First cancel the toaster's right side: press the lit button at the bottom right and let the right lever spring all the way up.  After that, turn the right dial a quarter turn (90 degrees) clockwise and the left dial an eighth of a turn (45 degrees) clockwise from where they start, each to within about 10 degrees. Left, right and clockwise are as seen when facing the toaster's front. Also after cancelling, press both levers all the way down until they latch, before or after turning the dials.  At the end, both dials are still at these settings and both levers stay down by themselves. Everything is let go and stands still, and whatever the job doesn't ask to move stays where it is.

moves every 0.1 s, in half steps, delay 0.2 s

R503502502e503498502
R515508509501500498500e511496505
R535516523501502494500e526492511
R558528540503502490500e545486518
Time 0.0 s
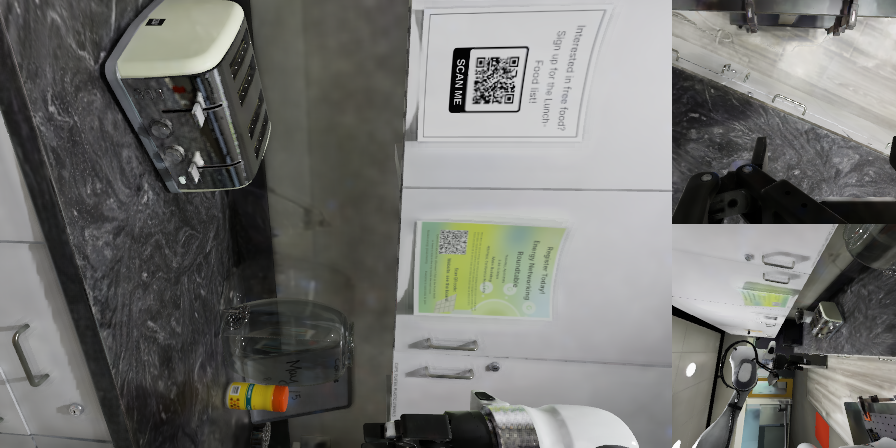C674 R605504148489599498448495586088e506424095

R576542556504502486500e563482527
R592554572505504484500e581480535
R605564585504506481500e597480545
R615574596505506480500e610482555
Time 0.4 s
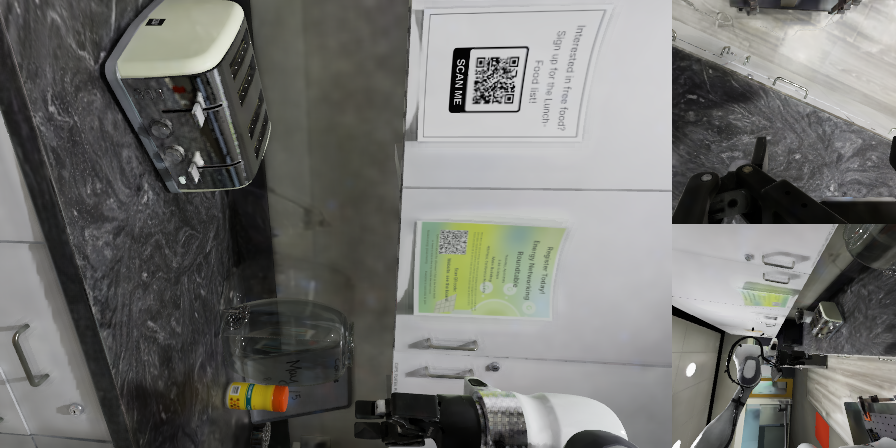C674 R613508153494600501448496585088e511422098

R622582604506506475500e618486567
R626588612507506474500e624494580
R625596618505504473500e627502591
R620602622508504472500e628512601
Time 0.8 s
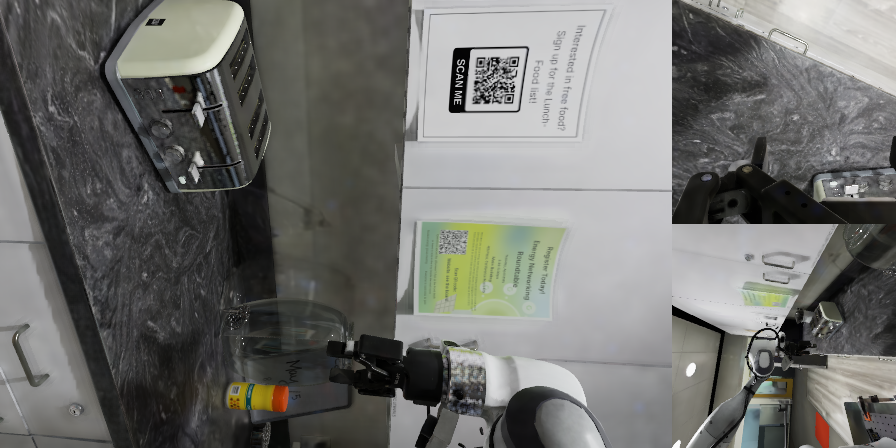C674 R627519167506600506449498586088e524420105

R613606627509502470500e626522609
R603610628509502470500e620534615
R588612628511500470500e611544618
R574612629513498471500e600554621
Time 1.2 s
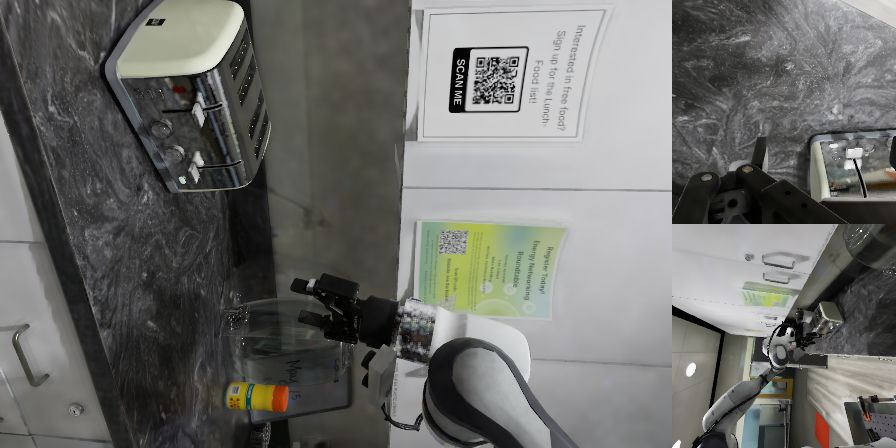C674 R643534184520597512450500586088e540421117

R560608621513496471500e588562621
R549602612514494473500e574568617
R538594603513494475500e564570611
R528586592515492476500e553570602
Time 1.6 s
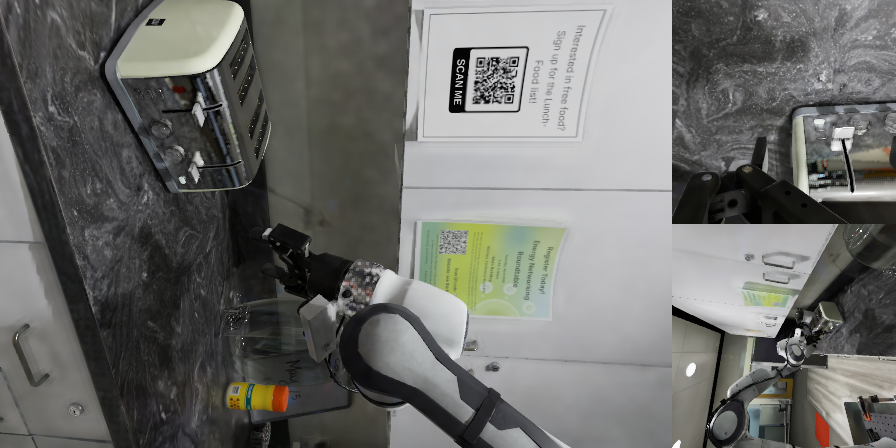C674 R651551202533592519448501585088e554428133

R520576582515492479500e543568591
R513564571513492482500e534564579
R509552559511494486500e525556567
R508538549508494486500e517546553
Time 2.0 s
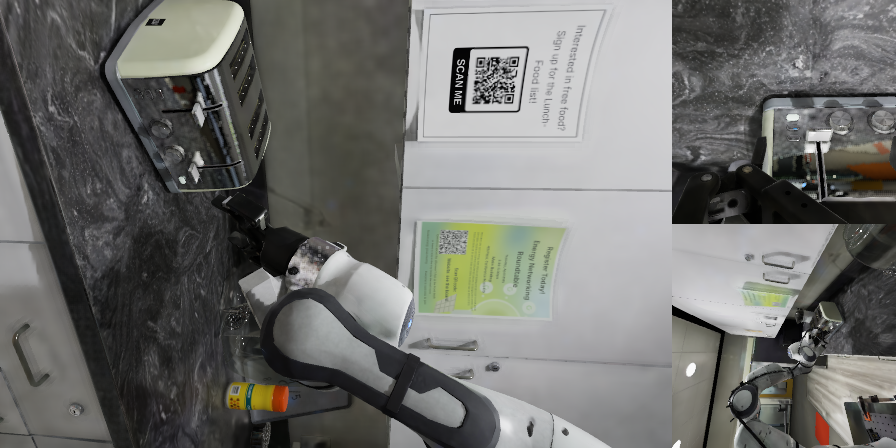C674 R652565214542586528444500583088e562437147

R508522537506496490500e509532538
R511508525504498493500e504520524
R514498515
R514492511
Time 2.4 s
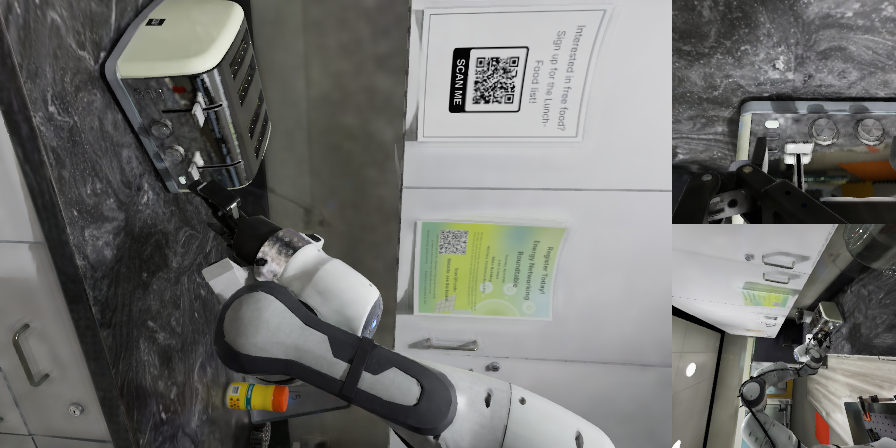C674 R651572220545583532441500581088e564443154

R512492507
R509494508
R506496509
R503498507
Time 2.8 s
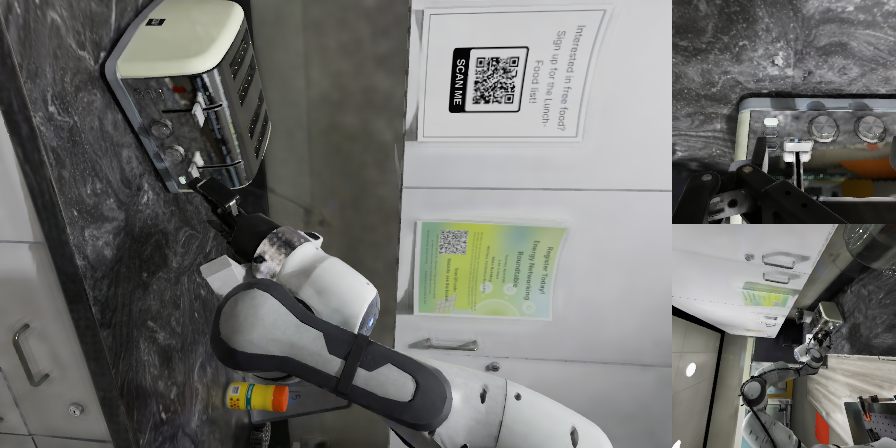C674 R652571221546582533442500581088e565444155

hold
hold
hold
hold
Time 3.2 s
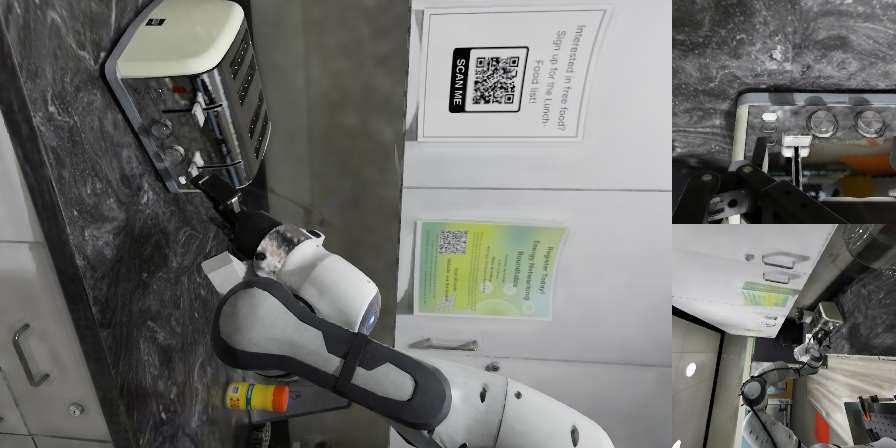C674 R653571222547582533442500581088e564444155

hold
hold
R517522492491500488460
R533544485481500477460
R545566483472498465460
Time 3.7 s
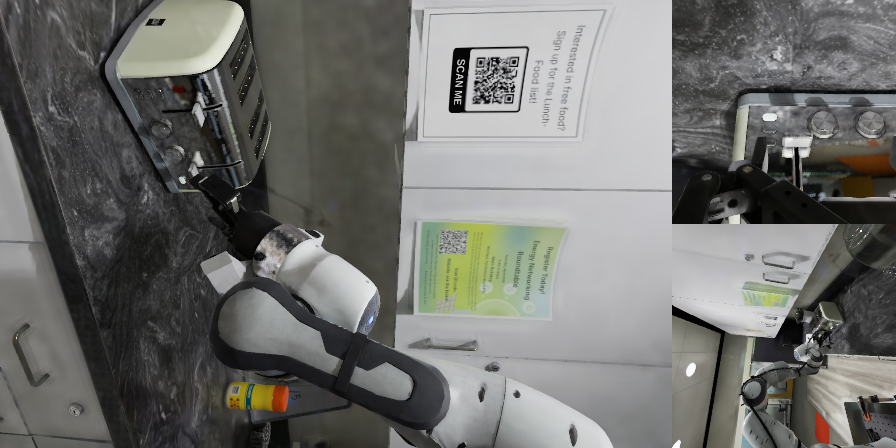C674 R653571221547582533442501581086e564445157

R553580490468498460460
R543564498476496467460
R549558500478496468460
R556550496481496470460
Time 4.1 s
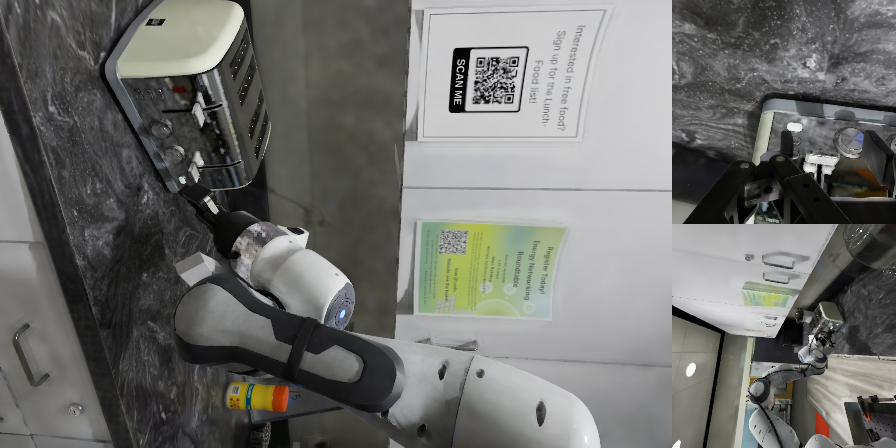C674 R657579218557578524443517580050e557454169

R560542490482498472464
R550534491486498477473
R544528494488498481483
R538522495490498485492
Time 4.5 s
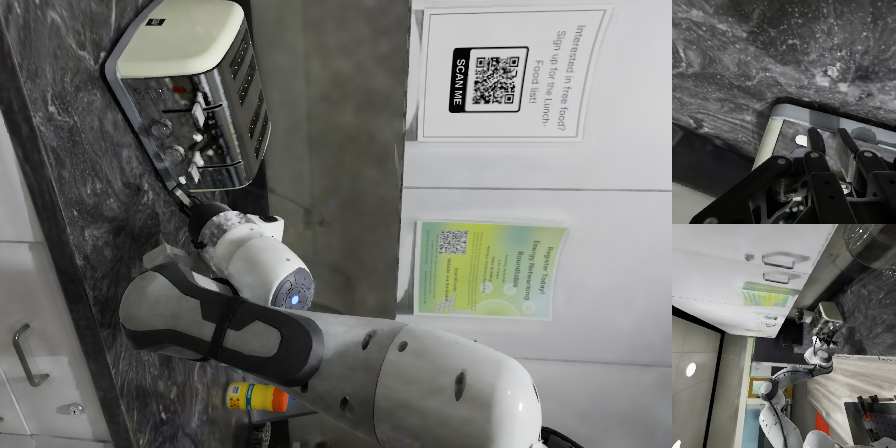C674 R663586219567572519445531577012e551468181

R534518495492500486500
R529516494493500489500
R525514494495502490500
R523512493495502492500
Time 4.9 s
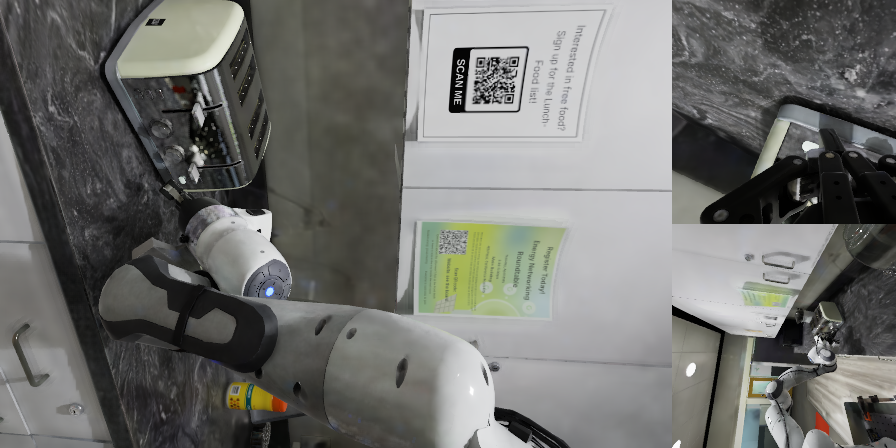C674 R667589220572568517446538575000e550477185

R523510493497502493500
R523510493499502495500
R520508491
R516508489
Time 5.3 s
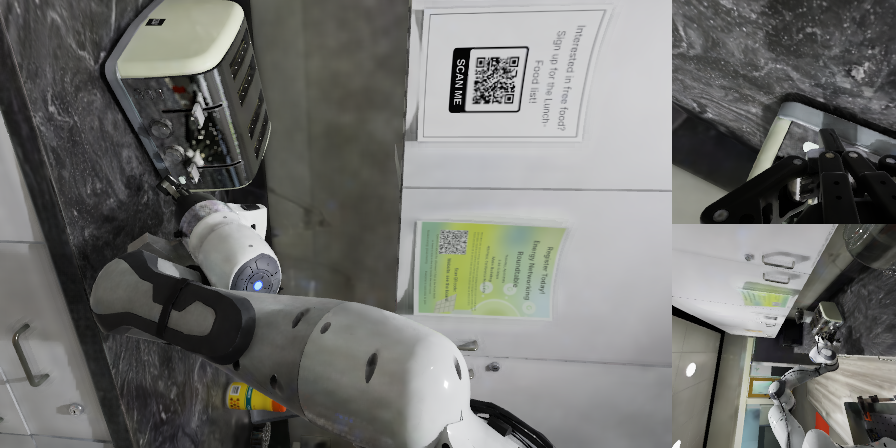C674 R670590221574565517447541574000e549481186

R513506487
R510506483
R509506482
R509506482
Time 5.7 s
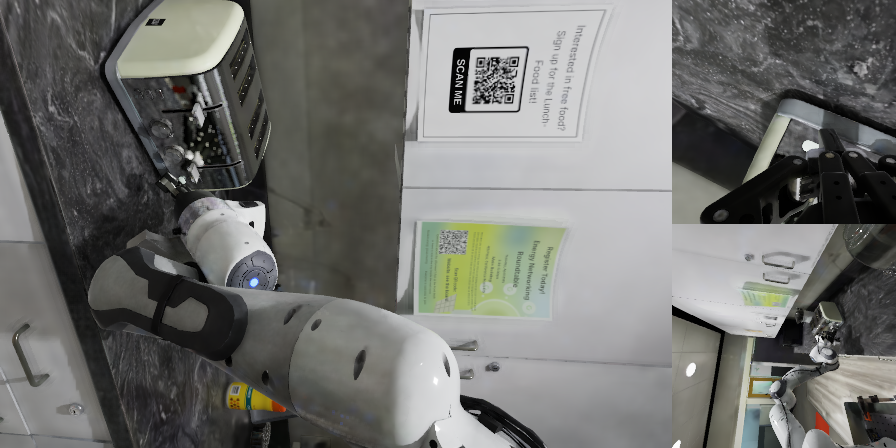C674 R671590222574565517447542574000e549483187

R507506485
R503504490
R500504496
hold
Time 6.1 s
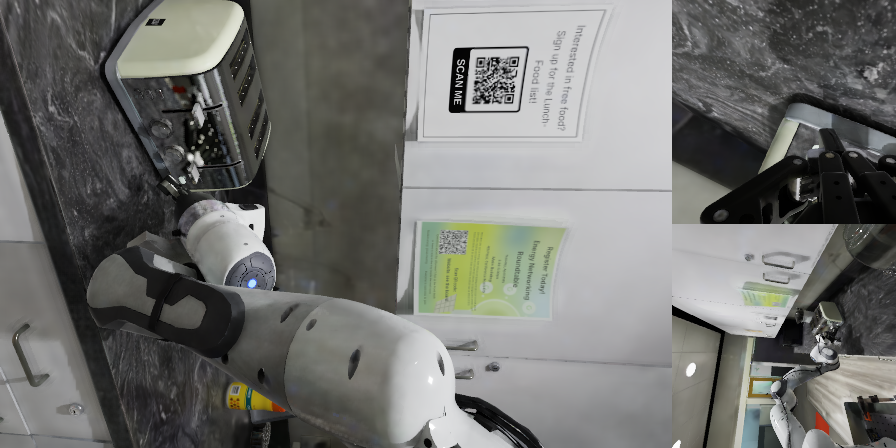C674 R672591220575564516449542575000e549484187

R498502503
R498500503
hold
hold
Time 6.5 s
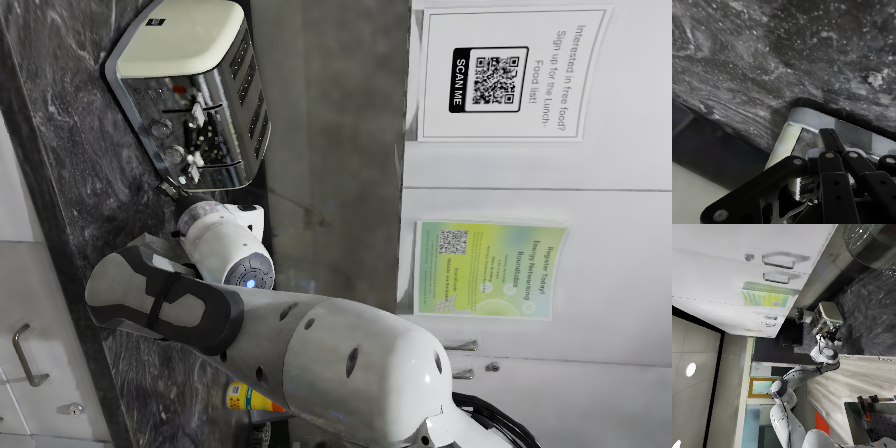C674 R672591219575564516448542574000e550484187

hold
hold
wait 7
R498500496
R498502496
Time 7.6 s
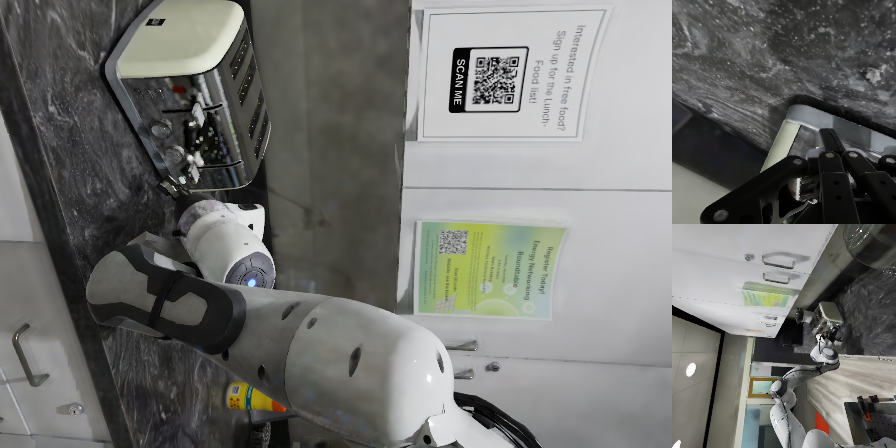C674 R673591220575564516448542575000e550484187

R498502496
R502500501
R509500505
R514500508
R519500511
R518500513
R519502514
R520504517
R518504516
R515506514
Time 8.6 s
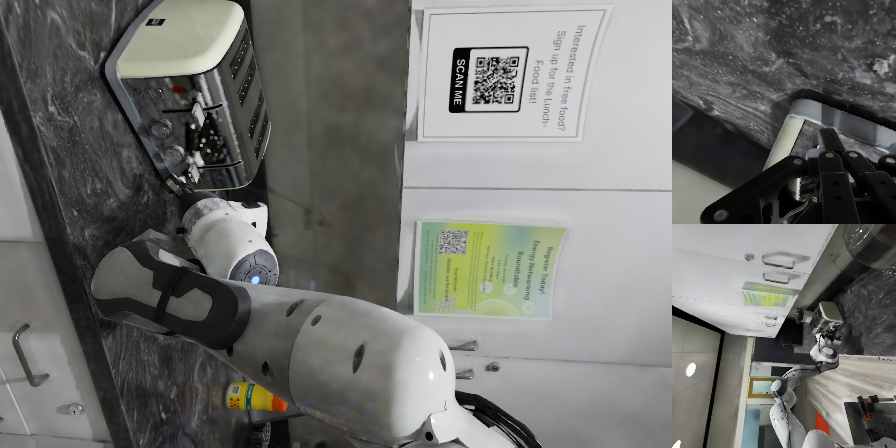C674 R674590221575564516448542575000e551484186

R512508512
R508510510
R508510510
R508508510
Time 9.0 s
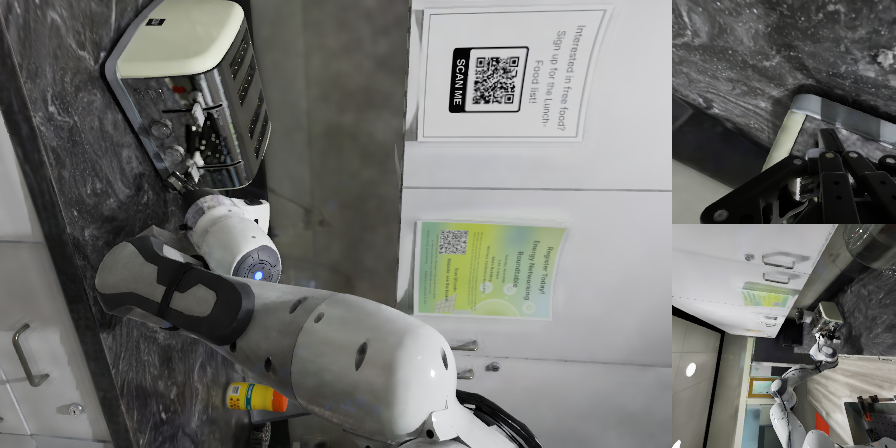C674 R675590221575564516449541575000e552484186

R508506510
R506506509
R506506509
R489502498496500502500
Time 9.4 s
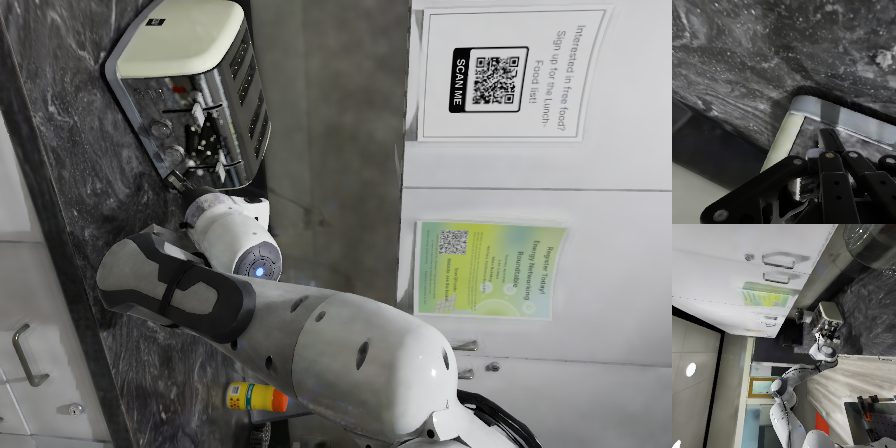C674 R675590222574565515449541575000e552484186

R471498490493502508500
R441492493491504511540
R419484498489506514540
R406476497489508514540
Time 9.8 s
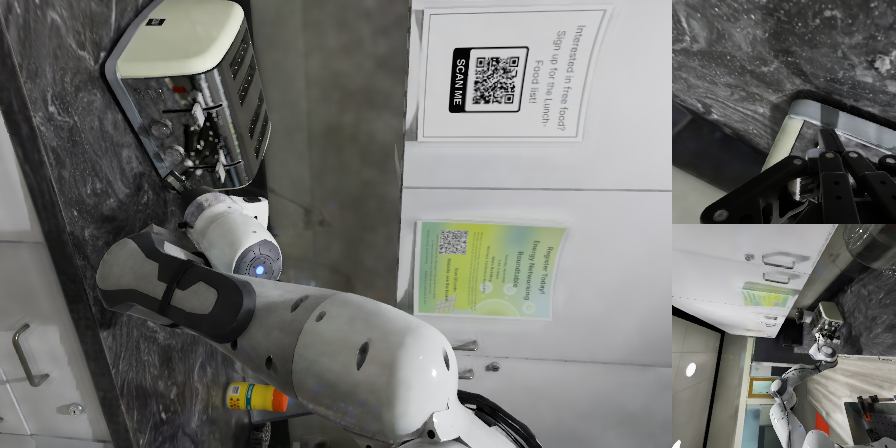C674 R675591221574566514448542575002e551483186

R423476507491508511532
R447478510494508506523
R470484510499508502514
R485490505500506500505
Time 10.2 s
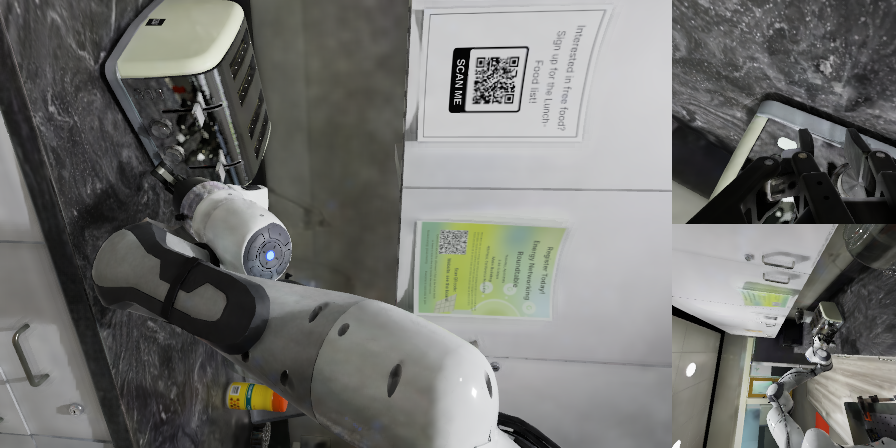C674 R665590226569571510446542573035e545479187

R495492504501506498500
R499492506501508498500
R501492510502508497500
R499492513502506497500
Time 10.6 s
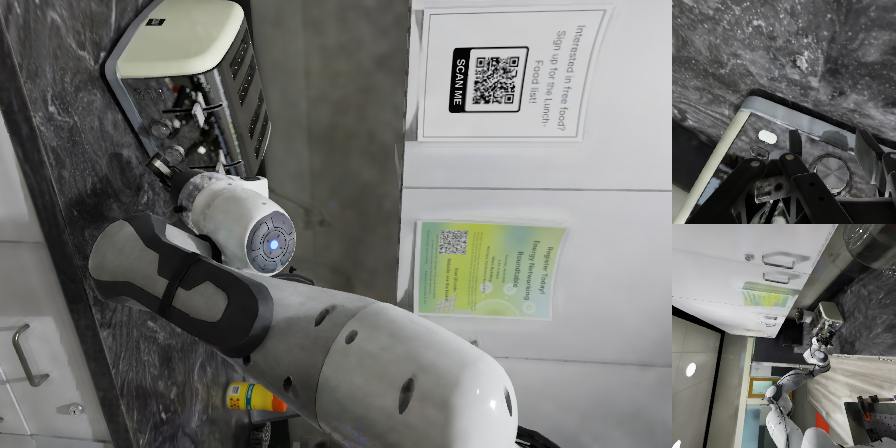C674 R662590228568573509445542572045e541478187

R501492514501506494500
R501494510501506494500
R504494505501508494500
R504496500501508494500
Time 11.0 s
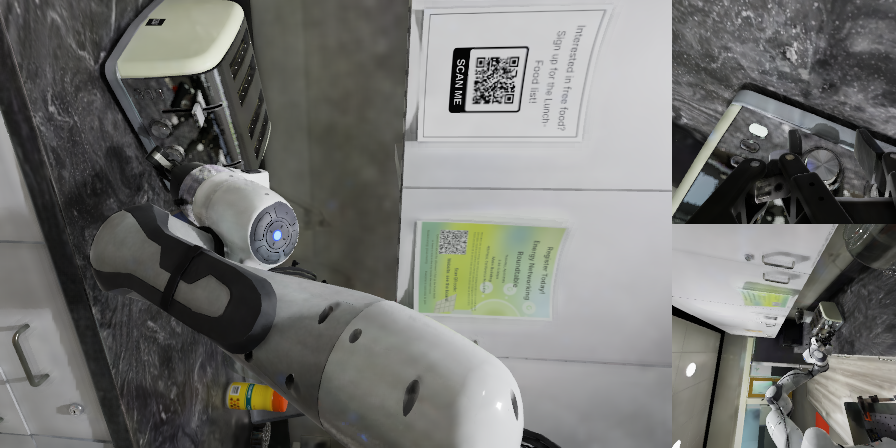C674 R661589231567573509445541572045e541478187

R507496497501508494500
R506496494501506494500
R506496494503506495500
R506496494503506495500
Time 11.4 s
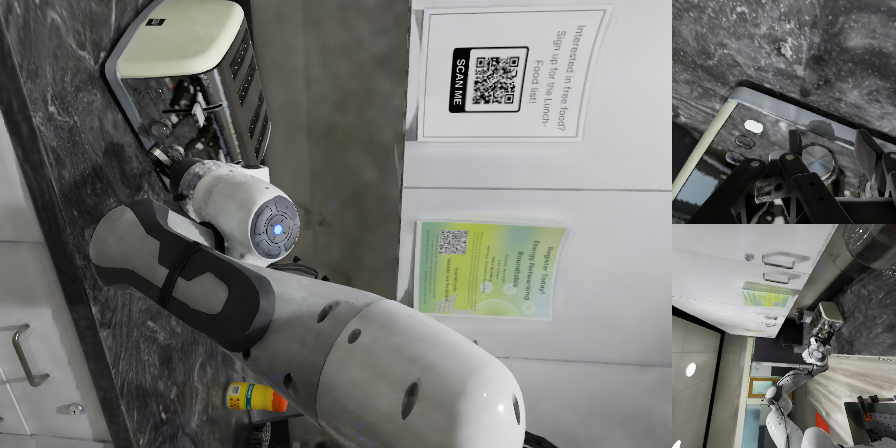C674 R661589232567574509445542572045e540478188

R505498496503506495500
R502498497500504496500
hold
hold
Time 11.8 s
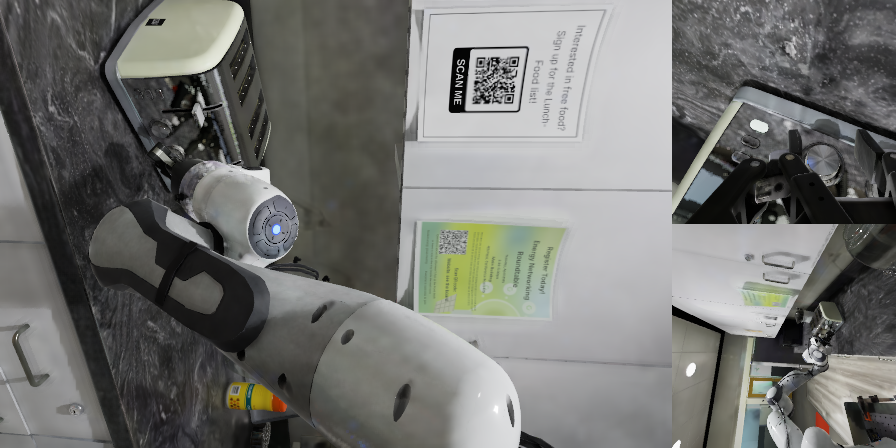C674 R662589232569572508447542574045e539479188

hold
hold
hold
hold
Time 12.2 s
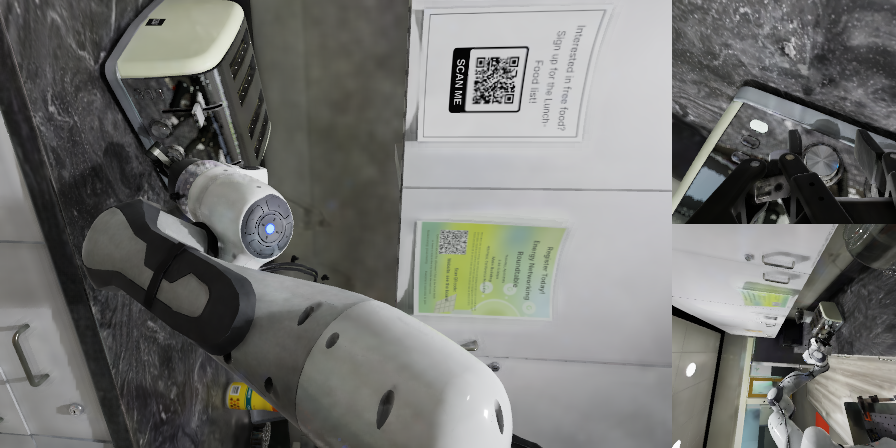C674 R661589232570571507448543574045e537481189

R508500507
R512502512
R518502516
R516502512
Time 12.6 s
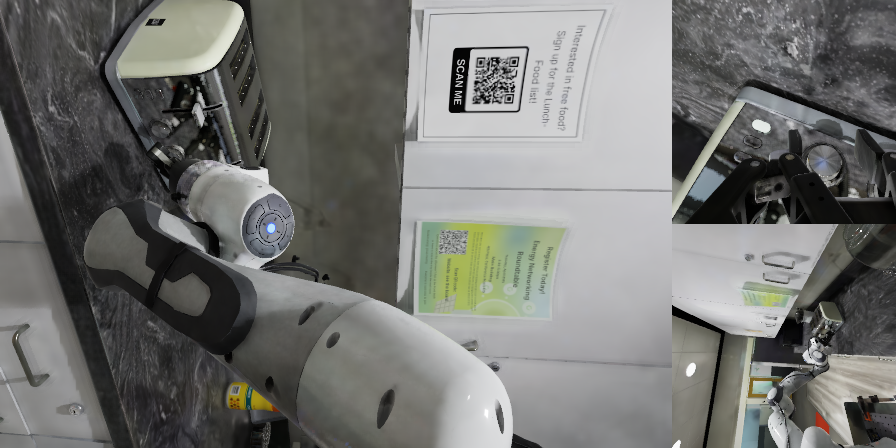C674 R662589231570571507449543574045e537481189

R519504511
R519504511
R519506514
R518506513
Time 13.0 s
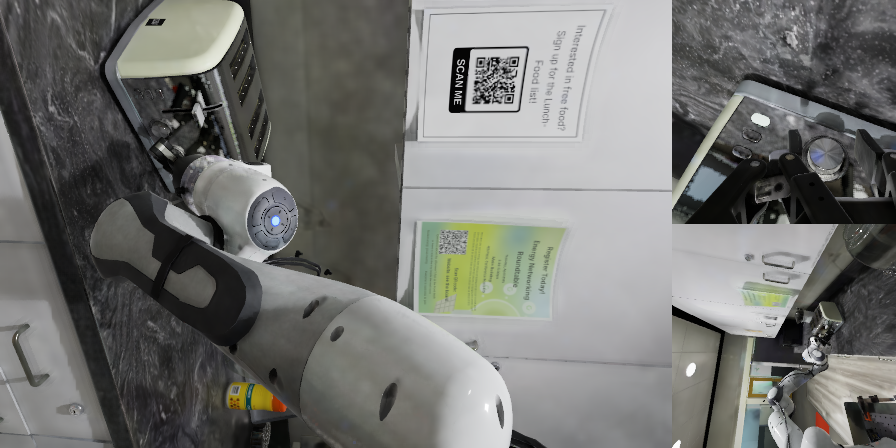C674 R663588233569572507449542575045e539481189

R514506511
R509506508
R506506506
R504506505
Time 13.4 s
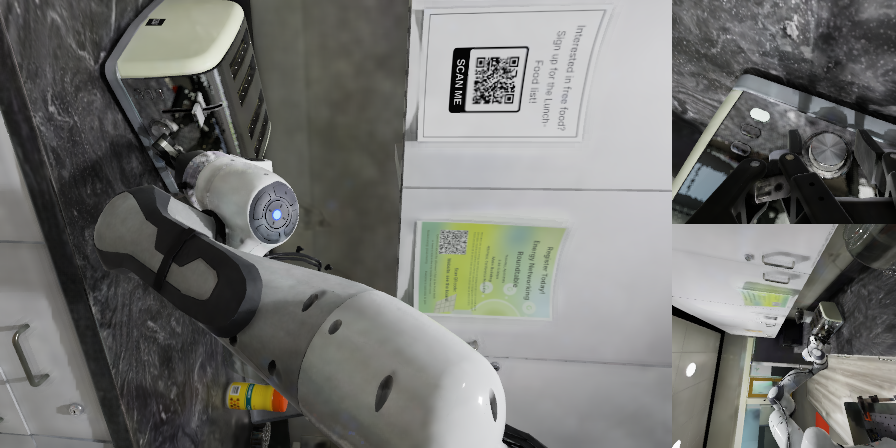C674 R665588234569572507449542575045e540482189

R502504504
R503504502500498500490
R502504501500498500490
R499504502500498500488
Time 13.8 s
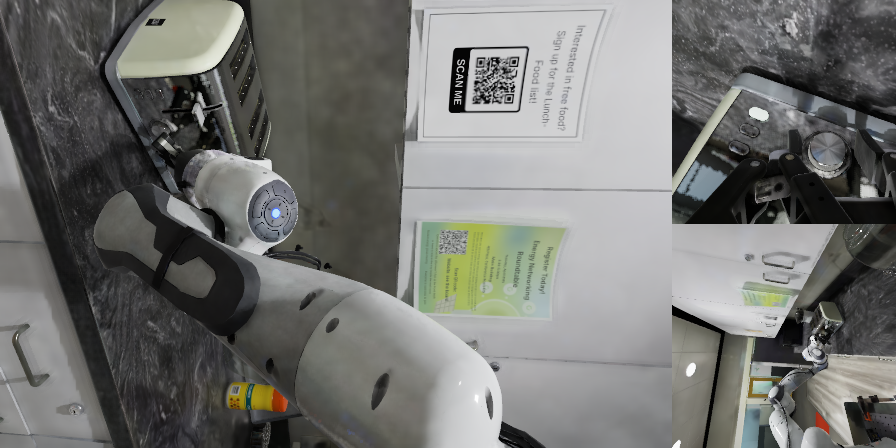C674 R666589234570571507449542575043e540483189

R497502501500498500494
R496502502500498500488
R497500501500498500492
R498498499500498500495
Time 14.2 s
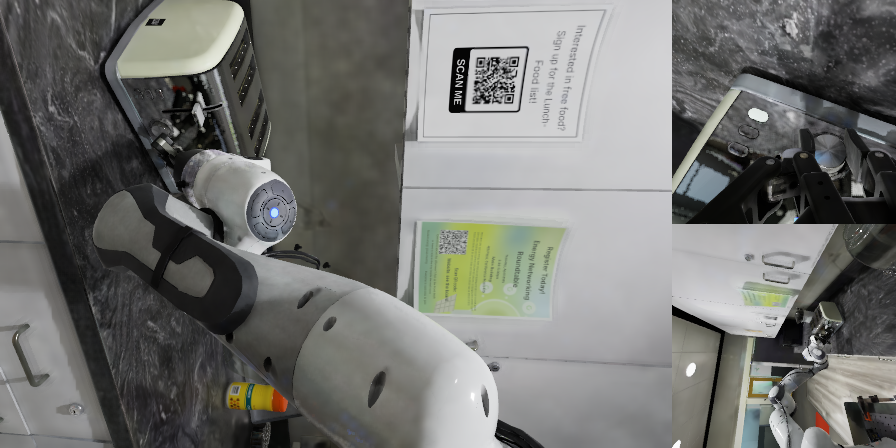C674 R666589234570572507449542575028e540483189

R498498499500498500495
R498498499500498500495
hold
R500500500503498502490
R500500500505498503490
R499502502510498506490
R499502502514498511490
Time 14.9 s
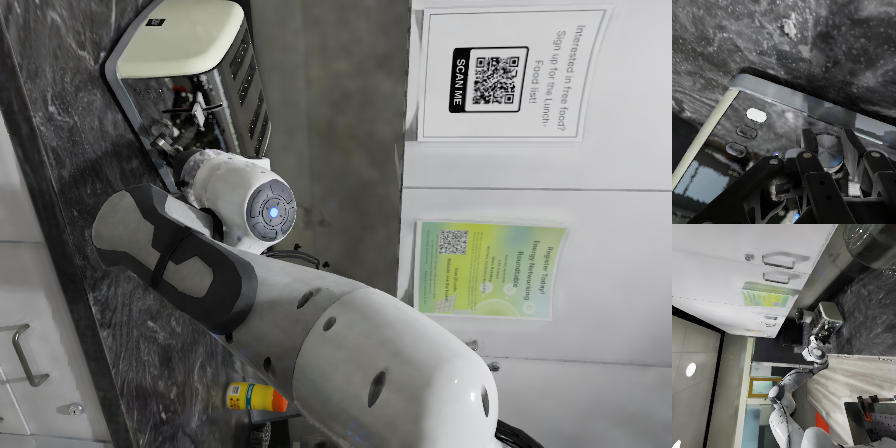C674 R666589235569572507449542575025e541483189

R499500502521498515490
R499500502525498520490
R498500503532498524490
R498498503536498526490
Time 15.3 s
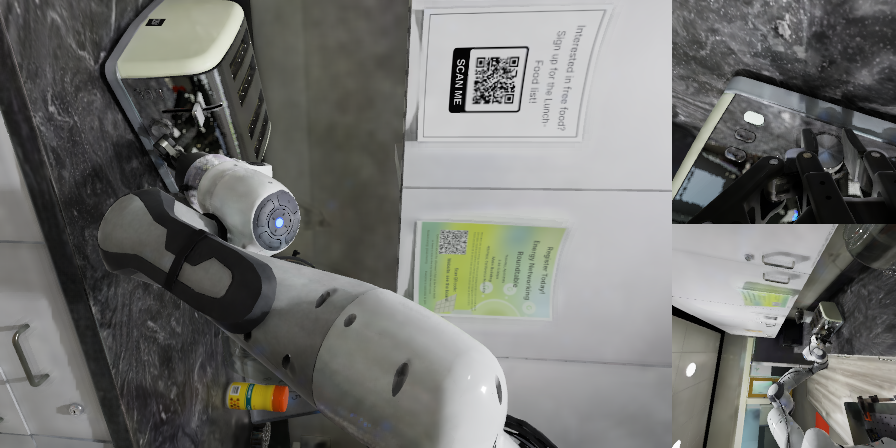C674 R666589235567573512447535577025e546479186

R498498503537498527490
R500496504539498528490
R500496504539498528490
R500496504539498528490
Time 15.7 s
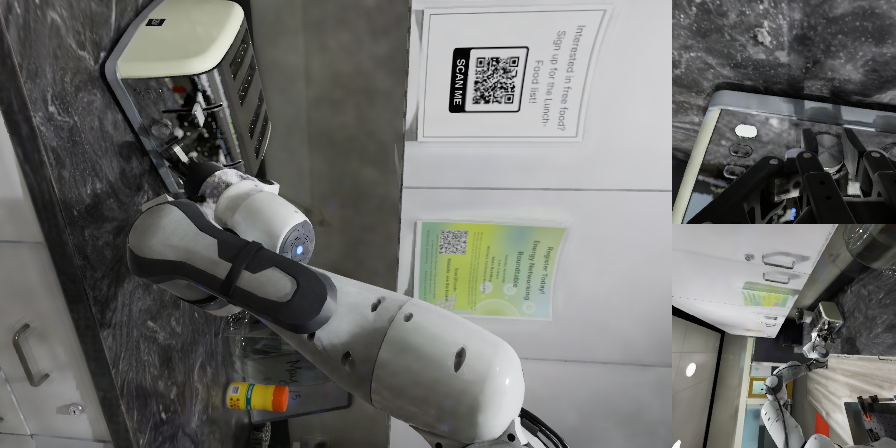C674 R665589235557578526444514582025e562470176

R500496504540498527490
R498496503540500527490
R498500503539500524490
R496504502537502520490
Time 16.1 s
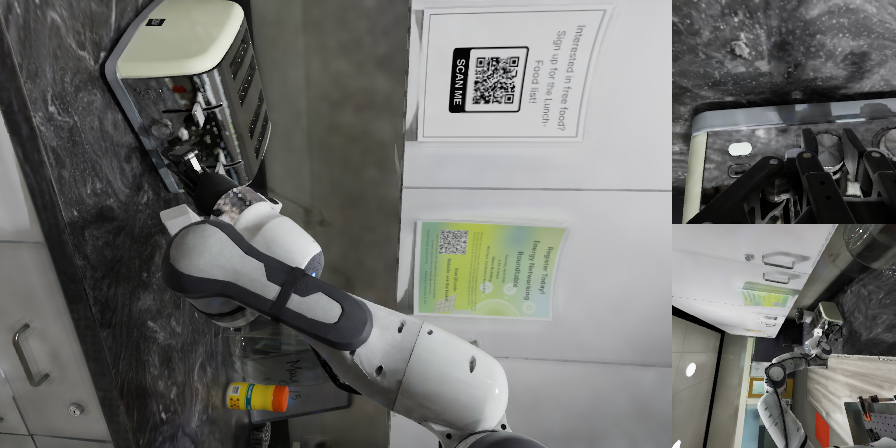C674 R665589236544579542443489581025e582465159

R496506502530504516490
R496510502525504513490
R497510501515504509490
R496512500509504505490
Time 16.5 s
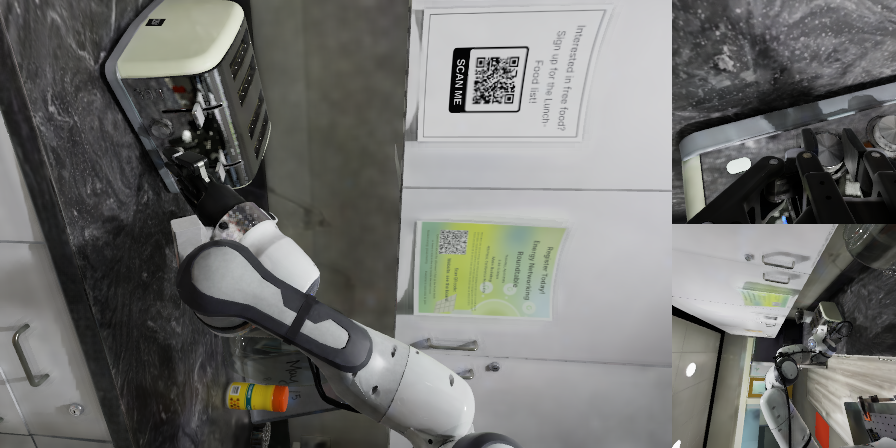C674 R665589236536576555444470577025e595469143

R496516500505504503490
R494518499
R500500500500500500490
hold
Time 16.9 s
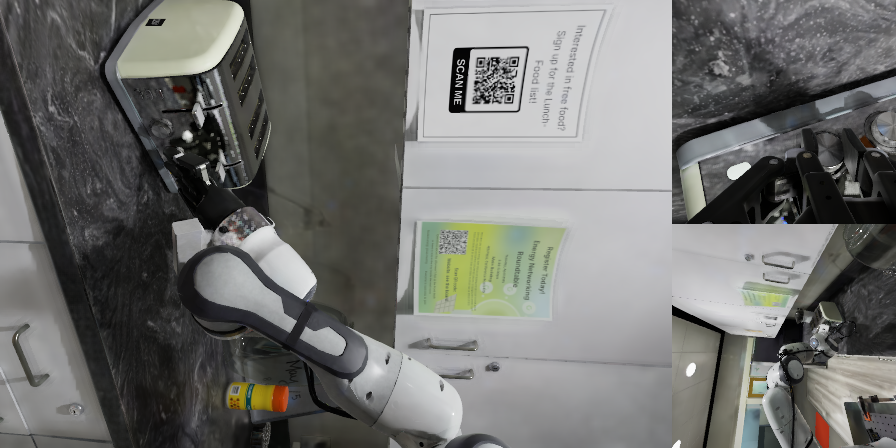C674 R665589236534574558445465576025e598471139

hold
hold
hold
hold
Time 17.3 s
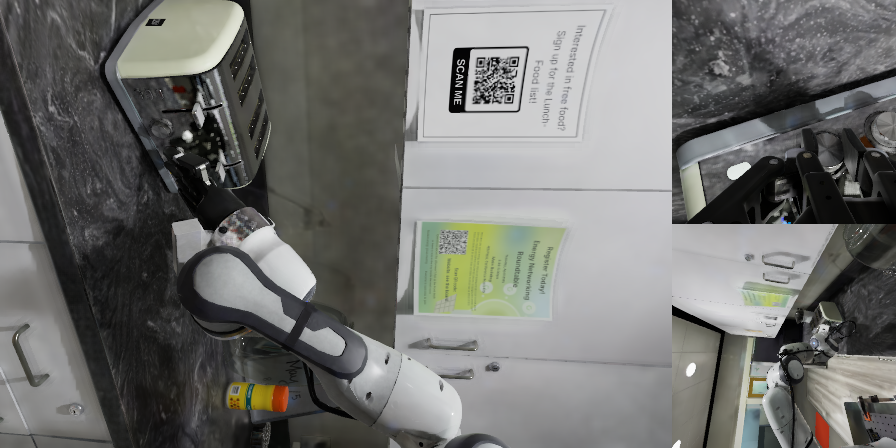C674 R665589236534574558445465576025e598471139

hold
hold
hold
R500502500500500500519
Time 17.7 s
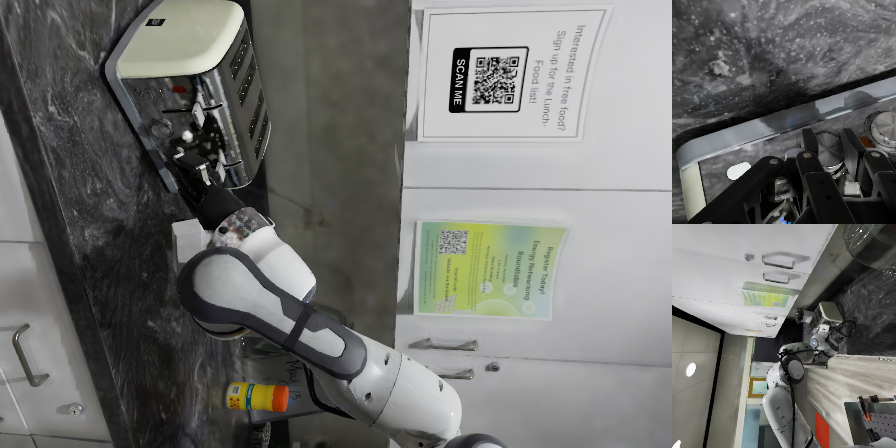C674 R665589236534574559445465576025e598471139

R499504502500500500520
R499504502500500500519
R491510499499502502510
R482510491
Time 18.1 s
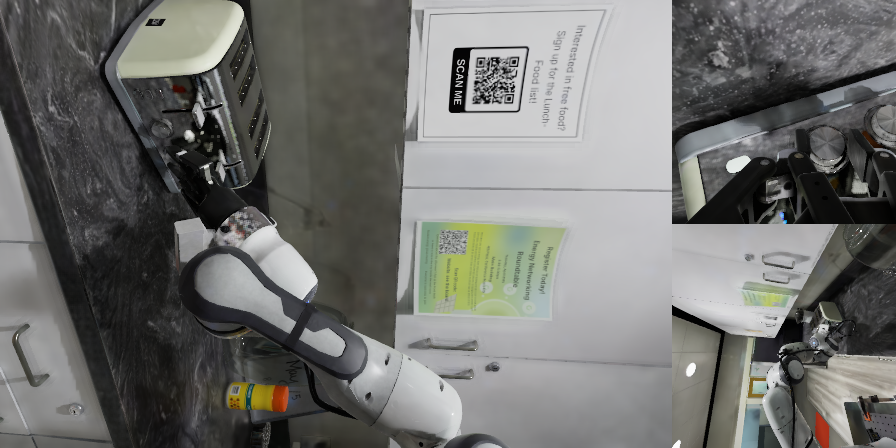C674 R666588236534573559445465576039e598471139

R474510484
R468510480497504501500
R463510475490504497500
R457512474484504495500
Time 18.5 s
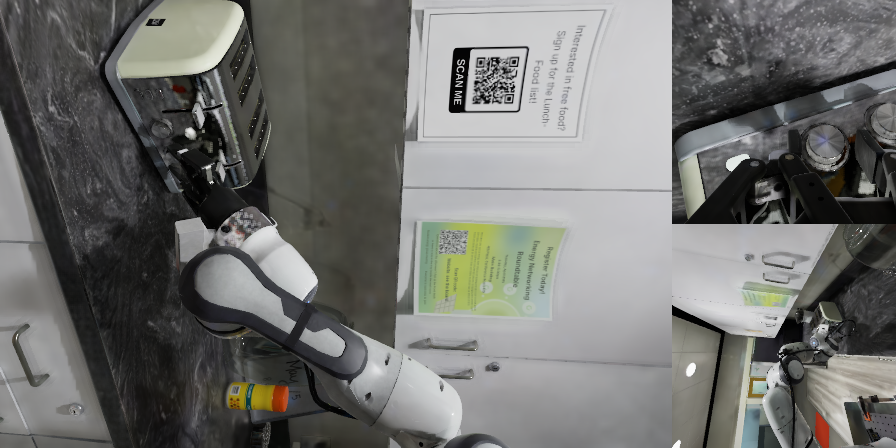C674 R666588236535573559445465576045e598471139

R453510474480504495500
R453506474478504494500
R459506475470504489500
R468508471464504483500
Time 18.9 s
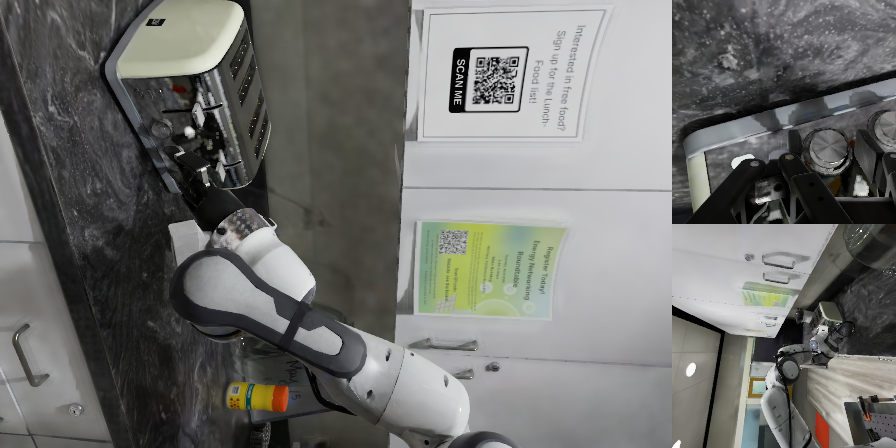C674 R665588235539574556444471577045e594469145

R472510473456502476500
R471510475452502475500
R471514475450500474500
R474516473450500474500
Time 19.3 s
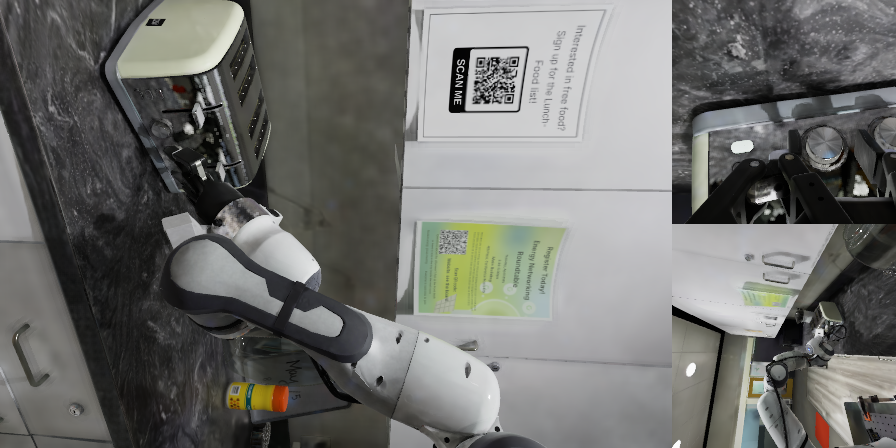C674 R664587235548576544443488582045e581465159

R482520468450500474500
R490528463450502474500
R497534463449500472500
R503534469449500469500
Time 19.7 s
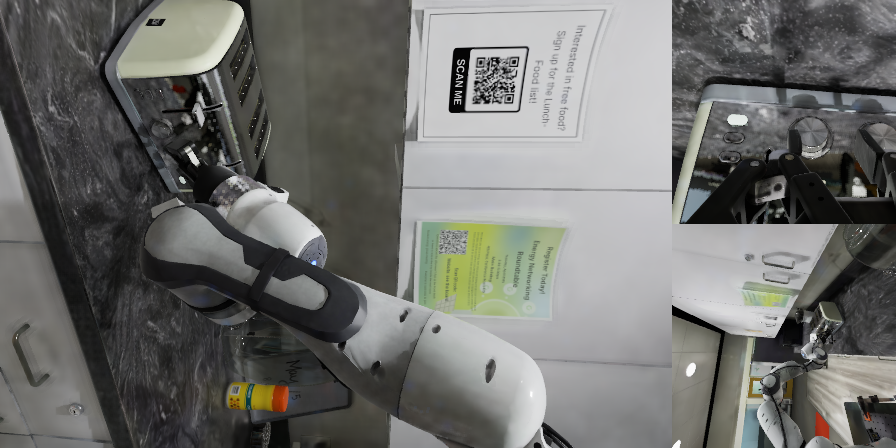C674 R662585236558577527444513582045e560466176

R507534474461500476500
R509532477475500483500
R512532477486502492500
R515530467492504498500
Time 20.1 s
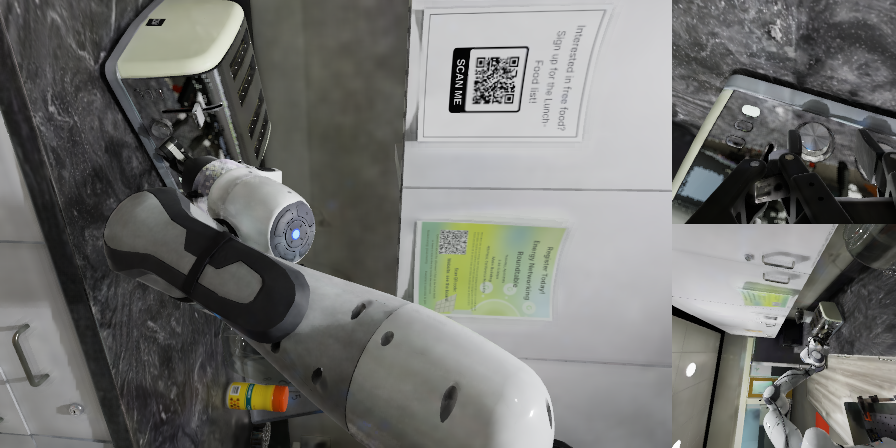C674 R660585235567573513446536576045e541474186

R516526465496506500500
R510524468495506501500
R503524476
R499518486
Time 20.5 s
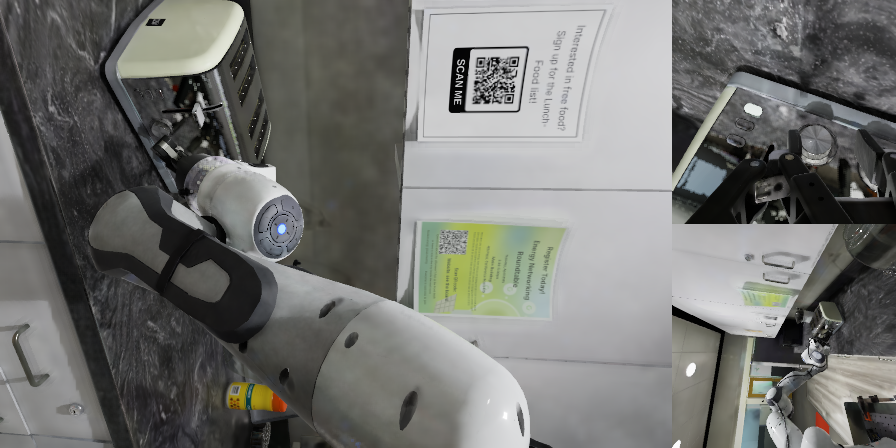C674 R661586234569572510448540576045e538479188

R499510495
R496504500
R496500502
R493498503
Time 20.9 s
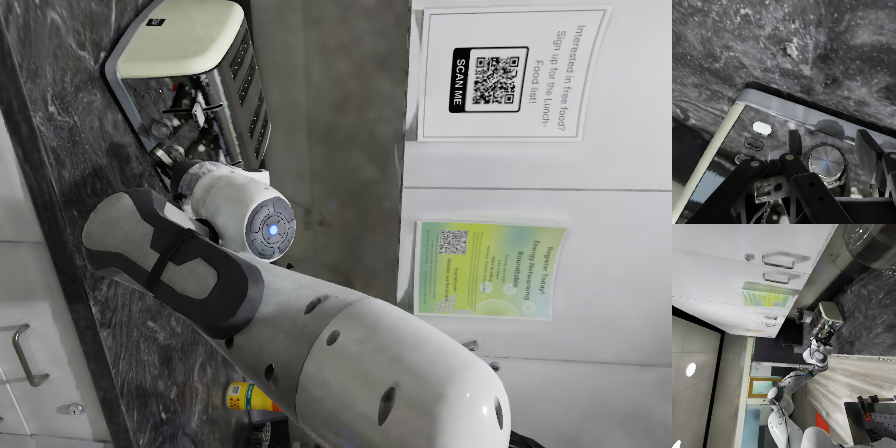C674 R662589231569572508449541576045e538481189

R495498501
R496498500
R497498498
R498498496
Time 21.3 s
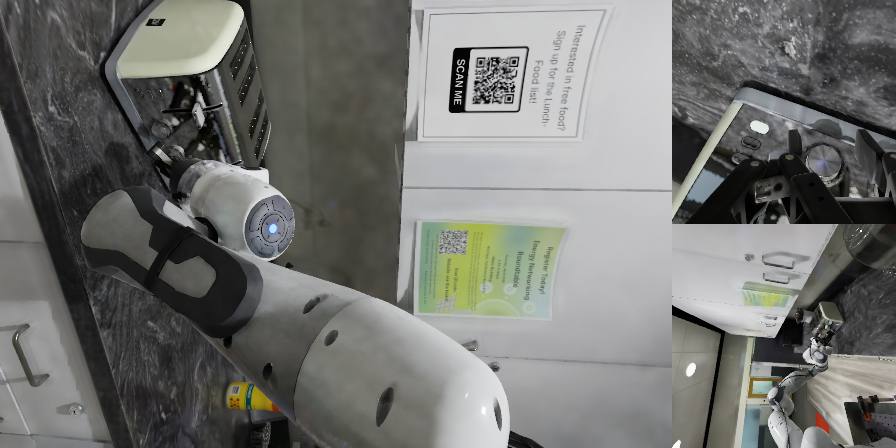C674 R662589232569572508448541575045e538481189

R498498496
R498498496
R498498496
R498498496
R498498496
R498498496
R498498496
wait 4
R506498506
R512498512
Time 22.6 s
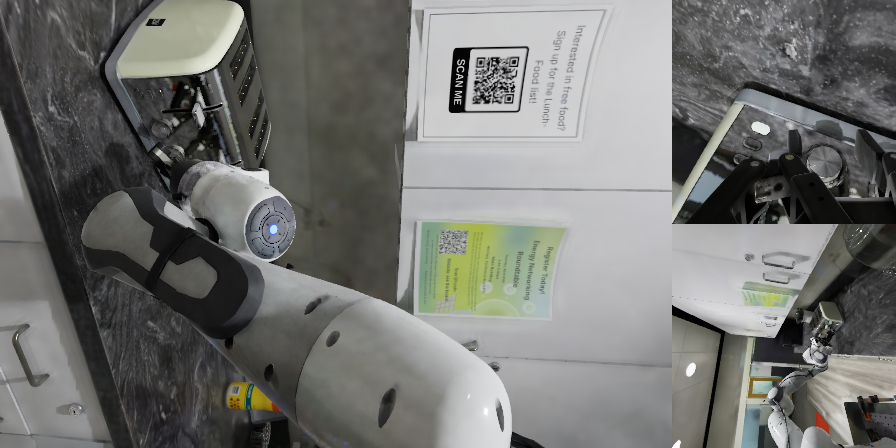C674 R662589231569572508448541575045e538481189

R517500515
R522500518
R527500521
R531502521
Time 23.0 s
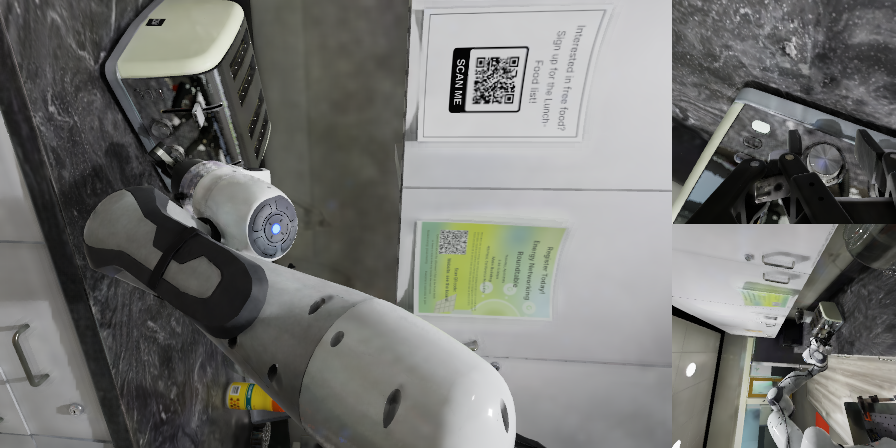C674 R662589231569572508449541575045e538480188

R530502520
R527504517
R521506515
R518508513
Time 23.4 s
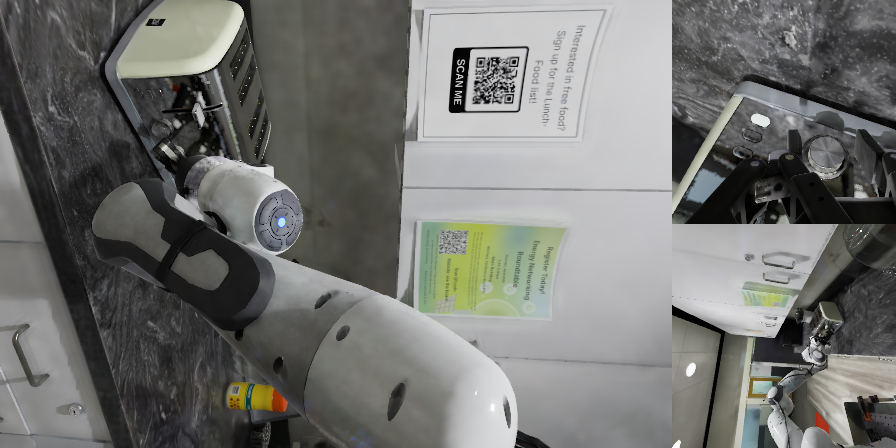C674 R663588233568573508449540576045e539480188

R516508512
R516510512
R515510509499496497490
R513510506499498497490
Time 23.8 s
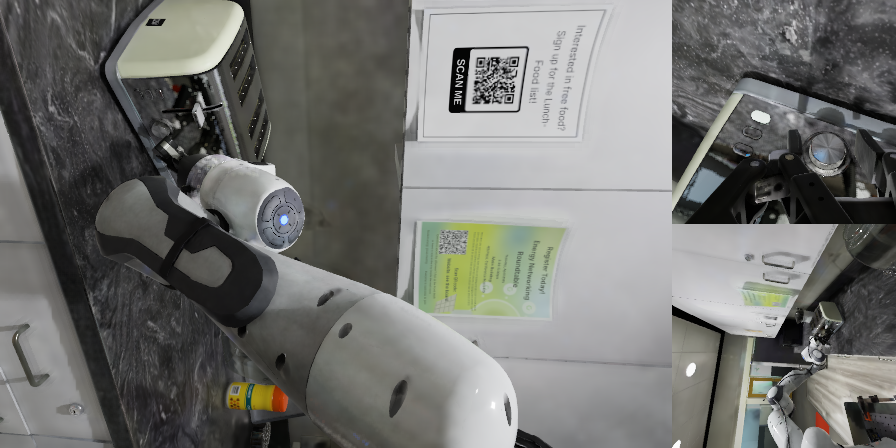C674 R664588233568573508449540576045e540481188

R508508502499498497487
R502506504501498498494
R498502503501498498488
R498498499501500498492
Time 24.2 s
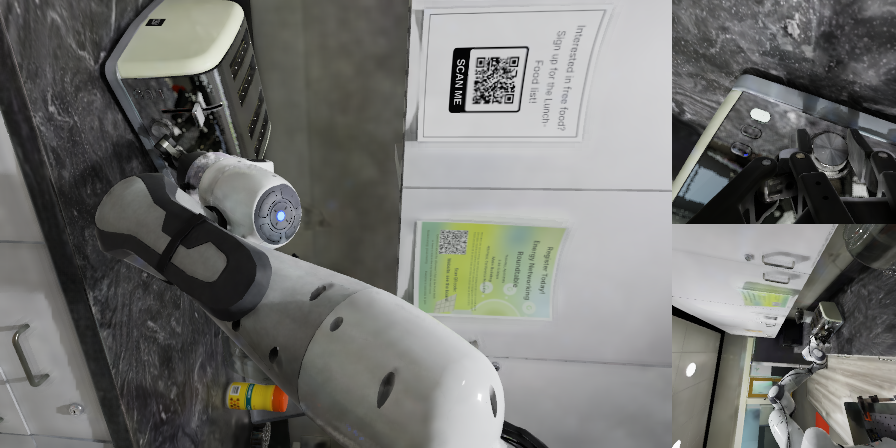C674 R666589234568573508448541575031e541482188

R498496499503500499492
R498496499503500499495
R498496499503500499495
R498496499503500499495
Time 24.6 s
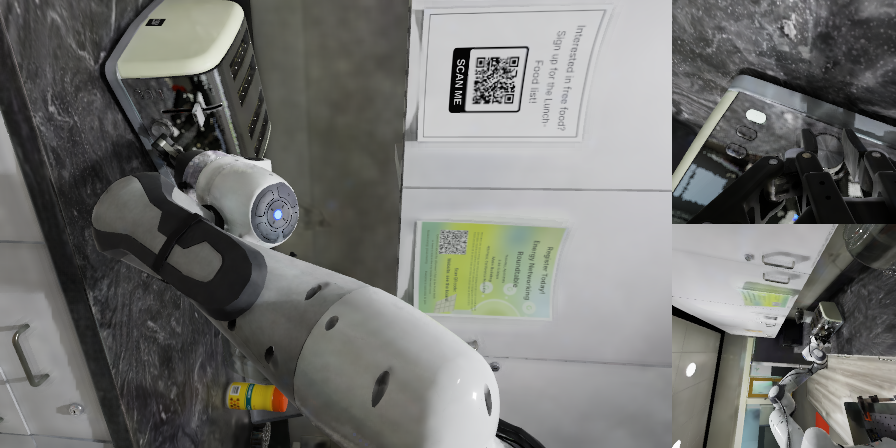C674 R666589234568573508448541575026e541483189

R498496499
R498496499
R498496499
R498496499
R500498500504500500490
R500500500508500502490
R499500502513500506490
R499500502518500509490
R499500502524500515490
R501498503528500519490
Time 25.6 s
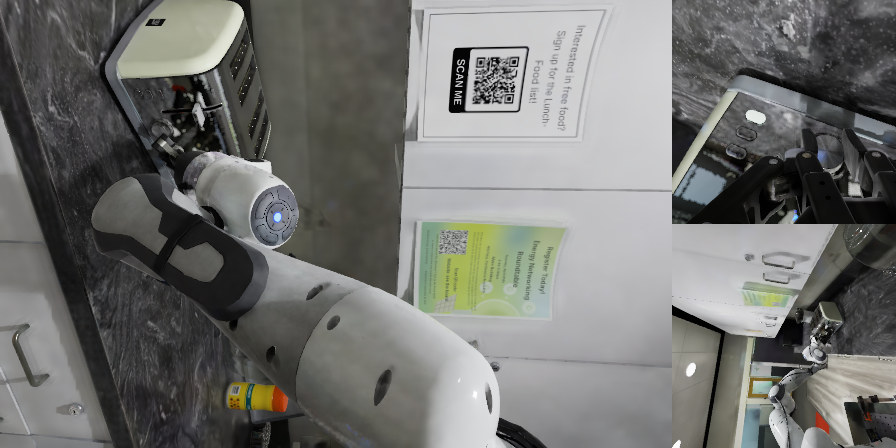C674 R666589235568572509448540575026e543482188

R500496504532500524490
R500494504535500528490
R500492504538500530490
R500492504541500529490
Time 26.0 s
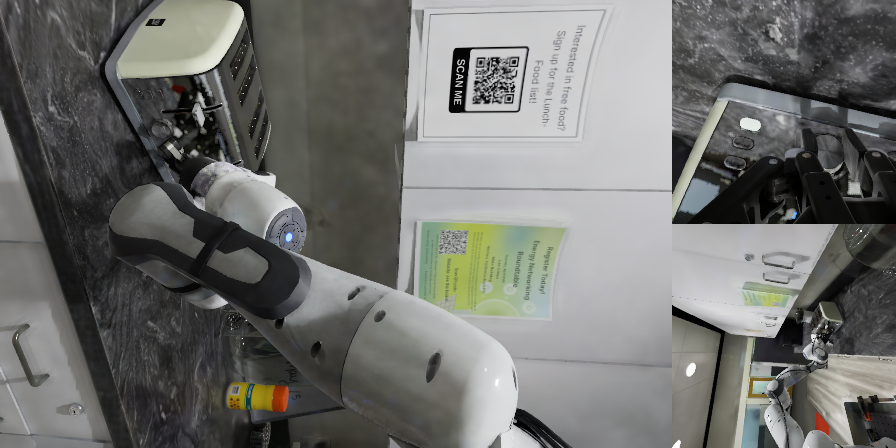C674 R666589235563576519445526580026e554474182

R500492504542500530490
R500492504543500529490
R500492504542500528490
R500492504543500526490
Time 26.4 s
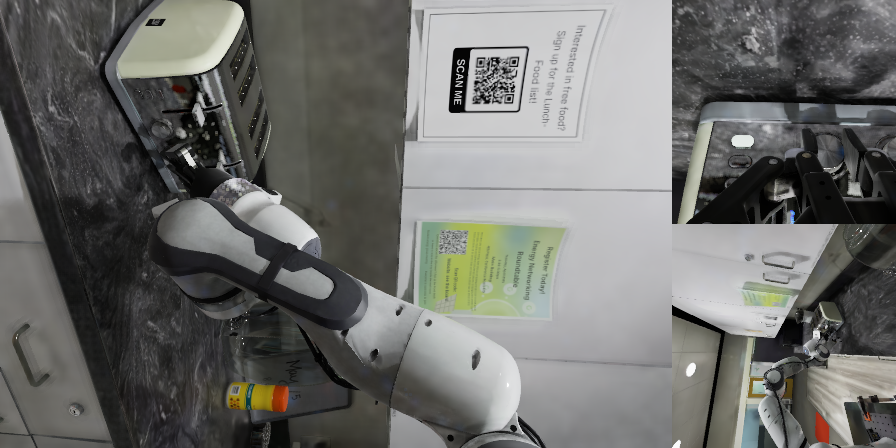C674 R665589235550580534443501582026e573466167

R498496503540502522490
R498498503539502521490
R499502502531504514490
R497506501526504511490
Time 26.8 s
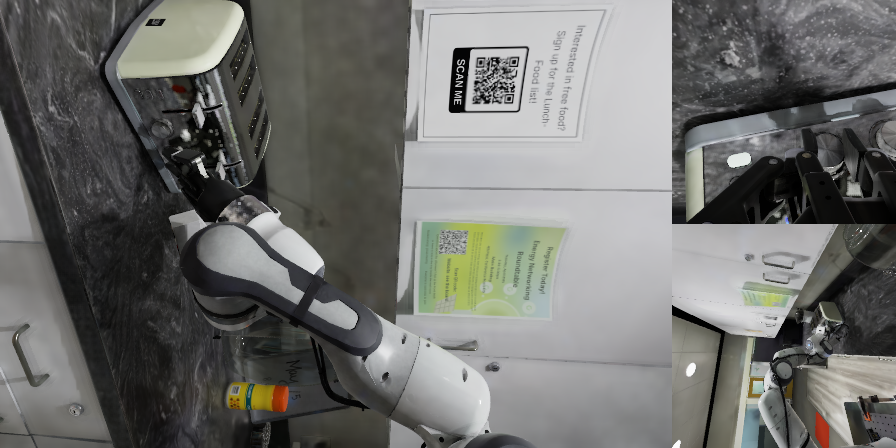C674 R665589236538578550444476580026e591467148

R497506501516504505490
R497508501510502503490
R497512498
R497514498
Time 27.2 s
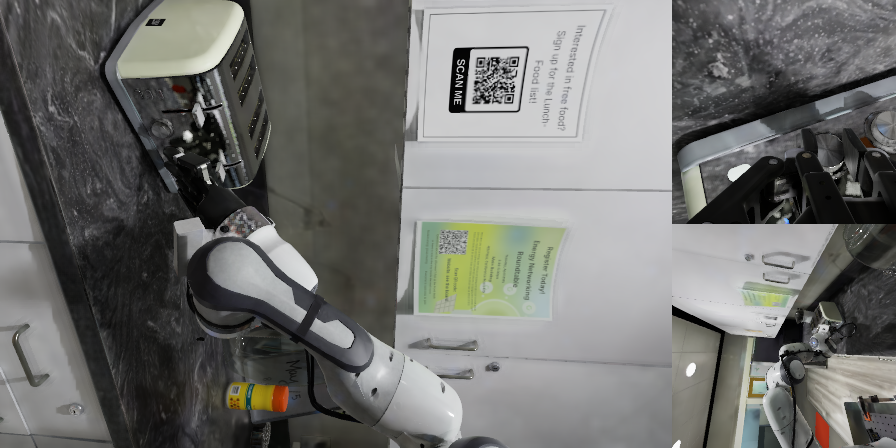C674 R665589236533574558447464576026e598471137

R500500500500500500490
hold
hold
hold
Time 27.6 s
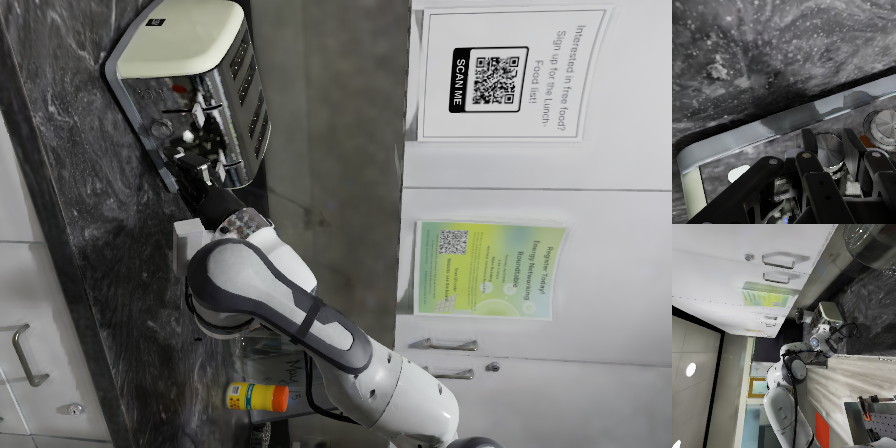C674 R665589236533574559447463576026e599472136

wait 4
R500502500500500500519
R499502502500500500519
R499502502500500500518
R491506504499500502509
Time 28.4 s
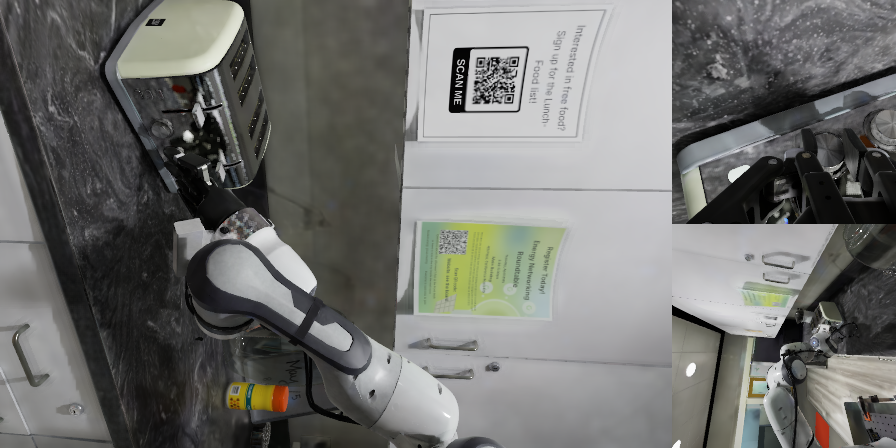C674 R665589236533573559447463576031e599472136

R472506497
R460506490497500501500
R442504484486500492500
R429500478475502483500
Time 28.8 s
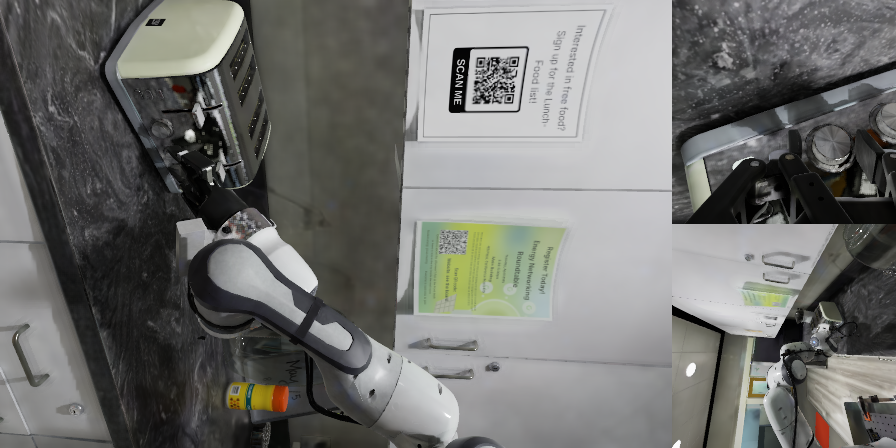C674 R666589236534573559446464576045e599471137

R429494483463502475500
R433480495458502472500
R445470502455502470500
R457470502454502468500
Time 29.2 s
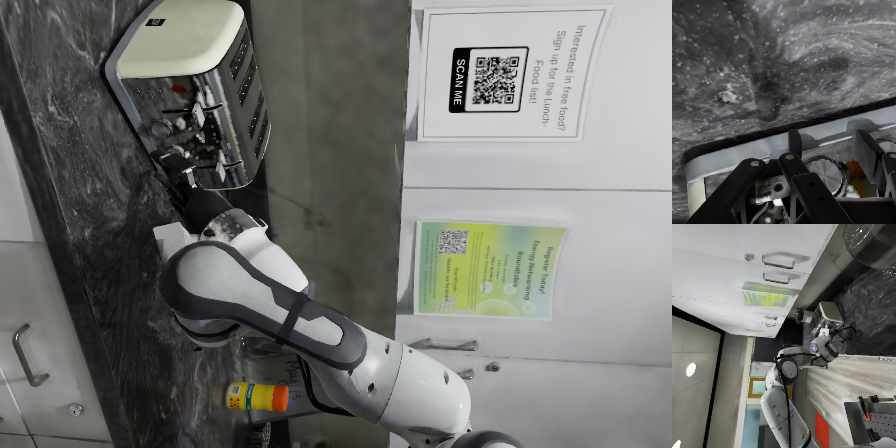C674 R660592234539576551444476579045e591468149

R464480497453502469500
R470492496450500470500
R478500498450500470500
R486508503450500470500
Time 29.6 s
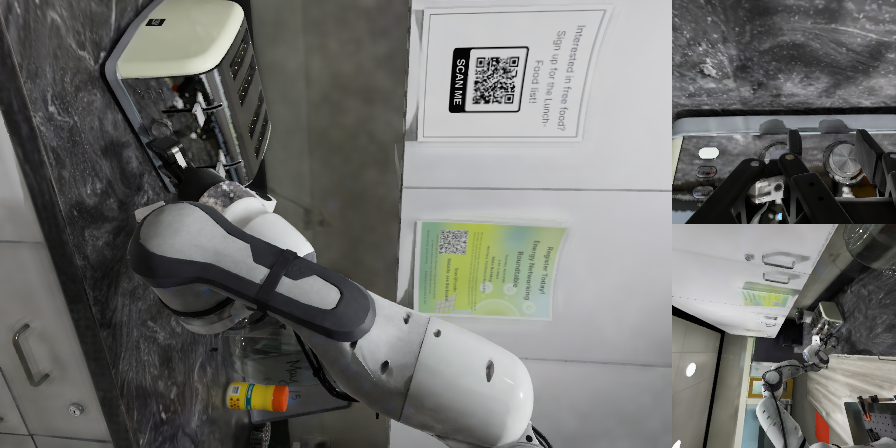C674 R654588238552578534443502582045e565464171

R498516503465498477500
R510522506473498479500
R522530499482502484500
R533530492482504487500
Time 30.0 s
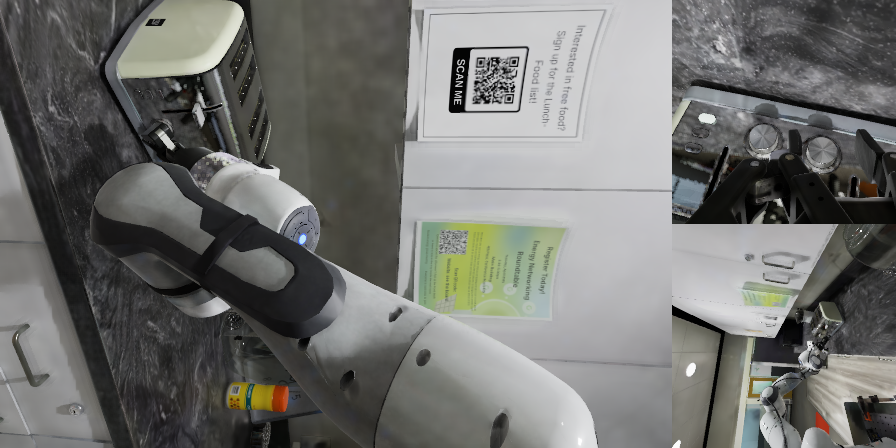C674 R649585241562577519444526578045e538470185

R531528495484506488500
R522528499485504491500
R515528502485504491500
R508528498490504494500
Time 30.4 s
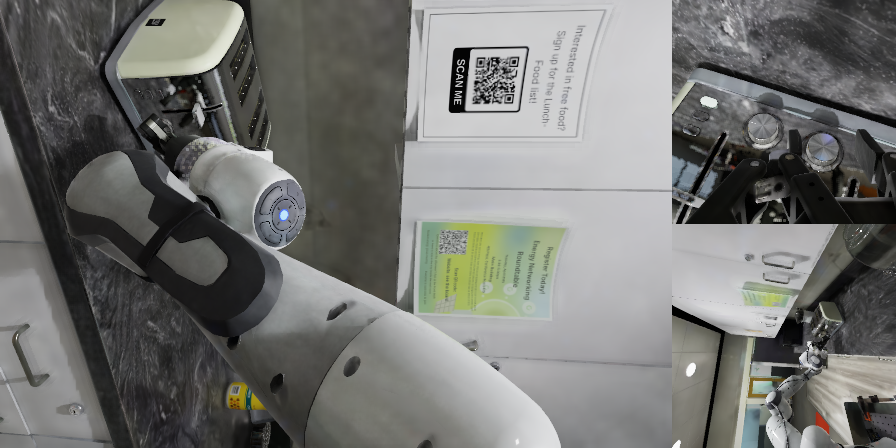C674 R652585243567573513446537575045e530479189

R507526492493504496500
R507526485
R507524481496506502500
R506522478498506503500
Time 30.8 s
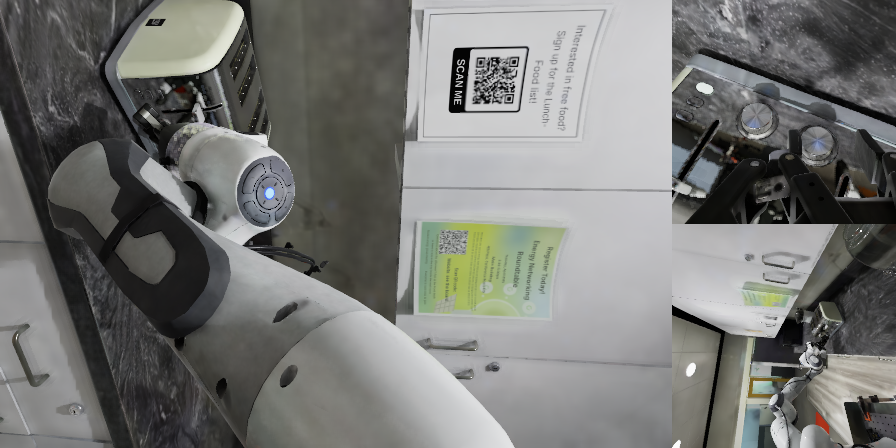C674 R653586246570571510447542573045e526486190

R504522479498506503500
R500520484
R500516488
R499510495
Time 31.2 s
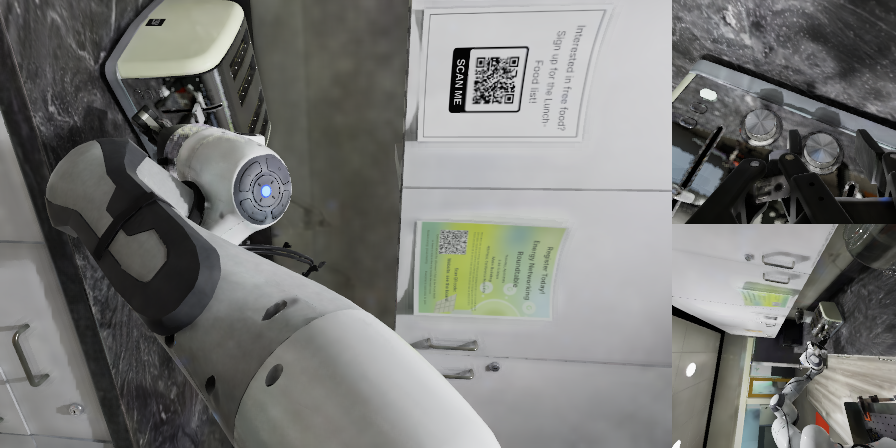C674 R654587244570571508448542574045e526488191

R498504499
hold
R496498502
R497498501
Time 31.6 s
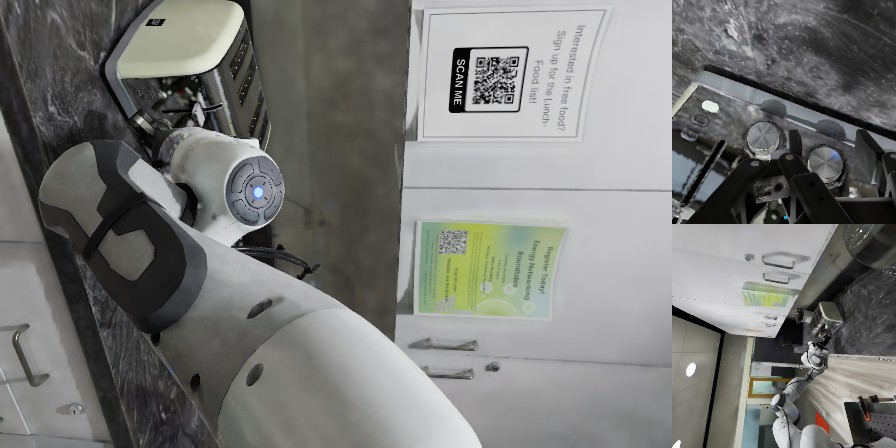C674 R654589243570571507449543575045e526489191

hold
hold
hold
R506498506
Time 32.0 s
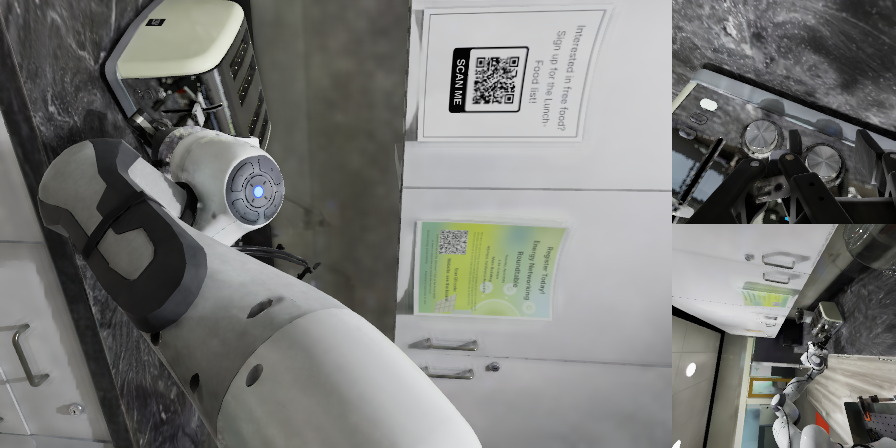C674 R654589243570571507449543574045e526489191

R511496509
R515496514
R522496513
R527498514
R528500512
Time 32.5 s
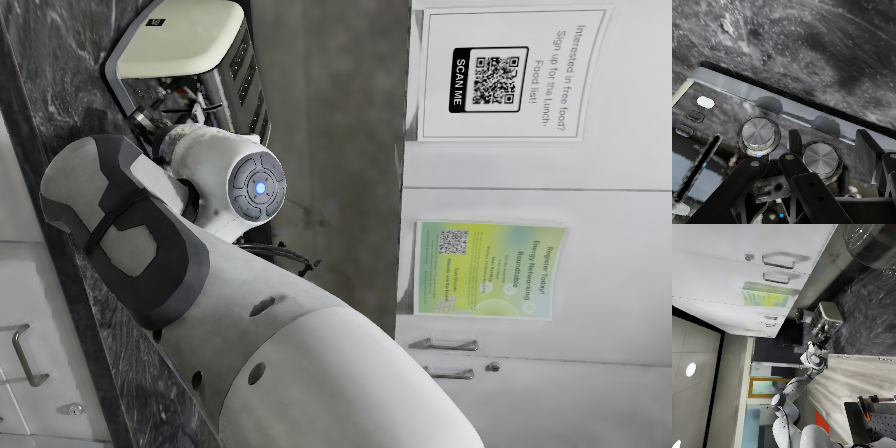C674 R654589244569572507448543574045e526489191

R526500511
R523502509
R517504506
R515504502
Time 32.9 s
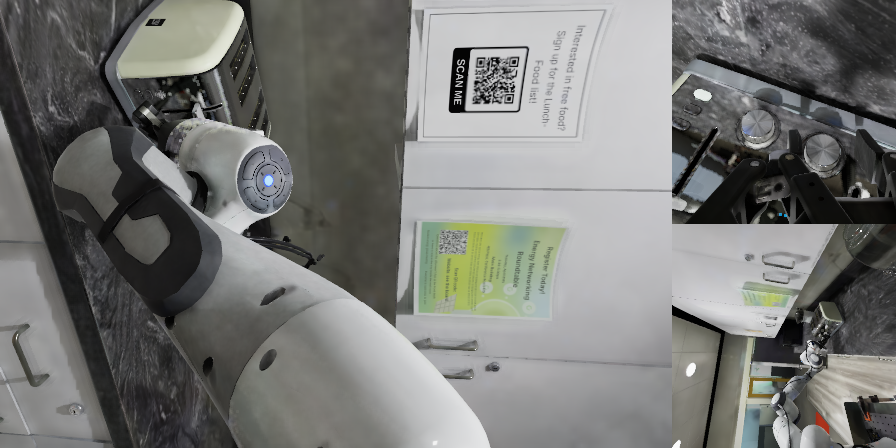C674 R656588246569572507448542575045e528489191

R512504500
R512504500
R510502499499498497490
R509502501499500497490
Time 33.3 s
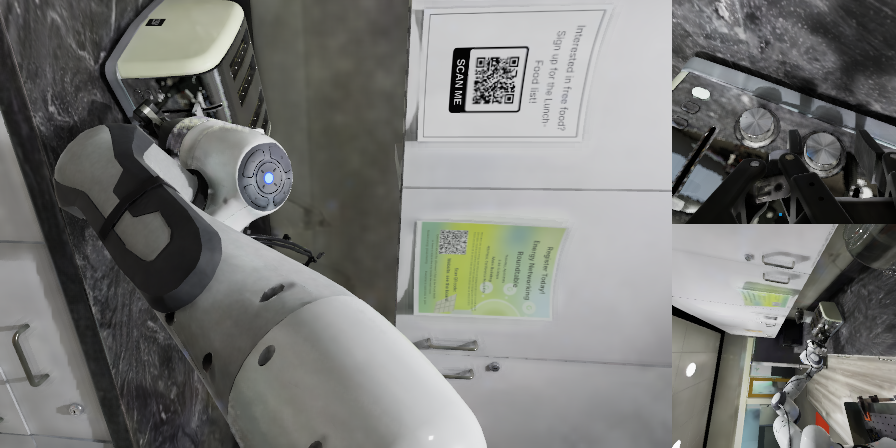C674 R657589246569572507448542575045e529490191

R504500500501500498488
R502498501501500498494
R499498502501500498488
R497498501503500499492
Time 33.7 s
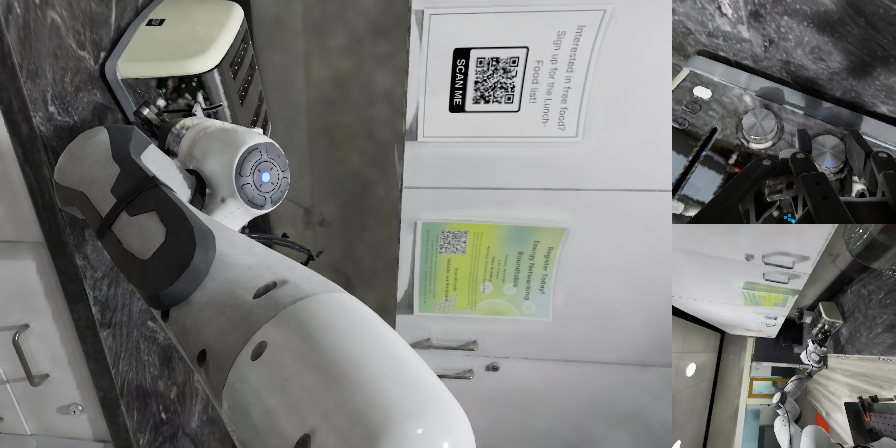C674 R658589246569572507448543574031e529491191

R498498499503502499495
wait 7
R498498499504502500490
R500504500508502502490
R497506501512502507490
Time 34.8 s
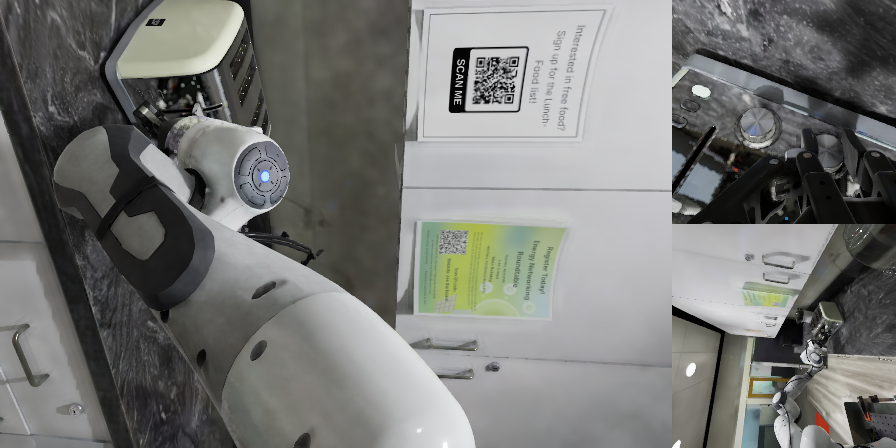C674 R658589246569572507448543574025e529491191

R497508501517502510490
R497508501526502516490
R497508501530500520490
R496506502536500526490
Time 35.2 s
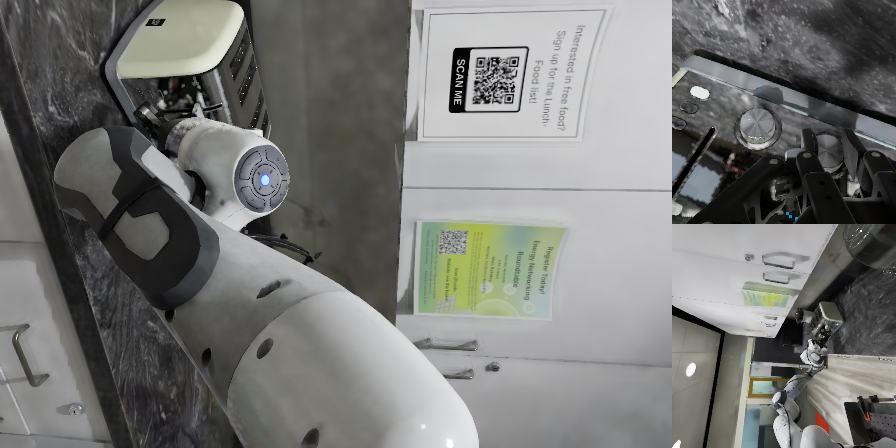C674 R658589246569572509448541575025e531489191

R496504502539500533490
R496500502540500534490
R498498503542500535490
R498496503542498535490
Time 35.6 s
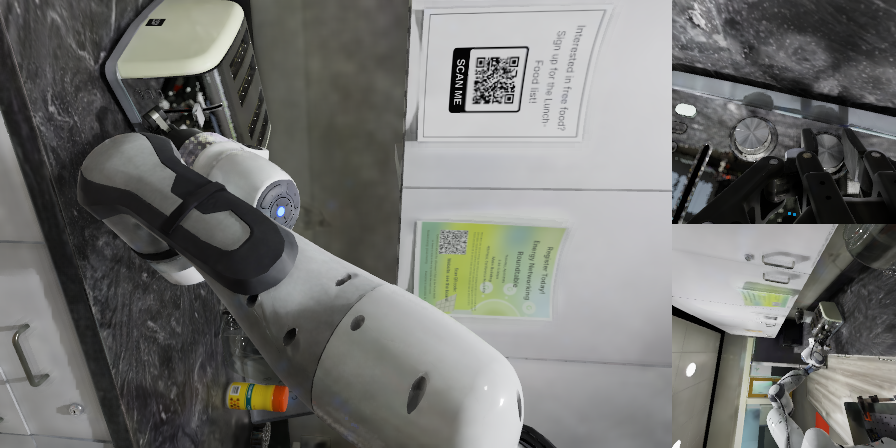C674 R658589247562576521445523580025e545479186

R498494503541498532490
R498494503541498529490
R498494503540498527490
R498498503538498523490
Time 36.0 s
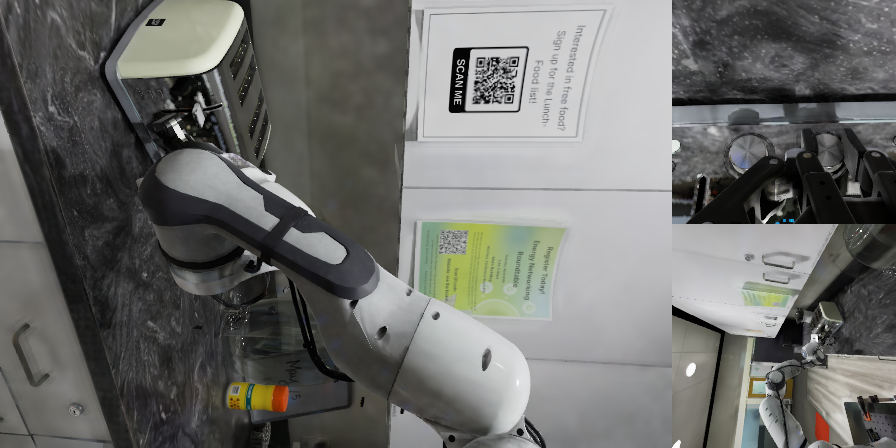C674 R657589247548579538444495582025e570468171

R496500502535500519490
R496504502529502513490
R497508501524502510490
R497508501516504505490
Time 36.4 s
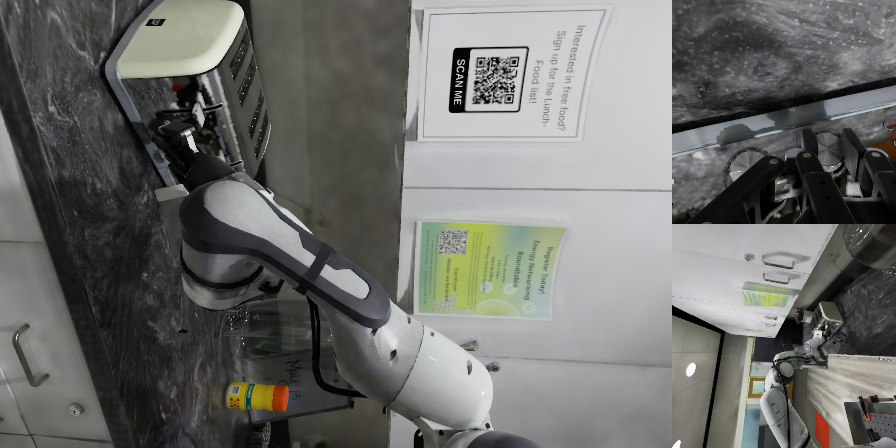C674 R657589247536577552445473579025e588468154

R496510500508504502490
R496514500
R494516499
R500500500500500500490
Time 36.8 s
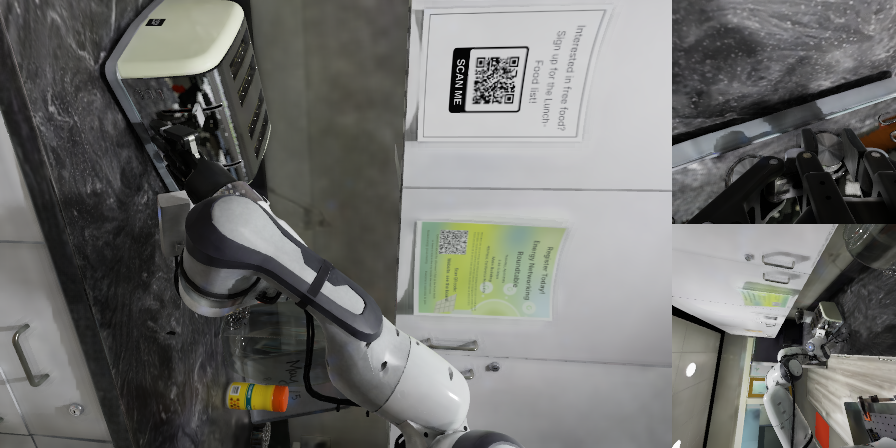C674 R657589248533574558446465576025e595472146

hold
R498500499
R497498498
R495498497
R495498497
R495498497
R495498497
R495498497
R495498497
R495498497
R495498497
R495498497
R495498497
R494498499500500500519
R494500499500500500519
R494500499500500500519
R489500503500500500510
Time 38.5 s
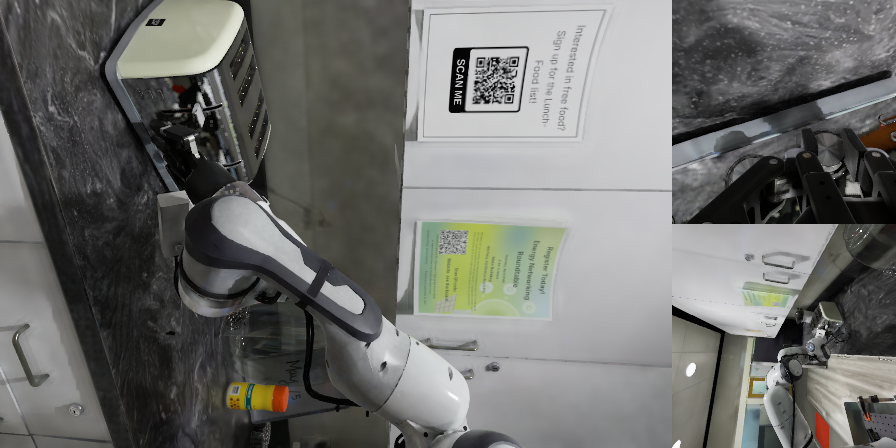C674 R657589247534574558446465576030e595472146

R474498496
R461496488
R453480469490500497460
R448460450481500493460
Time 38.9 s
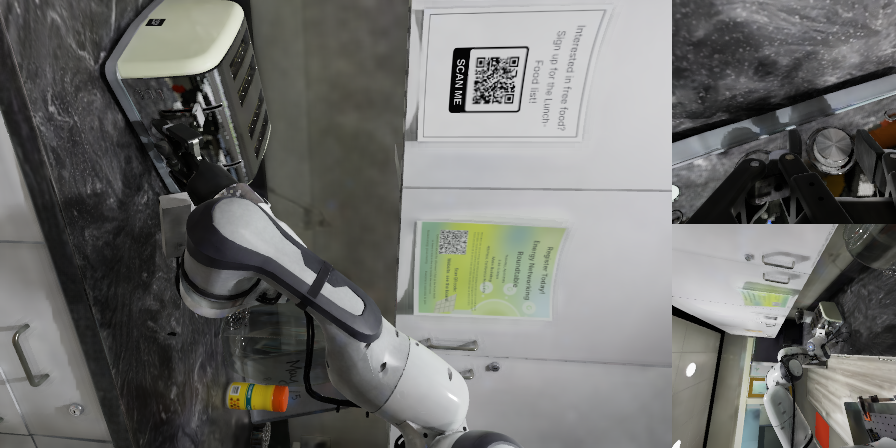C674 R658589247534574558446465577045e594471146

R469426446465500488460
R489396444455502485469
R505368461454500486478
R510350476460500490488
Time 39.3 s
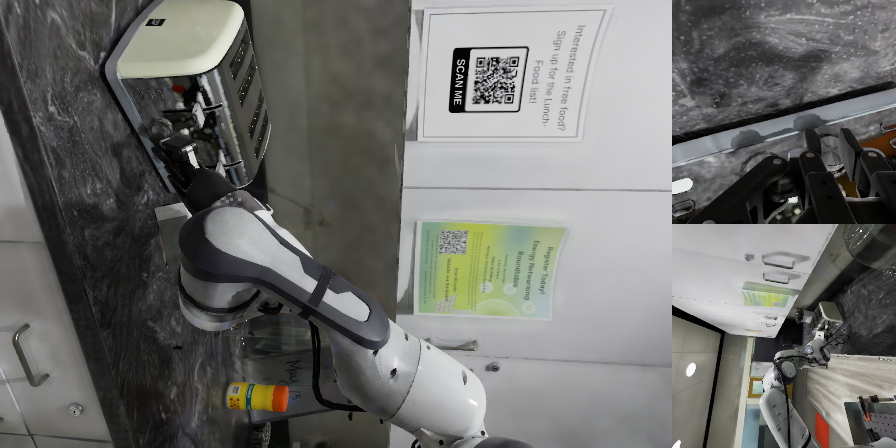C674 R655587242537577552444474579017e588465150

R517356475465500495500
R524374468472500500500
R538418448479502504500
R550454437487504506500
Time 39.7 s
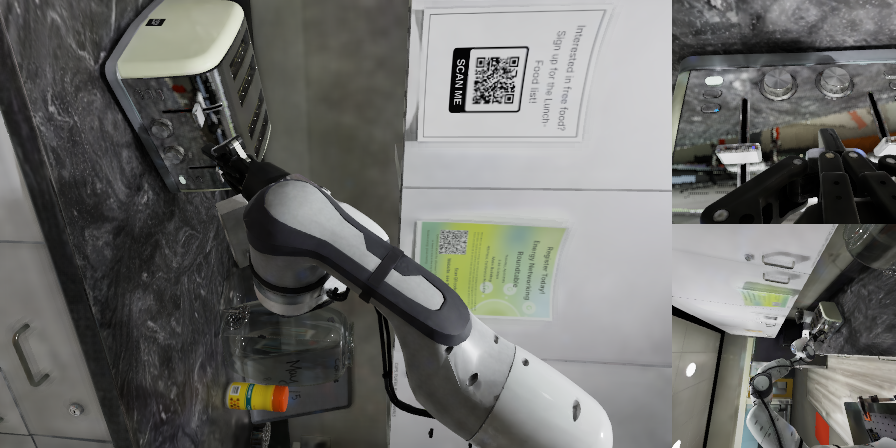C674 R659566240543583536442495581000e566449160

R539484447491502506500
R532510459494500506500
R522526471494496506500
R509538489497494505500
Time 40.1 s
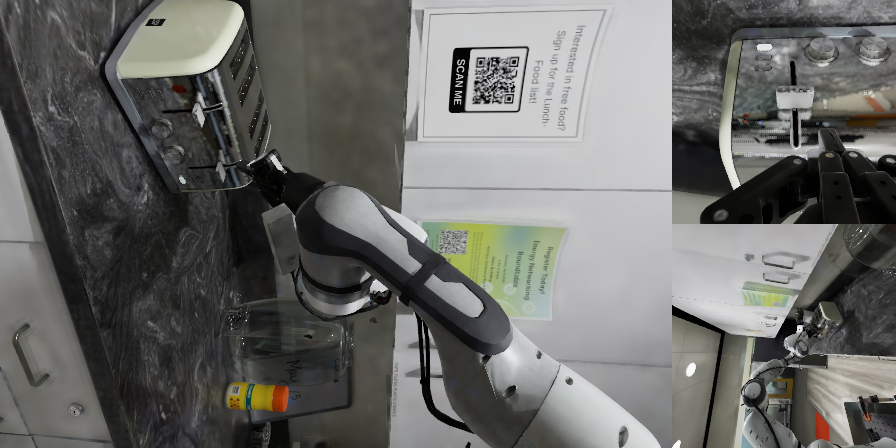C674 R667557231543585529444500583000e561445158

R501550503497494505500
R498558511498494503500
R498560515
R497562517
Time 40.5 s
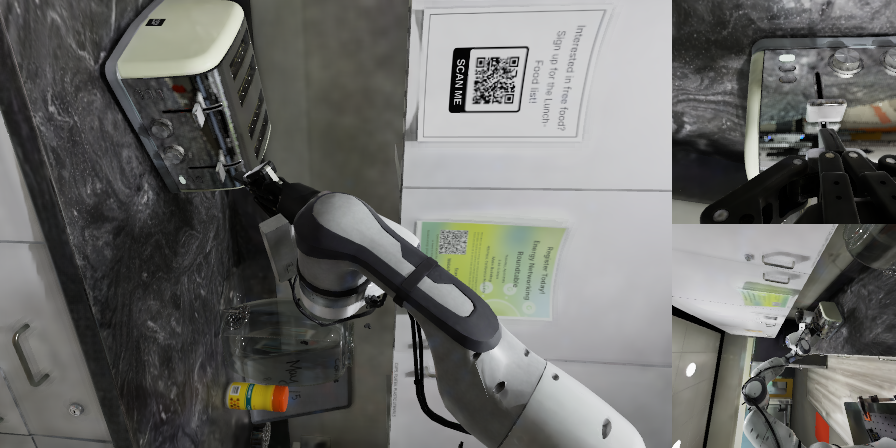C674 R669561227542587528445500583000e564446157

R496564514
R494566510
R490574505
R486576503
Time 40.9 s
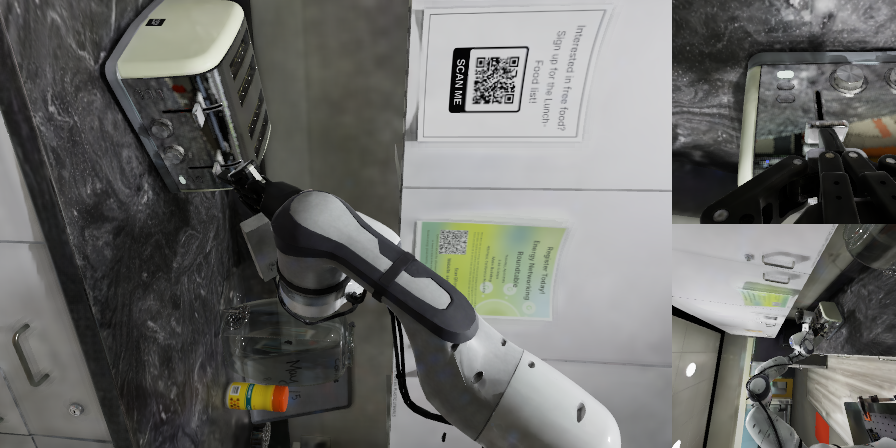C674 R669568228542586528444501583000e567449159

R485574502
R485570502
R481570500
R479574499497498505500
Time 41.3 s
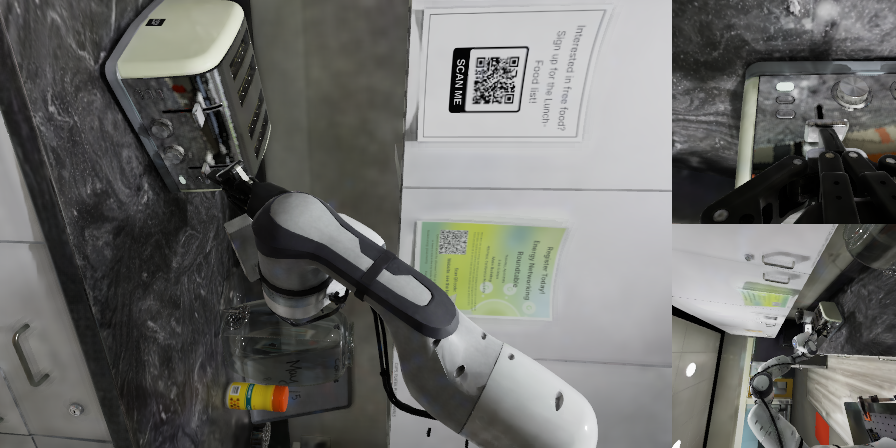C674 R669572228543585529444501583000e570452160

R478578498497498505500
R476580497497498505500
R474582496496498507500
R476576497496498507500
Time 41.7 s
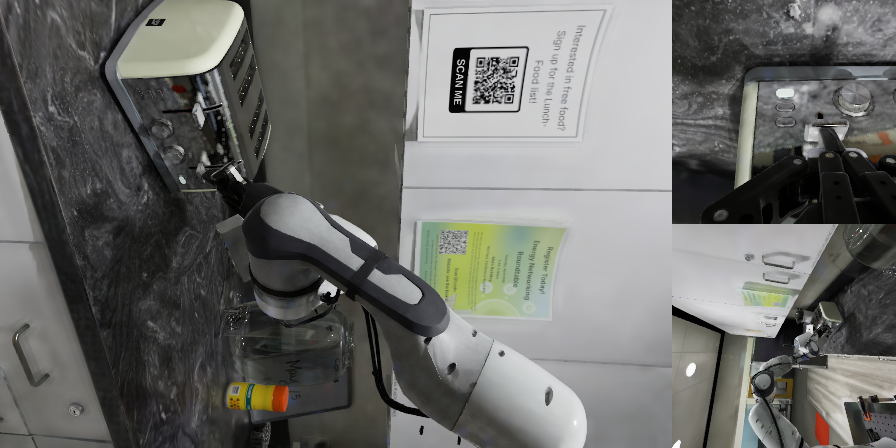C674 R669575228544585529444501583000e571453160

R474574496497496510500
R472572497497496510500
R472570497497496510500
R471576494495498509500
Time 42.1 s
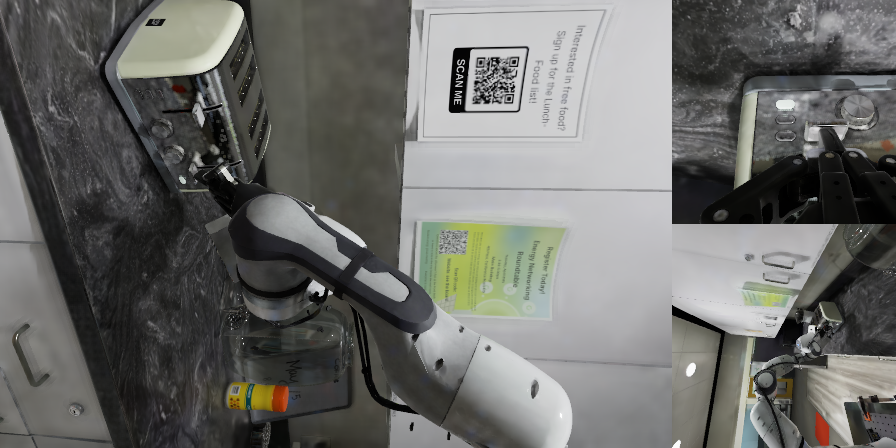C674 R669578227545584530444501583000e572455160

R467580492495498509500
R467582492495498509500
R467582492494498510500
R466582491493496512500
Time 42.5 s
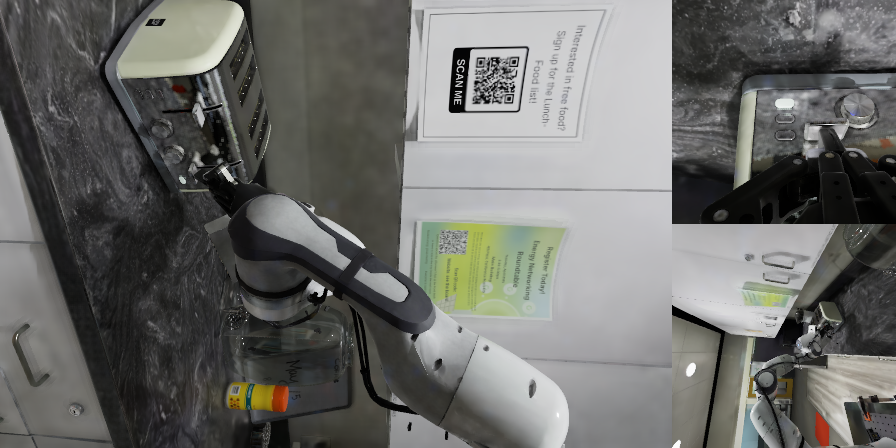C674 R669578228545584531444500583000e573455160

R466582491493496512500
R466582491493496512500
R466582491491496511500
R464582490491496511500
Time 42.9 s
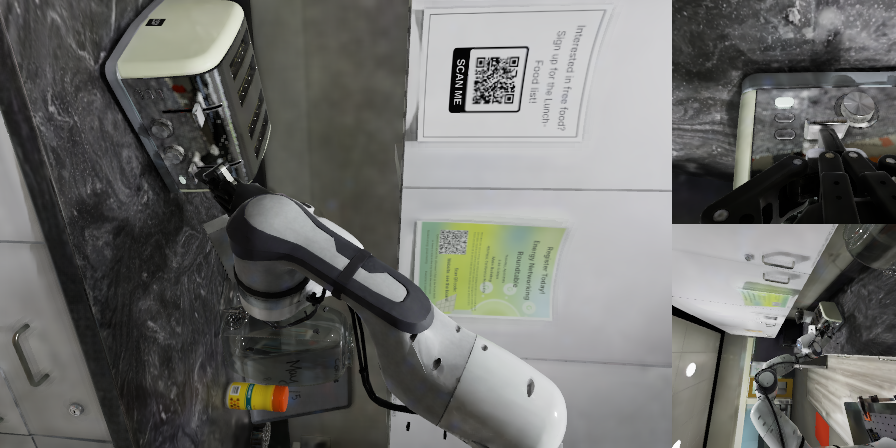C674 R669578228546584531444500583000e573455160

R464582490491496511500
R464582490491496511500
R466566491491496511500
R468550490491496511500
R471520494491496511500
R473490498491496511500
R471454508491496511500
R470418519494498510500
R462398543498500508500
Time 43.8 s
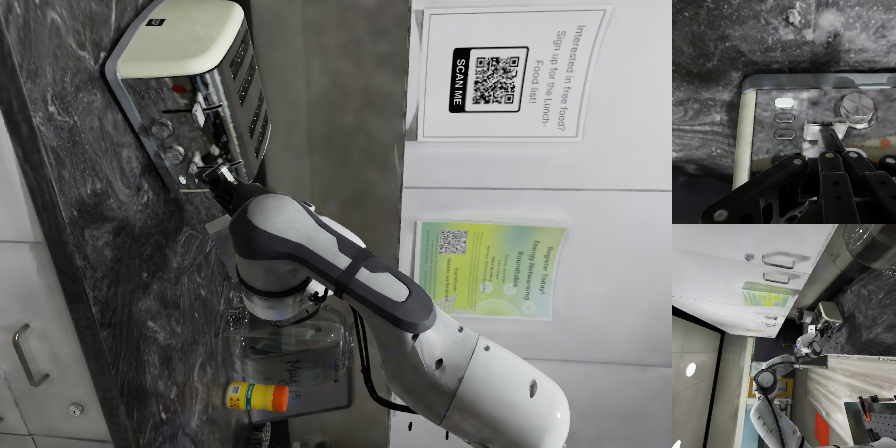C674 R669578228544585530443501582000e572454160

R449392560500500507500
R438414572500500507500
R433438576
R443464564
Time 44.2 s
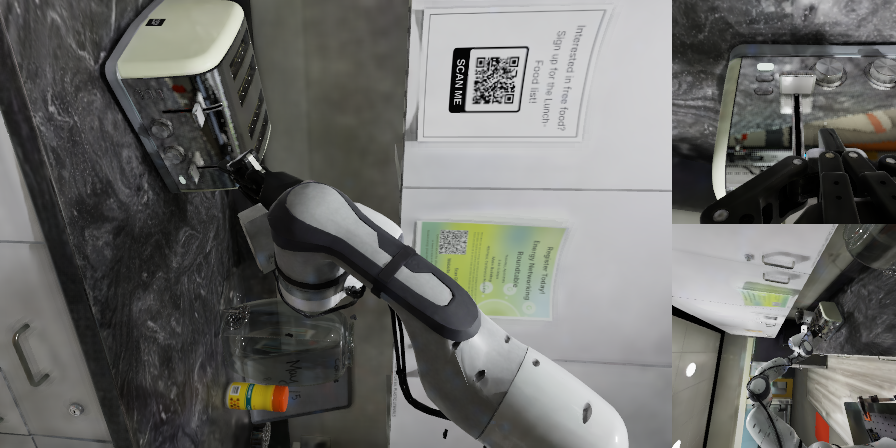C674 R666564234543586529442501582000e564449161

R447484564
R450496568
R461500556
R470516554
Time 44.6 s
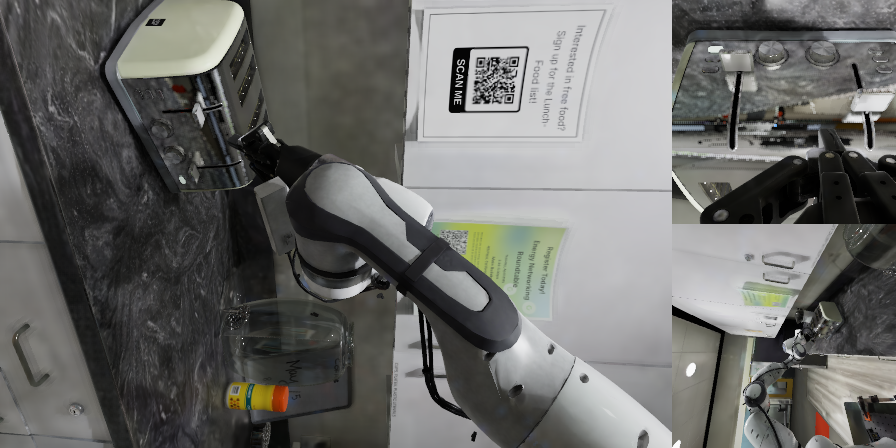C674 R657557245541586530442500581000e556446164

R478530548
R489544533
R496554521
R501558514
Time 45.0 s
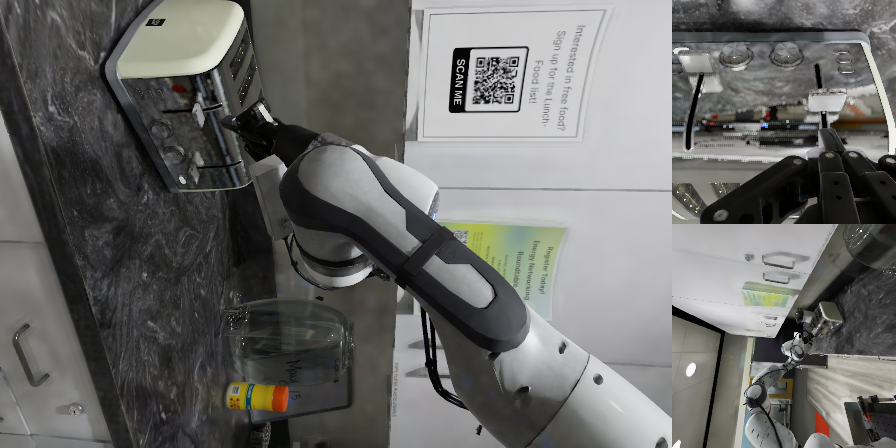C674 R652558252541586530442499581000e553448167

R502560513
R499560513
R496564514
R491566511
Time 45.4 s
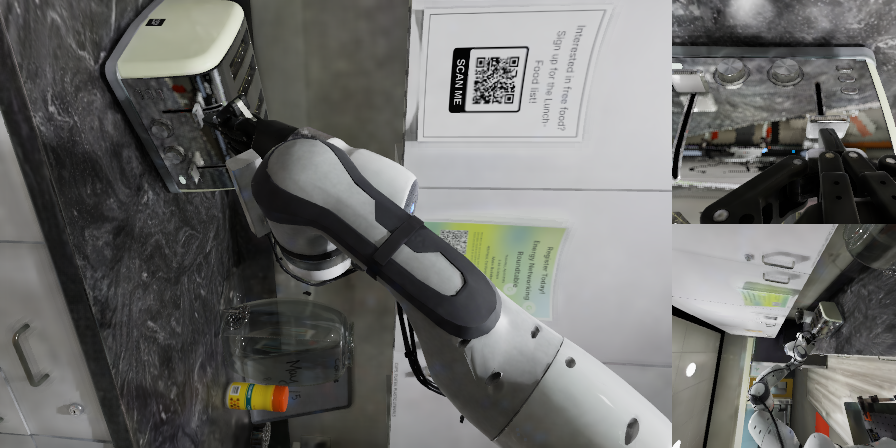C674 R652565252541587528442501582000e553452170

R486576508
R484578504
R482576503
R480572502
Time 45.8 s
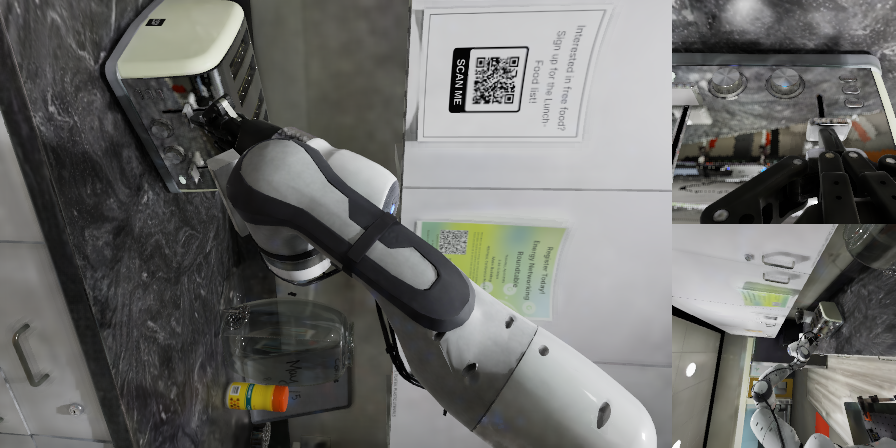C674 R652570252542586529442501581000e555455171

R478570501
R477574500499502506500
R475578499499502506500
R473580498499502506500
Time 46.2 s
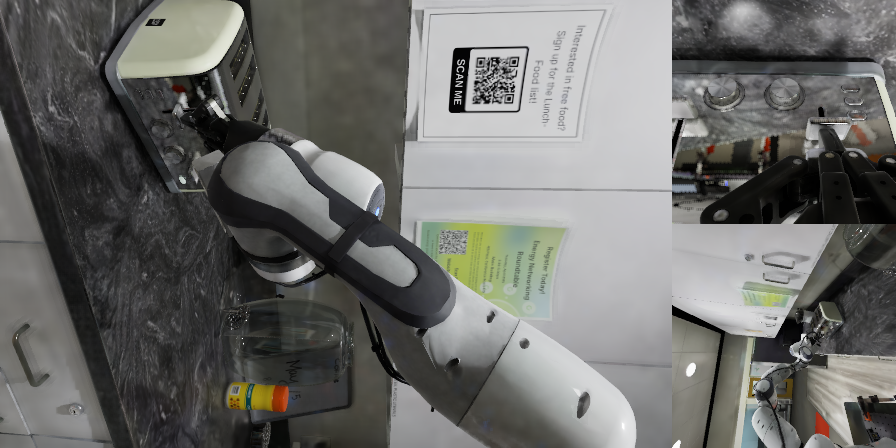C674 R652573253543585530442501581000e556457172

R472582497498502508500
R472576497498504508500
R472574497498504508500
R470572496498502508500
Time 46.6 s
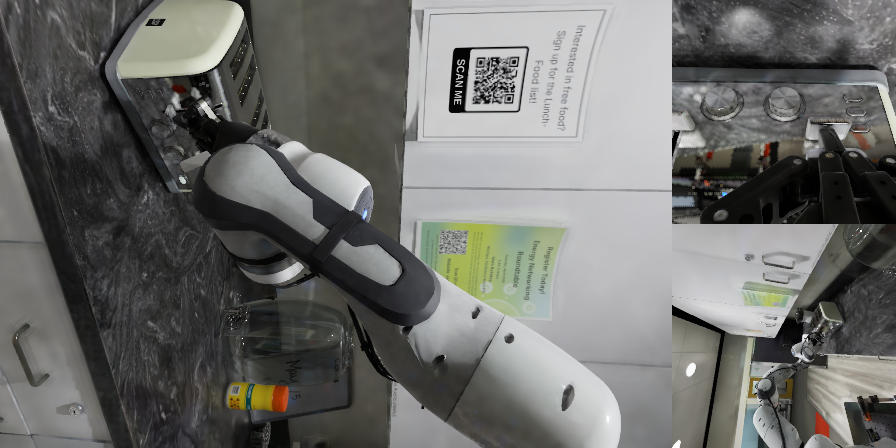C674 R652577252544585530442501581000e557459173

R470570496498502508500
R466574494497502510500
R465580493497502510500
R465582493495502511500
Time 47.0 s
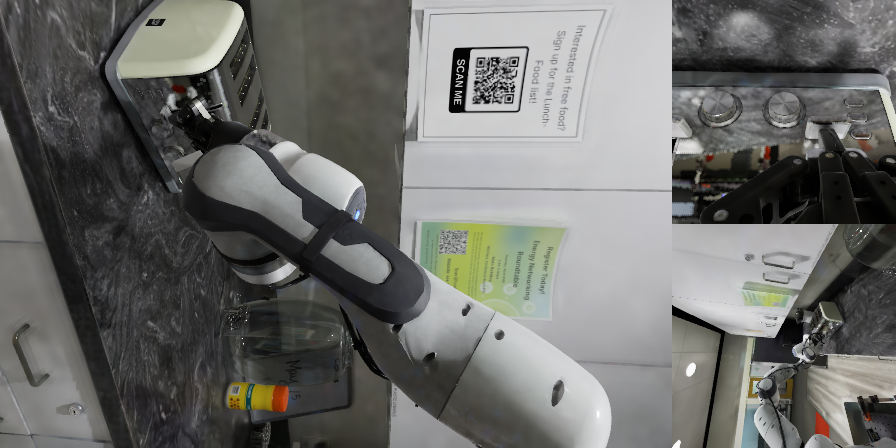C674 R652578253545584530442501581000e557460174

R463582492495502511500
R464582490495502511500
R464582490495502511500
R464582490495502511500
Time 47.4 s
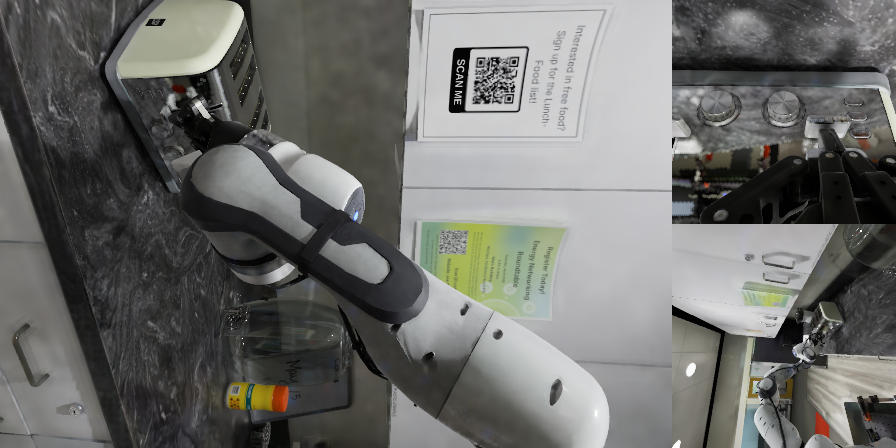C674 R652578253545584531442501581000e557460174

R462582489493502512500
R462582489493502512500
R462582489493502512500
R462582489493502512500
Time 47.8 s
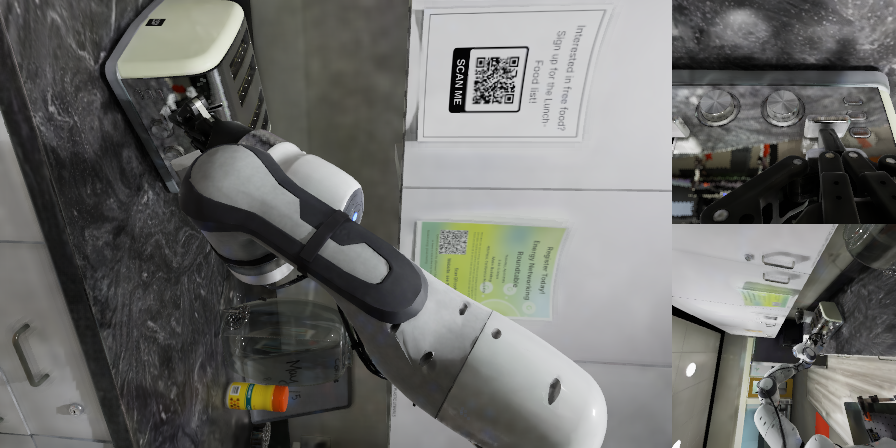C674 R652578253545584531442501582000e557460174

R463538480494502510500
R463494468495502509500
R458460442497502505540
R454428414499502502540
R454422409502502501540
R454432414502500501540
R454452425502498501540
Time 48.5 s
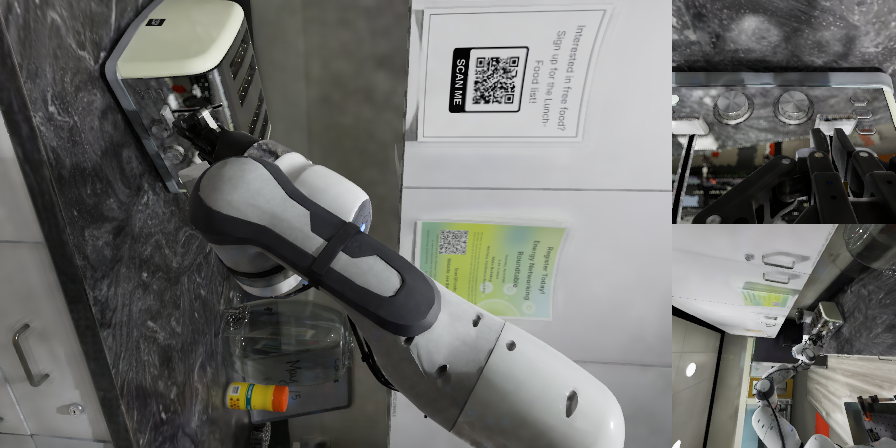C674 R651574248546583531443501582017e556456171

R457468439500496500540
R465480450500496500540
R468484460498496499539
R473486467500494500530
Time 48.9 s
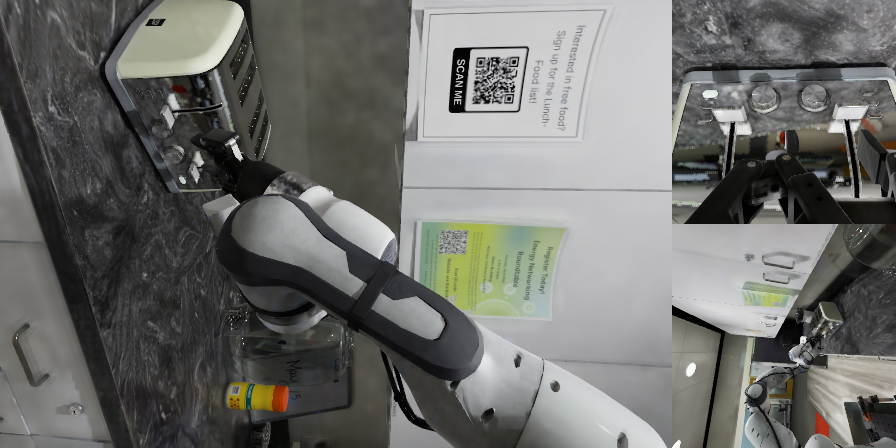C674 R648567239547582532445500583053e554447165

R475484471500494500521
R474484473500494500512
R476484474
R477486479
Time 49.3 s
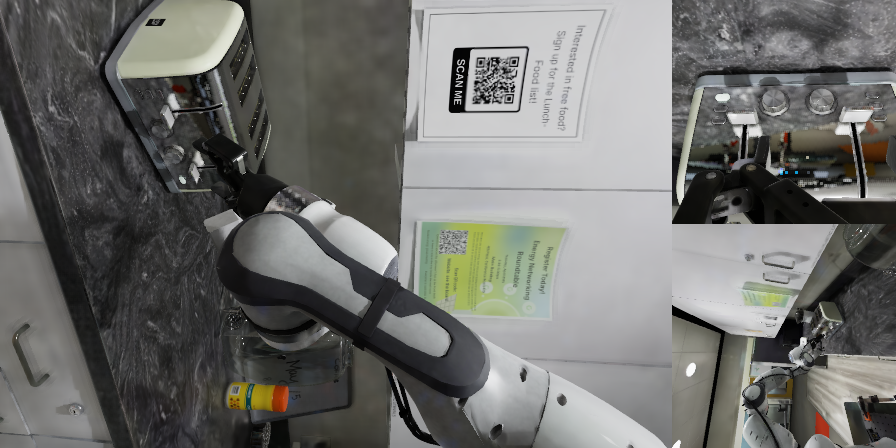C674 R647566235548582532445500583086e553444163

R479488485
R478490489
R480492490
R481494493
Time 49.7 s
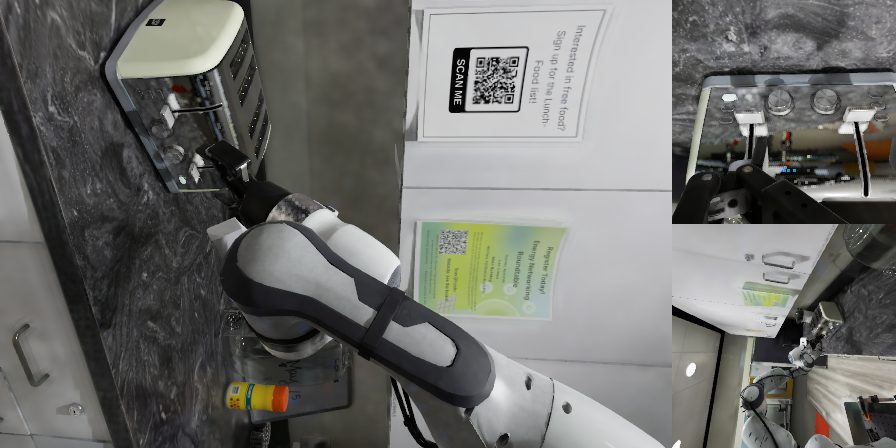C674 R647564234548581532445500583088e553443161

R484494492
R490494494
R496496495
hold
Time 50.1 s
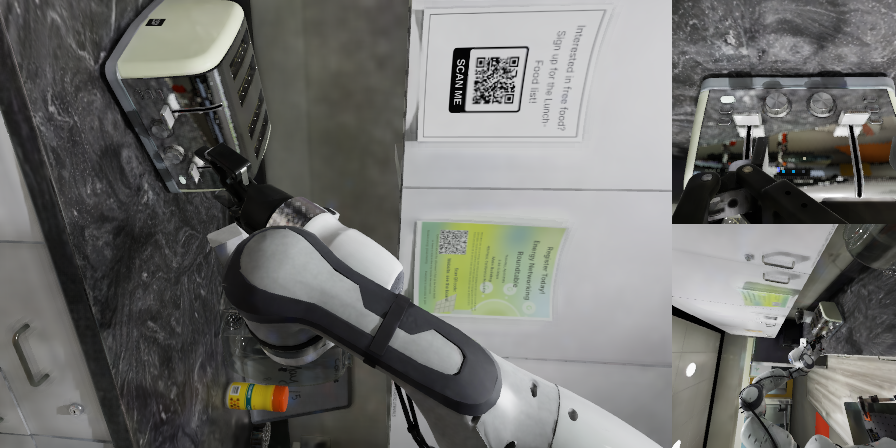C674 R644564233547582533443500582088e553442160

hold
R502504501
R502504504
R502504504
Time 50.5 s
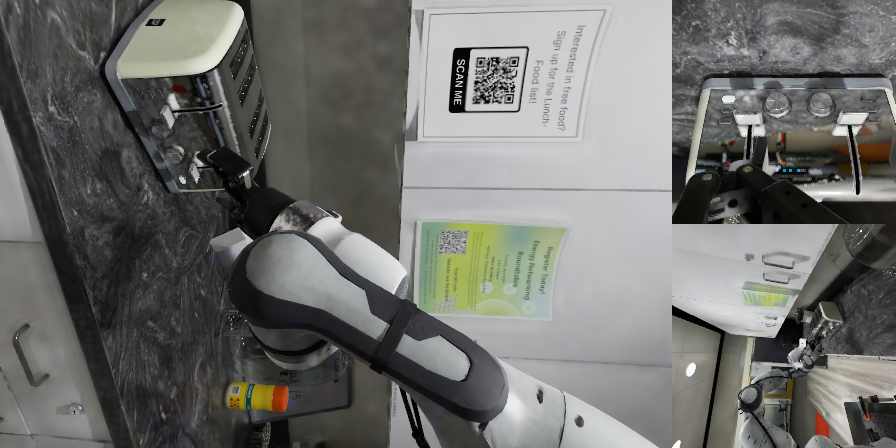C674 R644563232547582533442500582088e553441159

R502504504
R503504502
R503504502
R503504502
R503504502
R503504502
R503504502
R502502504
R502502504
R502500504
R504500505
R502500504
R502500504
hold
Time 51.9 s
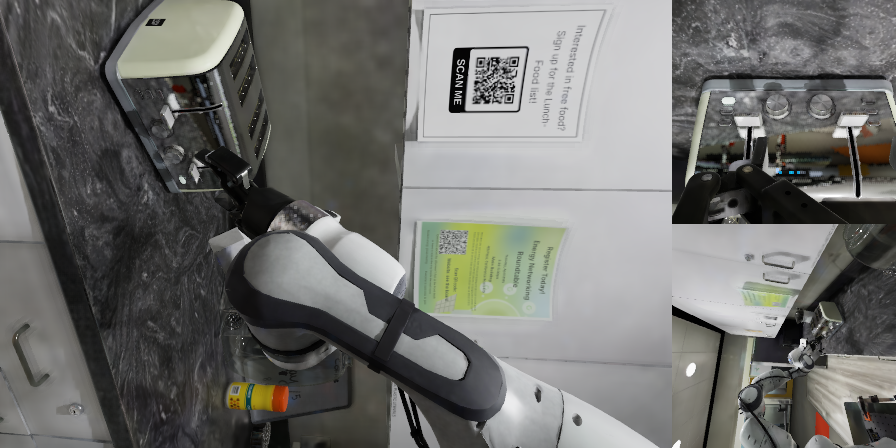C674 R644564232547582533442500582088e553441159

hold
hold
hold
hold
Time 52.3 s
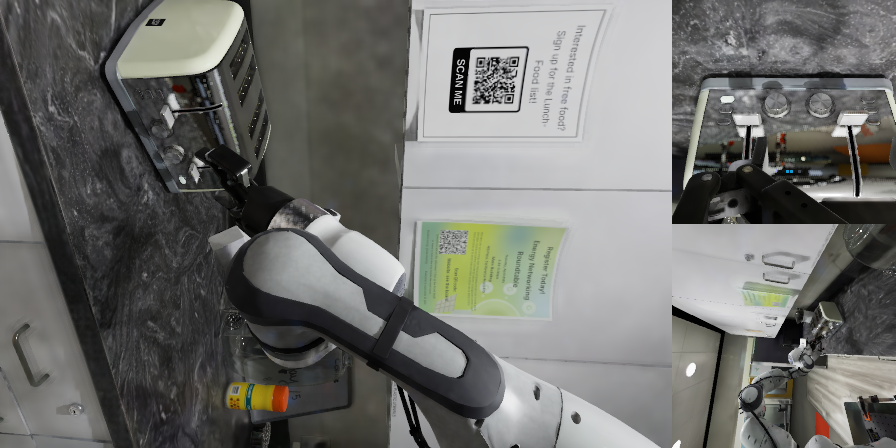C674 R644564233547582533442500582088e553441159

hold
hold
hold
hold
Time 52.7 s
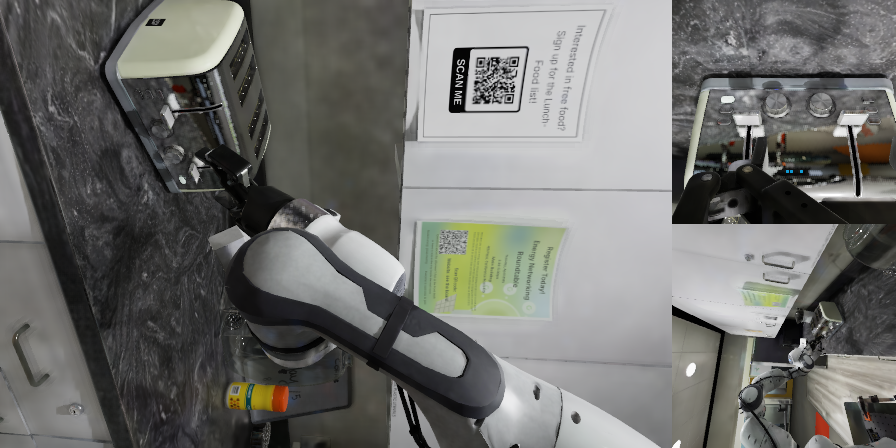C674 R644564233547582533442500582088e553441159

hold
hold
hold
hold
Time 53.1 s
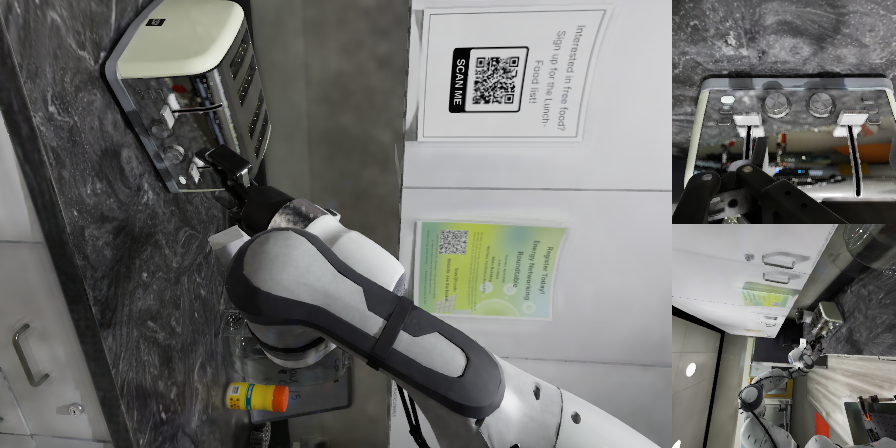C674 R644564233547582533443500582088e553441159

hold
hold
hold
hold
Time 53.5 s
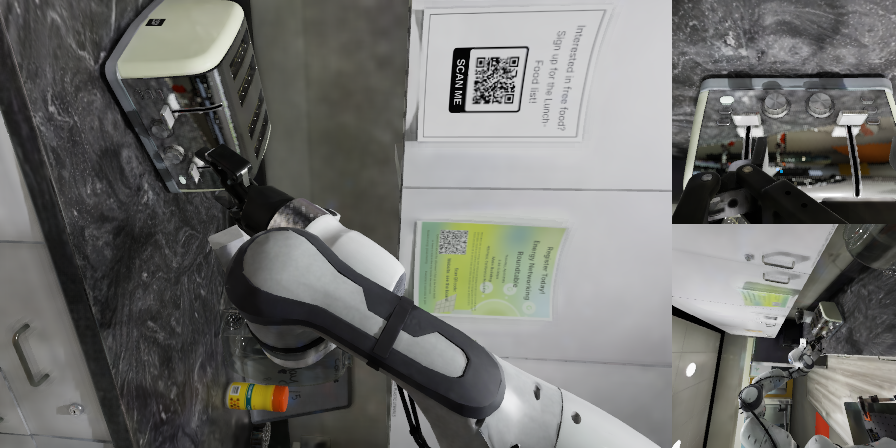C674 R644564233547582533443500582088e553441159

done
